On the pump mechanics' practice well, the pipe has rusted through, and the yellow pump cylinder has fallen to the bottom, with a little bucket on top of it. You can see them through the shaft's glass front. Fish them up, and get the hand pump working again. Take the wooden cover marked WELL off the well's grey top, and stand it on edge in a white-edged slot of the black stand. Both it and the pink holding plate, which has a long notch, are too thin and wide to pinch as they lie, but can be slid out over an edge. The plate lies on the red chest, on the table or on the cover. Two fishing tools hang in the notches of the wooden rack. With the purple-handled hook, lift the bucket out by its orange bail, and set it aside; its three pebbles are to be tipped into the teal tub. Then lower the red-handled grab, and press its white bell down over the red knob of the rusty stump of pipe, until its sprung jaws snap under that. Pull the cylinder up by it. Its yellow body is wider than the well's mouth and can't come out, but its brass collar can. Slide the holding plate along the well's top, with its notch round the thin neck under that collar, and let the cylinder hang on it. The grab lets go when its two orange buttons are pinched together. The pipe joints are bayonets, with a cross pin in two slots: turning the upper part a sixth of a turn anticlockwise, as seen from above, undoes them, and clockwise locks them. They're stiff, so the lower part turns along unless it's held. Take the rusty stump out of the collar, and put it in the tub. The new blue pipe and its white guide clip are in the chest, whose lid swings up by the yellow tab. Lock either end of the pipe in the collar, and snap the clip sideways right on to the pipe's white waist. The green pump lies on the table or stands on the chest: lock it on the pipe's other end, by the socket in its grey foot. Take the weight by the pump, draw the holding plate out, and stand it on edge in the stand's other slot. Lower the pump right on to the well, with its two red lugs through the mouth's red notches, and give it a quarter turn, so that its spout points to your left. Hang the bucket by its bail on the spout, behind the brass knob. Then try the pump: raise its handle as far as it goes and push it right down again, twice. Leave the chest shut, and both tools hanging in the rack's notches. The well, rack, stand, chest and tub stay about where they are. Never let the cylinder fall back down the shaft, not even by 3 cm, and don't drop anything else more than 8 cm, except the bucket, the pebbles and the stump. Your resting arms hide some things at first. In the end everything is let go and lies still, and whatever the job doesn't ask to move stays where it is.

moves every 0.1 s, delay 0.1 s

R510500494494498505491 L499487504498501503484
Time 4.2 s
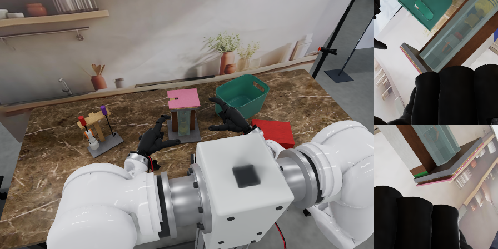C550 R524672405400503505496529404096e602657300 L485676388593518533468491594091e440656263

R519500488489496511491 L497474508496502506484
R531502481483494517490 L498459521495502509469
R538502477478493522494 L500456530493502511476
R540502480476494523490 L504457542494501513465
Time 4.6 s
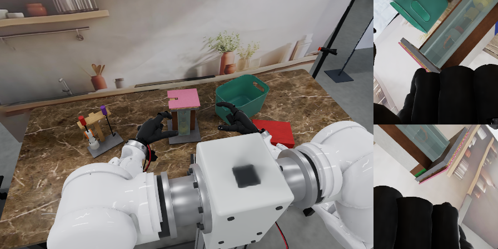C550 R535671399403477500499505400081e609653297 L485666395590533528471498596049e436656271

R535500484476495523493 L508465548494499514476
R529496491476498523489 L513474554493497515475
R525494496475500523491 L515480557493496516484
R517489505473502523486 L516488555493494517500
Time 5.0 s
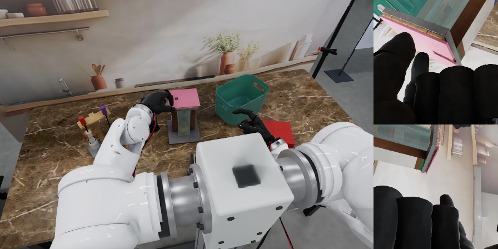C550 R548669396415449509505474404066e618647294 L487657413581552527467502595007e435655291

R511486512472505522490 L515494553493492519505
R499482521471508518484 L515503539495494516500
R492482528470509515489 L513506526497496512500
R479480534469508509488 L509516512497497506500
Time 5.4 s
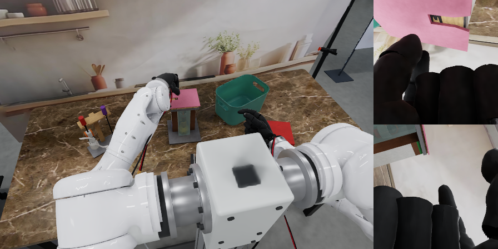C550 R551664404435437543509437423043e621644293 L492656431563572529457501590003e440650315

R471482539467507504493 L509517505
R459484539468503499500 L504512501
R452490537468498495500 L502506500
R449496531471493494500
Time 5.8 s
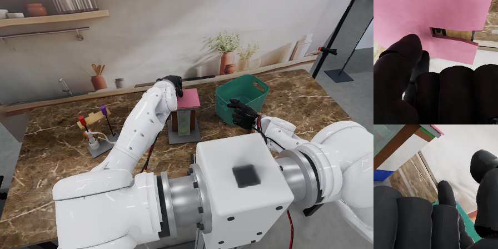C550 R540664418442469575505407465033e614649305 L494661433560574529456501590003e442650318

R450501528474490493500
R458505521481491494500
R466501517489493496500
R474502510494497498500e489491531
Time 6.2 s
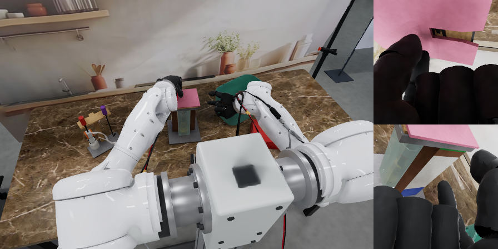C550 R520666427431502572498400501033e597654329 L494661433560574529456501590003e442650318

R477500507e497491522
R489501503
R496500501
hold
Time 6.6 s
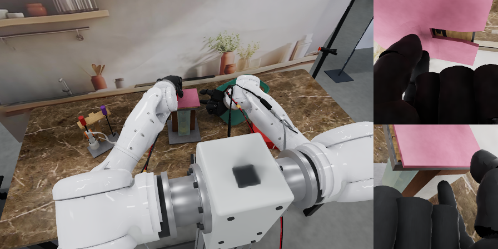C550 R514666429430503572498400502033e594652336 L494661433560574529456501590003e443650318

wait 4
L500501500
hold
hold
hold
L500508499
L500509499
L505509499
L509507500
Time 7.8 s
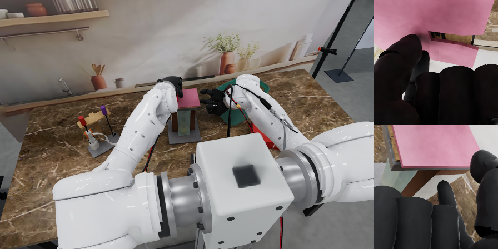C550 R514666429430504572497400502033e594652336 L495662434560574530456500590003e443650318

L508506499
L507506498
L508505498
L509505498
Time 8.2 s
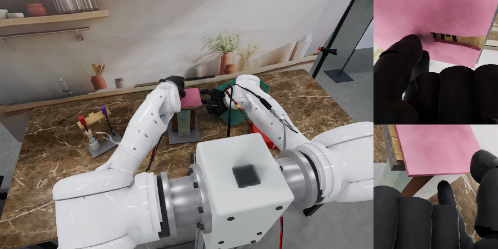C550 R514666429430504572497400502033e594652336 L497662434560574530455500589002e445650318

L509505499
L508505499
L508505499
L505505498
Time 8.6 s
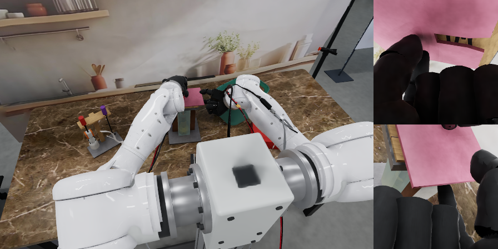C550 R514666429430504572497400502033e594652336 L500662434560574530455500590002e446650319

L503506498
L501506498
L501505498
L500500500500500500500
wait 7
R499501501500500500492 L497494499
R498502501500500500492 L493488498
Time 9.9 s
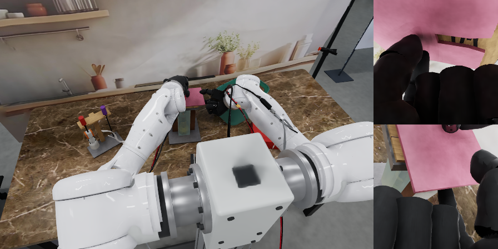C550 R514666429430504572497400502031e594652336 L501662434560574530456500590002e447650320

R498501501500500500472 L491484499
R499500500500499500476e508494506 L491483500
Re510493506 L495489501
L497494501
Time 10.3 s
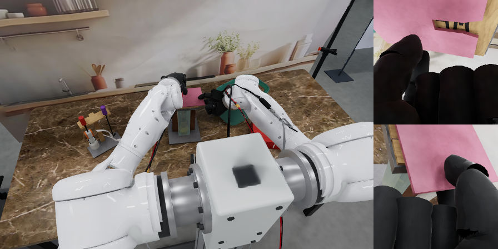C550 R514667429430504571498400503002e595651337 L499658434560574529456500590002e444649320

L499498501
L499498501
L499498501
L499498501
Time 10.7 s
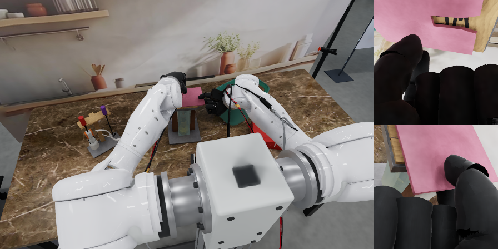C550 R514667429430504571497400503002e596651338 L498657434560574530456500590002e444649320

hold
hold
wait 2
R505495490
R510491480
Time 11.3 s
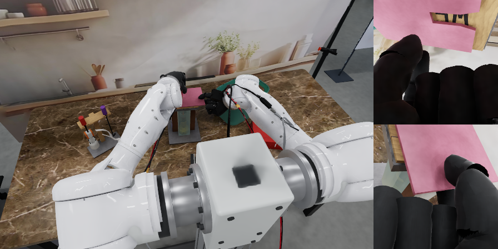C550 R514666428430504571497400503002e597650337 L498657434560574530456500590002e444649320

R518493464499500500500
R522496452498500501500
R525492449491497505500
R526487451484494508500e545478481
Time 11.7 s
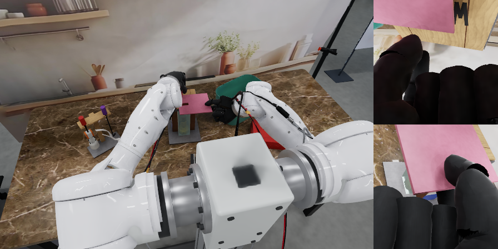C550 R520663413429505570500400507002e607650328 L498657434560574530456500590002e444649320

R531484463481495513500e550468485
R533487469479496516500
R532495480478501520500 L492502498
R530502489478505522500 L485504497499500500500
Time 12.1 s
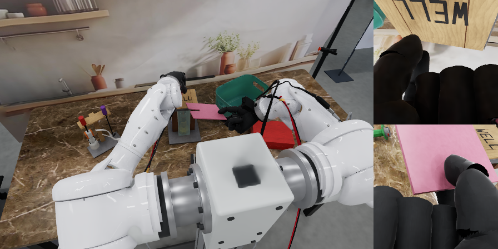C550 R530657397422507562521409536002e623640320 L498657434560574530456500590002e444649320

R524512497478510523500e513492475 L484508497
R520518503478514522500e506498477 L489510497
R513524503478518520500 L495512498
R507525503479522518500 L498513499
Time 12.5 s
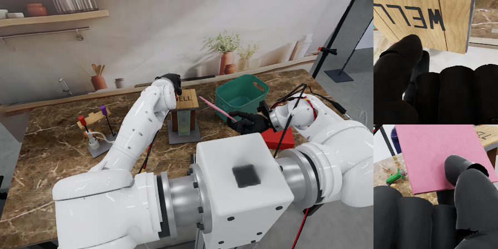C550 R539660396431502572555437555002e627638310 L493659433560574529456501590002e442649318

R499526497478523515500 L500510499
R495526493477523513500 L500505499
R490524486477523512500
R487524480476523510500
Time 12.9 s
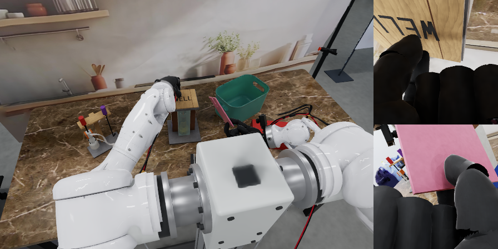C550 R539670396457516589583468545002e620644297 L493662433560574529455501590002e442650317

R483523471474521508500e465514453
R480521465473520507500e458513451
R479519459472520507500
R477518453472519506500
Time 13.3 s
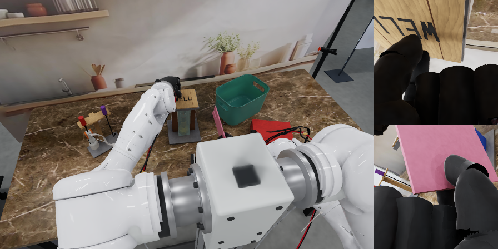C550 R533680385483547587597491524002e607649280 L493662433560574529456501590002e442650317

R477515450473516505500
R477513450475513505500e458490457
R483515462482509504500e462491466
R487519473487506503500
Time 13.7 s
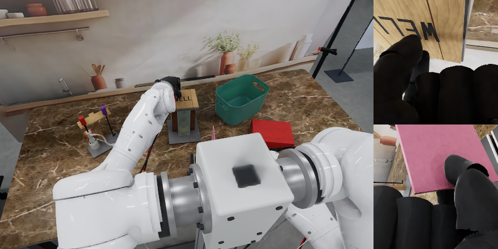C550 R524687367497575567600501503002e594647264 L493662433560574529456501590002e442650317

R495522486493503501500
R498522495
R500514499
R501505500e493500497
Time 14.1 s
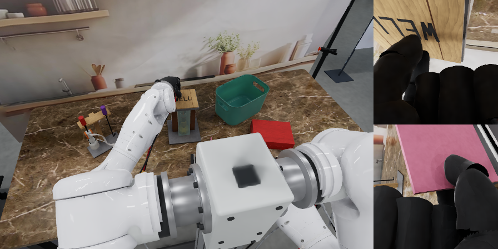C550 R522696361498580559600503499002e588646260 L493662433560574529456501590002e442650317

Re493499497
hold
hold
hold
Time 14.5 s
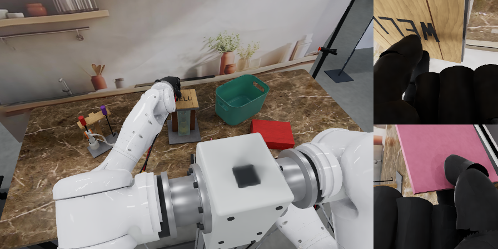C550 R522695362498580560600504499002e587646260 L493662433560574529456501590002e442650317

R502502500500498499500
R503504500501497499500
R505506501501497499500
R504507500500497499500
R503504501
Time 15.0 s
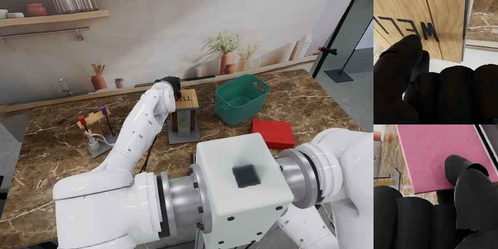C550 R523697361497580560600502502002e588646260 L493662433560574529456501590002e442650317

Re496501499
Re495500498
hold
hold
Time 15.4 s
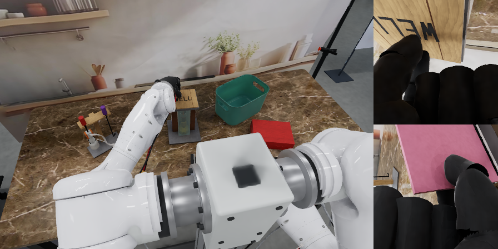C550 R524698362496580560600502503002e588646261 L493662433560574529456501590002e442650317

hold
R500503500
R500506500
R500506500
R500506501
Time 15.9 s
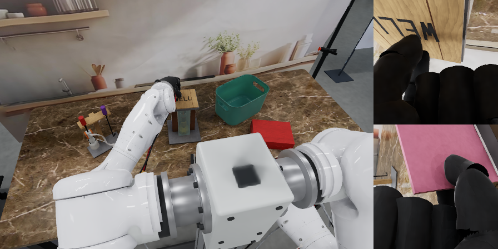C550 R524699361496580560600502504002e588646261 L493662433560574529456501590002e442650317

R500506501
R500506501
R500506501e492502500
R499506502e491502500
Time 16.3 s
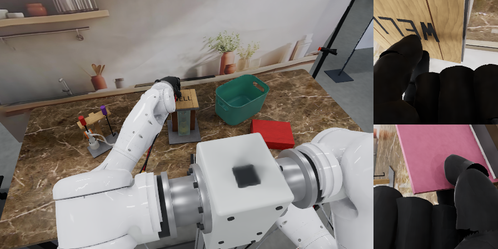C550 R524702361496580560600502504002e587647261 L493662433560574529456501590002e442650317

R499505501
R500505501
R500507501
R500506501
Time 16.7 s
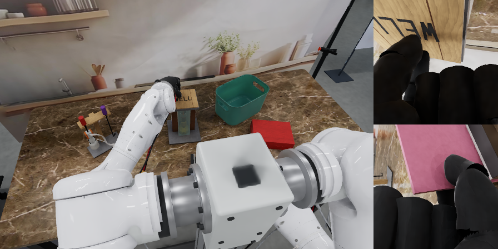C550 R523704361496580560600502504002e586647261 L493662433560574529456501590002e442650317

R500505500
R500500500500500500500
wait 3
R500500500500500500526
R500500500500500500526
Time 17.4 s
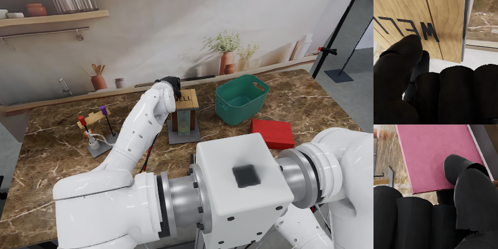C550 R523704362496579561600502504008e585647261 L493662433560574529456501590002e442650317

R500500500500500500517
hold
R500490494
R500481487
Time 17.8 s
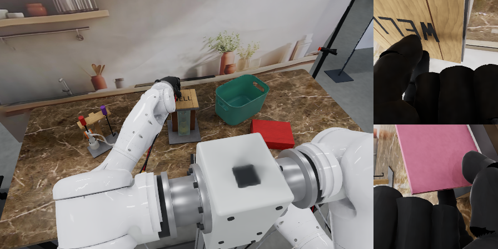C550 R523704361496579561600502504023e586647261 L493662433560574529456501590002e442650317

R499465488500500500505
R499455493500500500505
R499455505504497499505
R500464514507494497500e505508510
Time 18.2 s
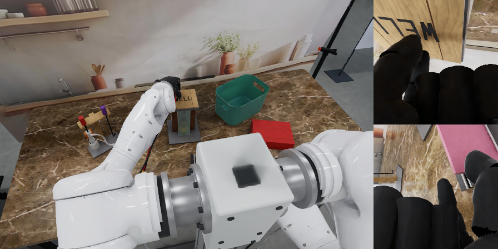C550 R523688358496579561600501505027e588645259 L493662433560574529456501590002e442650317

R502473532515487491500e513522532
R503478547521482487500
R504481553524479486500
R503482552524478485500
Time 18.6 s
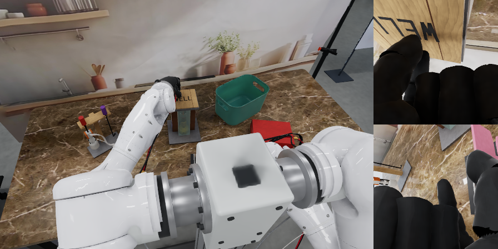C550 R524680370492566575596486524028e594650271 L493662433560574529456501590002e442650317

R504486549524478484500
R503487547523478484500
R502490543522478482500
R501490542522478482500e525490561
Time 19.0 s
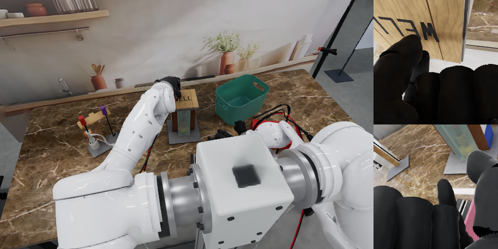C550 R525675391475539588575450543028e606654298 L493662433560574529456501590002e442650317

R500491539522478482500e524485558
R500492538522479482500
R498493536522480481500
R497494536522480481500
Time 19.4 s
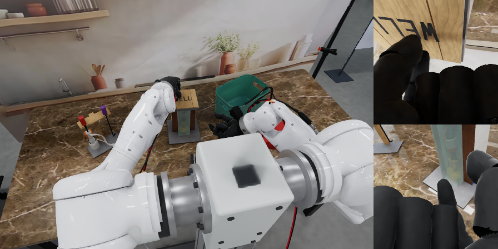C550 R525672404458523588548423543028e612650317 L493662433560574529456501590002e442650317

R494494535522481481500
R493494535523482481500e499484538
R490492534522483483500e496486534
R490492533521485484500
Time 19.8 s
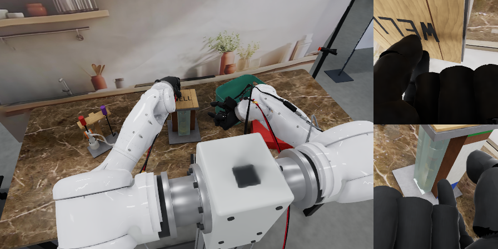C550 R523670418439510579514404522028e612645332 L493662433560574529456501590002e442650317

R487493525515490489500
R484495518510494493500
R481497511505497497500
R480499505
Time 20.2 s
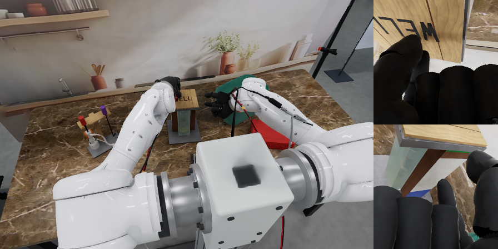C550 R519668428431504572498400503028e608643340 L493662433560574529456501590002e442650317

R488500502
R496500501
hold
hold
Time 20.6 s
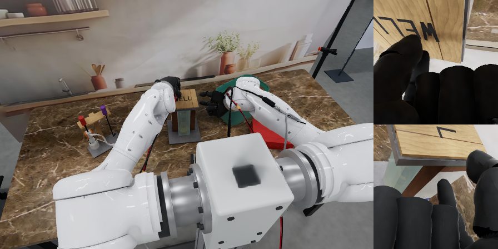C550 R515668428430504572498400503028e605644342 L493662433560574529456501590002e442650317

hold
hold
L500502500
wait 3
L501506500
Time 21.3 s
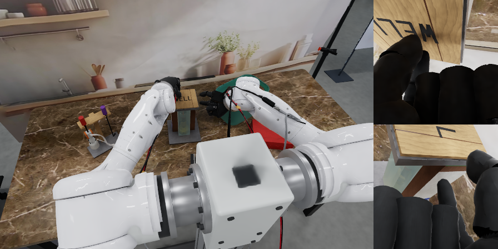C550 R515668428430504572497400503028e605644342 L493663433560574529456501590002e442650317

L501508500
L507508500
L512507500
L510506498
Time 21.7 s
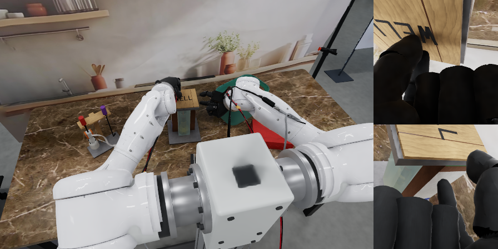C550 R515668428430504572497400503028e605644342 L493663434560574531455499589002e443651317

L511505497
L511505498
L513505498
L508505498
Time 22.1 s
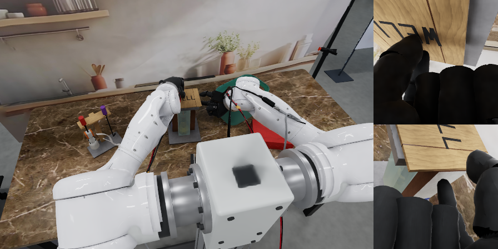C550 R515668428430504572497400503028e605644342 L497663434560574531455500589002e445651318

L508504498
L508504499
L510504499
L509504499
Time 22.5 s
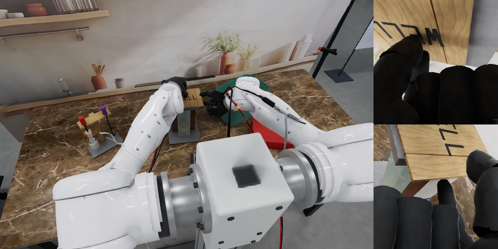C550 R515668428430504572497400503028e605644342 L499663434560574530455500589002e446651318

L506504498
L503504498
L502504498
L502504498
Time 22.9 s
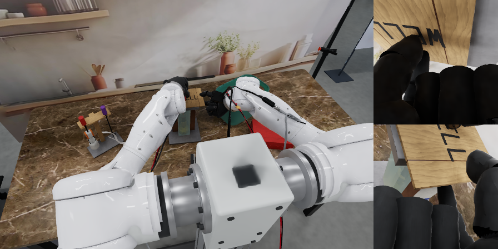C550 R515668428430504572497400503028e604644342 L501663434560574530455500589002e447651319

L500500500500500500500
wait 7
R498499502500499500494 L497494499
R496499504500498500494 L494488498
R496499503500499500473 L491484499
R498499501500500500476 L492482501
L495488501
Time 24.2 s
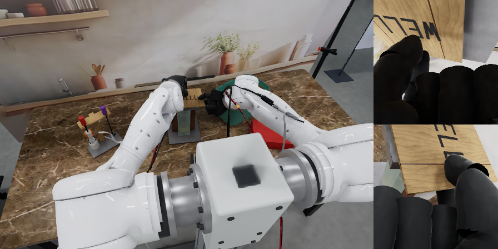C550 R514668429429504571497400503002e604644343 L499660433560574529456501590002e445650319

R500501499 L497493501
L498497501
L499497501
L499497501
L499497501
L499497501
L500498501
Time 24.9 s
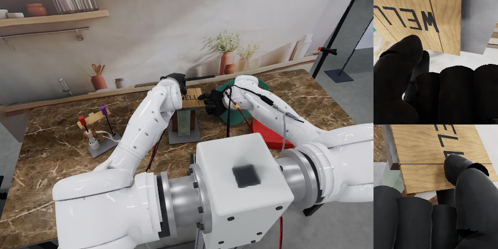C550 R514668429430504571497400503002e603644343 L498658433560574530455500590002e444650319

hold
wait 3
L487494496
L474488492502500501500
R505492497498499501500 L462485479512499507505
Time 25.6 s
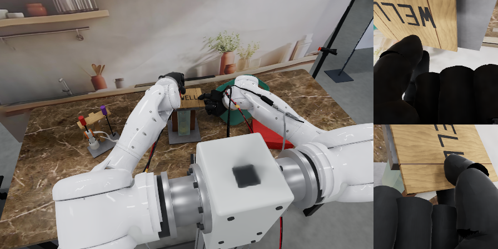C550 R513668429430504571497400503002e604643343 L495656433560574530455499590002e442650317

R510483494496499502500 L460487466521499511505
R519476486488498508500 L463491456527499514507
R524476476480496513500 L465491453529499517506
R526480470477499517500 L473490454528498518509
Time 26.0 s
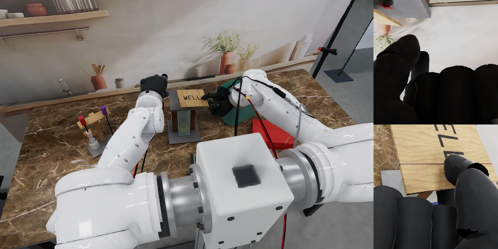C550 R518663423426509567505402518002e609641341 L478649420546568556456462582007e430652298

R522483466476501520500 L478488458528496518507
R514492462476505523500 L490485467525492518512
R508497461477508523500e526496464 L497483474521489518510
R498505457477512523500e519502457 L506484488511486512514
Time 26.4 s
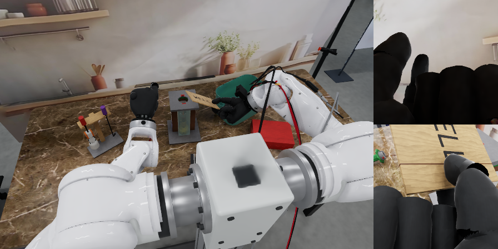C550 R524657405426508566539425553002e620639329 L469639405518547587468419550022e426652281

R494510458478516521500 L507490501501482506510
R488516456478519519500 L501495509493481498511e546524515
R485519458478521517500 L492501513488480492508e557525512
R482521460477522515500 L473512512484477484500
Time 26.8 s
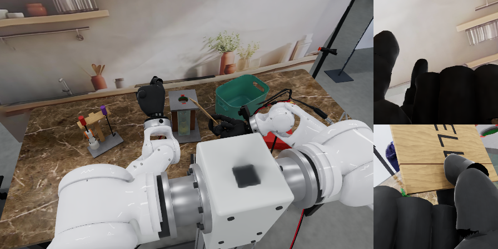C550 R521662392441511580568453557002e623642312 L469637406495551586459420545035e436657285

R482523463476523513500e473521439 L464516512483477481500
R482524465475523510500e466519441 L454518510484478479500
R483524468474524509500 L448519509486478477500e545503523
R485525471473522506500 L440521506488478477500e540500524
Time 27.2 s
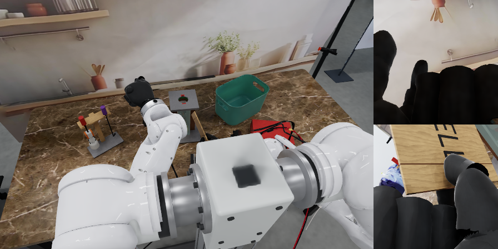C550 R514674376471537588592486537002e612649288 L451645411487575565423451541037e456661295

R486526472471520505500 L437526503488478475500
R488525477471518505500 L435525500490480477500
R490525479471517504500e453506469 L436522500493481479500
R494525487478512503500e458504476 L446521500495484483500e504491526
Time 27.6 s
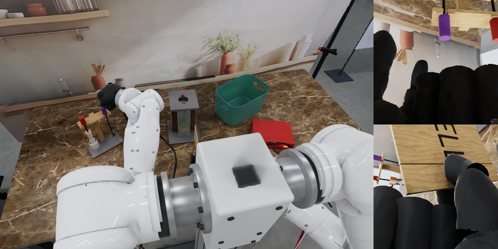C550 R509684367488567573599500516002e600651276 L430655411497585552404482524037e464660304

R497525492484508503500 L457519502496488486500e504491524
R501526498492505500500 L476521507498493491500
R501523500497502500500 L487520510499496496500
R501513502e489500495 L498521512
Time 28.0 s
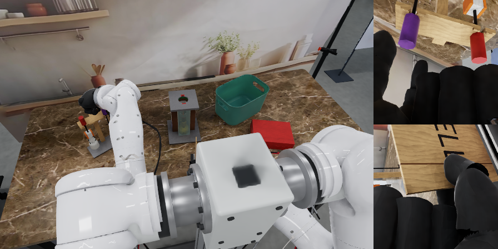C550 R508694363492580560600505506002e589652270 L415662413504587549400500509037e464657312

R501504503e488500495 L500519512
R501499503 L501512507e510498505
R502500502 L500504502e509498503
R501500502
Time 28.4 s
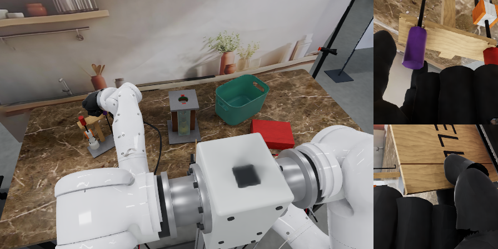C550 R508696363493580560600505506002e587652269 L415668417505588548400501509037e466656314

R501500502
R501499502
hold
hold
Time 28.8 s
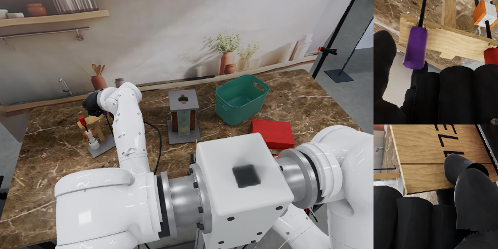C550 R508696363493580560600505505002e587652268 L415668417505588548400501509037e467656314

hold
R500502501
R500506500
R500505500
R500506500
R500507500
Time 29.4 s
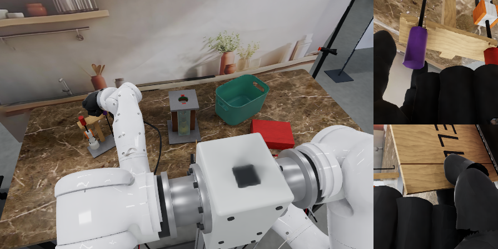C550 R508698364493580560600505506002e586652269 L415668417505588548400501509037e467656314

R500505500e493499497
R500505500e492499496
R500507500
R501509499
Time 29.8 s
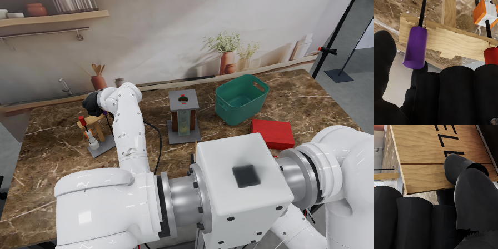C550 R508700364492580560600505505002e584652268 L415668417505588548400501509037e467656314

R500508499500500499500
R499507500
R499506500
R499507500
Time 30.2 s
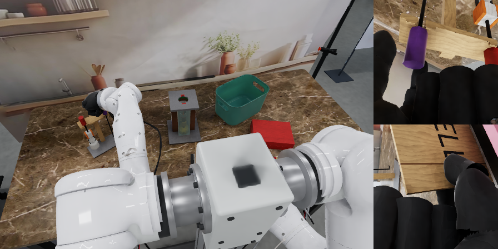C550 R508702364493580560600505505002e584652268 L415668417505588548400501509037e467656314

R499508500
R499507500
R500504500
R500500500
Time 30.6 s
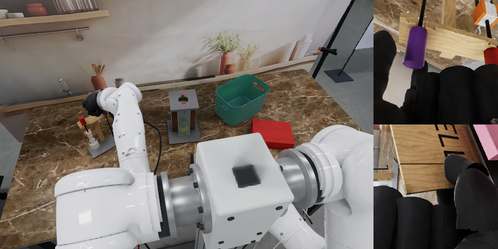C550 R507704364493579560600505506002e584653269 L415668417505588548400501509037e467656314

hold
hold
hold
hold
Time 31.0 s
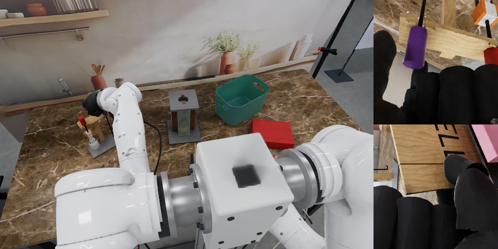C550 R508704364493580560600505505002e583653269 L415668417505588548400501509037e467656314

R500500500500500500526 L500501500500500500481
R500500500500500500526 L500501500500501500481
R500500500500500500516 L500501499500501500472
R500501500 L499501498500500500481
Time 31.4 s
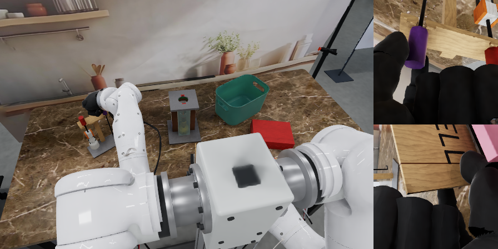C550 R507704364493580560600505505021e584653269 L415668417505588548400500510017e467656314

R500490493 L499501499500500500488e508499501
R500480487 L500501499500500500489e508499501
R500464488500500501506 L502494498500500499489
R500453493500500500506 L503486496
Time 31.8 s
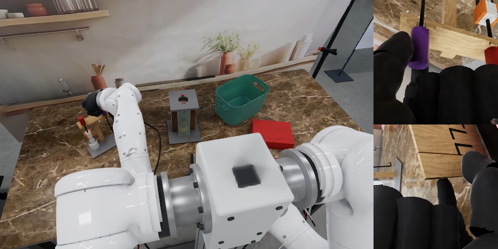C550 R508699361493580560600504505023e584651266 L415668416505588548400500509014e468656314

R502453506507498501506e501497495 L510486490500501500490
R504460516513496501500e503500501 L516491484501502501490
R512471529522494500500 L526496487501512500490
R516473539530491499500 L530495493500521501490
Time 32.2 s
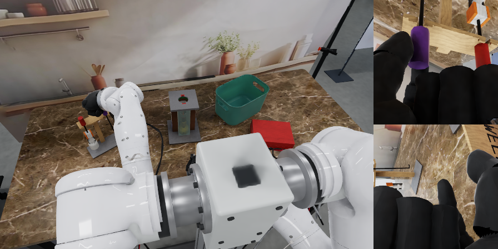C550 R509682365490571570599504510029e587650266 L420664412507587548401500513014e469657311

R522481538532490496500 L532487497501528502490
R523483534533489495500 L535483499501533502490
R523487528532488493500 L535476498502534502490
R522489525532488491500 L535472497502534502490
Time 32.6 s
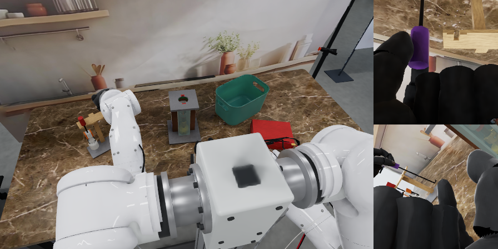C550 R516672379479533592596492525029e598651274 L434659412526587541416499554014e465660303

R521490521532488489505 L534465496502534502490
R520491519531488488505 L534459497502534502490
R518491516530488487500 L535452499503533501490
R517491514531489486500 L535449500503531501490
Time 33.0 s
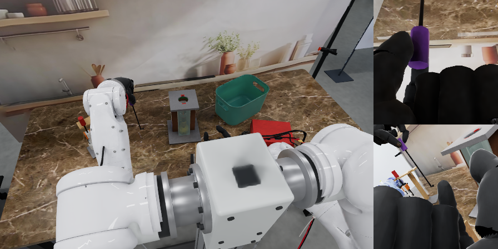C550 R523668386463493593587464532032e608650283 L451646410543587524454498589014e456658306

R515491511531490485500 L536447504502529501490e475476540
R513492509530491485500 L539448507501528501490e473469543
R511492508530493484500 L542453514501526501490
R509493507530494484500 L545457519500524501490
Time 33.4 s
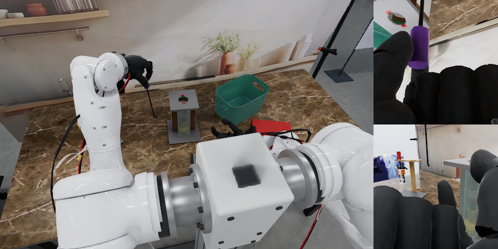C550 R528664390446464576572433519033e614649290 L468627411549587505495498600014e447649321

R506494506530494484505 L548467529499521501490e493457542
R505496506530495484505 L549475537499517501490e495455538
R502497505531496484500 L539494536498511502490
R500499505531496484500 L534503531499508501490
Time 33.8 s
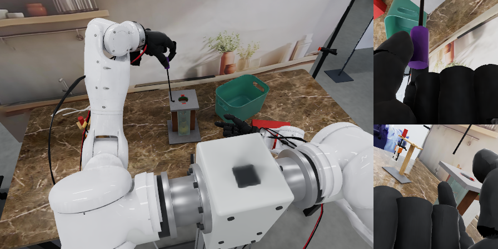C550 R531662393430450551552415488036e619646295 L486616422548587490521500598014e445634337

R498500505531497485500 L519514518499504500490
R497501507531498485500 L509518506e496502497
R495503509531498486500 L503512501e492503495
R494503511532497487500 L501505500
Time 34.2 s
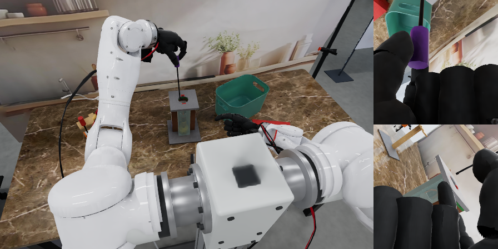C550 R530662395417450524534420450036e622644300 L492621428547587486526501597014e447630340

R492504515532497488500e490509516 L503498500
R491505518532497488500e486512518 L503498501
R491504522531498490500 L503498501
R491504524529497491500 L502498500
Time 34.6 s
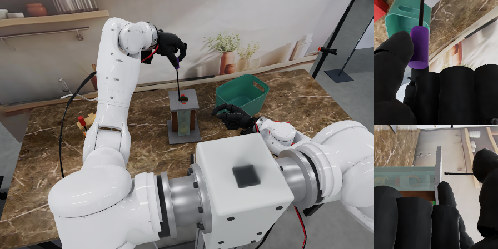C550 R527663401408461498524447418036e618647307 L492622428547587486526501597014e446630340

R492503520522497494500
R494501516515498496500
R497501508507499498500 Le494497500
R500500503 Le494497500
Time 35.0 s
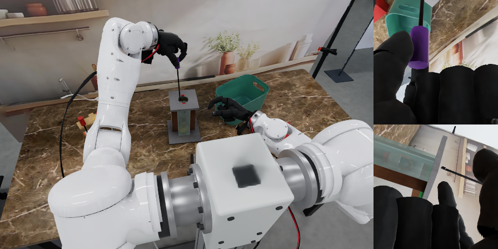C550 R524664408405472485524471407036e614650315 L493621428547587486527501596014e446630340

hold
hold
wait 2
L501501499502508501490
L502502498505515502490
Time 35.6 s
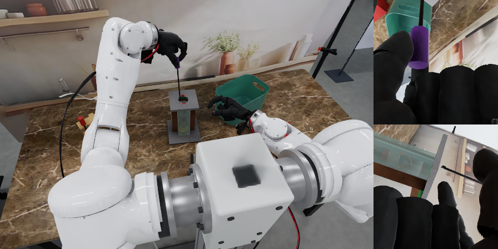C550 R524664408405472484524472407036e613650316 L493621428546588486529500596014e445629340

L500504499505516502490
L501505499504516502490
L500518500502509501490
L499530501
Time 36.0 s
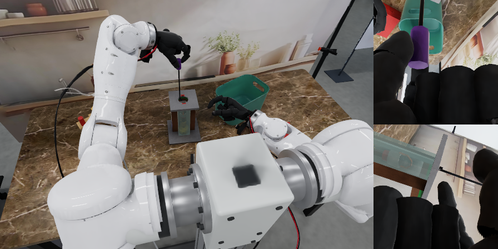C550 R524664408405472484524471407036e613650316 L494623427540590483549495587014e444627341

L499539499
L500537499
L500531499
L500527498e492508491
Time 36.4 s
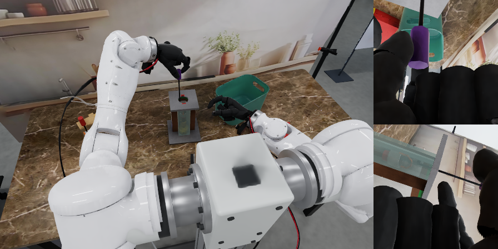C550 R524664408405472484524471407036e613650315 L494635428540590483550494586014e444632337

L501516499500492500490e493511489
L501508500499484501490
L505501499500482500490
L506500499500482500490
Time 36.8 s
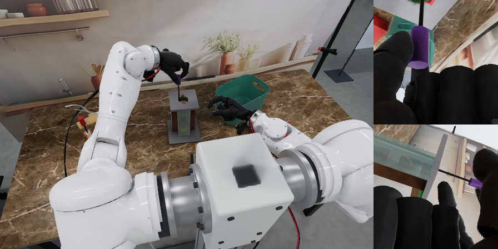C550 R524664408405472484524471407036e613650315 L493641428542590489536495593014e443637333

L506501499500482499490
L507501498500482499490
L506502498500481500490
L507502498500482500490
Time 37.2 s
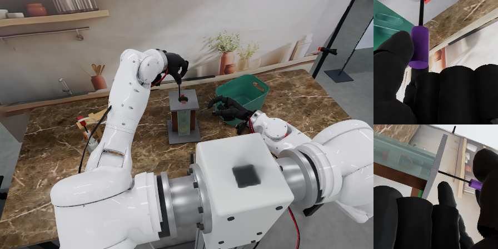C550 R524664408405472484524471407036e613650315 L494640429544590501507495600014e446643329

L508502498500483499490
L507502499500484499490
L506496498500492500490
L504491498
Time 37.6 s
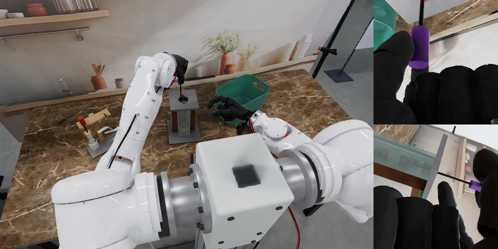C550 R524664408405472484524471407036e613650315 L496640429542590512483494598014e451646327

L500484500
L500480500
L500472501
L500466501
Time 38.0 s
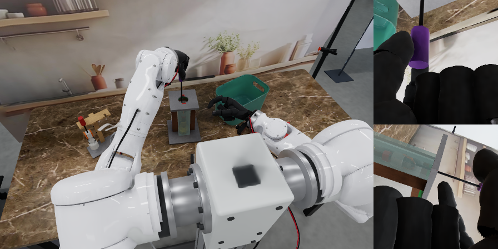C550 R524664408405472484524471407036e613650315 L496634429542590512483495598014e452643330

L500462501
L500462501
L500462501
L500463501
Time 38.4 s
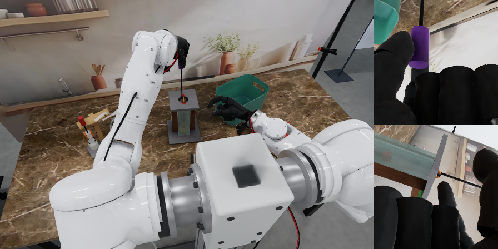C550 R524664408405472484524471407036e613650315 L496619429542590512483495598014e452636337

L500469501
L500475501e493481512
L499487501e493488506
L497496501
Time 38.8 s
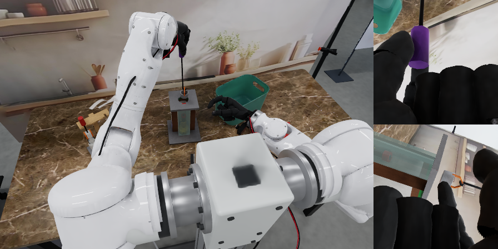C550 R524664408405472484524471407036e613650315 L497609429543590512483494598014e452630341

hold
hold
hold
hold
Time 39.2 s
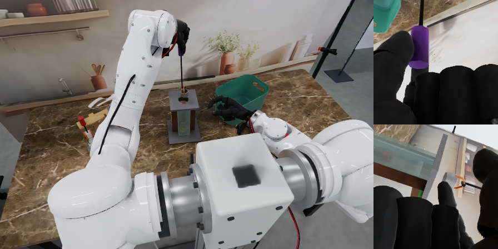C550 R524664408405472484524471407036e613650315 L496608429542590513483494598014e451629342

hold
hold
hold
hold
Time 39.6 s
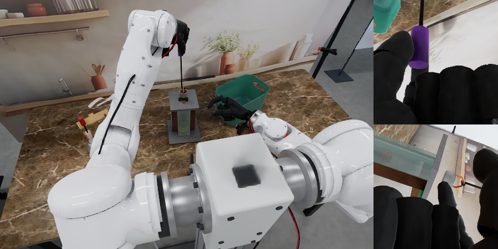C550 R524664408405472484524471407036e613650315 L496609429542590513483494598014e451629342

hold
hold
hold
hold
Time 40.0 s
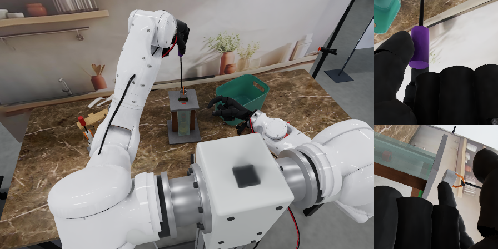C550 R524664408405472484524471407036e613650315 L496609429542590512483494598014e451629342

hold
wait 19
R510504507495503505500 L514497498
R520508514491505509500 L528494496
R535513521483508514500 L542492494501503500490
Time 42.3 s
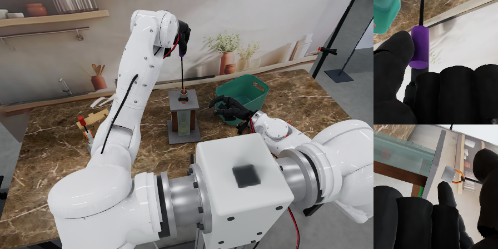C550 R526665410407466488523468408036e613650315 L499609429542590512482495598013e453629342

R545513526478510519500 L544495493501503500490
R546512523475510521500 L543506490500502500490e512498503
R543509517474509522500 L542516488500503501490e509503499
R536504509474507523500 L535527488501503501490
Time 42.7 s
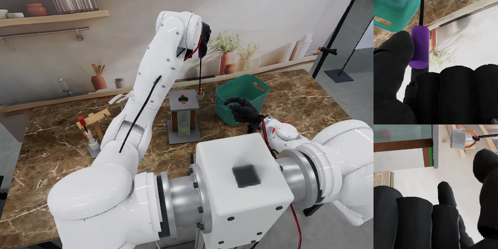C550 R543668419420441515525447419036e612651313 L516609425542590511485495599013e459628344

R531502505473507523500 L530535487
R524500498473506524500 L523542487500502500490
R520500493474506524500 L521543486
R514501487474505524496 L516545487499502500490
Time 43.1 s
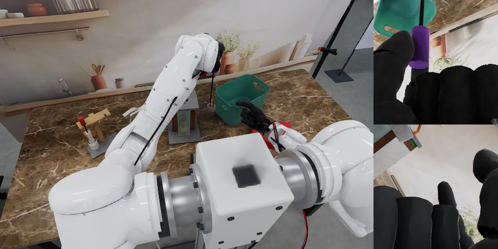C550 R557669421451430552543429444036e611652304 L527625420542590512488493599013e461637338

R509501483474505524500 L515546487
R503501478474506524500 L513546488
R499502474474506524500 L513546486499501499490
R493503469474506523500 L511545488
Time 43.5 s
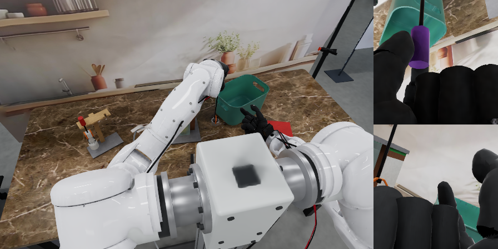C550 R559670414477440577562430464036e609652291 L532641416542590510489494599013e461644331

R490504467474506523500e475498455 L509545490
R485505463473506523500e472495454 L505543494
R482505461472506522500 L502542496
R478506458472506521500 L500532499
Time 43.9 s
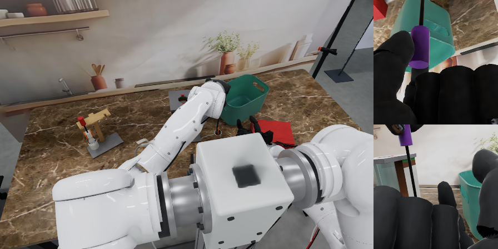C550 R555672401501472596582445483036e599650274 L535658414543590510490494599013e461651323

R475507457472506521500 L500525499
R470509454470505521500 L501518500
R468509454469504520500 L501518499
R466509453469503519500 L495510500
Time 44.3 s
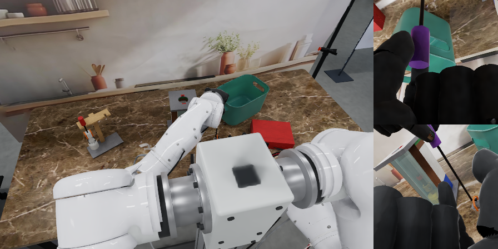C550 R545677384511517598594467495036e590644259 L535668413542590510490494599013e460653319

R465510453469503518500 L488504502
R465512455468501516500 L487492504
R466512457469499516500 L490484504
R472512467475499513500 L495478503
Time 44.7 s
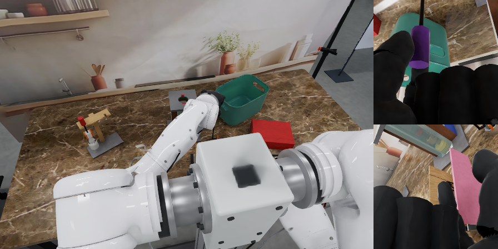C550 R531682365504562578600491502036e582639251 L531669414542590509490495599013e458653318

R478515475480499510500 L497475503
R487523487489499506500 L499483502
R494531497496499502500 L500491502
R499531500 L500497500
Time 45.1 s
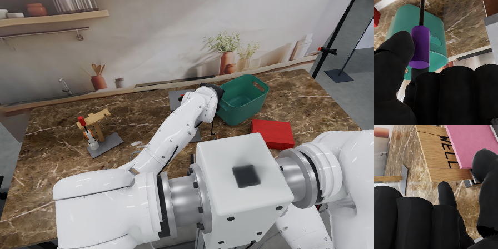C550 R524690356495579562600503504036e578639251 L530663414542590509490495599013e458652320

R500526502e493506505 L500498500
R500514501e493503502
R500504501
hold
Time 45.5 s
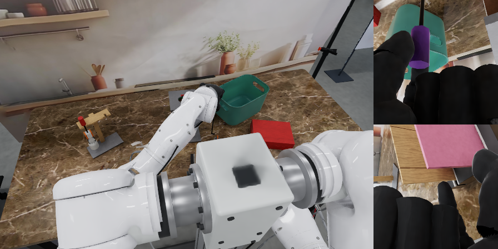C550 R524699356495579561600504504036e577641253 L530662414542590509490495599013e457652320

hold
L487499494
L473499487499500499490
L453501480499498500490
L443500478500496501490
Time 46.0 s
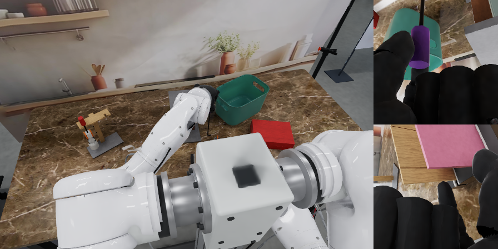C550 R524699356495579561600504504036e576641253 L522662411543590509489495599013e452653316

L437501481499493502490
L436500485499490501490
L434500491499487501490
L433501494499484501490
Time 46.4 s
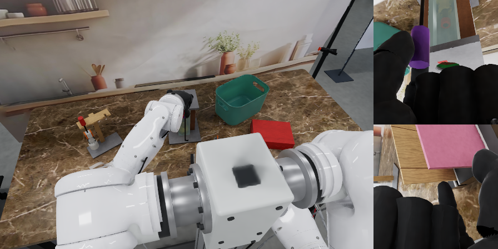C550 R524699356495579561600504504036e576642253 L497662405540591513478496597013e437654305

L433501499499482500490
L434502501499480499490
L433503503499479499490
L434503504500478500490
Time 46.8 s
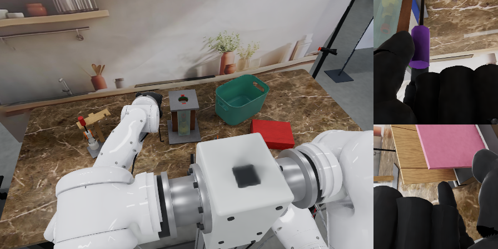C550 R524699356495579561600504504036e576642253 L470662405536590523453497588013e430653297

L433503504500477500490
L434504504499477500490
L434503504500477501490
L436502504501477501490
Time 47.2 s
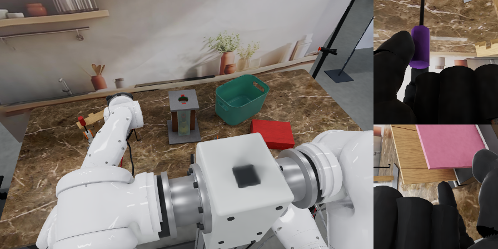C550 R524699356495579561600504504036e576642253 L443662407527590534427496569013e428652294

L447503506500482500490e508504505
L457505510500487500490e512505509
L472507514500493500490
L480508516
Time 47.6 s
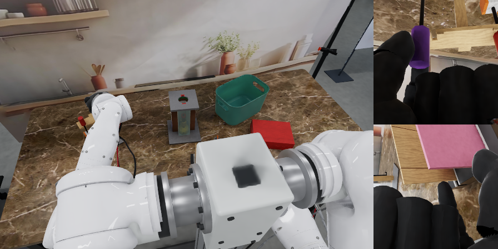C550 R524699356495579561600504504036e576642253 L424663410518590540414495550013e429652296

L491505510
L496502503
hold
hold
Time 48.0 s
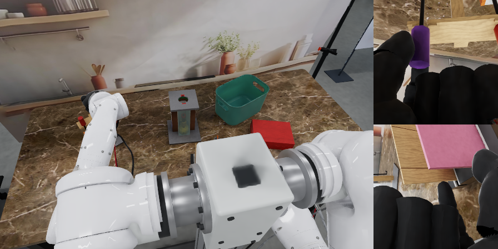C550 R524699356495579561600504504036e576642253 L420665413517590540413495549013e430652299

hold
L497502502500501500490
L494504505501502500490
L492504507
L491504508
L495506506
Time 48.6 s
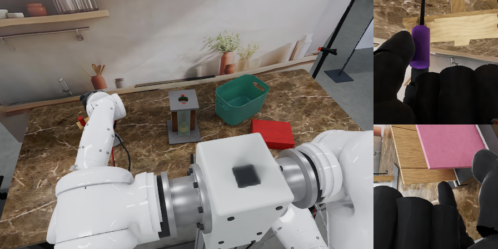C550 R524699356495579561600504504036e576642253 L417666416518590540414494551013e430652299

L497508502
L500507500499500500524
L500504499499500500524
L501502499500501500517
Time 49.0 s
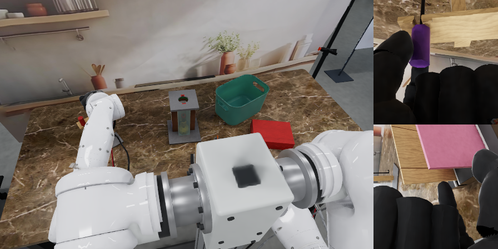C550 R524699356495579561600504504036e576642253 L416668417518590540414494550022e431652300

hold
L497490493500500499507
L494479486499499499506
L487468479501496493500
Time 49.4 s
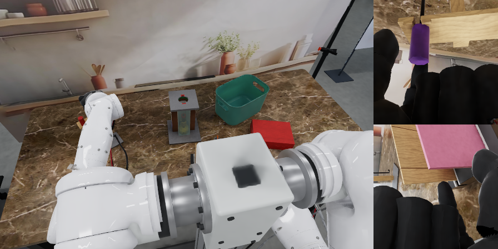C550 R524699356495579561600504504036e576642253 L416666415519590540414495551035e430652299

L485464475502494487500
L472460471505489487500
L463459469508485489500
L463485471511482495500e516514479
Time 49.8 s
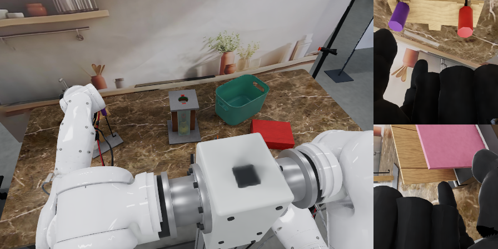C550 R524699356495579561600504504036e576642253 L408651405528584546409508541036e426651295

L468510474512480501500e536525475
L485538482508483501500
L492545489506486503500
L499542501502492501500e545516498
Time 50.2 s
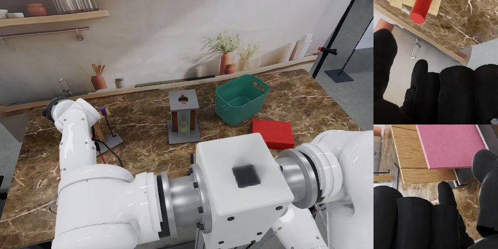C550 R524699356495579561600504504036e576642253 L397655397513575565401502517036e437657288

L503534509500497500500e538511510
L503521515
L502517515
L502509510
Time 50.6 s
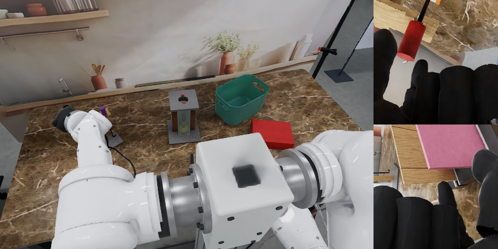C550 R524699356495579561600504504036e576642253 L397667400508574566401501512036e449661289

L502504504e507501505
Le506501503
hold
hold
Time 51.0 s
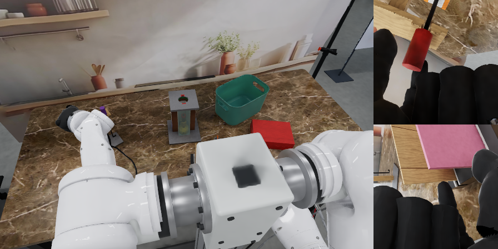C550 R524699356495579561600504504036e576642253 L398668402509574566401501512036e452662291

hold
hold
R499506505500501499494 L499500500500500500482
R499511511500502498494 L499500500500499500482
R498513514500502497494 L499500500500499500474
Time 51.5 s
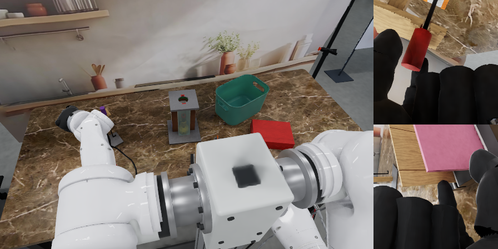C550 R524700358496579561600502503031e576643254 L398668402508574566401501512024e452662291

R498513515500502497500 L499500500500499500482e510501505
R498507509500501498475 L500500500500500500487e512501505
R499502503500500500476 L500501500500500499487
L501493497500500500487
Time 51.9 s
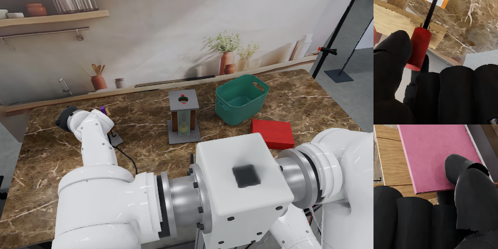C550 R523704362500579561600499501002e574646258 L397668402508574566401501511016e454662292

L502485496
L510486489
L517493483500501500490e519504487
R500489499 L530497487499511500490e516504481
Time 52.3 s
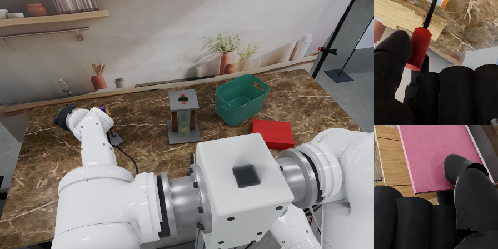C550 R523704362500579561600499501001e574646258 L401664398509574566401501512016e454662289

R500478499 L536496496500519499490
R500471502502499498500 L544490500501528500490
R500471505503498497500 L552486503500534501490
R501470517511492492500 L554478501500535502490
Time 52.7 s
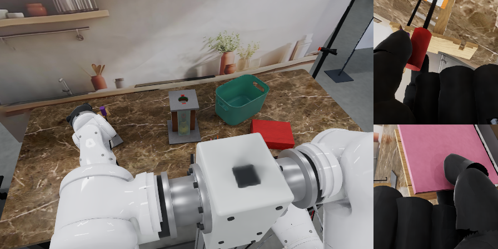C550 R524696363500578562600498502001e576646258 L418662399531574560410503544016e454663283

R503470529518487486500 L554472500501535501490
R506469540522483483500 L553466499501534501490
R509468546524481483500 L549461500502533501490
R514470552525480482500 L548456501502531501490
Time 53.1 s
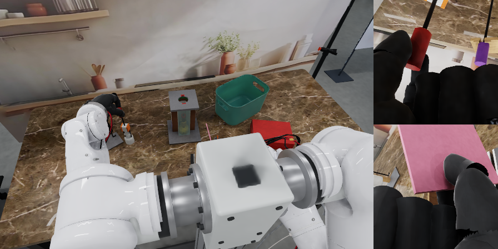C550 R526683376499557582594472521001e586652271 L445649398560573532449504586016e444660286

R518473554524480482500 L547455502502530502490
R520476555523480482500 L547452505503528502490e479483547
R521477555522480481500 L545451507503527501490e481478552
R520479553521480481500 L545452511502525501490
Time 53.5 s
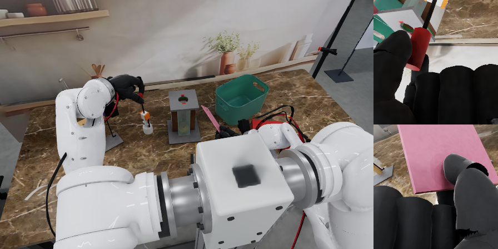C550 R532674394485534593577444532001e599656291 L463634398569572508485504599016e437654300

R519480552521480481500e539483561 L545452516502524502490
R517483549521479481500e537477557 L547456528503522501490
R514485546520479480500 L545461538503520501490e503456559
R510488541519480480500 L541477548502515501490e507456551
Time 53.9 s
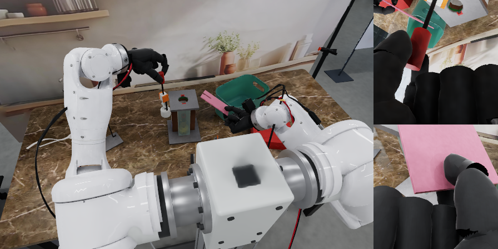C550 R539667414462513592547417531001e612651314 L482617405567572485518503598016e435642323

R507488538519480480500 L533490558502510502490
R502490531519480479500 L527505551501507501490
R498491527519481479500 L520512543501504501490
R490497517514486485500 L511519524
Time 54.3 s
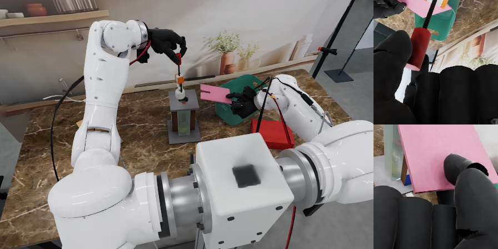C550 R541664428439504579512402514001e615644329 L494615425564573478531502595016e440629338

R485502510510490489500 L507520509
R480508502504494495500e497496512 L503513502
R479510498e496498508 L503505500
R488507498 L503498501
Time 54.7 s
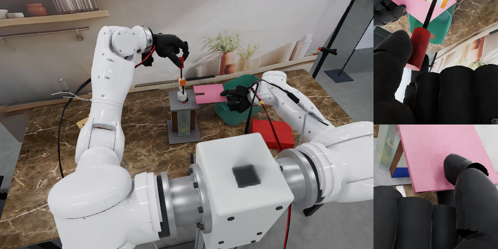C550 R535665431430504572498400503001e614642335 L495622429564573477532503595016e442629339

R495502499 L503498501
L503498501
L503498501
L503498500
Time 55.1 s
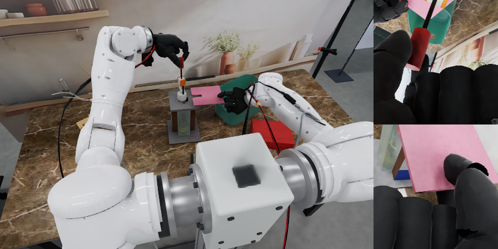C550 R534666431430504571497400503001e613642336 L496622429563574477532502595016e442629339

L502498500
hold
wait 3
L501510500501499500490
L502521499501498500490
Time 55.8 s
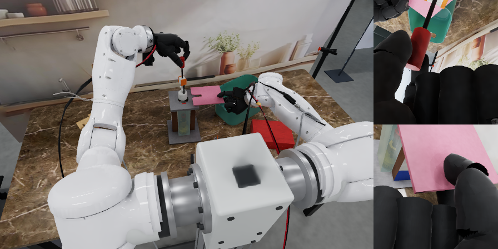C550 R533666431430504571498400503001e613642336 L496621429564574478532501595016e443630339

L501536498
L500543498
L500546498
L500546499
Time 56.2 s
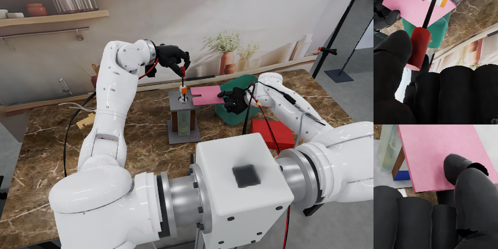C550 R533666431430504571498400503001e613642336 L497634429564574480531499595016e443635335

L500538499
L500530499
L500520499
L500516499
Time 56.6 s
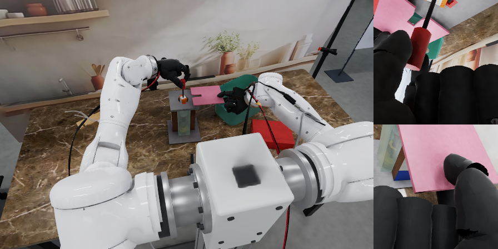C550 R533666431430504571498400503001e613642336 L497647429564574480531500595016e443639331

L499513499
L499515499
L499517498
L499518498
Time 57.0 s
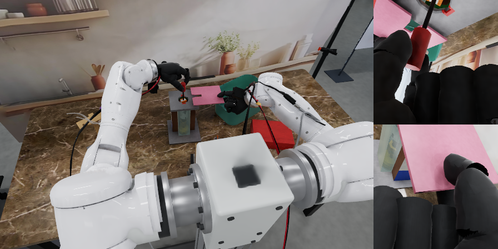C550 R533666431430504571498400503001e613642336 L497651429564574480531499595016e444640330

L499511499
L499507499
L500503499
L500503499
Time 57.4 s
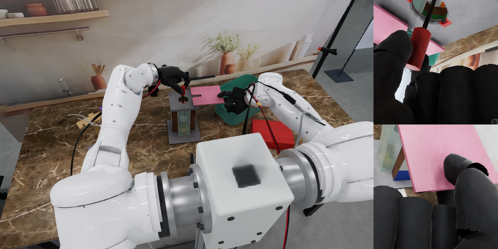C550 R533666431430504571498400503001e613642336 L497654429564574479531500595016e444641330

L500503499
L500503499
L500502499
L499502499
L499502499
L500502500
L500502500
L500496500
L499490500
L500478500
L500466501
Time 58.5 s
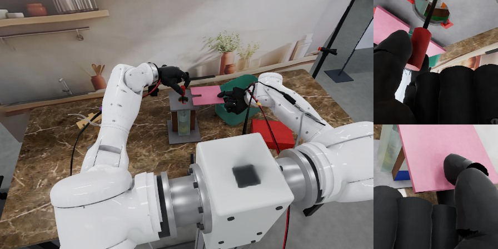C550 R533666431430504571498400503001e613642336 L497653428563574478531502595016e444641330

L500456503503500499490
L500453504503500499490
L500453503503500499490
L501453503503500499490
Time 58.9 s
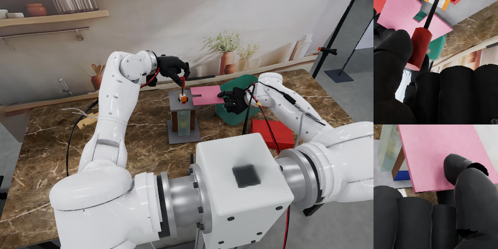C550 R533666431430504571498400503001e613642336 L496641428563574477531503595015e443637333

L501453503
L501453502
L501453502
L501453502
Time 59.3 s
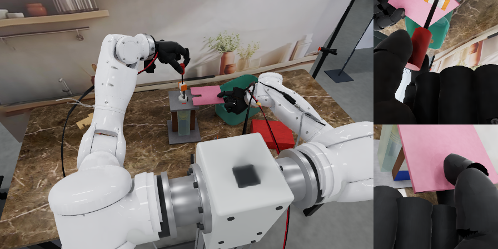C550 R533666431430504571498400503001e613642336 L496626428563574478531503595015e443632337

L501458502
L501464502
L501478501
L501487501
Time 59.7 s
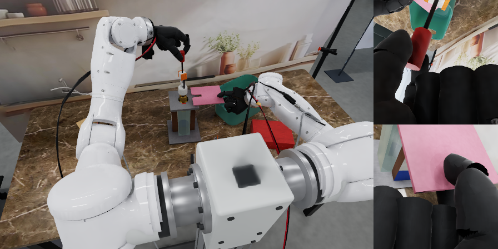C550 R533666431430504571498400503001e613642336 L496614429563575478531502595015e443626341

L501492501
L501492501
L501492501
L500494500
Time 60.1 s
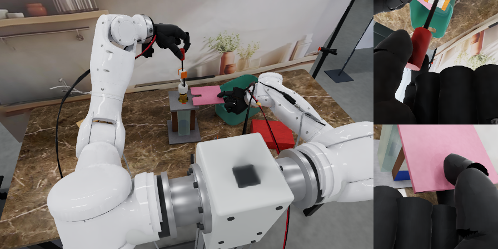C550 R533666431430504571498400503001e613642336 L496613429563575479531501595015e443625342

L500496500
L500497500
hold
hold
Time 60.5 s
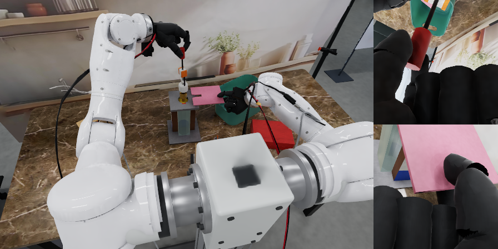C550 R533666431430504571498400503001e613642336 L496612429564574479531501595015e443625342

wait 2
R494502499
R487504498500498501500 L500500499
R484504496
R484503497 L500501498
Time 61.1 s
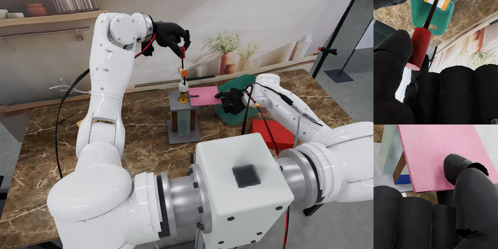C550 R530667431429503570499400503001e612643336 L497611429564574479531500595015e443625342

R484501497 L500501498
R484500498e494500506
R486500498e495500506
R486500498
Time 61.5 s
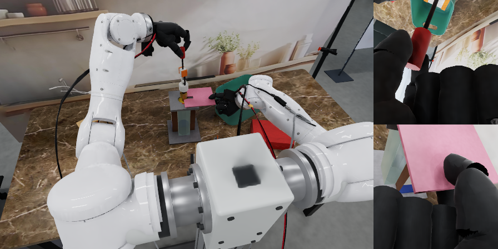C550 R524667430429503570499400503001e608644338 L497611428564574480531500595015e443625341

R487501498
R487500498
R488500498
R488500498
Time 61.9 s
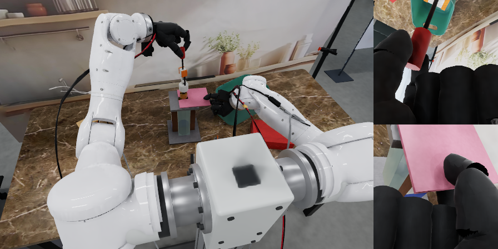C550 R519667429429503570499400503001e606645339 L497611428564574479531500595015e443625341

R493502499 L500504500
R498503500 L500506500
R500503500 L500507501
L500507501
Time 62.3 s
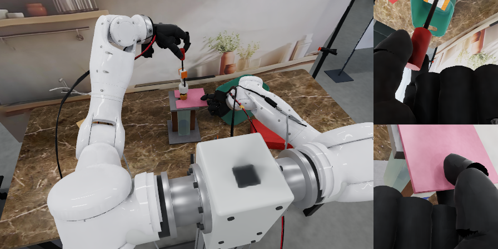C550 R516668429429503570499400503001e604646340 L497613428564574479531500595015e443626341

L501505500
L500503500
hold
hold
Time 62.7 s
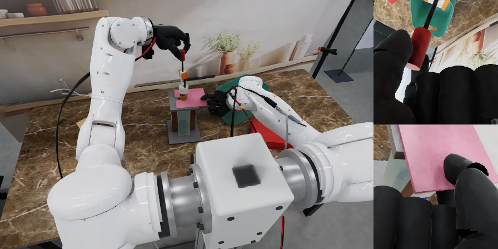C550 R516668429429503570499400503001e604646340 L497614428564574479531500595015e443627341

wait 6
R500500500499499500528
R500500500499499500528
R501499501500500500518
R500497501
R511496502502500500500
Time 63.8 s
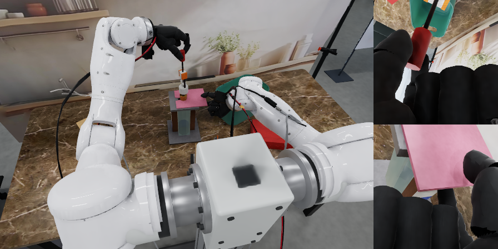C550 R516669428428504570498400504025e605645339 L497614428564574479531500595015e443627341

R523495503503499500500
R529491500513493498500
R527486497522488496500
R522485493526485495508
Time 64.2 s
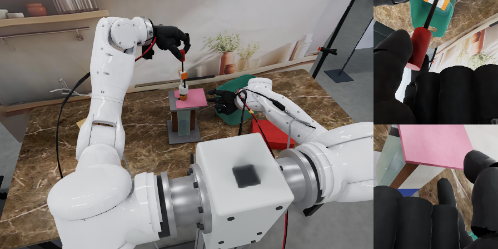C550 R524665429424495564497401489025e612642337 L497614428564574479531500595015e443627341

R517483494528484495508
R511483495528483495508
R507482498529483495505
R501482501529483495507
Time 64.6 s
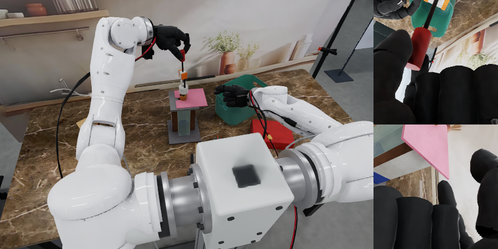C550 R529656428410478538499415448034e624634333 L497614428564574479531500595015e443627341

R496481503528483495506
R489479506528483495508
R486478508529483495506
R478476509529483495505
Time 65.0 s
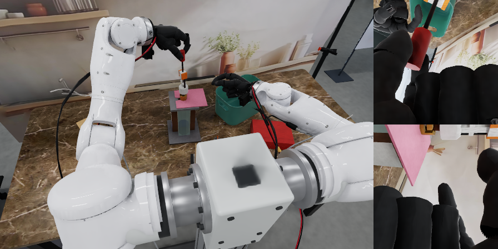C550 R526648428403476503511444418042e624630336 L497614428564574479531500595015e443627341

R473476509529483495500
R466476509529483495500e469506530
R463478509528483494500e465503532
R465481506522487495500
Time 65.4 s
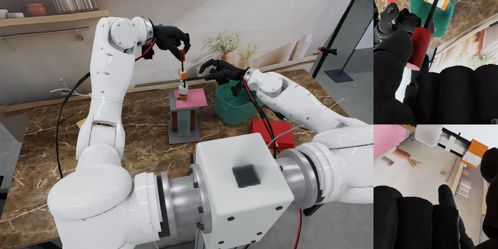C550 R512638431406493466534485407045e613632348 L497614428564574479531500595015e443627341

R468484504518490496500
R472493498510494498500
R474499494504498500500
R477503492
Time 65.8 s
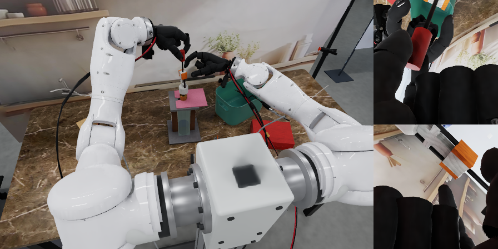C550 R502635431409503458542499409045e605632355 L497614428564574479531500595015e443627341

R479503490
R488502494
R496501497
hold
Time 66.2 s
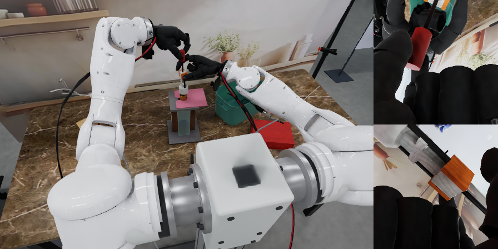C550 R495636428410503457543500410045e602633355 L497614428564574479531500595015e443627341

hold
hold
hold
R501501502500500499485
R501501502500499499485
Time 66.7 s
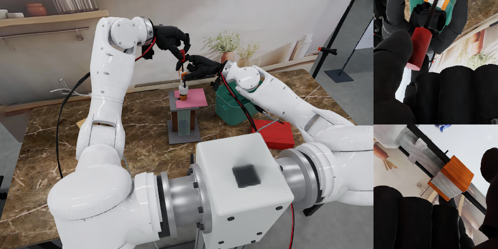C550 R495636428410503457543500410043e602633355 L497614428564574479531500595015e443627341

R501501502500499500477
R500500502500499500485
R499501502500498500480
R500502502500498500485
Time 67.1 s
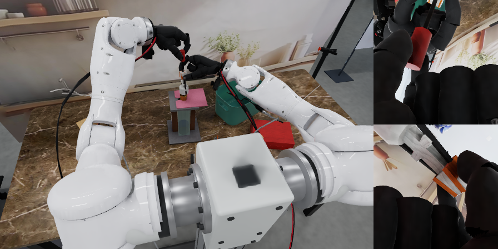C550 R495636428410503456544500410017e602633355 L497614428564574479531500595015e443627341

R501502502500500500487
R501502502499500500487
R501501502499500500487
R501502502
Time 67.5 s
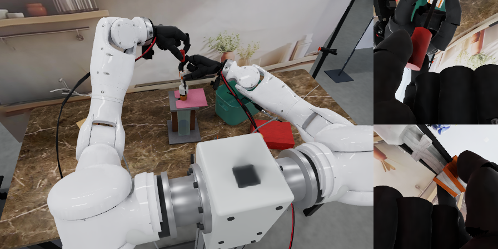C550 R495636428411503455545500411017e601633356 L497614428564574479531500595015e443627341

R501496501 L501495500
R501491501 L501490500
R501486501 L501485500
R501485501 L500484500
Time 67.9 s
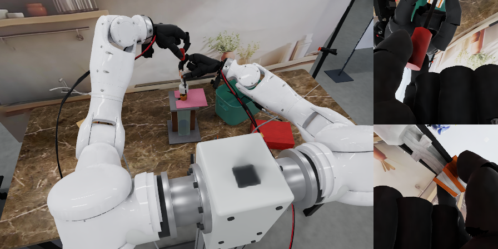C550 R495634429411503455545499411017e601632356 L496612428564574479531501595015e443626341

R501486501 L500484499
R501487501 L501485499
R501492501 L501491500
R501497501 L501495500
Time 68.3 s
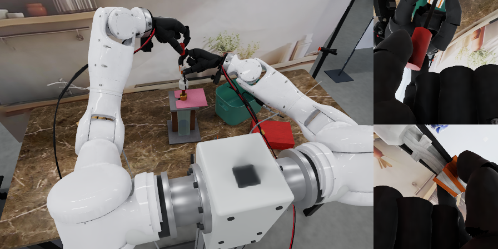C550 R495629429411503455545500411017e602631357 L497607428563575479531500595015e443623343

hold
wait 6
R501500500500501499531
R501500500500500499531
R500500500501500500522
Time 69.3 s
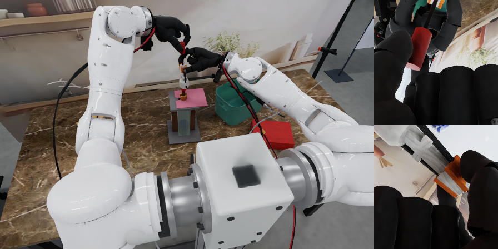C550 R496629429411504456544499410029e602631357 L497606428564574479531500595015e443622343

R498498498 L500502500
R505498502 L494496497
R514499506500501500500 L488490495
R513513506500508495500 L470493485
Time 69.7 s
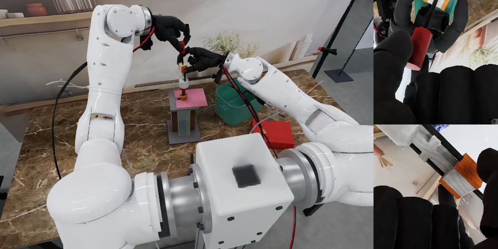C550 R498629430410504456544499410041e604631356 L495604427564574479531501595015e441623342

R506527502500514491500 L457499476501501499490
R500542494499519488500 L448518471501501499490
R499551492499522486500 L449531469502501498490e461526459
R499547489498518486500 L447540472502493499490e460529448
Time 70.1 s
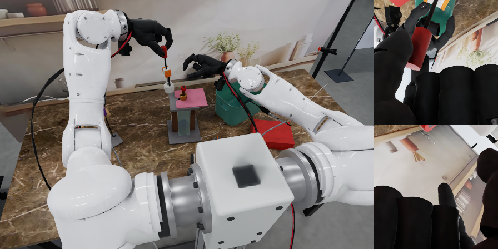C550 R500641432404517479521495402041e608632352 L479606417565573479533498594015e433627335

R499539489498514488500 L444542478501485500490
R500526493499510492500 L446541481500478500490
R499520493499507495500 L444540484500472500490
R499509497500503497500 L447539484500468500490
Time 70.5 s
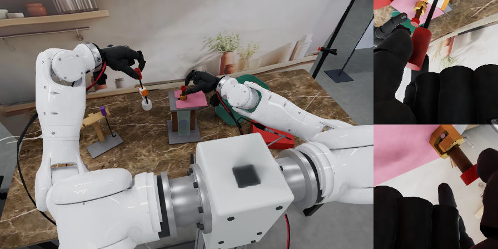C550 R501656430405531497500491400041e609636348 L457621410568573497509495599015e422639313

R498503497 L450539484499465500490
Re498503498 L455537484498464500490
L458536484498465500490
L462535484499465499490e516515458
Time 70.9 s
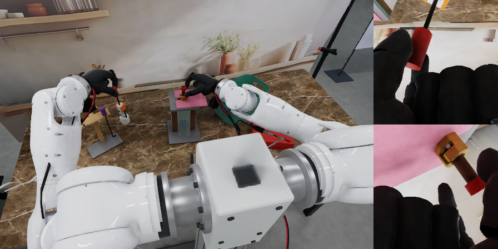C550 R500657429406533499498491400041e608637347 L436636405561573531458496591015e423649291

L463535484498465499490e518513466
L466535483498465499490
L470535485498465498490
L472536484498466498490
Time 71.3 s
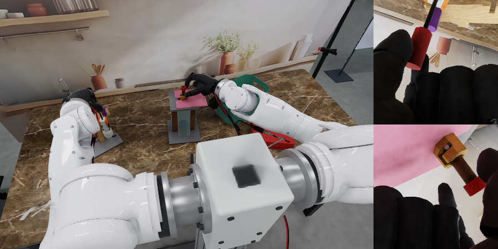C550 R500657429406533498498491400041e608637347 L418649399537574557417498556015e431655279

L473534485498467498490
L475532491498473498490
L479527499499479499490e535513520
L481517509499489500490e534511524
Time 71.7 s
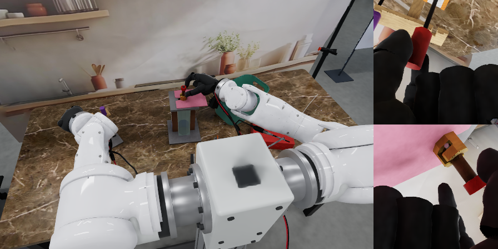C550 R500657429406533499498491400041e608637347 L406661393510574566401500515015e440659280

L487513516499497498490
L488504510
L496502503e506501505
L500500501e506501501
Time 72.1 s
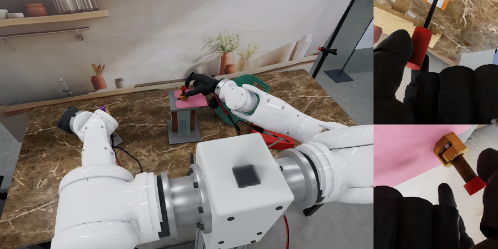C550 R500657429406533499498491400041e608637347 L401665397507575566400501509015e447661287

hold
hold
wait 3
R497497501500505500500 L495501504499500499490
R493494501500509500500 L491501507498500497490
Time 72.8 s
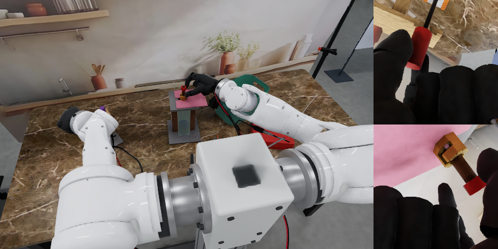C550 R500657429406533500497491400041e607638347 L401666398507575566400501509015e449661288

R489491499500509501495 L489501510e510500520
R490491499500510501495 L490501512e517501521
R491492499500509501500 L495506508
R491493499500508501500 L497507503
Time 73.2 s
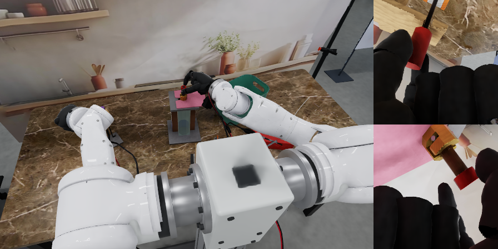C550 R497654429407533513483490402040e603641347 L398666402508576565400504509015e451661293

R495496500500505500462 L500506500500500500522
R498498499500501500462 L500503499499500500522e514501505
R501500500500500500486 L500501499500500500515e516501506
R500501500500500500486 L501501500
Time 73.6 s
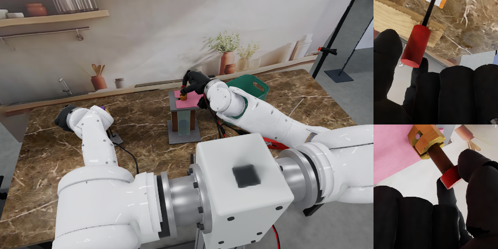C550 R495653429407533518477490403018e600642347 L397668402508576564400503509030e454662294

R500501500500500500486 L499492491500500500506
L499483483500500500506
L510472486502503504500
L520467493503505507500e509502492
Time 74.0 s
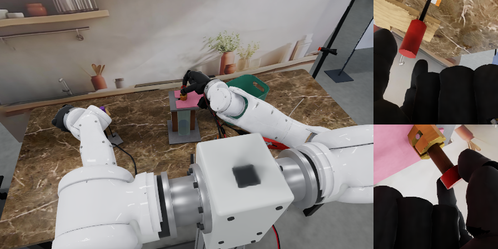C550 R495653429407533518477490403018e600642347 L398663398508576565400503509036e455662293

L536462502504509511500e512502494
L546458507505511513500
L552459510506513514500
L554461511507513514500
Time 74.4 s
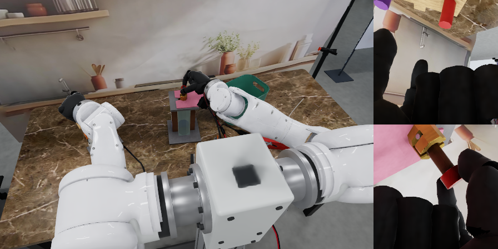C550 R495653429407533518477490403018e600642347 L414645400504572569404483523036e457663289

L557468511508513514500
L560474512509514513500
L563492514509514509500
L563505515510514505500
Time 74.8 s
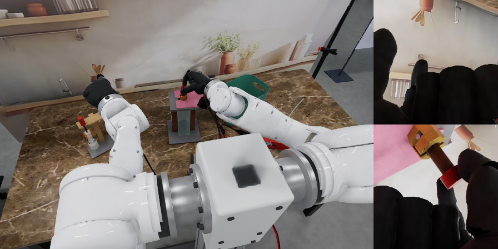C550 R495653429407533518477490403018e600642347 L434635404504564577413464534036e459663286

L561525516507511497500
L557536516505509491500
L555540517502507484500
L553541516499506479500
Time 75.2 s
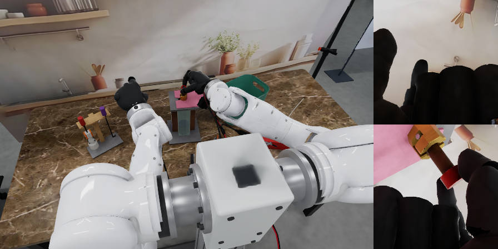C550 R495653429407533518477490403018e600642347 L458644411520554582416466543036e467663282

L554533518496505473500
L556527519494505470500
L550514519493504473500
L542507517493503477500
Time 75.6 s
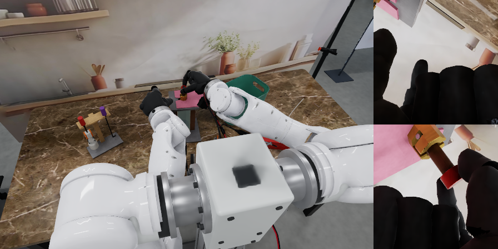C550 R495653429407533518477490403018e600642347 L480657418546547576414502550036e481661286

L530504518496501486500e510495522
L523506520498501493500e501497521
L516507520
L514506518
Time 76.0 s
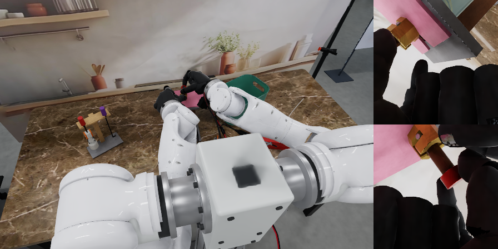C550 R495653429407533518477490403018e600642347 L492660424555542572417521552036e486659293

L508503511
L503499505e498500505
L500497502e496501502
L500497502
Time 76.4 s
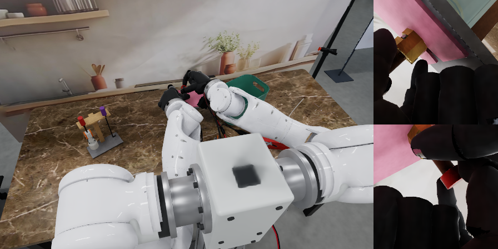C550 R495653429407532519477490403018e600642347 L494662428556542572417521552036e487658297

L500497502
L500497502
L500497502
L500497502
L501498502501504500486
L503498503501508500486
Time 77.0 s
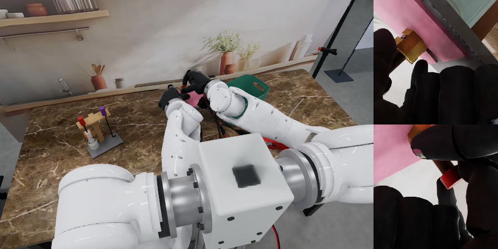C550 R495653429407532519477490403018e600642347 L495662428556542571418521553034e486659297

L502499503501506500482
L501500503500503500488e489502504
L502501503500502499476e490501505
L502501503500501500476
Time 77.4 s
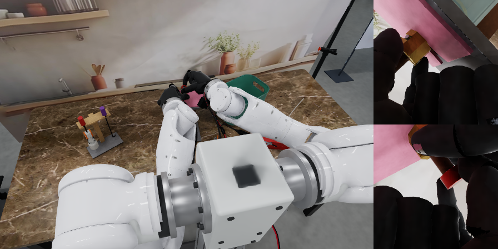C550 R496653430407532519477491403018e600642348 L495662429562541567422521559026e480660298

R499500499500493500490 L502501502500507500477
R498501498500487500490 L501501502500514500490
R498501497500485500490 L500501501500518500490
R499501497499485500490 L500501500499518500490
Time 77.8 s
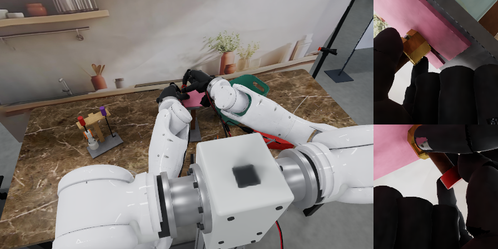C550 R496653430406532509488491401018e603640349 L496662429570541559430521569026e475661299

R499501497499484499490 L500502500499518500490
R498501498500484499490 L500501501500519500490
R498501499500484500490 L500501501500519500490
R499501499500485500490 L501501501500519500490
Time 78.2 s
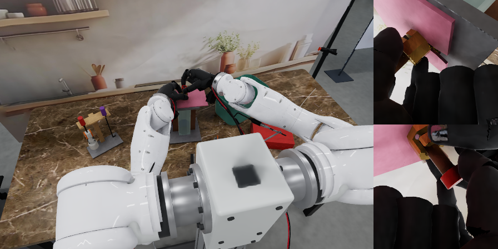C550 R496653429407532485513491401018e605635352 L495662429584541535454521586026e463660304

R499501499500486500490 L501501501500517500490
R499501499500487499490 L501501501500514501490
R499500500500493499490 L501501500500508501490
L502501500
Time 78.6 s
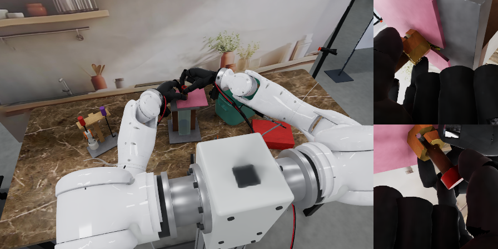C550 R496653429410532471528491404018e605632354 L495662429589541520470520593026e456658308

L502501500
L502501500
L502501499
L502501499
L502501499
L502501499
L502501500
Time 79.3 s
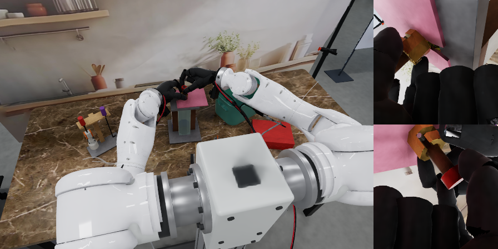C550 R496653429410533470528491405018e604632355 L495662429589542519471520594026e456658309

L502501500
R499497499 L502501499
R499494499 L502501499
R499493499 L502501499
R499490499 L502501499
R499487499 L502501499
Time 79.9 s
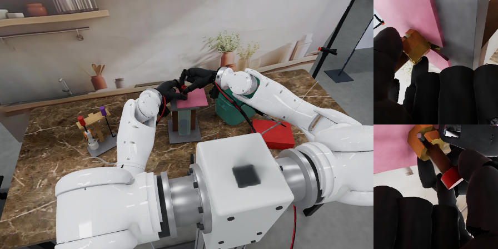C550 R496653429411533470528490405018e604632355 L495662429589542519471520594026e456658309

R498486499 L502501500
R498484500
R498483500
R498484500
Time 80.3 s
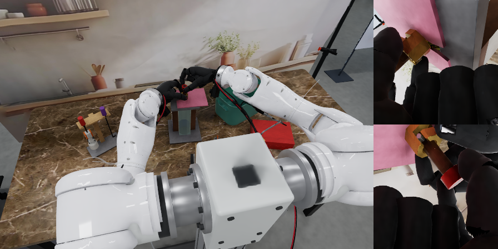C550 R496651429411534470528489405018e605631355 L495662429589542518471520594026e456658309

R498487500
R498489500
R498490500
R498491500
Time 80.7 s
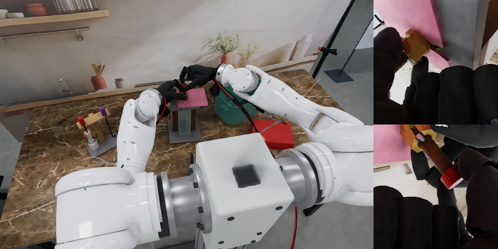C550 R496649429411533470529490405018e605631355 L495662429589542518471520594026e456658309

R500496501
R500498501
hold
hold
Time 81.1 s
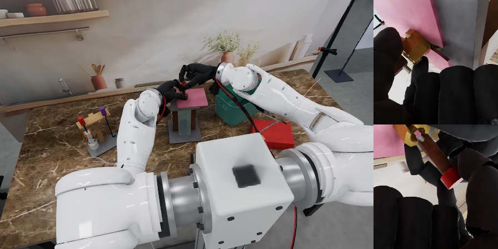C550 R495648429411533470529491405018e605630355 L495662429589542518471520594026e456658309

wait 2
R506491501 L500501500
R513481503502501499490 L499500500
R531483513507505496490
R544489519510507494490 L498499500
R552505524509508492490 L497499500
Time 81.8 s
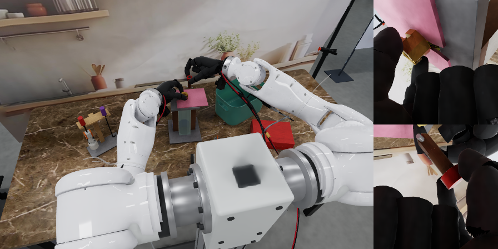C550 R503642432410537475525496403018e610627354 L495662429589542518471520594026e456658309

R553517525508507490490 L497499500
R552529525506507489490 L497498500500506500490
R551533524504508488490 L497498501500512500490
R549538523502508487490 L497499502500516500490
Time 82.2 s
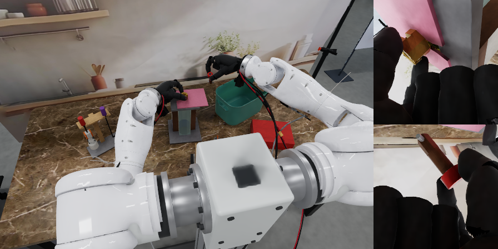C550 R527649443416553491513505401018e618623350 L495662429591541510480521596026e454656312

R548539524501508486490 L498499503500517500490
R546541523499509485490e499503499 L498499503500517500490
R546539524499510484490e496504501 L497499503500517501490
R544536523497511483490 L498499503500517501490
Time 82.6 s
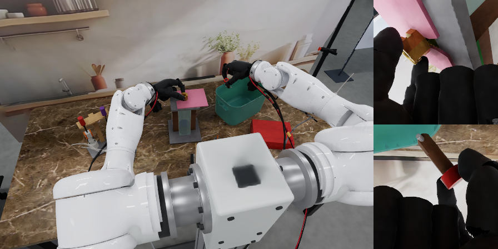C550 R546664453428570502502504400018e619623350 L495662429590541486506521598026e449649321

R544534523496513482490 L498499504500516501490
R532530518496511485490 L498499504500516500490
R522530512497508489490 L498499504500515500490
R510535506498504494490 L498499503500508501519
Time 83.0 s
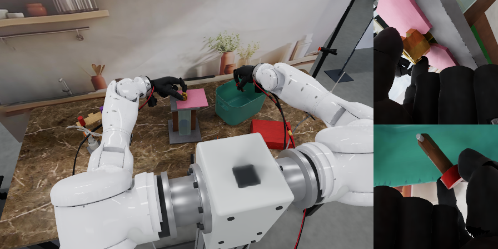C550 R559676460444582508488501401018e616624352 L495662429585541467526520594026e448642331

R505541502499502498490 L498499503499502501519
R502538498 L500499501500500500516
R503532497 L501497502
R501516498499500499526 L502496502502495504500
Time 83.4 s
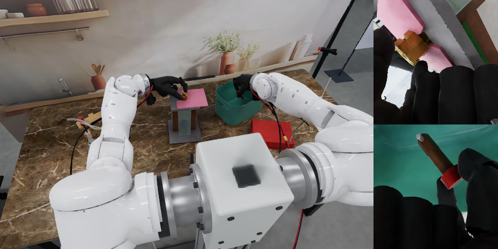C550 R560689462446584509485501401018e611627354 L494662430583541463530522593039e448638334

R501507498499500499526 L502495501503491509500
R501503499499500499518 L502495498505489511500
R501503499 L503494498505489511500
R501502499 L504495497504491510505
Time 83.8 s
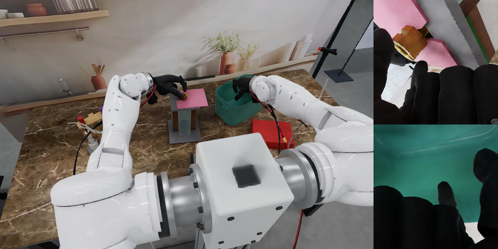C550 R560691461447584508485500401037e610628354 L494661430581553476514521597039e447643329

L504494498503492508505
L502496499502496504500
L502497500
hold
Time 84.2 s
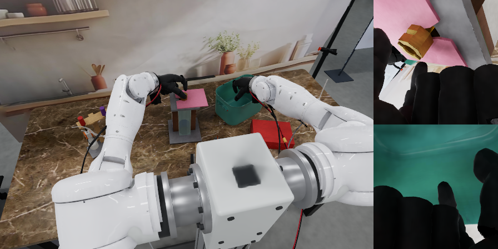C550 R560692461447585508485500401037e610628354 L495660430578561484504520598043e447647325

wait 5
R500486500
R500471500
R501459493501495497500
R503458483501490493500
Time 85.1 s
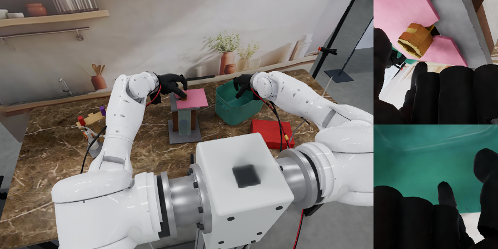C550 R561685460449586506486499401037e614625353 L495660430578561485504519598043e446647325

R508468466502482486507
R510479452501475480507
R511490448500473478509
R509493452500473478506
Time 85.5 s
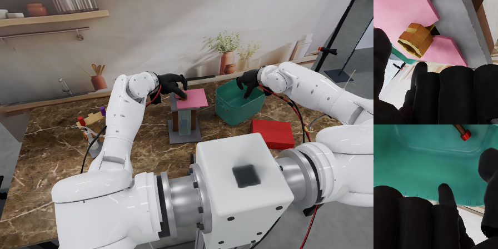C550 R565674446469595496514500401044e625616347 L495660430578561485504519598043e446647325

R508500456499473477508
R507504459499473477506
R505510462499474477509
R505515464499474477507
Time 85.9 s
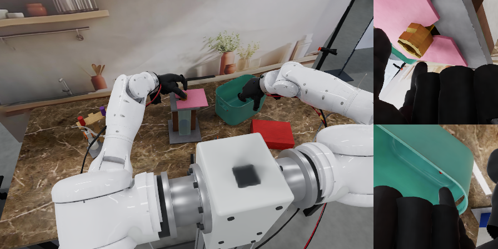C550 R569675428506599490549488414053e631609343 L495660430578561485504519598043e446647325

R504521466499474477510
R505524467499475476508
R504528465499475476505
R503531464499474476500
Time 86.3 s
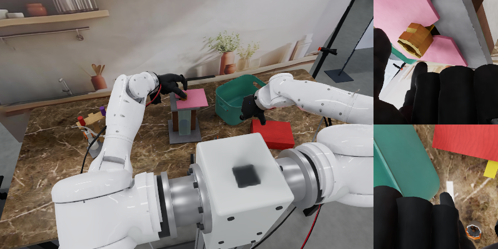C550 R573684414547588502570464439064e632609342 L495660430578561485504519598043e446647325

R504530463499478478500e498513496
R504527464500481481500e499512494
R503520470500486487500
R502514476499491492500
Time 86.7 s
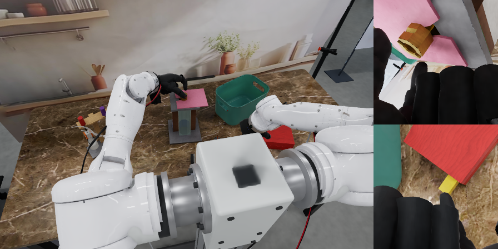C550 R575693403566573517572446456065e631612341 L495660430578561485504519598043e446647325

R501506488499496496500
R500503495
hold
hold
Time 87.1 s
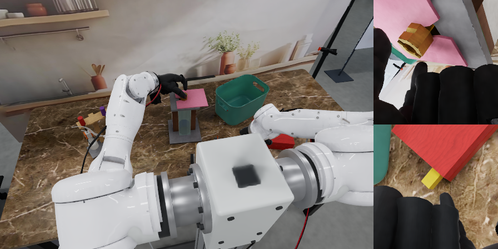C550 R576695399569569521571441461065e631613340 L495660430578561485504519598043e446647325

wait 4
R501509504
R502518508
R504526510
R504528511
R504522512
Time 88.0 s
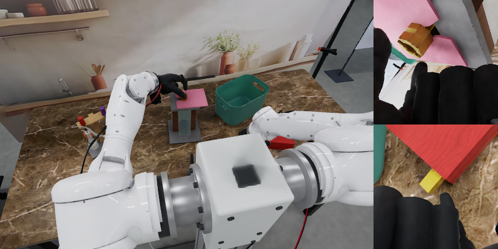C550 R576703402569570521571442461065e629616342 L495660430578561485504519598043e446646325

R503515512
R502507514
R502501517
R502485512503500502500
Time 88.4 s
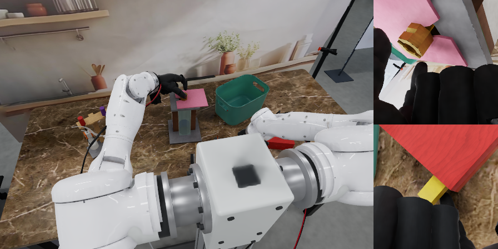C550 R577708407569570520571441461065e627618343 L495660430578561485504519598043e446646325

R502472506505501503500
R502463507506502504500
R502459511506503505500
R503459518507503505500
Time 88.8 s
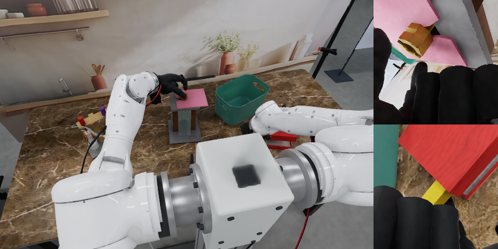C550 R578698410566571522572446457065e630614342 L495660430578561485504519598043e446646325

R504461524507503505500
R504467529507503506500
R504471532507502505500
R505479529505502504500
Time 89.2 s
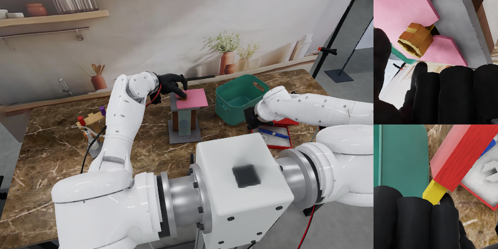C550 R579684419562574526574456450065e633609340 L495660430578561485504519598043e446646325

R505485525504502503500
R504491522504502502500
R503493521503502502500
R503494521503502503500
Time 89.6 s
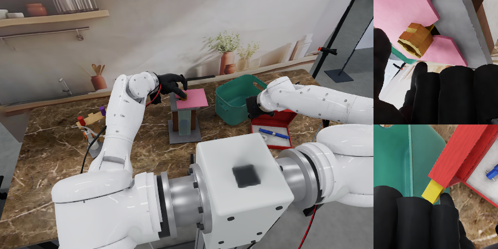C550 R581680428559575528575461446065e632609342 L495660430578561485504519598043e446646325

R503495522503502503500
R498494501503502502500
R492491480502503501500
R488499472502514503495
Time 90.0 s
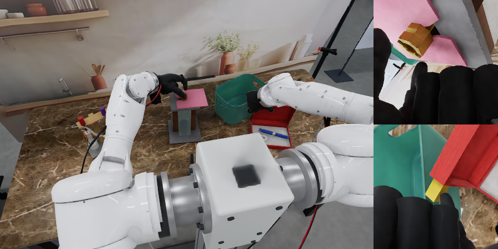C550 R581678431558576528574465442065e631609343 L495660430578561485504519598043e446646325

R488505477504524506495
R489510480503529507491
R491510482501532507493
R494508486499533508491
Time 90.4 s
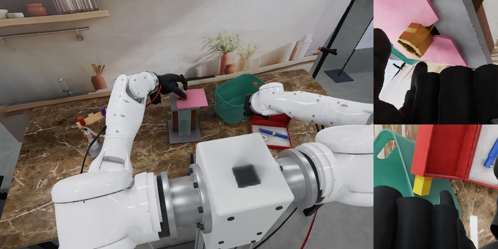C550 R578679422559580510550473418057e629614344 L495660430578561485504519598043e446646325

R497506490498533509494
R503503494497534510491
R505502495495533512493
R509500496495533514490
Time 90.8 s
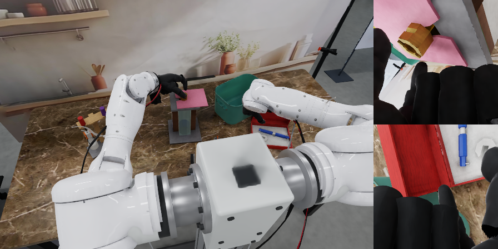C550 R578682417545587479509473404044e622620348 L495660430578561485504519598043e446646325

R511498497496532515494
R514497496496531516494
R516496495497531518500
R520495494499530519500
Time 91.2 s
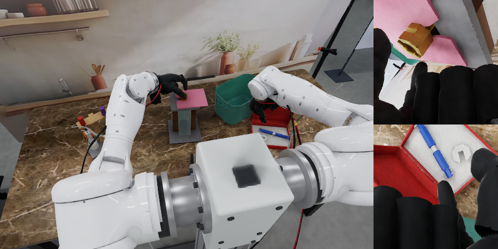C550 R582681414504591459469462413031e624620346 L495660430578561485504519598043e446646325

R521494493500529520500
R522494489502528519500
R521494488504526518500
R517497488503518513500
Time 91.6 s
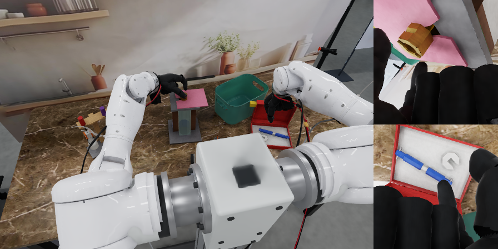C550 R588679411466587465452452427031e631617339 L495660430578561485504519598043e446646325

R514498491502512509500
R507500495501506504500
R505500498
hold
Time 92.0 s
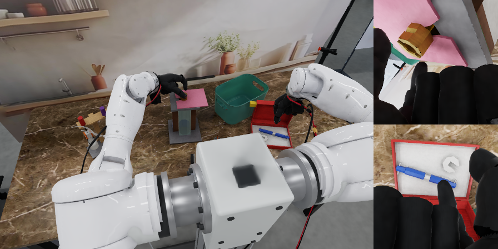C550 R592678408452583474447448433031e636613331 L495660430578561485504519598043e446646325

hold
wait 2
R496505505504498496500
R492511510508496492500
R488525510513491487494
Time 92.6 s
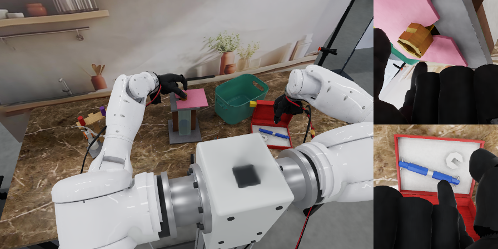C550 R592680410456587477445454430031e636614331 L495660430578561485504519598043e446646325

R492534510517488482494
R495542508517486481500
R498545512516485481500
R499541516513487484500
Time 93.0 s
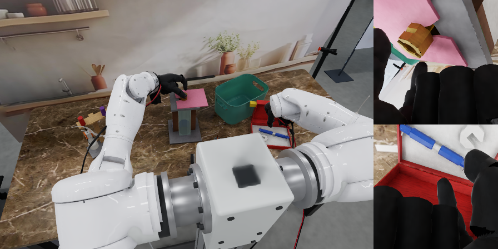C550 R591692417483599497451489413025e632621332 L495660430578561485504519598043e446646325

R498536519510490487500
R500529518506494491500
R499526514503497496500e484521501
R501521511e487518499
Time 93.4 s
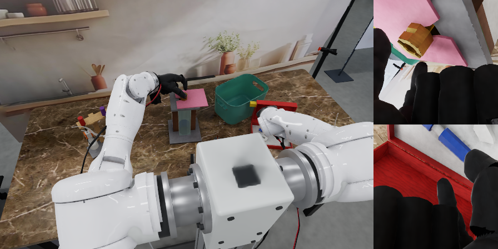C550 R591705425499600509463508408025e626630334 L495660430578561485504519598043e446646325

R501520506
R502511503
R501504501
hold
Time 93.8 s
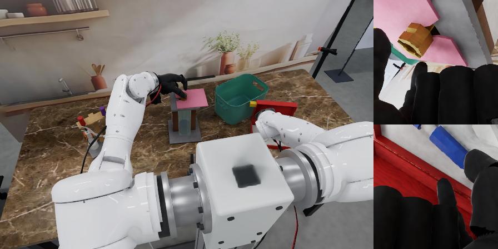C550 R591711427500599510463509408025e622635334 L495660430578561485504519598043e446646325

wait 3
R499506500499500500493
R499511499499501500493
R499513499
R499514499
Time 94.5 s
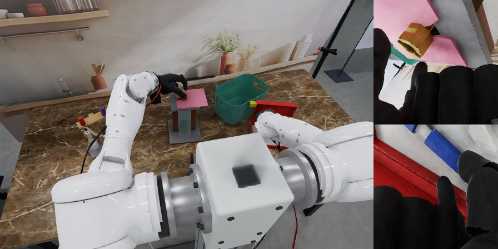C550 R591713427499600509462509408018e621636334 L495660430578561485504519598043e446646325

R500510498500500499492
R500505498500500499492
R501502499500500500489
R501503499500500500489
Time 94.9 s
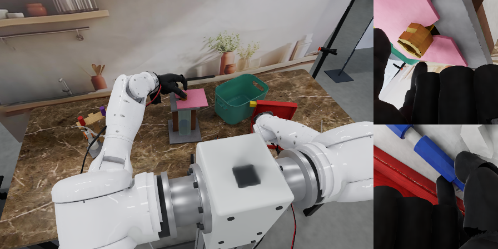C550 R590716427500599510462509408014e620637334 L495660430578561485504519598043e446646325

R501491497499501500490
R500479494
R496467488501498500490
R491462483503496501490
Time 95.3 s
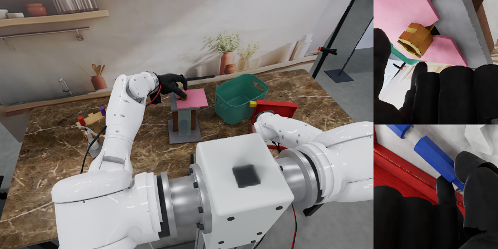C550 R590711425500600509462508408014e623635333 L495660430578561485504519598043e446646325

R474463478506489505490e522484480
R459464479509482508490e520485477
R452463479512479512490
R453461481514480514490
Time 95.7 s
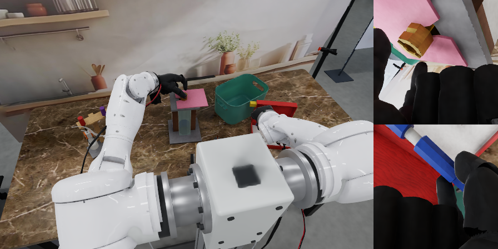C550 R578695418489597519478517404014e631628327 L495660430578561485504519598043e446646325

R454458485514482516490
R455458488513484518490
R457455496511486522490
R458454500509487524490
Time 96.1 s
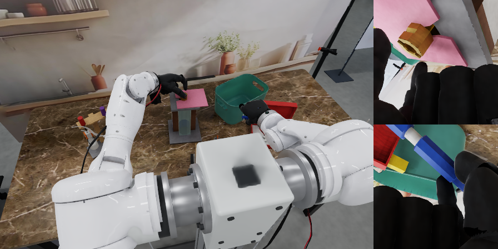C550 R559678413458585532496533406014e636622321 L495660430578561485504519598043e446646325

R461451508507489525490
R460451511503489527490
R461450516498488527490
R461449520495487526490
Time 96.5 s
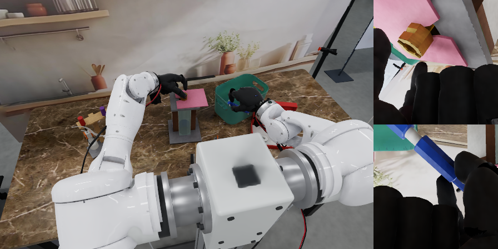C550 R539657416421557522500536407014e633626322 L495660430578561485504519598043e446646325

R460450522492486525490e474529521
R458451522489484524490e467529528
R456453521486482522490
R453454520485480520490
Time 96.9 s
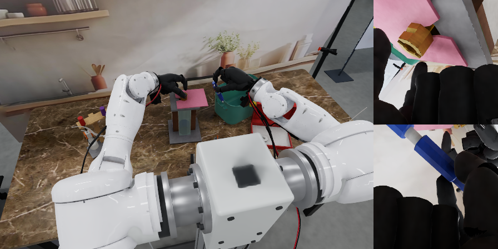C550 R523641422405531497510522403014e623635330 L495660430578561485504519598043e446646325

R451459516485479517490
R451463513485479515490
R459472509487483511490
R466480506489486508490
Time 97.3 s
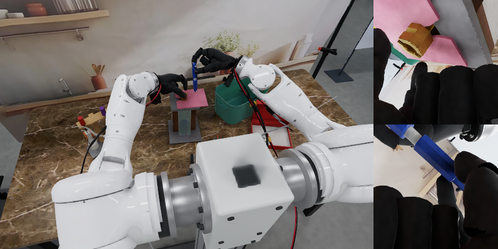C550 R504626427407503465535505407014e606639347 L495660430578561485504519598043e446646325

R479498504493491505490
R488512503497495502490
R495521501
R497521500
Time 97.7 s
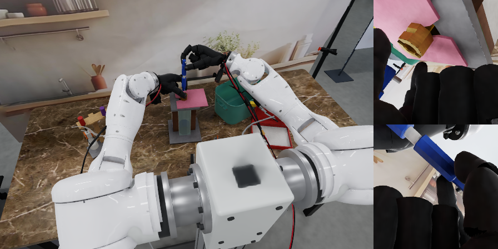C550 R497626428411494454546500411014e597638353 L495660430578561485504519598043e446646325

R499514500
R500507499
hold
hold
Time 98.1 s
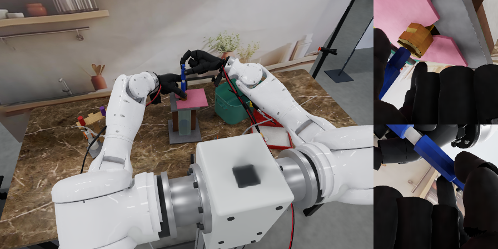C550 R496630428411494454546500411014e596639353 L495660430578561485504519598043e446646325

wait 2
R500501502501497500490
R501502503502493499490
R500501504501495499490
R500499503
hold
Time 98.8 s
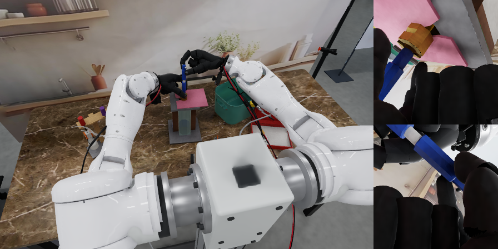C550 R497631429414496449551501414014e594638355 L495660430578561485504519598043e446646325

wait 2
R498499499498500500490
R497498500498501500490
R498499499
hold
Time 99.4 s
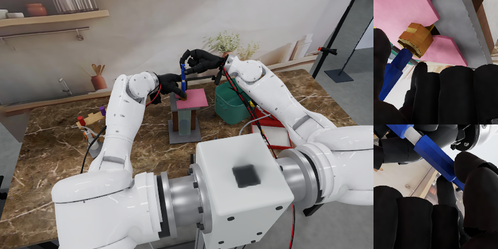C550 R496630429414495449551499414014e594637355 L495660430578561485504519598043e446646325

hold
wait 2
R500503500
R500506500
R500506500
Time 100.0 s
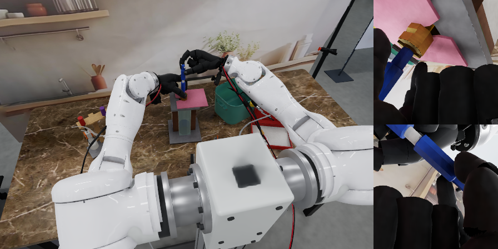C550 R496631429414495449551499414014e594638355 L495660430578561485504519598043e446646325

R500507500
R500508500
R500509500
R500509500500499501490
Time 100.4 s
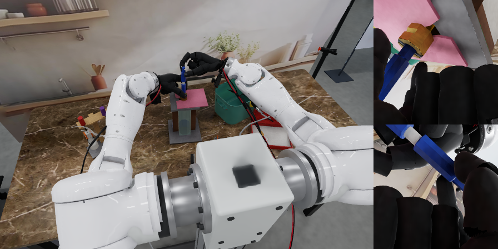C550 R496634429414495450551499414014e593638355 L495660430578561485504519598043e446646325

R500509500
R500509500
R500506499
R500503499
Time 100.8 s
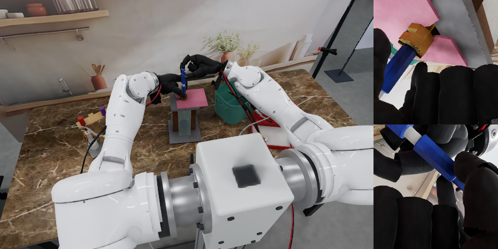C550 R496636429414494449551500414014e593639355 L495660430578561485504519598043e447647324

R500503499
R500503499
R500503499
R500503499
R500503499
R500503499
R500503499 L501503499499500493496
R500503499 L502505499498501486500
R500503500 L501509498497501484494
R500503500 L501508499497501485495
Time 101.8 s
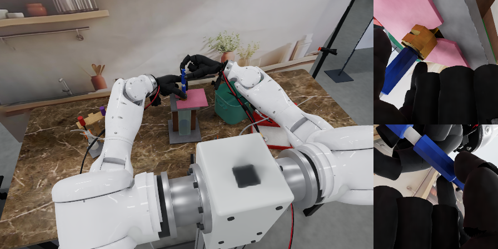C550 R496636429414494449551501414014e592639355 L496660429584551483508519598041e447647324

R500503500 L500506500498500491462
R500503500 L499503501499499497464
R500503500 L499502500499500500478
R500503500 L500502500499500500478
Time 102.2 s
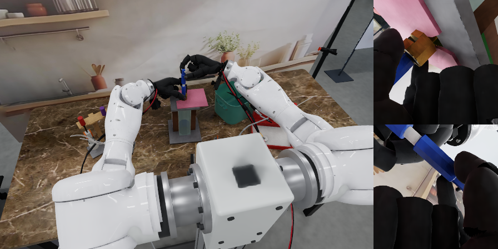C550 R496636429414493449551501414014e593639354 L496661429589541481511520597025e449648324

R500503500 L500502500499500500478
R500503500 L500502500
R500502500499507500490 L500502500
R501502499499514500490 L500502500
R502503497500517500490 L500502500
R501503496500517499490 L500502500
R501503496500518499490 L500502500
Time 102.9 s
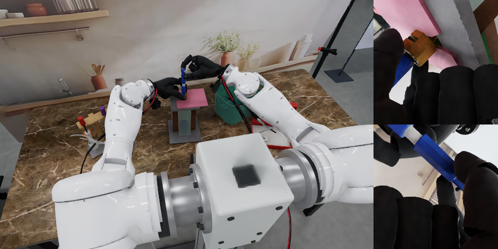C550 R496636430406493467533500406014e597643348 L496661429589541481511520597025e449648324

R501503496500518500490 L500502499
R501503497499518500490 L500502499
R500503497499518500490 L500502499
R500503497499518500490 L500502499
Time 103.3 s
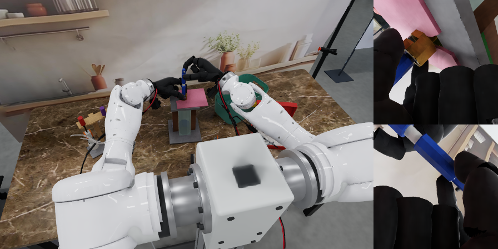C550 R497636430400493494506501400013e598648340 L496661429589541481511520597025e449648324

R500503496499518500490 L500502499
R499503496499517500490 L500502499
R498503497499517500490 L500502499
R498503497499518500490 L500502499
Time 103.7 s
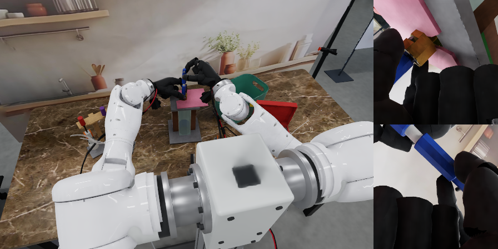C550 R497636429402494520479501402013e594653333 L496661429589541481511520597025e449648324

R498503497499518500490 L500502499
R498503497498517501490 L500502499
R498503497498518501490 L500502499
R498503498499516500490 L500502499
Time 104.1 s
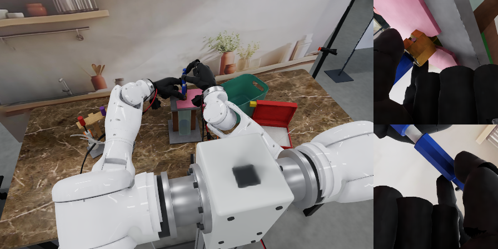C550 R497636429411493546454501411013e584658329 L496661429589541481511520597025e449648324

R497504498499513500490 L500502499
R498504499499507500490 L500502499
R498503499
R500503500 L500502499
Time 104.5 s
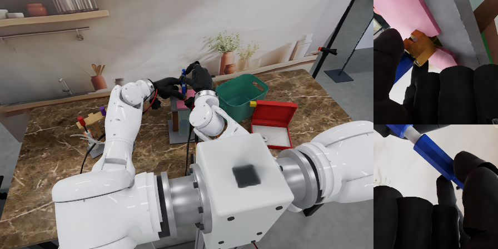C550 R497636428419493559441501419013e576660326 L496661429589541481511520597025e449648324

R500503501 L500502499
R500503501 L500502499
R500503501
R501503500 L500502499
R501503500 L500502499
R500503500499500500514 L500502499
R500502500499500500507 L500501499
R500502500499500500521
R500495500501500501517 L500501499
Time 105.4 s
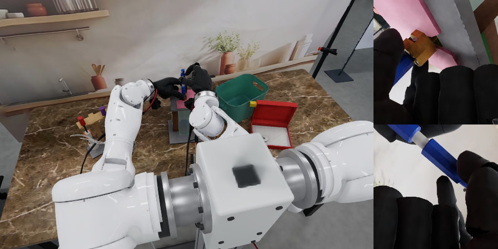C550 R497637428419495559441500419020e576660326 L496661429589541481511521597025e449648324

R512493492501500501509 L500500499
R523492485
R537500479498500499500 L500500500500500500518
R545507476495500499500 L499499500500500500518
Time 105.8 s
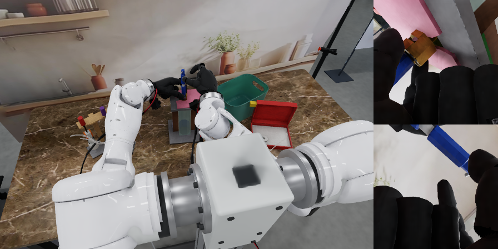C550 R503636424419495559441499419030e582660322 L497661429589541481511521597025e449648324

R552519478493501497500e540498463 L499500500500500500514
R555526482492501496500e540493460 L500497502
R556534488492502494500 L499491502502494497500
R555537492493502493500 L498485501502488494500
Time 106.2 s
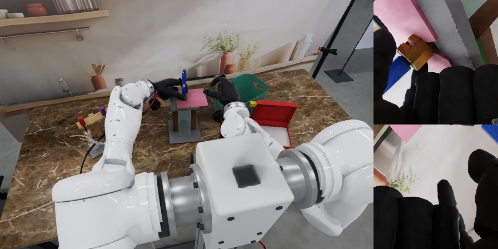C550 R523645416420505559441494420030e598658309 L496662429590541483509521597036e449649323

R553541495493501493505 L498484498502486493500
R552543498493501492505 L498484498502485492500
R551545501493501490500 L498483498502485492500
R550546502493501490500 L498483498501485492500
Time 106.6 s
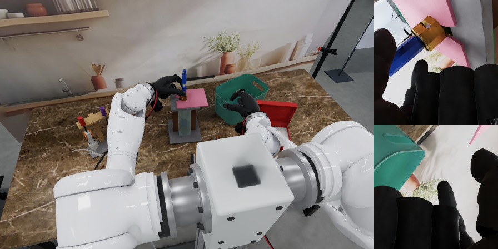C550 R543662415421520559439492421034e612651300 L495656429595532502491519598036e452654315

R549547502493500489500 L498482498502485492500
R549547503493500488500 L498482498502484492500
R549547503493500487500 L498486498502487493500
R549546502493500487500 L499488498502490494500
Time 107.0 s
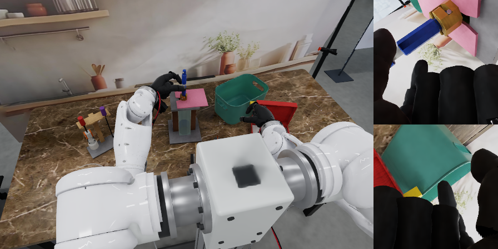C550 R563682415426538555438493422034e621644299 L494650429595522524472520594037e459659307

R549545500493499486500 L498493499501494497500
R550544499493498485500 L500496499
R542540498494498486500 L499498501
R534536497494499488500
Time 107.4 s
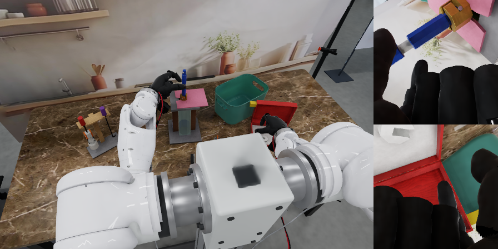C550 R582700415434557549439498421034e626639301 L493648429594518530466520592037e462660304

R517528499497499494500
R506522501
R499512502
R499503502
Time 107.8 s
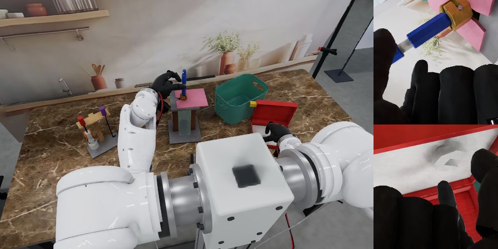C550 R589712414439565546439499420034e626640302 L493648429594518531466520592037e462660304

R498497503
R498497502
R498497502
R498497502
R498498502
R499498501
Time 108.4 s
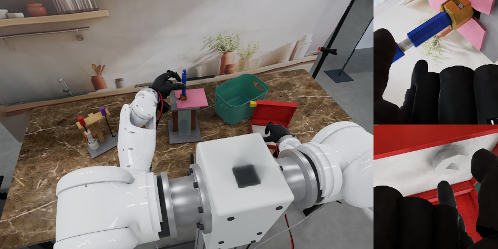C550 R589712414439564546439499420034e626640303 L493648429594518531466520592037e462660304

hold
hold
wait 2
R502505499500502499500
R503511498500503499500
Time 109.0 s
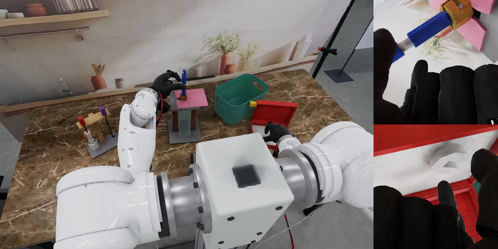C550 R589712414439564547439500421034e625641303 L493648429594518531466520592037e462660304

R502514498
R501513499
R500508500
R499504499
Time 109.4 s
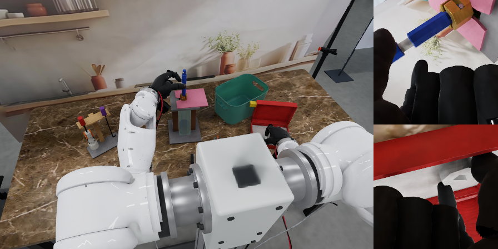C550 R590716414440564548437500422034e623642303 L493648429594518531466520592037e462660304

R499503499499500500464
R499502499499500500464
R499503498499500500471
R499503498499500500471
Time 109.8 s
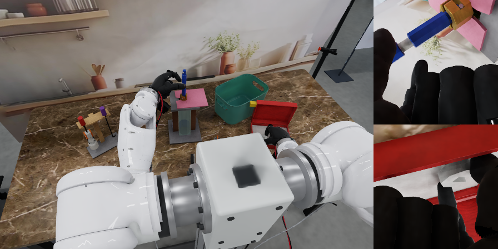C550 R590716414440564548437501422032e624642303 L493648429594518531466520592037e462660304

R499503498499500500471
R500503498
R499488499
R499474499
R485461503501497500490
R473458506501494500490
R457456509501490501490
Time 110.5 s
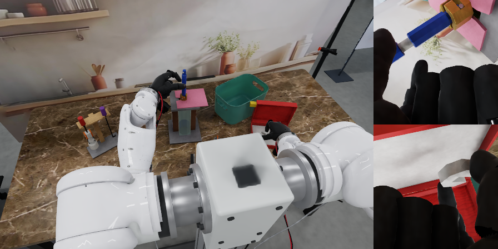C550 R586706414440565546439499421032e627639303 L493648429594518531466520592037e462660304

R450455511501488501490
R445454512501487501490
R446454512501487500490
R445453513502487500490
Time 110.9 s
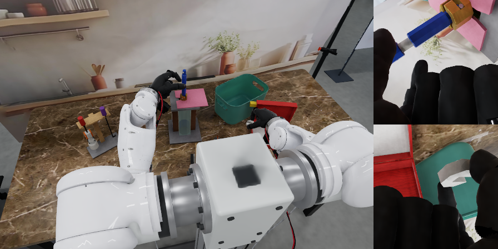C550 R567690417433565535453498412032e629636310 L493648429594518531466520592037e462660304

R445453513502488501490
R445453512502488501490
R445452512502487501490
R445452513502487501490
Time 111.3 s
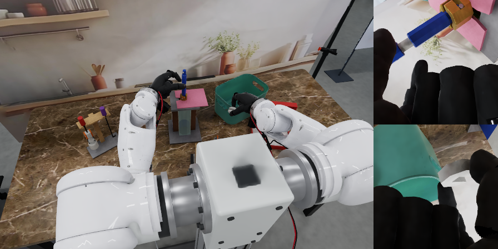C550 R545674421428565522469498405032e625637323 L493648429594518531466520592037e462660304

R445452513502488501490
R446453512502488501490
R448454512502488501490
R456464511502491500490
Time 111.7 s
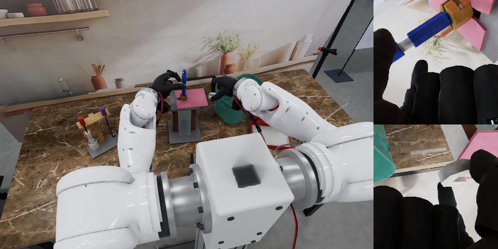C550 R521655426424565508488498401032e615638339 L493648429594518531466520592037e462660304

R462474509502494500490
R469488505e475504517
R475494503e477506511
R486499501
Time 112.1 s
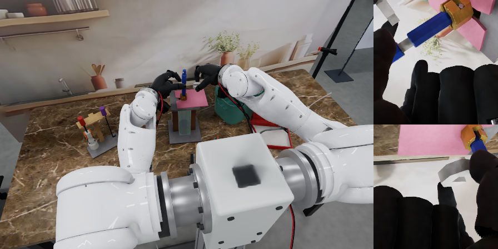C550 R509649428424565505493500400032e606638348 L493648429594518531466520592037e462660304

R495498501
hold
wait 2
R499498500 L504508501500500500496
R498498499500501500490 L508516502
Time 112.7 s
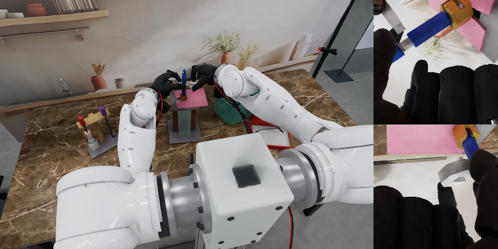C550 R507648428424564505493500400032e604639349 L493648429593517531466519592037e463660304

R498498499 L511522501499500499490
R497497499500501500490 L511523501498499499491
R498497499 L507515500499500500471
R497497498 L504506499499501500475
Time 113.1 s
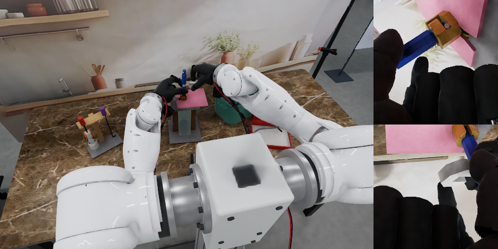C550 R506648428424565506491499400032e603639349 L496654430593517532465520592020e464660303

R498498499 L501502499499500500489
R499498500 L500502499499500500489
L500502499500500501489
L501502499
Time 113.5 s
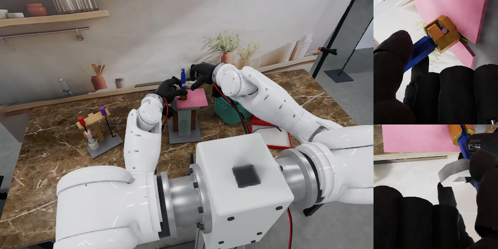C550 R506647428424565506491500400032e603638350 L497655430593517532465520592014e465660303

L501504499
L500505499
L500505499
L500505499
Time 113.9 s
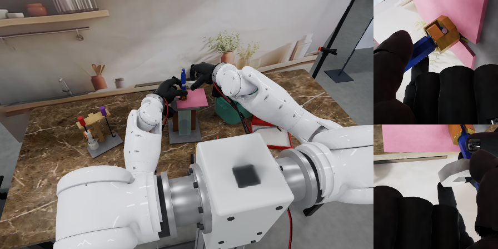C550 R506647428424565506491500400032e602638350 L497655430593517532465519592014e465660303

L500505499
L500505499
L500504500
L500504500
L500504499
L500504499
R497501501 L500504499
R494501501499501500490 L500504499
R492502502 L500504500
R492501502 L500504500
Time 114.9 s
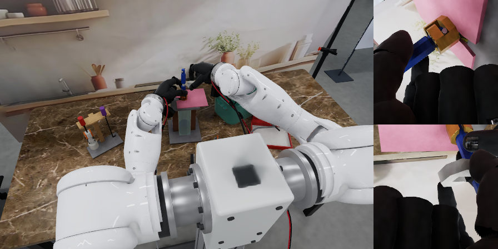C550 R504647428424564506491499400032e601639351 L497655430593517532465519592014e465660303

R496501502 L500504499
R499501501 L500504499
L500504499
L500504499
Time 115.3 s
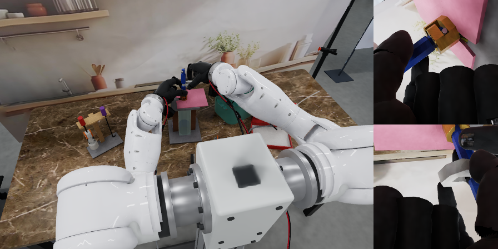C550 R503647429424565506491499400032e600639351 L497655430593517532465519592014e465660303

L500504500
L500504500
L500504499
L500504499
R498501500 L500504499
R497501500 L500504499
R496500500 L500504499
R496499501 L500504500
R495500501 L500504499
R494500500 L500504499
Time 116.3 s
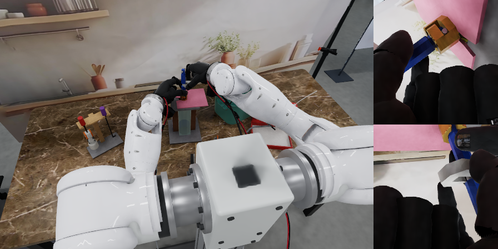C550 R501648429424565506491499400032e598639352 L497655430593517532465519592014e465660303

R493500500 L500504499
R493500501 L500504499
R494500501 L500504500
R493500500 L501504499
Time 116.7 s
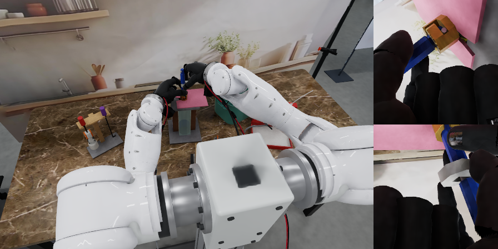C550 R498648429424565506491499400032e596639353 L497655430593517532465519592014e465660303

R493500501 L501504499
R493500500e491505499 L502504499
R496500500e494505498 L502504499
R498500499 L503504498
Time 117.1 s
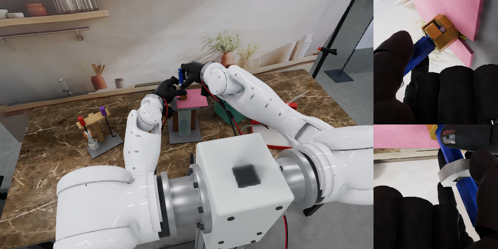C550 R496647429424565507490499400032e594640353 L496655430593517533464519591014e465660303

L503504498
L503504498
L503504498
L503504498
L503504498
L503504498
R499500500 L504504498
R498500500 L504504498
R498500500 L505504498
L505504498
R498500500 L506504498
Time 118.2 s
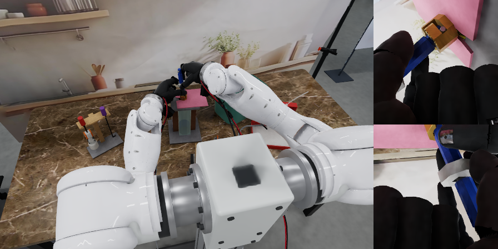C550 R496647429424565506490499400032e593640353 L496655430593517533464519591014e465660303

R498500500 L506504498
L506504498
L506504498
L506504498
L506504498
L506504498
L506504498
L506504498
L506504498
L507504498
R498500499500500498490 L507504498
R498500499 L508504498
R498500499500499497490 L508504498
R498500499500499497490 L508504497
R498500499500499497490 L508504497
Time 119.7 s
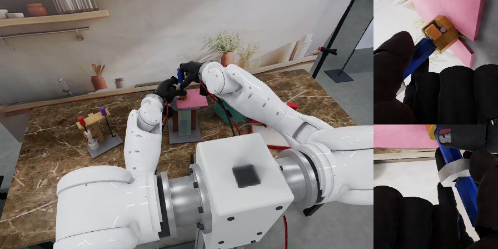C550 R495647429426567506490499400032e592639354 L496655430593517533464519591013e465660303

L508504497
Re496502499 L508503498
Re497503498 L504503498499501500494
L503504498499501500495
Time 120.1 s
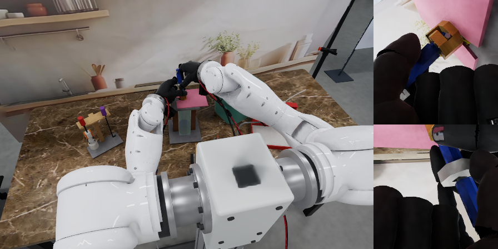C550 R495647429427568506491499400032e592639355 L498655430593517533464519591008e465660303

L503504498499501500495
L503503498
L503503498
L503503498
L503503498499501500517
L503503498499501500517
R501500501500501497490 L503503498499501500511
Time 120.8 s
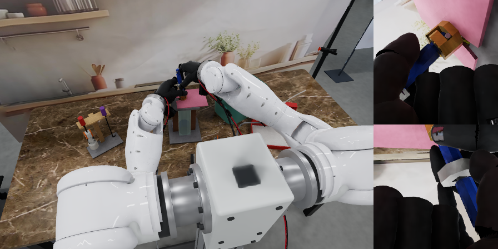C550 R495647429427568506491499400032e591638355 L498656430593518532465520591017e465660303

R502500500499501494490 L503500500
R501500500499500496490 L498500500500501499500
L492499500500501498500
L488499500501501498500
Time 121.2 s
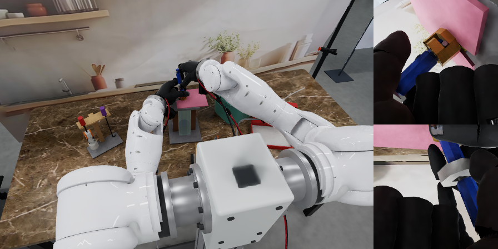C550 R495647429430572506491499400032e591637357 L498657429594516530467521592018e465660303

Re496505497 L486498502501501498500
Re496505497 L490498502
L492498503
L496498502
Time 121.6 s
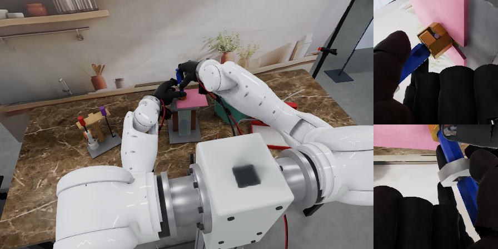C550 R495647429430572505491498400032e590638356 L495657429595514529469522593019e463660303

L497498502
L497498501
L497497501
L498498501
L499498501
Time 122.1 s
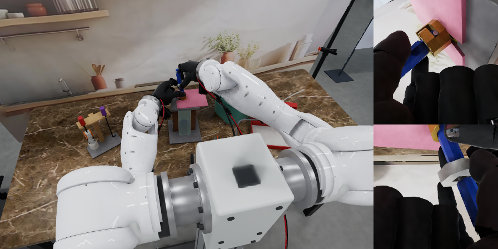C550 R495647429430572505491498400032e590638356 L495656429595514529468521592019e463660303

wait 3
L498500500
L496500500
L497500500500500500479
L499499500500500500479
L500500500500500500488
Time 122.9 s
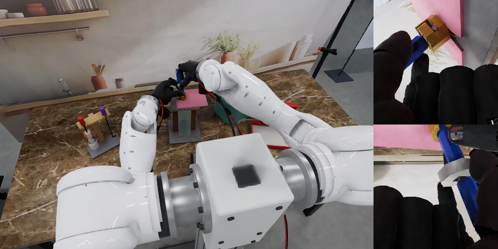C550 R495647429430572505491499400032e590638356 L494656430595514529468521592015e463660303

L500501500500500500488
L500501500500500500488
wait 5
R499501500 L501501500
R497501500 L502501500
R496501500 L503500500
R495501499 L504500499
R494501499 L505501499
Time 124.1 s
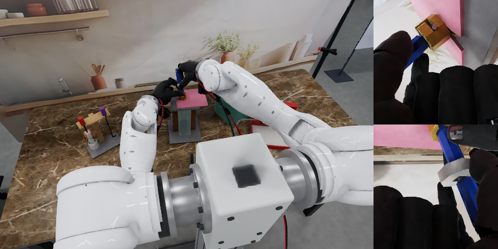C550 R495647429431572506490499400032e589638356 L494656430594514530467521592015e463660303

R494501498 L506501498
R494501498 L507501498
R493502497e492505497 L508501498
R494502497e492506497 L509501497
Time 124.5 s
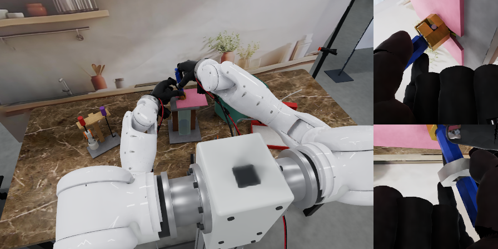C550 R494647430431572506490499401032e588638356 L493656430594514531466520592014e463660303

R495502497 L509501497
R495502496 L509501497
R496502496 L509501497
R496502496 L509501497
R496502496 L509501497
R496502496 L509501497
R496502496 L509501497
R496502496500499502490 L509501497
R496502496500499504490 L509501497
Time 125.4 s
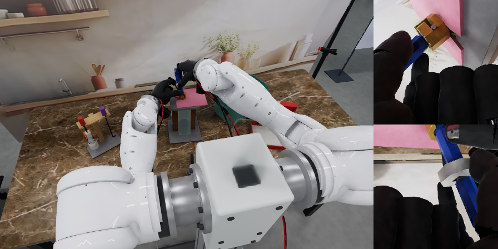C550 R494647430430571507489499401032e587640355 L493656430594515532466520592014e463660303

R496502496500498505490 L509501497
R496502497500498506490 L509501497
R496502497500499506490 L509501497
R497502496500499505490 L508501497
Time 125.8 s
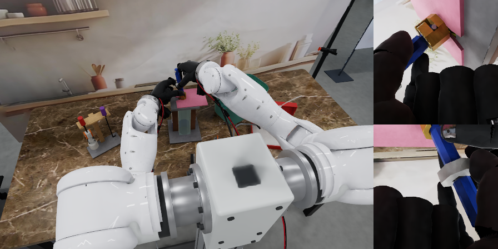C550 R493647430426566507490500400032e587643353 L493656430594515531466520592014e463660303

R497502496499499505490 L508501497
R497502497499499506490 L508501497
R497502497500499506490 L508501497
R498502497500499506490 L508501497
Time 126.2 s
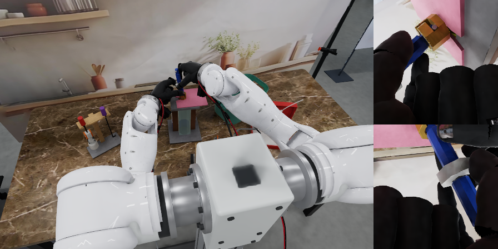C550 R493647430420560508490500400031e588645349 L493656430594515531466520592014e463660303

R498502497499499505490 L508501497
R498502497499500505490 L508501497
R498502497499500503490 L508501497
R498502497 L508501497
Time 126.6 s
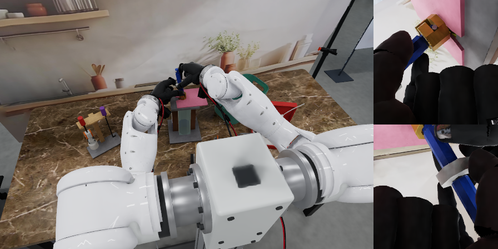C550 R493647430417555508490500400031e588647347 L493656430594515531466520592014e463660303

R498502497 L508501497
R498502497 L508501497
R498502497 L508501497
R498502497 L508501497
R498502497 L508501497
R498502497 L508501497
R498502497499499501515 L508501497
R497502497499499501515 L508501497
R497502497499499500511 L508501497
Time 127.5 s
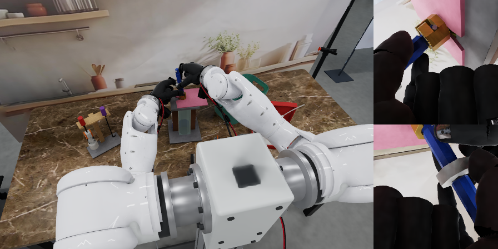C550 R493648429417555508490499400034e588648346 L494656430594515531466520592014e463660303

L506501497
R511497499 L506501498500501502490
R522496498 L506501498500501505490
R527497501501499507505 L504502499500502506490
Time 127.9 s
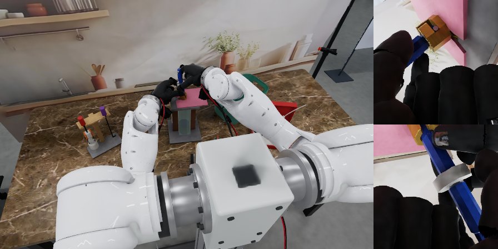C550 R495648428417555506491498400038e590648345 L495656430594516531466520592014e463660303

R526499502502498513500 L500502500501501507490
R525504504502497522509 L500502501501502507490
R522503504502496530508 L499502501500503506490
R520502505500496533512 L498502501500508504490
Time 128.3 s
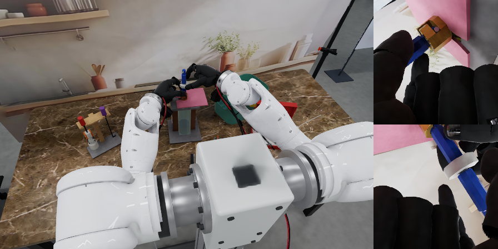C550 R502646428405532501499500400046e596652335 L496656430593523528468516593014e461660304

R515496505500496533509 L498502501500512503490
R508487506498496531508 L496503502500514502490
R502483506497496529505 L496502502500516502490
R499483507498497521500 L496502502500514502490
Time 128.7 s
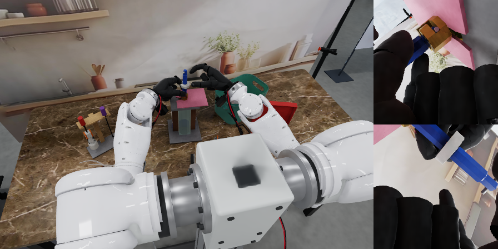C550 R506641428402480492508500400058e591657327 L497656429596526507489514598014e455657311

R498486507497498514500 L496503502500511501490
R500491505499499507500 L496502502499506501490
R501496503 L496502502
R503499503 L497502501
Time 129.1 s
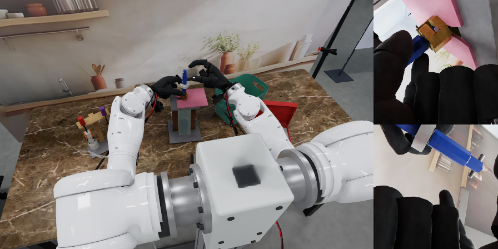C550 R505639430406468490511499401059e587658328 L496656430596526497499514599014e452654316

R502498503 L497502501
R502498502 L497502501
R501498501 L497502501
L498502501
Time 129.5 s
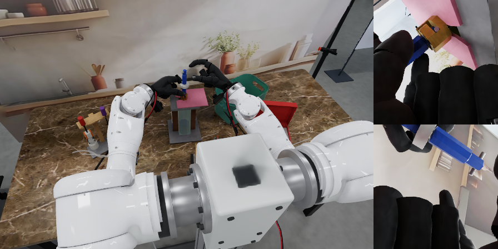C550 R505638430406468490511500401059e587657328 L496656430596526497499514599014e452653316

L499502501
L499502501
R513504500503501497500 L499502500500499500521
R525509498506502495500 L499501500500499500521
R543518497511505490500 L499501500500500500515
R553523495514506487500 L500497501
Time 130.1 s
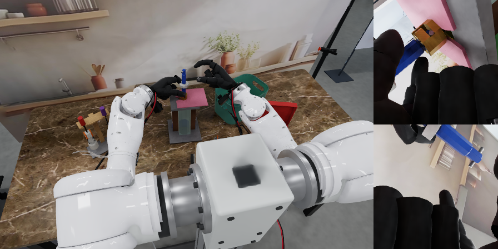C550 R514641429403476491508509401059e593656326 L496657430596527497498515599029e451653316

R559526497514506484495 L487496500
R558527497514506482495 L474495500
R559527499513507479495 L461497489497498499500
R559529501512507477500 L458498477495497498500
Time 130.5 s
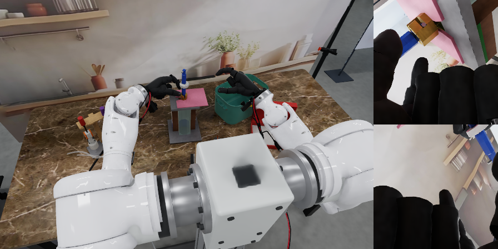C550 R535649428400499496504526404056e605653321 L489656429596526497499516599029e449653315

R558528504509507474495 L454501463492496498500
R559529507506508471500 L452502455490495498500
R559525509500510469495 L450502452490494497500
R558523510495512469500 L450503452489494497500
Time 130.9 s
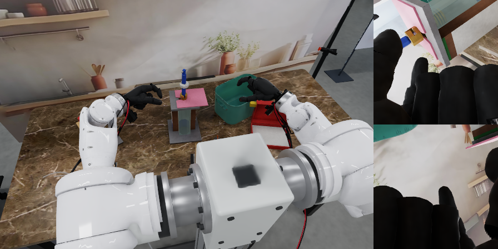C550 R558661431408538509506535407048e617647317 L470656414597522500494528596029e441656302

R558519508490514471500 L450504452488493497500
R559517507487516474500 L449504452488493497500
R558513506485517478500 L450505453487492497500
R558512505484518481500 L449506454486491497500e480490459
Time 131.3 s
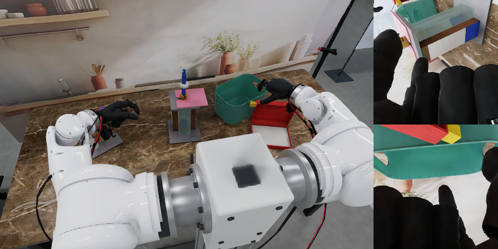C550 R583670435433573517496519402046e626638315 L451658395598518505488545588029e434656286

R552509503486517486500 L450507453485491496500e481488461
R546506503488516489500 L449510453483491496500
R532514502492511493500 L451511456481489496500
R518521502495506496500 L450512458479487496500
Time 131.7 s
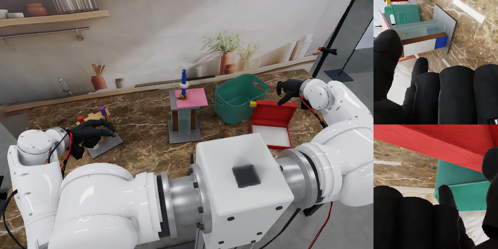C550 R605674436454587515473502404046e630633318 L428662374598513516479568570029e426650270

R507526499497502499500 L453515461475484495500
R502524499 L456517465471482495500
R500515499 L465516474469482496500e471469484
R499507499 L472514483469483497500e466463492
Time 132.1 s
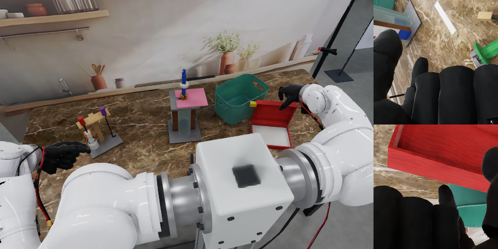C550 R606682436454588514471500404046e629634319 L413667362594515532473589537029e419643263

L473507482471488500500
L472499479473491501500
L475495481482494502500
L481495484489497501500
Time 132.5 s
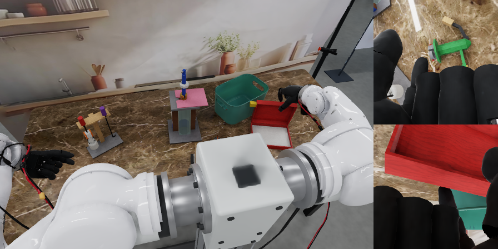C550 R606683436454588514471500404046e629635319 L401668354587528539471596496029e407628261

L490498490495498500500e491479496
L496499497e495487497
L499503497
hold
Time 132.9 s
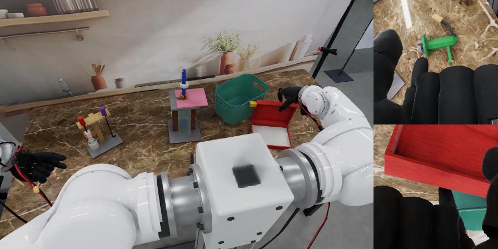C550 R606683436455588514471500404046e629635319 L398667351586531539471595489029e403621261

hold
hold
L498501500500501501500e500500500
L493505499500501504500e500500500
L486511498499501509500e500500500
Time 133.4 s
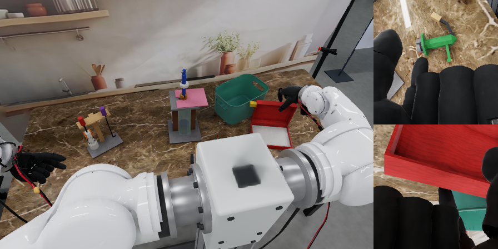C550 R606683436455588514471500404046e629635319 L397668351586533539469594489029e403621261

L478516497498501513500e500499500
L471519496498502517500e500499500
L463520494498502521500e500499499
L456519493497503524500e500499499
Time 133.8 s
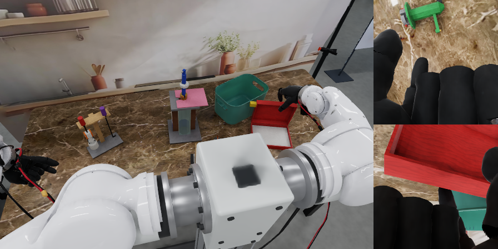C550 R606683436455588514471500404046e629635319 L384675349575555536445583487029e403620261

L451517493497505527500e500499500
L445512495497507530500e500499499
L441505496497508533500e499498499
L440497499497510534500e499498499
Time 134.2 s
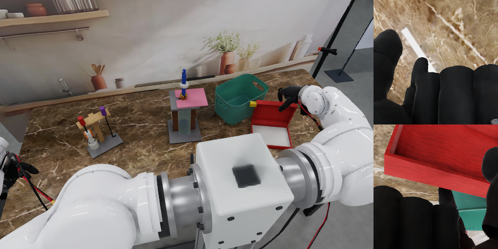C550 R606683436455588514471500404046e629635319 L364680347551581529417555490029e403620260

L442489503497513536500e500498499
L445481508497515537500e500498499
L452473514497517537500e500498498
L458464520498520539500e500498499
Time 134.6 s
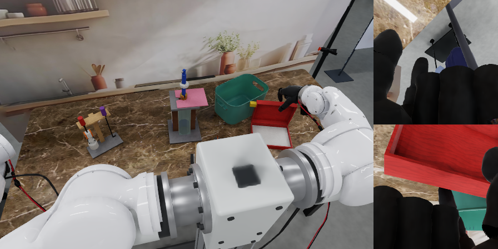C550 R606683436455588514471500404046e629635319 L341675349508598519401507508029e403620260

L458448530500523543500e499497499
L500500500500500500500
L500500500500500500500
L499495503
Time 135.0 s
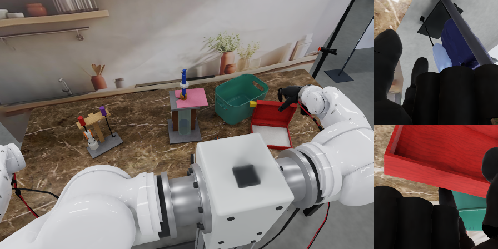C550 R606683436455588514471500404046e629635319 L338675350492599515403489520029e404620258

L500497501
L501501499
hold
hold
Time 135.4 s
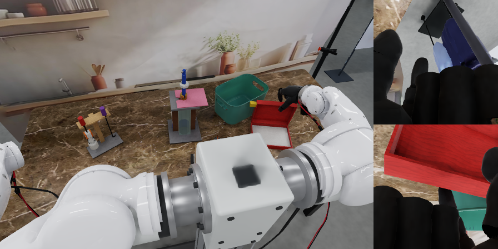C550 R606683436455588514471500404046e629635319 L338674351491598516403488520029e404620258

L513501502
L526501504
L538502506
L542502507
L541501507501501500500
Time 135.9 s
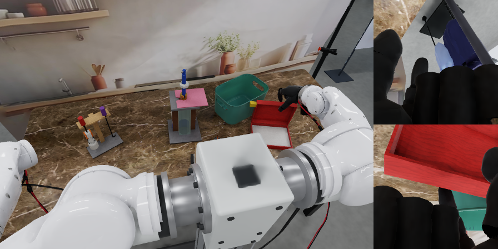C550 R606683436455588514471500404046e629635319 L348674352491598516403488519030e405621256

L538499507503502500500e509513495
L532493505512503502500e527532481
L528487505521503503500
L524482502528505502500
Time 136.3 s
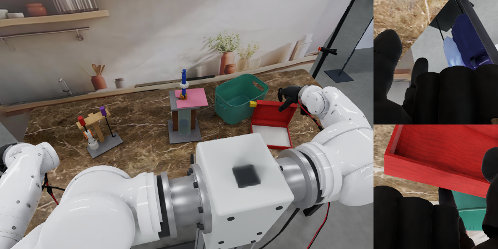C550 R606683436455588514471500404046e629635319 L361671355488595528404482520030e412628252

L523481501532509500500
L525485497530513494500e567529471
L527487495527517491500e554515477
L529492494520522489500
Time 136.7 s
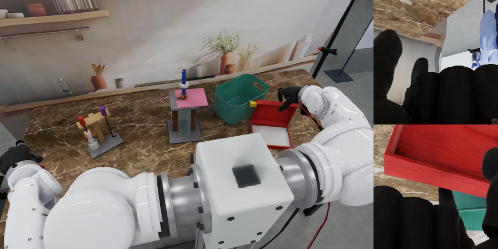C550 R606683436455588514471500404046e629635319 L373664357501575567407477528030e434640239

L532501492513527488500
L533509492504531493500
L533516492498533499500
L532521493495533505500
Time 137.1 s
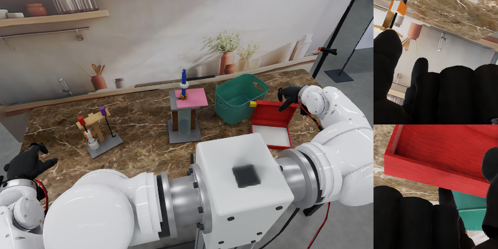C550 R606683436455588514471500404046e629635319 L388664355540561569423482561030e438637234

L530524494494532510500
L527525495494531514500
L524524497496530516500
L521522499498529518500
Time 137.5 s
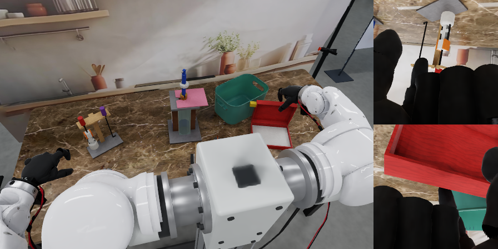C550 R606683436455588514471500404046e629635319 L401674353555574540463478590030e426631236

L519521500500529519500
L516519500502528520500e471486519
L514518501503527520500e467477519
L514520498502528522500
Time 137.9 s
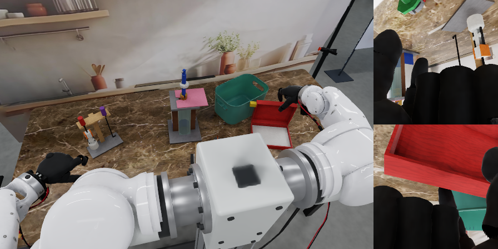C550 R606683436455588514471500404046e629635319 L408682353542588521511473596030e416628244

L512520499503527522500
L510517502506527522500e474475522
L509517501506527522500e475473523
L507517498506526523500
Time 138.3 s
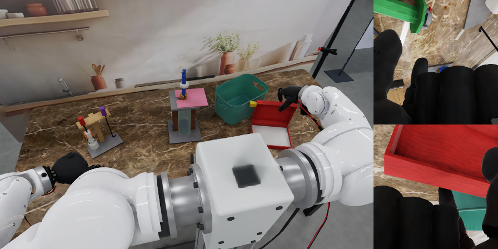C550 R606683436455588514471500404046e629635319 L412689353517597515555478581030e406619252

L506516500507526523500
L506514501508526522500
L505513502508526522500
L504512501508524522500
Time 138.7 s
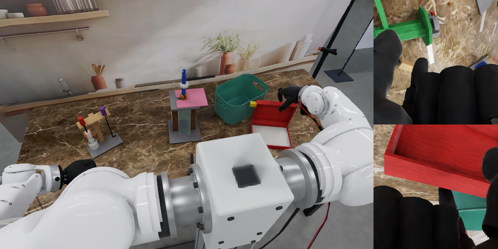C550 R606683436455588514471500404046e629635319 L413696353490596525585495552030e400611259

L503511502509524522500
L503509502507518516500
L503506501505512511500
L501502501502506505500
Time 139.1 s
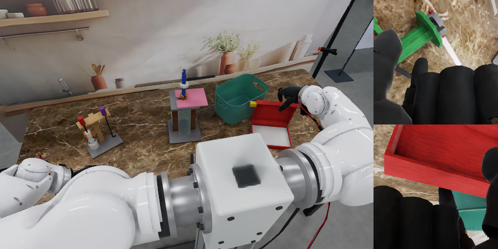C550 R606683436455588514471500404046e629635319 L414700353473587542595518524030e398608263

hold
hold
hold
hold
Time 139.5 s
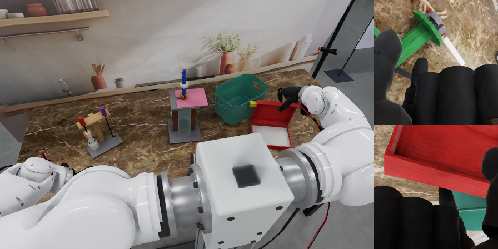C550 R606683436455588514471500404046e629635318 L414700353473586543596518522030e398608264

R499505494 L506508504
R497510487 L513516508
R496508470 L517520511
R495503457 L516520513
R495507451 L509518511
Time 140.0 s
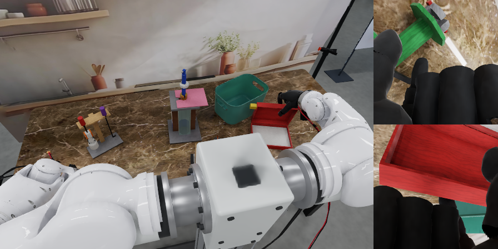C550 R605685429454588514471501404046e630634312 L419707356473586542596519522030e400616265

R495512451 L502516509
R496521453 L496515507
R496527457 L496515507
R497533463 L498509505500500500469
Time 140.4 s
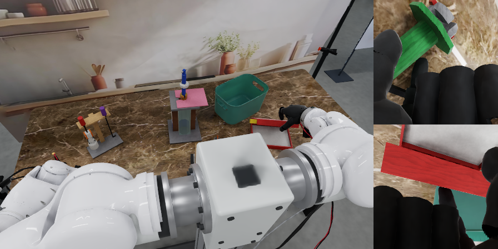C550 R603692409455588514472501404046e631633295 L419715359473586543596519522030e403624267

R497536468 L500502502500500500469
R498531477 L501499501501500500477
R498525484 L501500501501500500478
R499518491 L500500501500500499478
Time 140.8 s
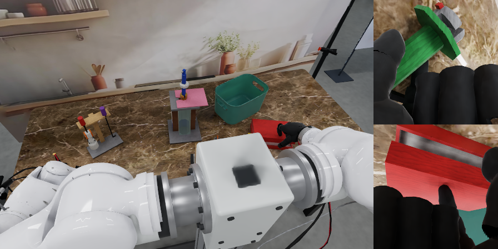C550 R602702400455588514471500404046e629634288 L419715360473586543596519522025e404626268

R499517493
R500510496 L500487501
R500505498 L501475500
R500492497 L499467501
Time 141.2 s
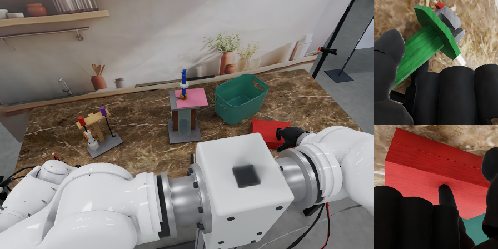C550 R602706399454588515471501404045e628634287 L419712360474587542596518522025e403624268

R501479497 L500465500
R501464500 L500471500
R501457501 L500478500
R500463500 L500490499e495485501
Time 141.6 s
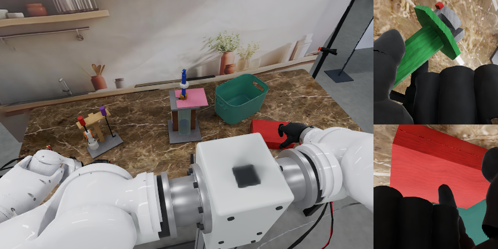C550 R602697398454588513471499404045e630631285 L419700360474587543596518522025e399615266

R500472500 L499497499e497491502
R501487500
R501495500
hold
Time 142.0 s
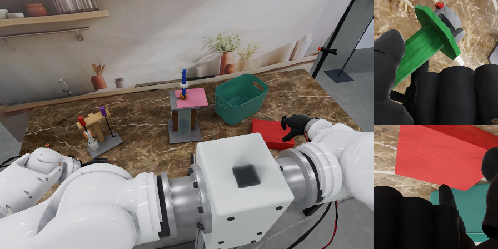C550 R602688398455588514471500404045e631629284 L419698360474587543596518522025e398612266

hold
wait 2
R491494503502495502500 L509494505499497495490
R482488505504490505500 L517487509498494490490
R469478511507482510500 L530474518496489481490
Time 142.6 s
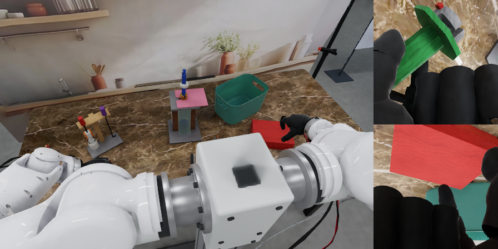C550 R599686399452587512476501403045e631628284 L421697360476588540596514525025e398613266

R460471515508477514500 L537466524495484475490
R457466520508477519508 L540458528496482473490
R456465521507478523508 L539456528495481473490
R457464523505481525508 L537453529495481473490
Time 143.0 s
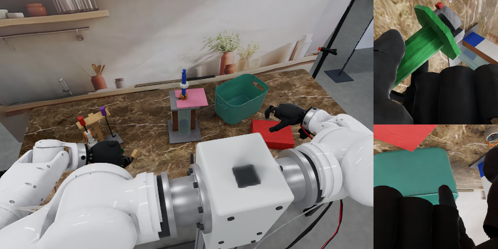C550 R581674404430571501507509401048e633629293 L436684369502596529586484548025e402622266

R456464525503484527505 L535452528496480473490
R455465527500489528507 L532450527496480474490e516523500
R454466527498493528506 L530450526496480475490e510515502
R451468526496496527505 L528452526494481477490
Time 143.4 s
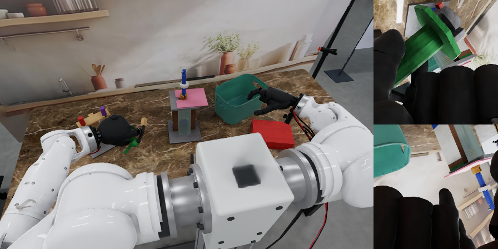C550 R563660413408538486521517404056e630635309 L450665380532591526556460572025e410635266

R449469526494498526500 L529450525494481476490
R447471525492499523500 L528446527494480476490
R446472523491501522500 L528445528494480475490
R445473521490502520500 L530445529493481474490
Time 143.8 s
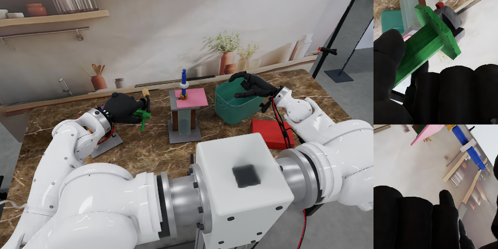C550 R543648423401501483517514402059e617645321 L461646391554579529515456589025e416643271

R443475520489502519500 L530445530493481474490
R447478516490502516500 L531445532493482474490
R450482512491502513500 L534446533493483473490
R458490506495501508500 L537450536492484473490
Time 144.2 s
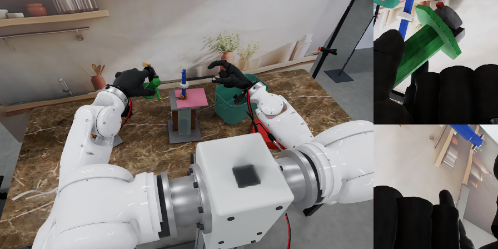C550 R521639430404475489511502401059e602653328 L471626404570559539473471592025e428652287

R463496501498500504500 L539453538492484472490
R471501499 L542462540493486473490
R475502498 L544471541493488475490
R487502499 L538484535494492480490
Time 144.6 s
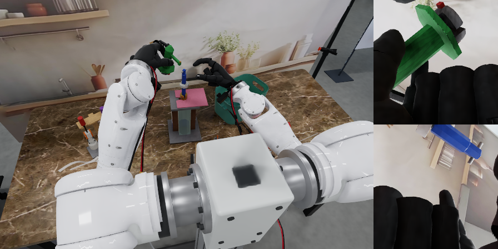C550 R508638431405469490511499401059e593655330 L485611420578535551445500584025e446655310

R495501500 L533491529496494485490
R500500501 L518507518497496491490
L511515509499499496490e533505493
L502521504e527509485
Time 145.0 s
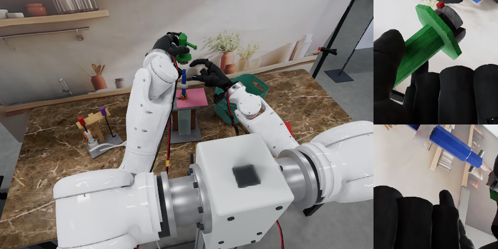C550 R506638430405469490511499401059e591656331 L496609429579523556440514579025e462653319

L501523501
L497514501
L499505500
hold
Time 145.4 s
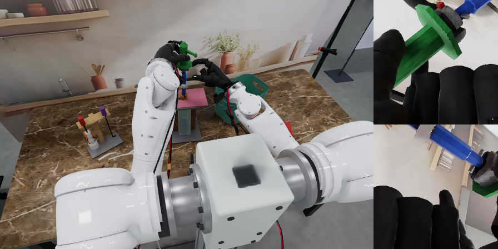C550 R506638431405469490511499401059e591655331 L497616430580523556440516579025e468656314

hold
L499498501
L499498501
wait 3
L501500499500500499490
L502501497
L502502498
L501501499e506501497
Le506501498
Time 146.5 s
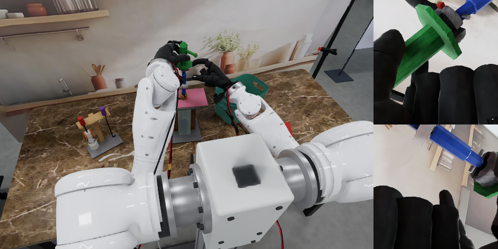C550 R506638431405469490511499401059e591655331 L497616429580522556440515579025e469656314

L501502499
L500502499
hold
hold
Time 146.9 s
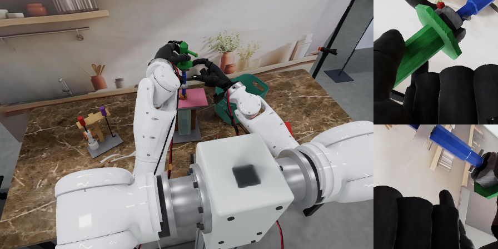C550 R506638431405469490511499401059e591655331 L497616429580522556441516579025e470656313

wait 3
L500503500
L500506500
L500507501
L500508501
L500508500
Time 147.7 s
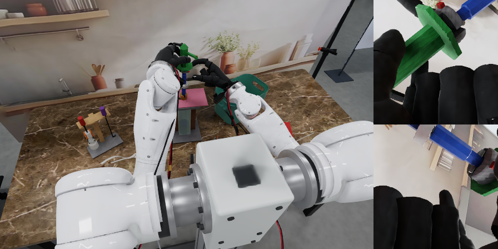C550 R506638431405469490511499401059e591655331 L497618429580522556441516579025e470657312

L500508500501500499490
L500508501
L499509501
L500508500
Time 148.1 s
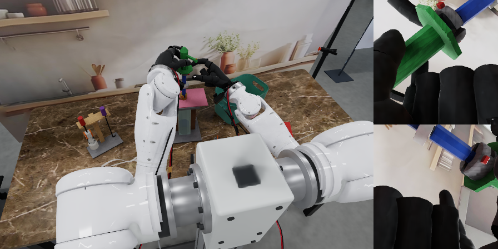C550 R506638431405469490511499401059e591655331 L497621429580521556441515579025e471658310

L500505500
L500505500
L500505500
L500505500
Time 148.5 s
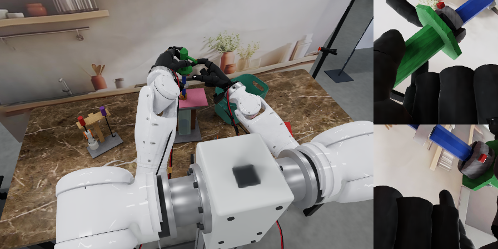C550 R506638431405469490511499401059e591655331 L497622429580521556441515579025e471658309

L500500500500500500490
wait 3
R493505499496501497486
R487510498492501494486 L499500501
R482509495492500494480 L499500502
R481508495492500494487 L499500502
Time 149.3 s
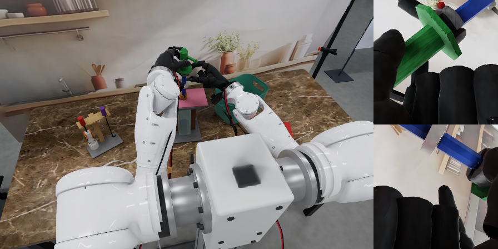C550 R502641431404474494509491401043e591656331 L497622429580521556441515579025e471658309

R481503496496500497491
R483498497
R490499499500500500470
R497499500499500500472
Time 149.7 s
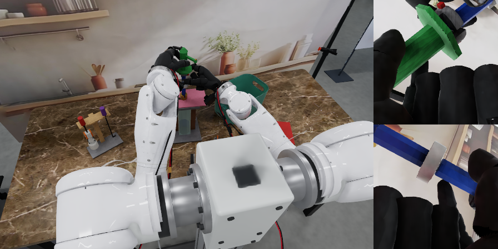C550 R496642429403478495508486401022e588656331 L497622429580521556441515579025e471658309

R500500500500500500489
R500500500500500500489
R500500500500500500489
hold
L500500500499507499490
L500500500499515499490
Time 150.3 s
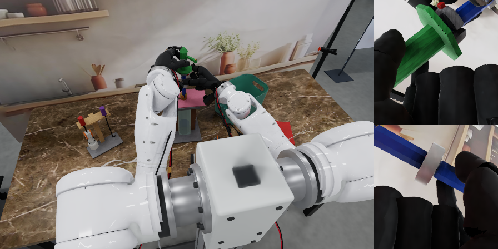C550 R495642430403478496508486401014e588656332 L497622429581520555442515580025e470658310

L499501500500518500490
L498501501500518501490
L498501501500518501490
L498501501500517500490
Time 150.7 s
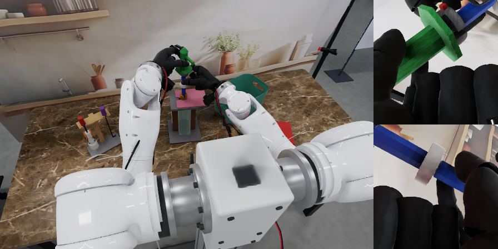C550 R495642430403478496508486401014e588656332 L497621429593520532465515592024e463656314

L498501501500517500490
L498501501499518501490
L498501501499518501490
L498501502500518500490
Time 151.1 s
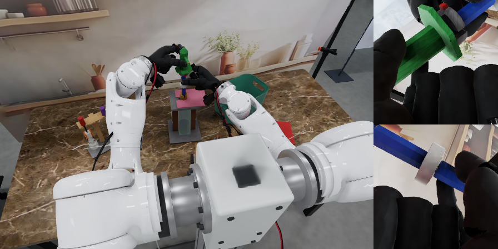C550 R495642430403478496508486401014e588656332 L497621429598520507490515598024e456651321

L498501502500518500490
L499501502500518501490
L499501502500518501490
L498501503499518501490
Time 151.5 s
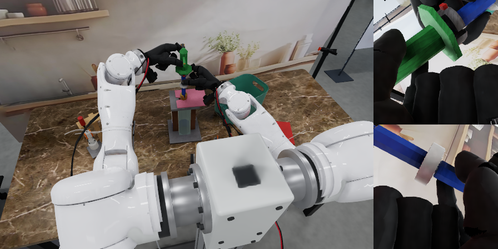C550 R495642429403478495508486401014e588656332 L497621429596520480517515597024e451642331

L498501503499518501490
L499501503499518501490
L500501503499515500490
L500501503499513500490
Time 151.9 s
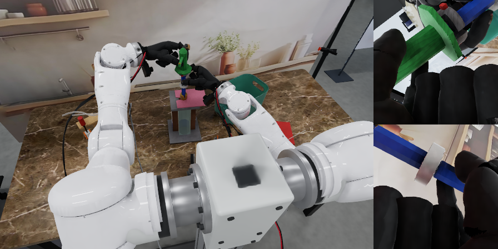C550 R495642430403478496508486401014e588656332 L496621429587520456542515590024e449630341

L500501502500507501490
hold
hold
hold
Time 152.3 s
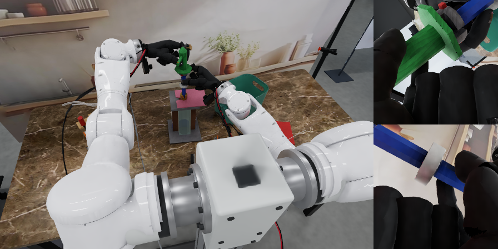C550 R495642430403478496507486401014e588656332 L496621429583520448550515585024e450621346

R500500499500499500522
R500500499500499500522
R500500500500500500514
hold
R513500501 L500499500
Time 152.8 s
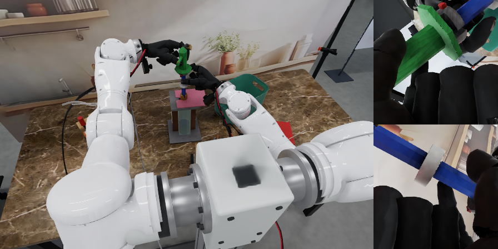C550 R495642429403478495508486401028e588656331 L496621430583520448550515586024e450621346

R525500502 L500497500
R533503493497499504500 L500495500
R534505482494498507500 L500493500
R538512465488497512500 L500493500
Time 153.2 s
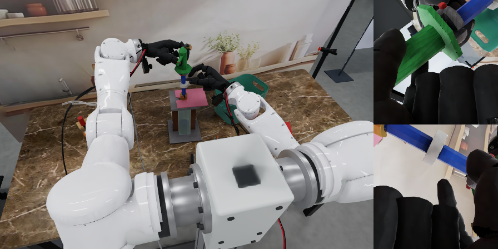C550 R505642428404473495510483402028e594656327 L496621430583521448549516586024e449621346

R543513454485496517500 L500495500e493498499
R545516448483496518500 L501495500e493498499
R546515449483496518500 L500497500
R549511450482498521500 L502495500
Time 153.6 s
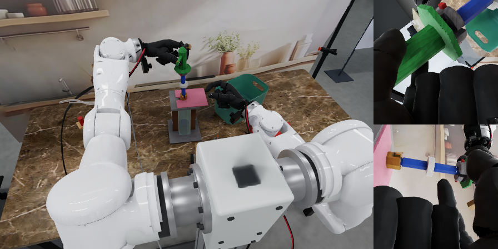C550 R522646410414449497522467408028e603656307 L496621429583521448549516585024e448620346

R551508453480501523500 L501495500
R551503459478503523500 L501496500
R550498464476505523500e510474441 L501498500
R545491479474509520500
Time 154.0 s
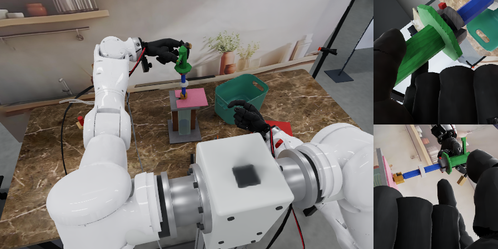C550 R542646392437425517536452420028e608650284 L496620429583521448549516585024e448620346

R539487491472511518500
R522484512472511510500
R508487528472510503500
R492490537476505496500
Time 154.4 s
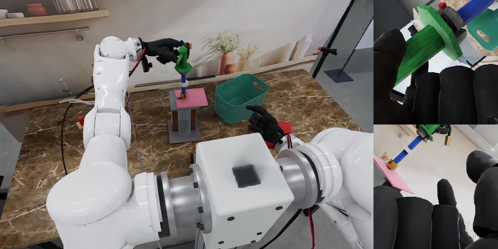C550 R555643394458430558537429440028e609644271 L496620429583521448549516586024e448620346

R482497542479501492500
R471506545481497488500 Le494497500
R464513546482495486500 Le494497500
R460523544483492485500 L499502500
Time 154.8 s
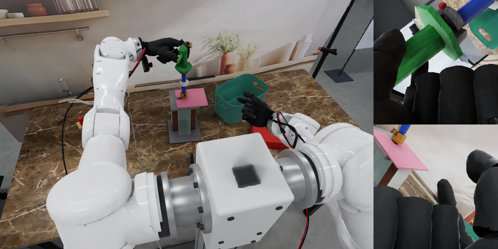C550 R548647410452460578524408468028e607652290 L496620429583520448549515586024e447620346

R457529541484490484500
R459534537485489485500
R460533533486489487500e486490570
R465526523490492490500e492487554
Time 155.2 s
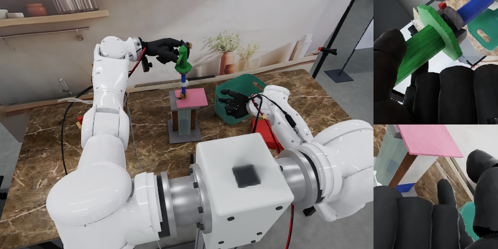C550 R532661425436492576506400494028e600656319 L496620429583521448550515585024e446620345

R471517515494494492500
R474509505497497496500
R475502500e494496514
R485500499e501495508
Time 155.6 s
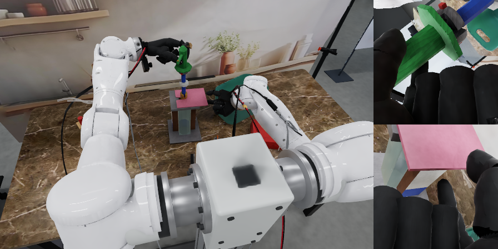C550 R519668430431504572498400503028e596653334 L496620429583521448550515586024e446620345

R496500500
hold
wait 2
R498501500500500500494
R496501501500500500494
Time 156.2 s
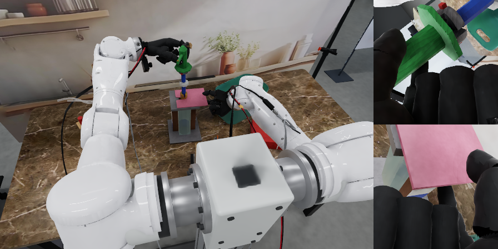C550 R518668430431504572497400502028e596652335 L496620429583521448549515586024e446620345

R496501501500500500473
R498500500500500500476e506495505
Re509494505
hold
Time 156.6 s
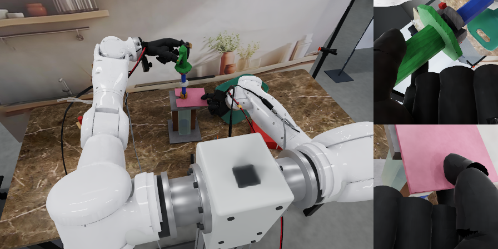C550 R517668430431504572497400503001e597651336 L496620429583521448549515586024e446620345

hold
hold
R508500501
R517499502
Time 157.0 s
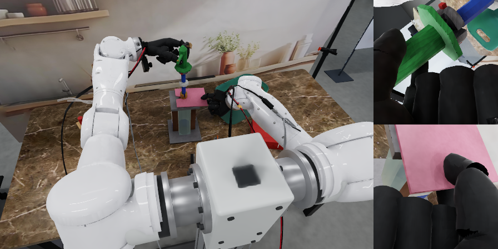C550 R517668430430504572497400503001e599650337 L496620429583521448549515586024e446620345

R525498503
R526497503
R530495501498501502500e528486497
R534493498496501503500e532483496
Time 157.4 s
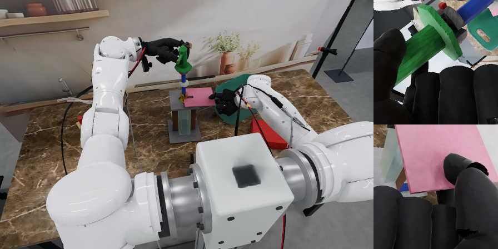C550 R526668430430505572497400504001e605648335 L496620429583521448549515586024e446620345

R537491487490502507500 L500500500500494500490
R536490474483503512500 L500501500500488500490
R535492468480506516500 L501503497500486500490e485536473
R533493466478507520500e536479471 L502502496500485500490e486532473
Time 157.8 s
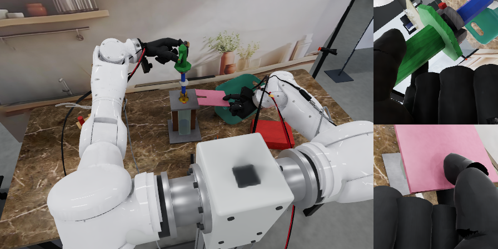C550 R539664423432508573513403523001e617642329 L496619431589520459539516591024e444627341

R525500467478510522500e530483467 L502502496501485501490
R519504470479512522500 L503502495501485500490
R506510470479514524500 L502501496501486500490
R500513473480517523500 L502500496501488500490
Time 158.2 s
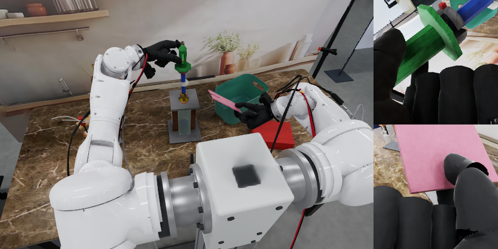C550 R547663410440510579547425546001e626638316 L496620430596520480517516597024e440638331

R488517473479519521500 L502499497501494500490
R482518473479520520500 L501499497
R475519471478521518500
R473522469476521516500e464523453
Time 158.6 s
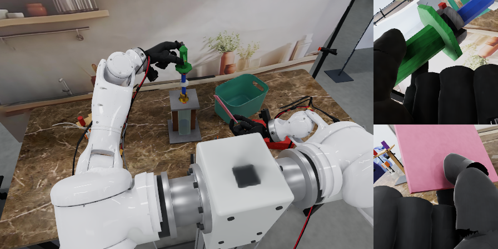C550 R542671398463523590582462543001e619645297 L497620429597521488509516598024e440642327

R469522464475520514500e457522452
R469522462474521513500
R470520456472520510500
R473520451471518508500
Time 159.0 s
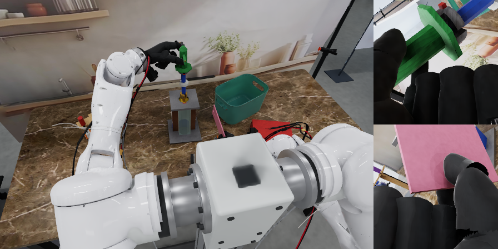C550 R532680386482548586596488527001e606650281 L496620429597521488509515598024e440642327

R478516451474515507500e459494454
R483515451475513505500e459490456
R490516463481510504500
R494518474488506502500
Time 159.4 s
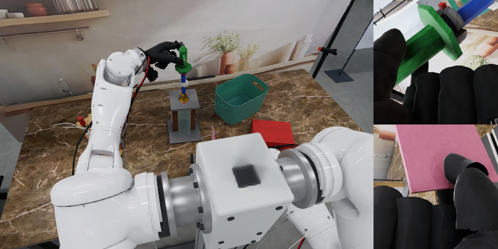C550 R525688367494575566600501507001e592648265 L496620429597521488509515598024e440642327

R497521487494503500500
R498522495
R499513499e492501499
R499504500e492501499
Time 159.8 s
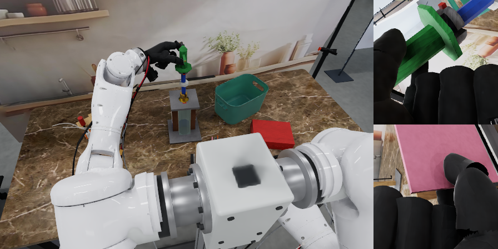C550 R524696362496580560600502503001e589646261 L496620429597521488509515598024e440642327

hold
hold
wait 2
R500503500
R500506500
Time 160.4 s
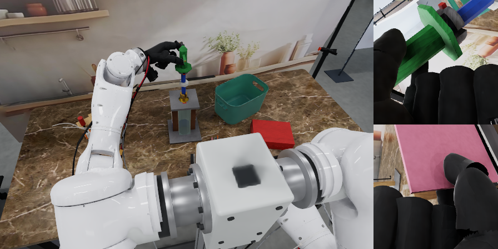C550 R524696362496580560600502503001e587647261 L496620429597521488509515598024e440642327

R500505501
R500505502
R500505502
R500505501
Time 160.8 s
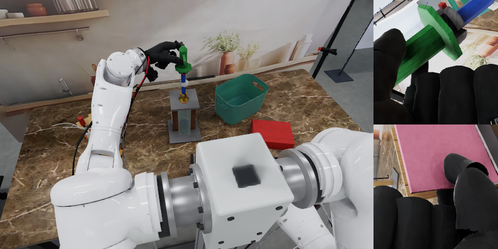C550 R524699362496580560600502503001e587647261 L496620429597521488509515598024e440642327

R500506501e492501499
R500506502501500501500e491501498
R500506501
R500507501
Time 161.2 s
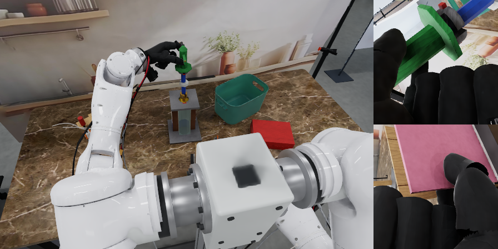C550 R524701362495580560600503504001e585647261 L496620429597521488509515598024e440642327

R500507501500501501500
R500505501
R500506501501500501500
R499506501
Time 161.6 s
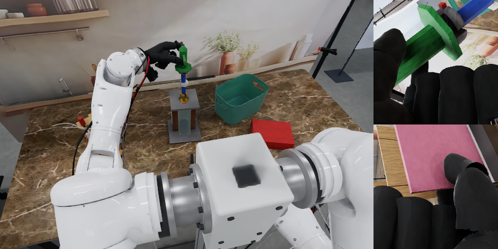C550 R524704362495579560600504503001e584647261 L496620429597521488509515598024e440642327

R500506501
R500504501e494500499
R500500500
R500500500500500500500
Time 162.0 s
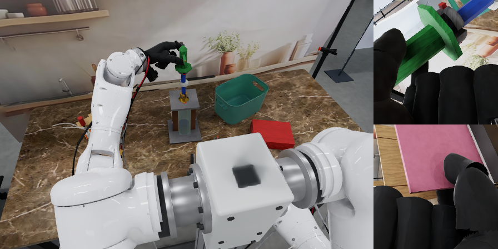C550 R523705363494579562600505504001e583648261 L496620429597521488509515598024e440642327

hold
hold
hold
hold
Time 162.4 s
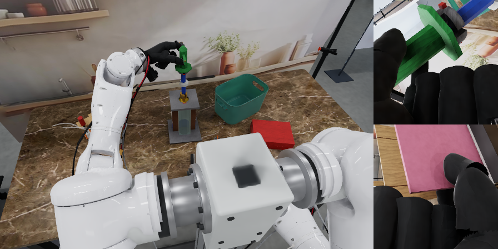C550 R523705363494578562600505504001e583648261 L496620429597521488509515598024e440642327

R500500500500500500526 L500506501499500500490
R500500500500500500526 L500511501
R500500500500500500516 L500516501498500499490
L501517501
R500490493 L502519501
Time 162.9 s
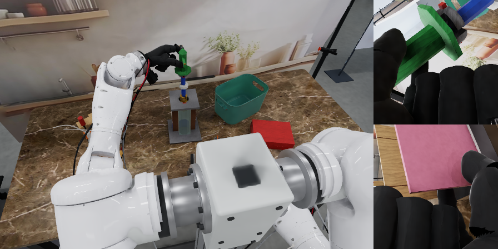C550 R523705363494578562600505504022e583647260 L496624430597520488509516598024e441643326

R500480487 L502521501
R499465489500500500506 L501523500
R499455493500500500506 L501523500
R502462494503500498506 L501522500
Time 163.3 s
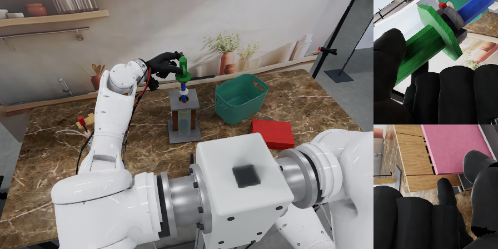C550 R523693359494579561600504503026e584642255 L496633430597520488509516598024e441645324

R506476491504501495500 L501522500
R516502481508503488500e503469474 L501523500
R524520473513504483500e505458468 L502524500
R535526470516503478505 L502526500
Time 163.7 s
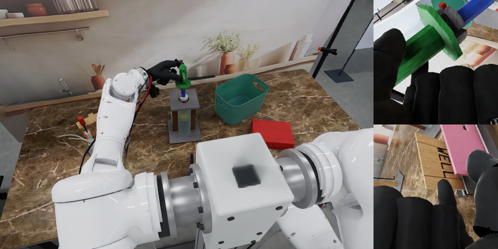C550 R529689355506571570600491500029e586635249 L496640430597520488509516598024e442646323

R543523474518502474505 L501528499
R546512486519500472500 L501526499
R546503496519498472500 L501523500
R544491508520497472500 L502513500
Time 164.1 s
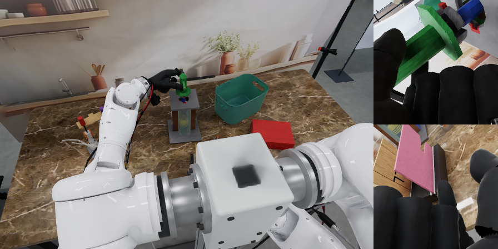C550 R547695349530541586589455490032e591621241 L496650430597520488509517598024e443648321

R540487513519496472500 L501506500
R533480519519495472506
R529477522519494471506
R520474526519493471505
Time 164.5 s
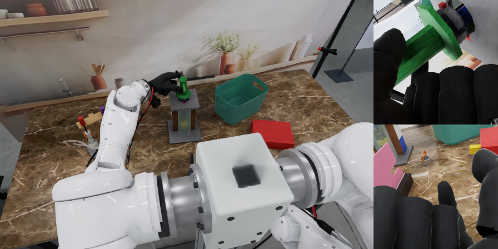C550 R562689355532501595565427479036e595619242 L496652430597520487509517598024e443648321

R514473528518492471500
R506473529518492471500
R501475529518492470500
R494480528517491471500
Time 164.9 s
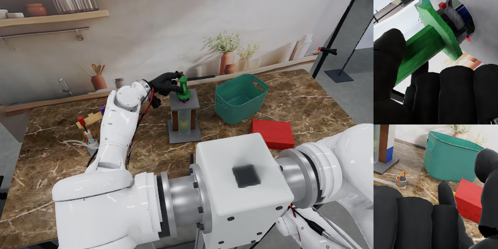C550 R567678366513465593532413463038e600624247 L496652430597520487509517598024e443648321

R489482528516491471500
R483487528516491470505
R479490528516490470505
R476497528515490471505
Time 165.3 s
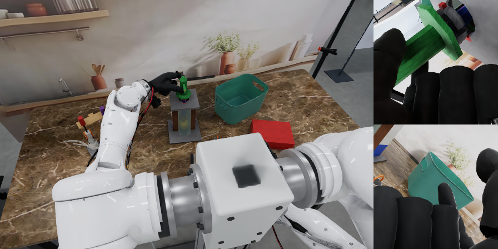C550 R562672376480446582499417445041e603634255 L496652430597520487509517598024e444648321

R475501527515490471500
R473508526514489470500
R473512526513489470500
R474517525513489470500
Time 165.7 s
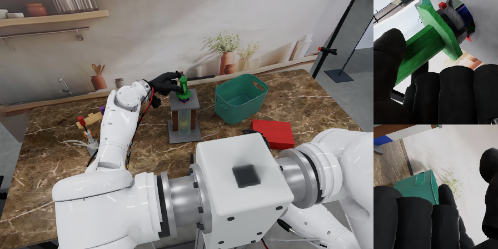C550 R551674387444448564475436427044e604644267 L496652430597520487509517598024e444648321

R474521524513488470500
R476526524512487470500
R478528524511486469500
R483530524510486469500
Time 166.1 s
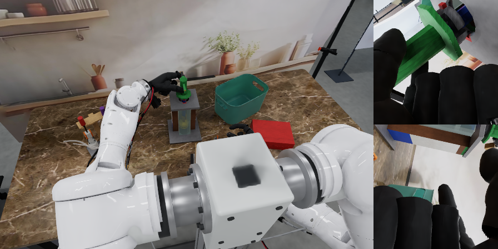C550 R541683396415471544467464412044e606651282 L496652430597520487509517598024e444648321

R485531523510485469500e503508539
R490531521509484469500e504505538
R494531521507484470500
R499529520506484470500
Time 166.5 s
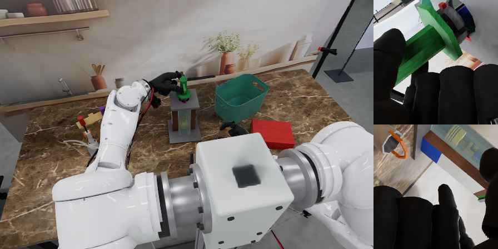C550 R536699405403514518480492402044e609653299 L496652430597520487509517598024e444648321

R502526519505483469500
R506520517503483470500
R509515515502484472500
R508509511501488479500
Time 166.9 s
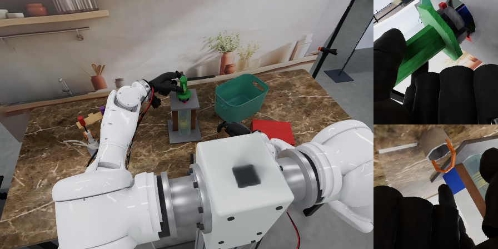C550 R538708410413550500500500400044e613651311 L496652430597520487509517598024e444648321

R505506508501492486500
R501503504501496493500
hold
hold
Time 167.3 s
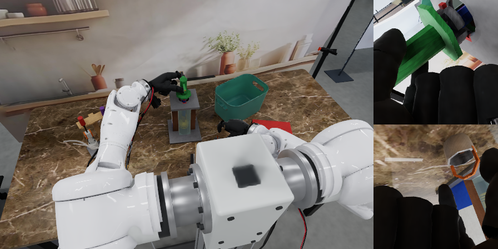C550 R540710413423564493510500400044e615648318 L496652430597520487509517598024e444648321

hold
L500502500
L500505500
L500508500
L500509500
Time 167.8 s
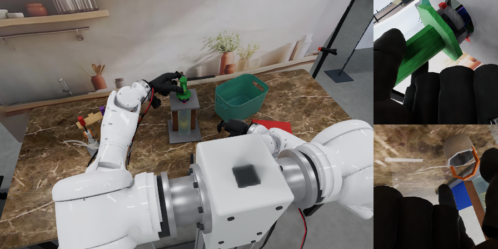C550 R540710413423564492510500400044e615648318 L496653430597519487509517598024e444648321

L501509499
L501509498
L500509498
L500511499
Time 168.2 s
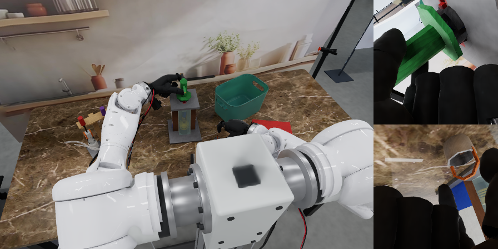C550 R540710413424564492510500400044e615648318 L497655430597519487510516598024e444648321

L500513499
L500500500500500500490
L500500500
hold
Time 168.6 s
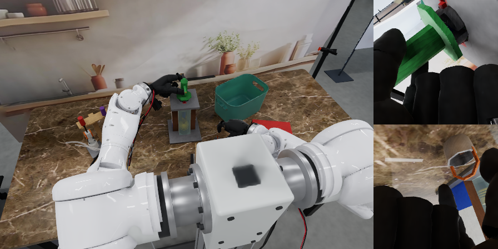C550 R540710413424564492510500400044e615648318 L497655430597519487510515598024e444648321

hold
hold
L499502500500500499490
L498504499501499498490
L499503499501500498490
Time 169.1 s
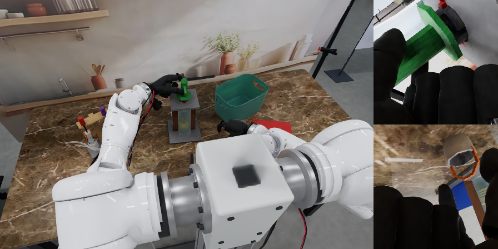C550 R540710413423564492510500400044e615648318 L497655430598518487510514598024e444648321

L500503499500502499490
L500502499499499500490
L500499499500494499490
L500500498501497499490
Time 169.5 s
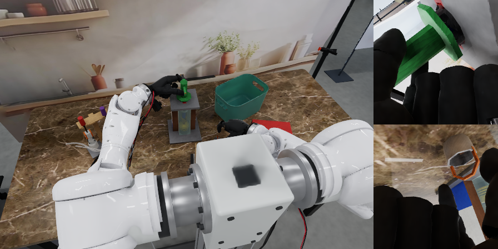C550 R540710413423564492510500400044e615648318 L497656430598517489509514599024e445649321

L499500497500502500490
L499500499500505500490
L498500500500505500490
L498501501500499500490
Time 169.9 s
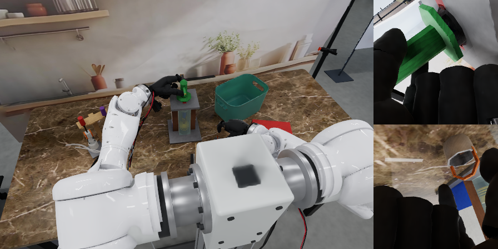C550 R540710413424564492510500400044e615648318 L497655429598517487511514598023e445649320

L498501502500494500490
L499500500500495500490
hold
hold
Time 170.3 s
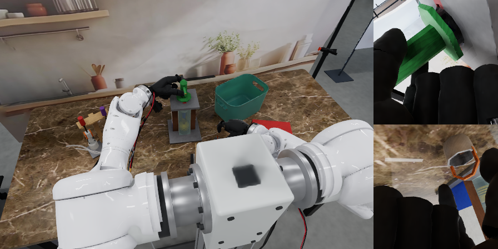C550 R540710413424564492510500400044e615648318 L497656430598517491507514599023e445650319

hold
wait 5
L499503501
L499506501
L499506501
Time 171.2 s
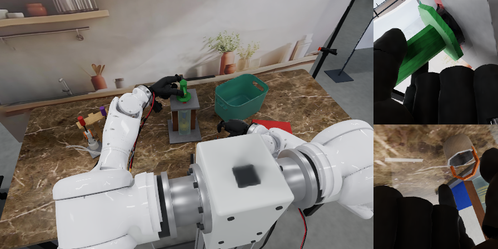C550 R540710413424564492510500400044e615648318 L496656430598517491507514599023e445650319

L500506501
L500508501
L500507500
L500504500
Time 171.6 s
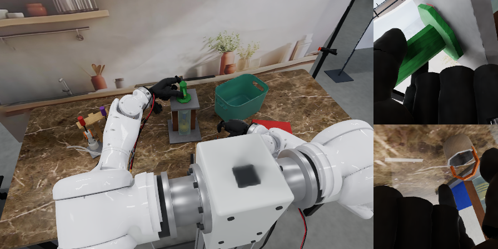C550 R540710413424564492510500400044e615648318 L496658430598517491507514599023e445650319

L500503500
L500502500
L500502500
L500502500
L500502500
L500502500
L500502500
L501502499
L502502498
L502504498
L501505498
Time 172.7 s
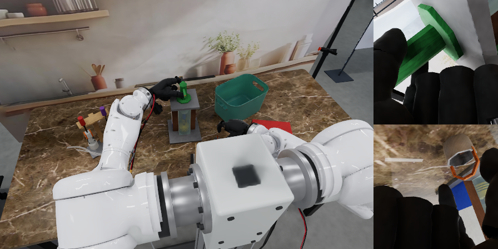C550 R540710413424564492510500400044e615648318 L496658430598517492506514599023e445650318

L501505498
L501505498
L501505498
L501505498
L501505498
L501505498
L501505498
L501505498
R498506499500505500500 L501504499499500500504
R495512499500509500500 L501503499
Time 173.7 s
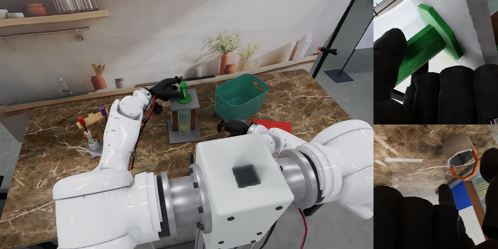C550 R540710413424564494508500400044e614649317 L496658430598517492506513599023e445651318

R491515496499510500500 L501503498499500500514
R491516497499510500500 L501502498499500500509
R490514497500506500500 L500503499500495503500
R491513498 L500504499500489505500
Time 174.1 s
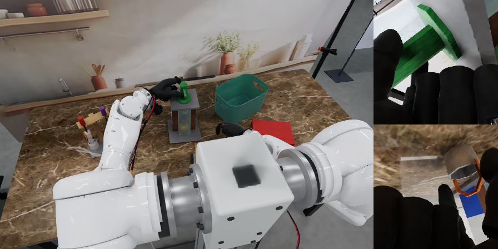C550 R537716413424565504495500400044e610652315 L496659430598518494504514599028e445651317

R496507499500500500460 L502501498502485505500
R498501501500500501460 L502501498502484506500
R500500500500500500475 L502501498501485506500
R500500500500500500475 L503500498501487505500
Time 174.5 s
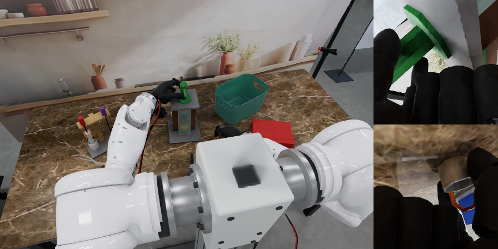C550 R535718412424565504494500400029e608653314 L495660430595527516481512597029e447656309

R500500500500500500475 L503498498501493502490
L504498498500499500490
R500484500 L503497500500500500487
R500468500 L503496500500500500488
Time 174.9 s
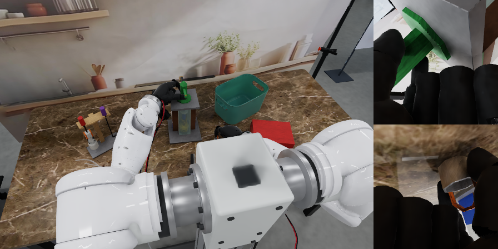C550 R535717412424565504494500400029e609653314 L495661430592530524471510595024e449658305

R509452503502497498490 L503496500501501500479
R517446504504494496490 L503496500501501499479
R527442510506492493490 L503496500501508499479
R530442513506489491490 L503496500500515499490
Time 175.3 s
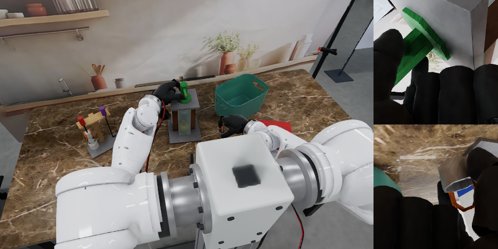C550 R540699413427568501500502400029e617646315 L495661430593530523473510596024e448657306

R533445523506488488490 L502496501500518500490
R533447532506489487490 L502496501501519500490
R532455543505490486490 L502496501501520500490
R531463552504490485490 L501497501500520500490
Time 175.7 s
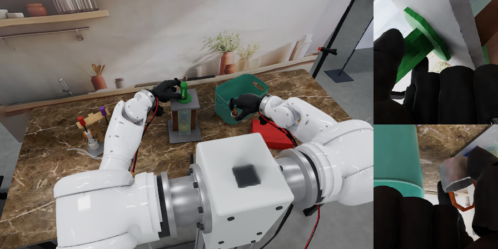C550 R552679422440580494519507402029e626635324 L496660430596529499497510599024e444652315

R529474561504493484490 L501497502500519500490
R526481566504495484490 L501497502500519501490
R522490566502498484490 L502497502501519501490
R521493567502500484490 L502497502501518500490
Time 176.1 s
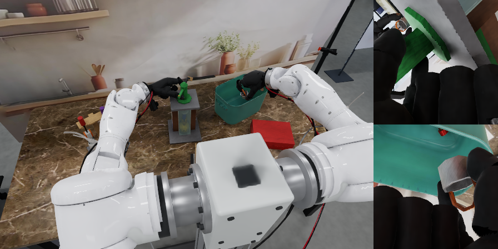C550 R564672445461592492531504405029e620630341 L496660429592529473525510596023e443642328

R517496557502501485490 L501497502500510500514
R515498547502503486490 L502497503499503500510
R508499527504502484490 L502497501500501500508
R502498511505501483490 L502497500
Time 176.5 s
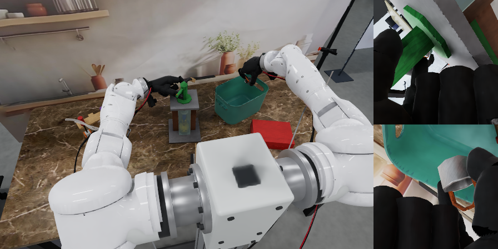C550 R571671465484599495529500404029e607626357 L495660430588529463536511593028e445634337

R498499503506500481490 L493497501501494500500
R497499502506499480490 L483495502501487500500
R496499500507499477490 L474496497500482500500
R497499500508499475490 L473495493501481500500
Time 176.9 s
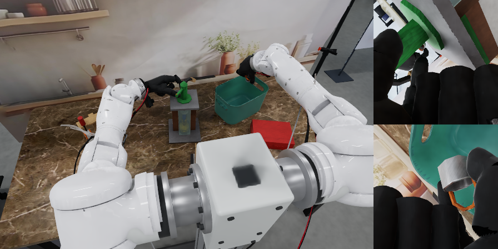C550 R573671468513599504528500404029e605625359 L490659431592529474523511597028e442639330

R494500499508499474490 L477495492501485500500
R495501499508499473490 L483496493501489499500
R494501499508499474490 L492496496501494499500
R495501499507499474490 L498498497
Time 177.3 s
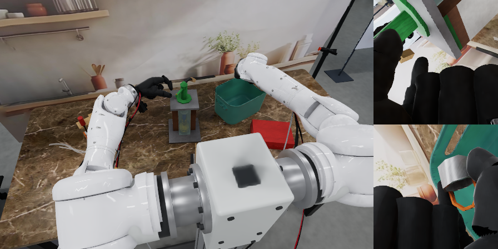C550 R573671468550585515529501404029e600626361 L482658429595529494504511599028e437647318

R497501499507500474490 L501498500
R498502499508500473490
R498503499508499474490
R498503499507499475490
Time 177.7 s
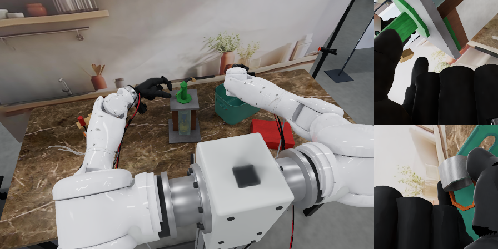C550 R572670468578558524529501404029e593628363 L482658429595529494503511599028e436648316

R500502500507500475490
R499502500507500475490
R500502499506501480490
R501502499505501484490
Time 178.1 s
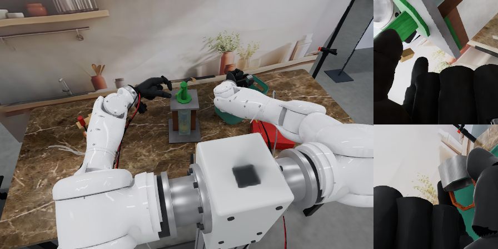C550 R571670468592525529530500405029e584630364 L482658429595529494503510599028e437648316

R501501500503500491490
hold
hold
hold
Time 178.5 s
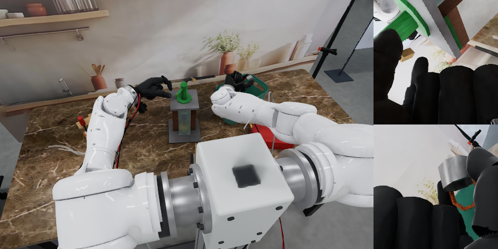C550 R571671468594514530530500405029e579631364 L482658429596529494503510599028e437648316

hold
hold
hold
R501502499494494506490 L489505494500500504500
R503503497489488513490 L478510489501499507500
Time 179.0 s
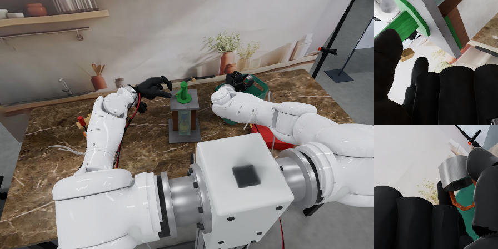C550 R571671468594516531532499405029e582631363 L481658429595530494503510599028e436648316

R505501495486482519490 L464520480501499513507
R501501493483478522490 L458526474501499516507
R499498488483478523490 L458530467502500518509
R497496486483479524490 L463534463503501518506
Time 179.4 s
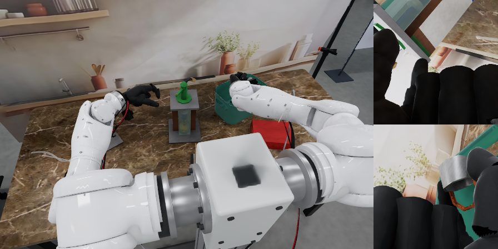C550 R572674465574548546557491418029e605625359 L467665421588547497500508600034e428648307

R493494483483480525490 L469537459503502516508
R494491481483481525490 L472539457502503515506
R490487478483482526490 L472539457502504512500
R490486476482484526490 L471537458501504509500
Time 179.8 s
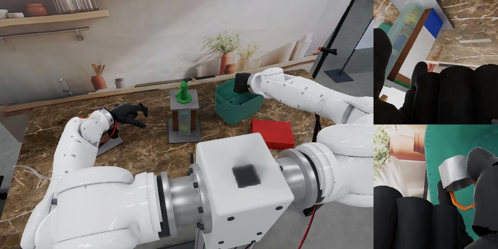C550 R567672456530585544582500443029e622615351 L452681404574568497503501600042e420646291

R486483472482486526490 L470534461500503506500
R487481470481488526490 L470530465500503504500
R483479466480489527490 L476523474500502503500
R482477464479491527490 L482517482499501503500
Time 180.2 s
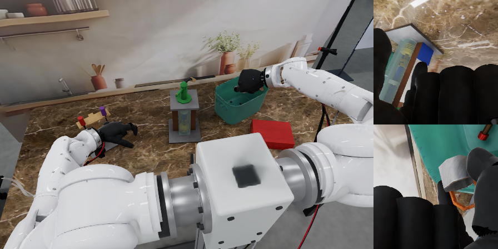C550 R561667444491597522589518457029e627612347 L442691392569572495507500600042e416644282

R478477461477494526490 L492508491
R476477459475497525490 L497504496
R470477457474500524490 L500501498e495495500
R466479456473503522490 L500501498e494494500
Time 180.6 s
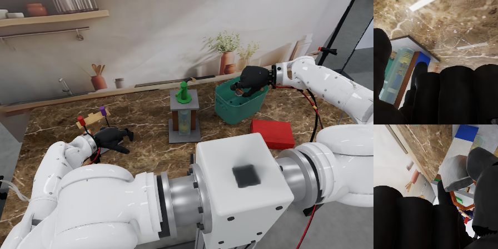C550 R550656427454588487581536453029e629611345 L439694389568573494507501600042e415643280

R458485456473507518490 L500502498
R453491458473510515490
R446503459475512511490
R443513462477514507490
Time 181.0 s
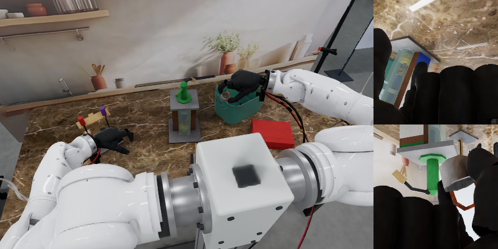C550 R531651411427560466560530426029e631614341 L439694388568573494507501600042e414642280

R440522466480515504490
R440527470483515501490
R442532474487514499490
R443535476489514498490 Le495495502
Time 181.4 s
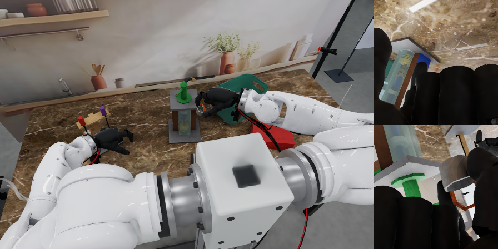C550 R510660402419552471541514410029e626622341 L439695388567574494508501600042e414642280

R445540478491513497490 Le495495502
R446542479493513496490e454540509
R448545481495513495490
R449546481496512495490
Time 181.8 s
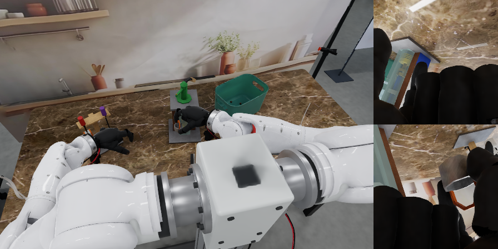C550 R487679395418555486518501402029e606639344 L439694388567574494508501600042e413641280

R450548481496512495490
R451550481497512494490
R456547482498510495490
R460545484499509495490
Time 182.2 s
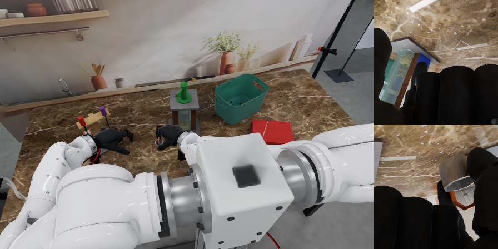C550 R470695389420560496503498400029e586651342 L439694388567574494508501600042e413641280

R476542490500507496490e458516475
R487537493499503498490e473511478 Le496495502
R499533499 Le495495502
R500526500
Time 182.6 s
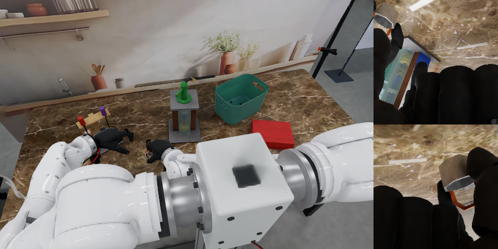C550 R460712385423563502495497400029e570657334 L439694388567574494508501600042e412640280

R500514500
R500505500
hold
hold
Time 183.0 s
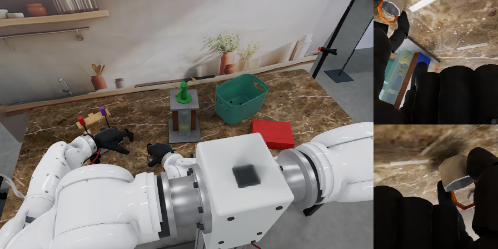C550 R461716385423564502495497400029e568657332 L439694388567574494508501600042e412640280

hold
hold
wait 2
R500503500
R500506500
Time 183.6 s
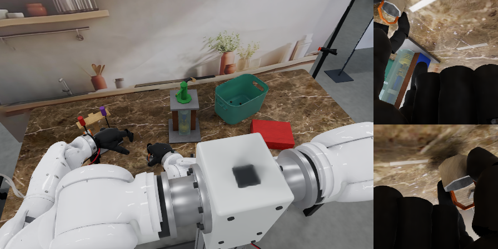C550 R460716386423563502495497400029e568657332 L439694388567574494508501600042e411639280

R501506500
R501506499
R500506500
R500505499
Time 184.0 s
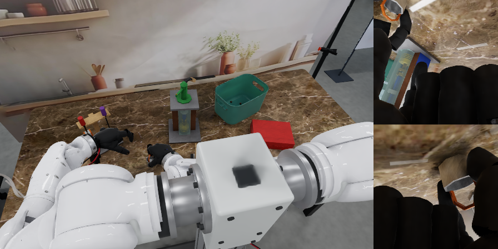C550 R460718386422563502495497400029e567657332 L439694388567574494508501600042e411639280

R501504499
R500500500
R500500500500500500490
hold
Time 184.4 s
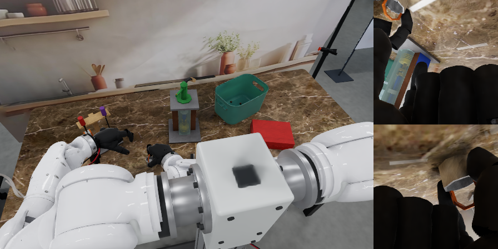C550 R460718386422563502495497400029e566657332 L439694388567574494508501600042e411639280

hold
hold
hold
R500500500500500500518
R500500500500500500518
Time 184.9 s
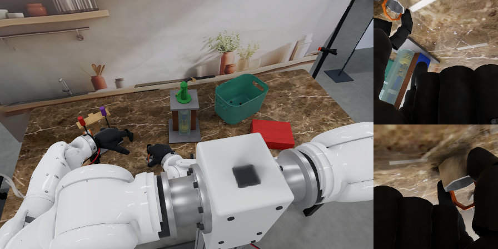C550 R460718386422563502495497400029e566657332 L439694388567574494508501600042e411639280

R500500500500500500516
hold
R506489500
R511477500
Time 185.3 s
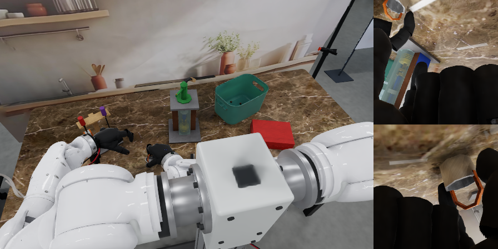C550 R460717386422563502495497400040e568657332 L439694388567574494508501600042e411639280

R516467500
R517462501500497501500
R523454504500493501500
R529447508500490501500
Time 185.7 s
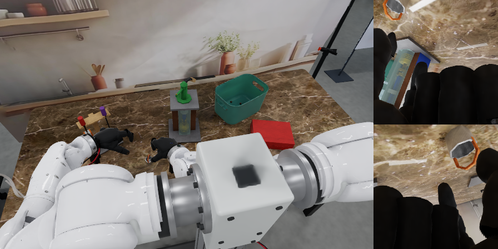C550 R467705386422563499498496400040e579655336 L439694388567574494508501600042e411639280

R533442511500489501500e551477519
R534441513500488502500e548474515
R535442516500489502500 L510510500e501501502
R536443519500489501500 L519519499e506507502
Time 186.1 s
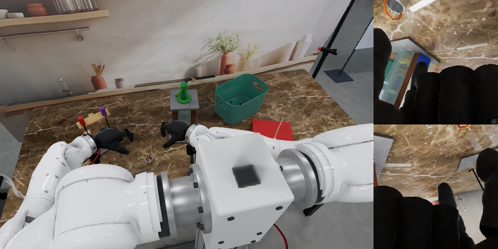C550 R481684389423562485514493401040e598646343 L439695388567574495507501600042e412640281

R535444522501490501496 L529531496
R536446525501490500500 L533535496
R536449528501490500500 L528530496
R536450532502490500500 L520521497
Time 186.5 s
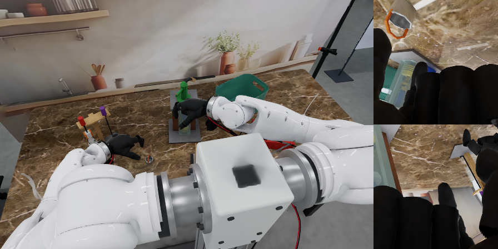C550 R495663397426560471530492405040e613632348 L450706388567574494508501600042e416644282

R536455538502491499500 L509511498
R535457543501492499500 L504504498
R532463550502492499500
R530469556502492499500
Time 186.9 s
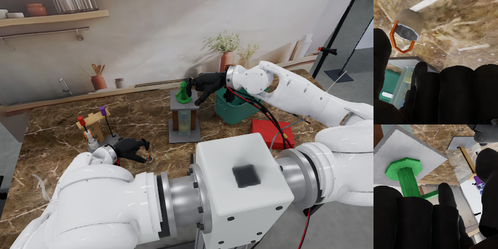C550 R508646410432561460545492411040e618622352 L454709388568574494508501600042e418646282

R521483562502494498500e474495525
R513492567503496498500e462497529
R501507562503498499500
R495515559503499499500
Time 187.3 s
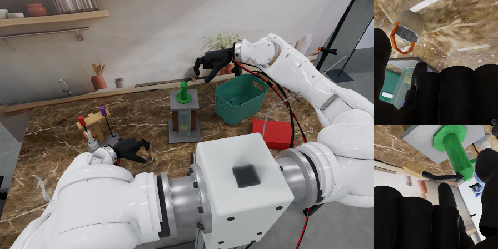C550 R515641434437564456553494416040e608619361 L454709387568573494508501600043e418646282

R490521539502500499500
R489520525
R489519508
R489517498
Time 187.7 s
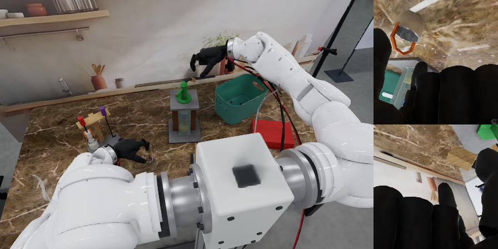C550 R511649448438566458553496416040e594618368 L454709387568573494508501600043e418646282

R494510496
R497505497
hold
hold
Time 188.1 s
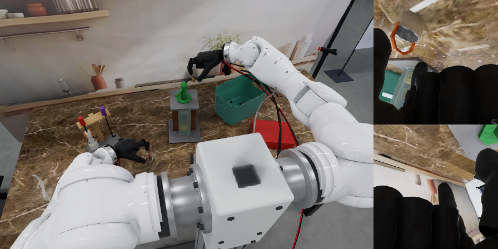C550 R509652447438566458553496415040e592619368 L454710387568574494508501600043e419647282

hold
R497505498500499499493 L504510501
R494509496500499499493 L509520501500502499500
R492512495500498499500 L514521500
R492513495 L513516500
R499507494498505504500 L508508500500500500460
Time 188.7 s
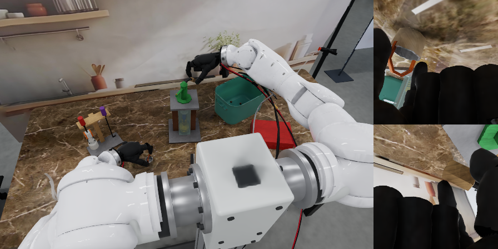C550 R506655446439567457555495416032e592620367 L457716387568573493509501600043e422649284

R507503493496511508500 L503502501500500500460
R512502490495512510495 L499500501500500500475
R511502488495512512495 L500500500500500500475
R510502487495513513500 L500500500500500500475
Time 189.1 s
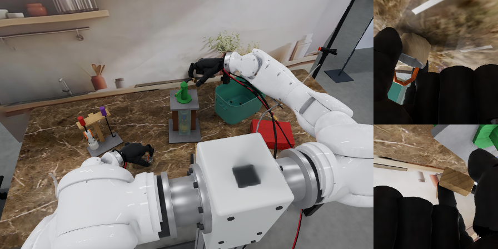C550 R508656443426557463542497409029e599626362 L458717387568573493509501600028e422649285

R509502486495513512500
R508502485497513512500 L500484500
R507501485498513513500 L500467501
R506502484498513513500 L502451513
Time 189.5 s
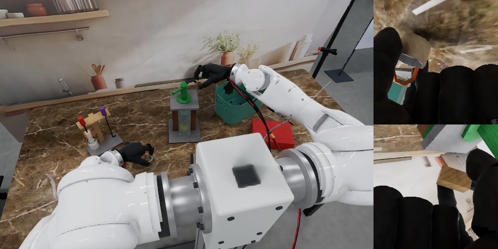C550 R512656439411540478524499403028e608632352 L458714387568573492509502600028e421649284

R505502484498513513500 L505445523501499499490
R503502484499512512495 L507440535502498499490
R503502485500512510495 L507440540502497499490
R501501491499507505488 L509438543502495499490
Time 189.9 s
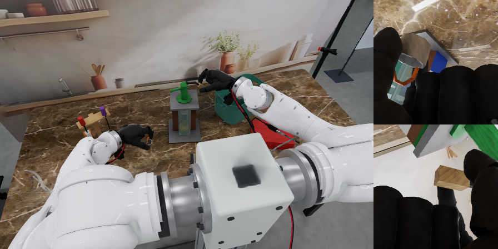C550 R514656433402521498503501400022e613638342 L460691398569572494506503600028e418646288

R499500495499501501490 L510438543502494500490
R499497500500500500486 L511439542502493500490
R499496501500500500490 L512438542502491500490
R499496501500500500490 L512444539502490501490
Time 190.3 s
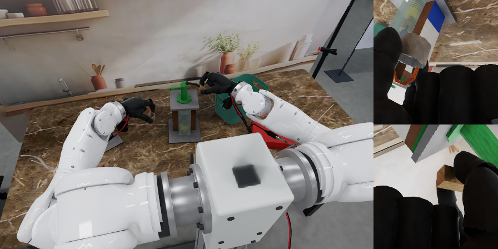C550 R513656432402521499501500400013e614639339 L464671413569572501496503600028e420645298

R500497501500500500490 L512448536502491501490
R500497501 L518468525502494500490
R500497501 L522483517502496500490
R500497501 L524500508
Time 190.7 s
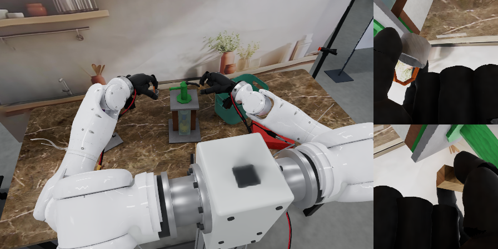C550 R513656432402521499501499400013e614639339 L469655425568573510484501599028e424644309

R500497500 L524504504
R500497500 L514503502
L505501501
hold
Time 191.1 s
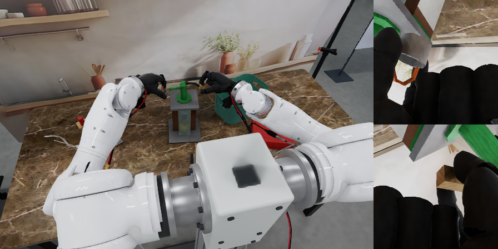C550 R513655432402521499501499400013e614639339 L476656427567573510483501599028e427645312

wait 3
L506498502500503498490
L512498502500506496490
L514499503500505496490
L514500503499503497490
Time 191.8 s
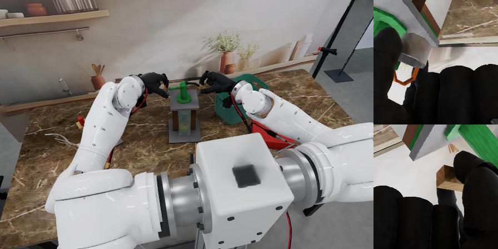C550 R513655432402521499501499400013e614639339 L479656427570571507488502599028e428645313

L517500502
L518500502
L512504501
L506507500
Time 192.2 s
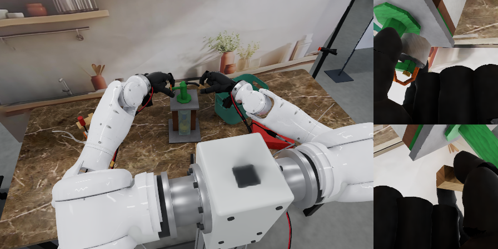C550 R513655432402521499501499400013e614639339 L485656428572569505490502599028e431645315

L501506500500500500517
L502503499500500500517
L501501499500500500514
L501502499
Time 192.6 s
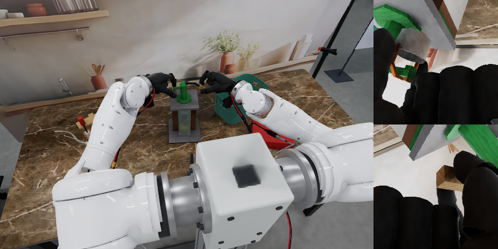C550 R513655432402521499501500400013e614639339 L485657429572569506490502599038e431646315

L492498498
L484495497
L480493498
L483493498
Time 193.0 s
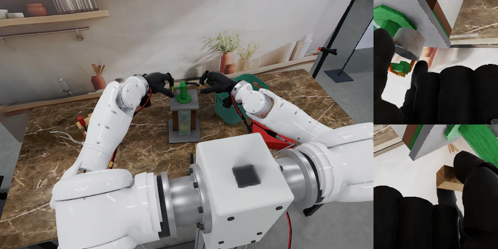C550 R513655432402521499501500400013e614639339 L482656428572569506490502599038e430645315

L491496498
L496498499
hold
hold
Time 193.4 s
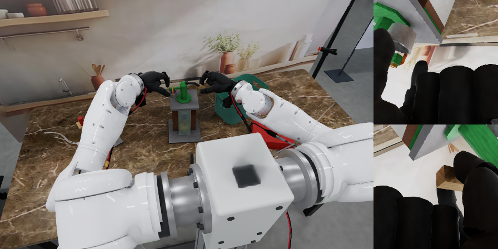C550 R513655432402521499501500400013e614639340 L479654428572569506490502599038e427644313

hold
R502497501501501495491 L489496495
R505492501502502489491 L478492490
R505487501503501485491 L468488487
R504484500503500484491 L466487486
R501482500503500484491 L470489488
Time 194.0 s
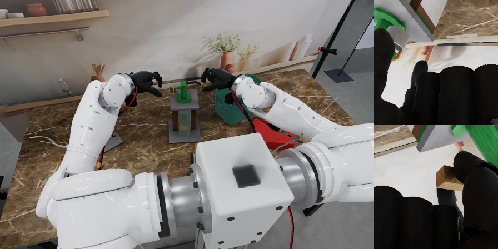C550 R515652433407536501499501400013e616635342 L470651423572569505491503600038e423643310

R500481500503500484491 L477492491
R498482499503499486491 L488496495
R497484499503499488491 L496499498
R497489500502499491491
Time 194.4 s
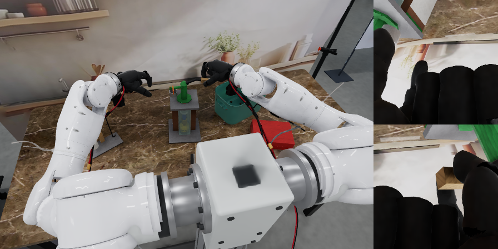C550 R516646432417555503500505400012e617629347 L462648420572569506490502599038e419641306

R498491500502500494491
R499496500501500497491
hold
hold
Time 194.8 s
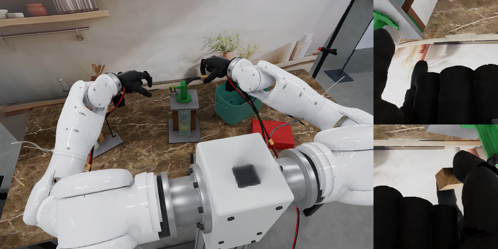C550 R515643432421561504500506400012e616626350 L462648420572569506490502599038e419641306

hold
R500500500500500498491
R499499500500500496491
R499498500501500496491
R499498500501500497491
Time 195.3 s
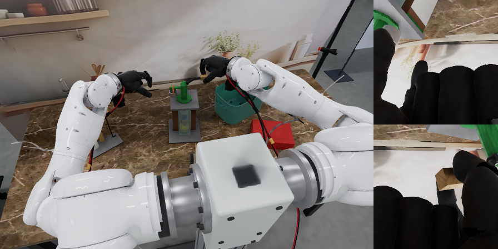C550 R515643432423564504501507400012e616626351 L462648420572569506490502599038e419641306

R499497500500500497491
R499497500500500497491
R498496500501500497491
R498496500501500496491
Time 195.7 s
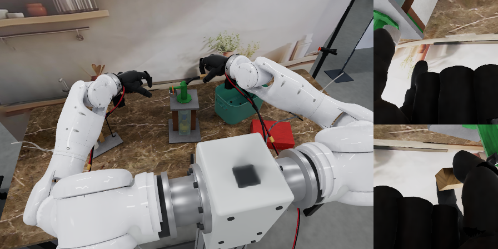C550 R515642432426567504501507400012e615624353 L462648420572569506490502599038e419641306

R498496500501500496491
R498496500501500497491
R499496500500500497491
R499496500500500497491
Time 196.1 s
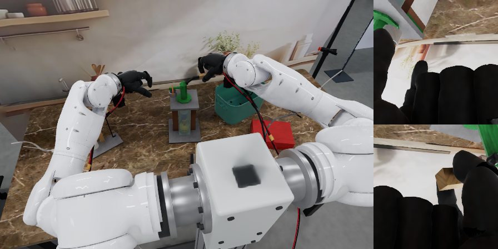C550 R514641432429570504502507400012e614623354 L462648420572569506490502599038e419641306

R499495501501501497491
R499494501502501497491
R498493501502500497491
R500500500500500500491
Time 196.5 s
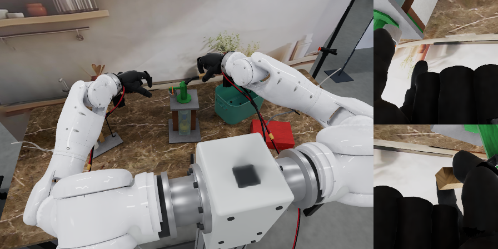C550 R514641432432573504502507400012e613622356 L462648420572569506490502599038e419641306

R500500500500500500491
hold
hold
hold
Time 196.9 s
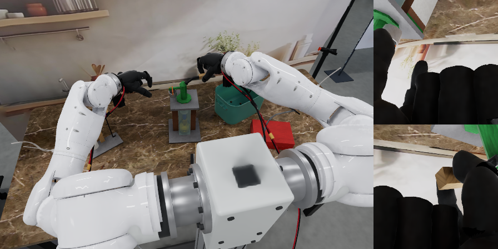C550 R514641432432574504502507400012e613622355 L462648420572569506490502599038e419641306

hold
R503504501500500509491
R506509503499500519491
R508518502498501521491
R507524501496501520491
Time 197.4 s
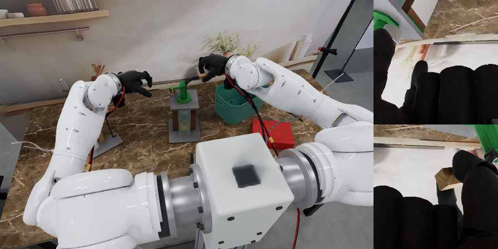C550 R514642432421561503501508400012e615626351 L462648420572569506490502599038e419641306

R504528500495501519491
R502530499495501518491
R499530497495500518491
R496529496495500517491
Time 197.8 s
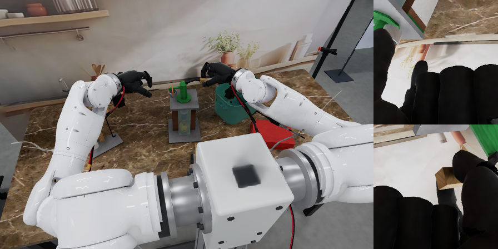C550 R515648433407535503499505400012e616634343 L462648420572569506490502599038e419641306

R496526496495500512491
R496521496496500508491
R499513498498500503491
R500509498
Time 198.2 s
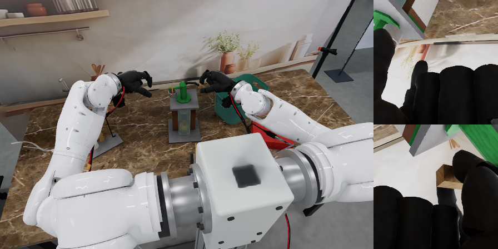C550 R513655433402520502499501400012e613639339 L462648420572569506490502599038e419641306

R502500499499500496491
R504495499500500492491
R505487499501499486491
R505482499502499481491
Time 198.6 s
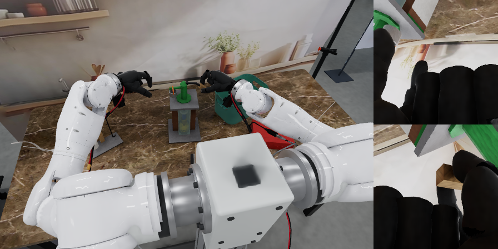C550 R515654433405531502499501400012e615636341 L462648420572569506490502599038e419641306

R503478500503499480491
R500476500503499481491
R498476499504500482491
R496476499504500482491
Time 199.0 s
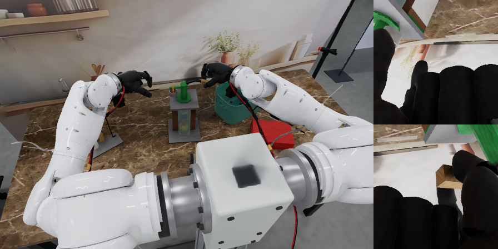C550 R516647432416554503500504400012e616630347 L462648420572569506490502599038e419641306

R495481499503499486491
R494484500502499489492
R497491500501500494492
R498495500
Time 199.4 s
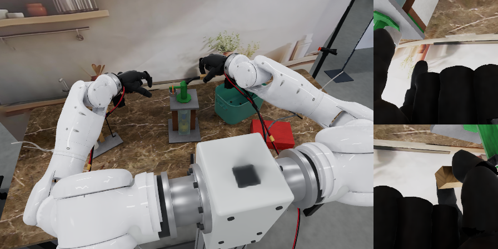C550 R514641432428569504501507400012e615624353 L462648420572569506490502599038e419641306

R502504501500500506492e502510491
R505509502499500512492
R506518502497501517492
R506523501496501518492
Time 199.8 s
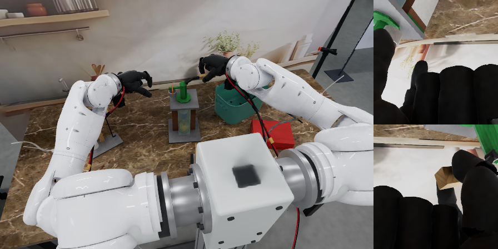C550 R514642432420560503501508400012e615627350 L462648420572569506490502599038e419641306

R504527500496501519492
R502530499495501519492
R499531497494500518492
R496530496494500517492
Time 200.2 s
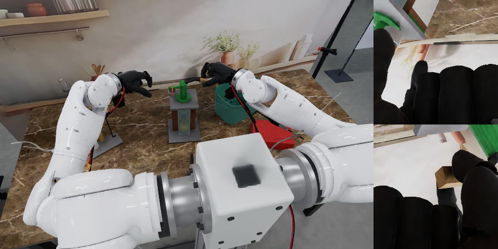C550 R515648433406535503499505400012e616635342 L462648420572569506490502599038e419641306

R495524496496500512492
R496520497497500507492
R499512498498500503492
R501508498
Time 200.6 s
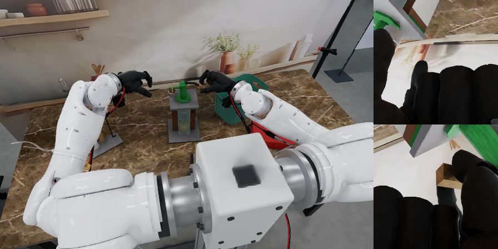C550 R513655433402520501499501400012e613640339 L462648420572569506490502599039e419641306

R501505499
R500505499
R500504499
R500504498
R500504498
R500503499
R500502499
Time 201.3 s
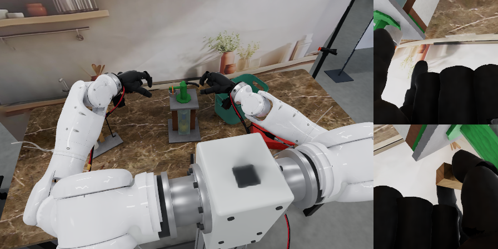C550 R513656432402520502499501400012e613641338 L462648420572569506490502599039e419641306

R500502499
R500502499
R500502499
R500502499
R500502499499500500514
R500501499499500500508
R500501499500500500521
R500495502501500501515
R511490502501500500508
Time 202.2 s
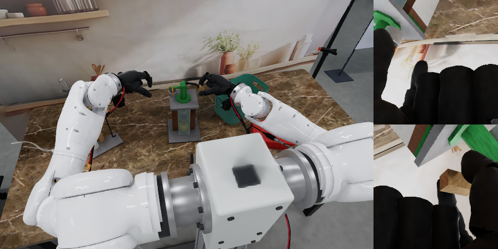C550 R513657432402520501499499400025e613640338 L462648420572569506490502599039e419641306

R521486502
R529486503498501497500
R529490503495500493500
R532492505489501484509
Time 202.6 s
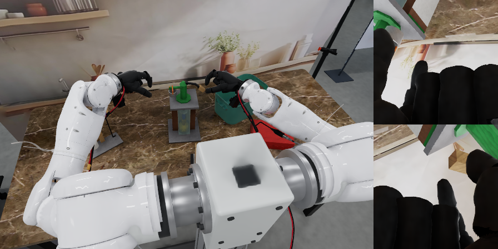C550 R522655432403524500499496400028e618636338 L462648420572569506490502599039e419641306

R534493507485502478509
R528489506484503475509
R522491505483503474506
R514489503484502475505
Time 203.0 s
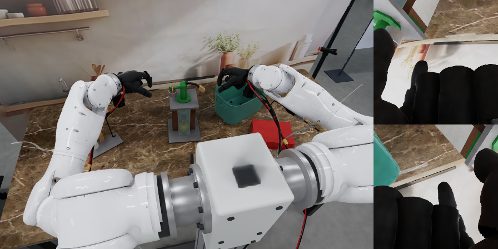C550 R535656433416554493490472404039e622625344 L462648420572569506490502599039e419641306

R512490505484503474500
R506491504485503475500
R502490505486503476500
R500491504489502482500
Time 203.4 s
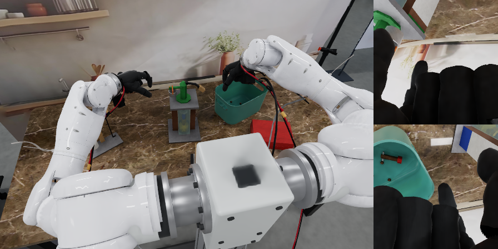C550 R540655432441578479473456415041e614615358 L462648420572569506490502599039e419641306

R499492505493501487500
R500495504497501493500
R498496502
R500497502
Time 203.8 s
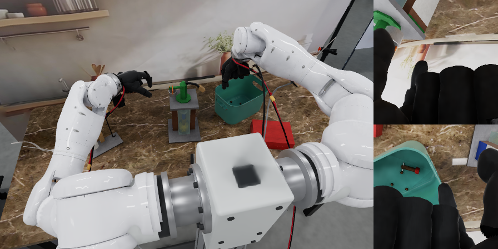C550 R540654433454584471464453419041e606608366 L462648420572569506490502599039e419641306

R500498501
R499498501
R499498501
R499498501
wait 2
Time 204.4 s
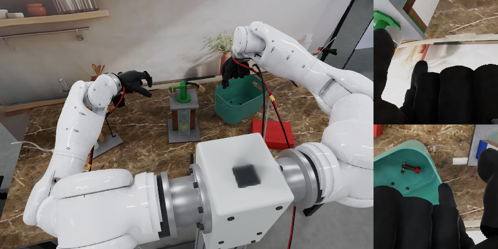C550 R540653433454584472464453419041e606607366 L462648420572569506490502599039e419641306

hold
hold
hold
hold
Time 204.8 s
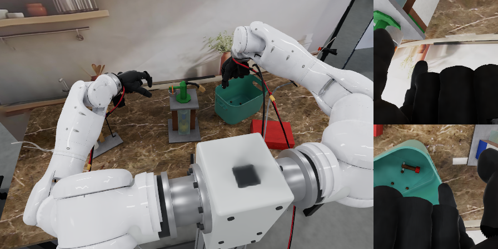C550 R540653433454584472464453419041e606607366 L462648420572569506490502599039e419641306

hold
hold
hold
hold
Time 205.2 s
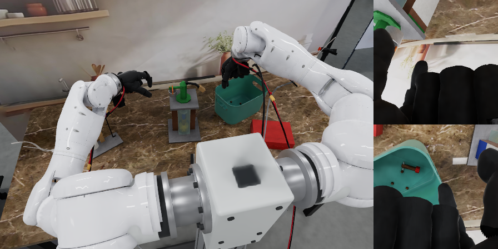C550 R540653433453584472464453419041e606607366 L462648420572569506490502599039e419641306

hold
hold
hold
hold
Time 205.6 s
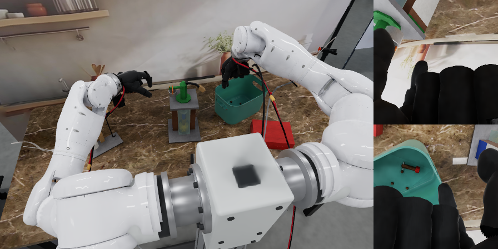C550 R540653433453584472464453419041e606607366 L462648420572569506490502599039e419641306

done
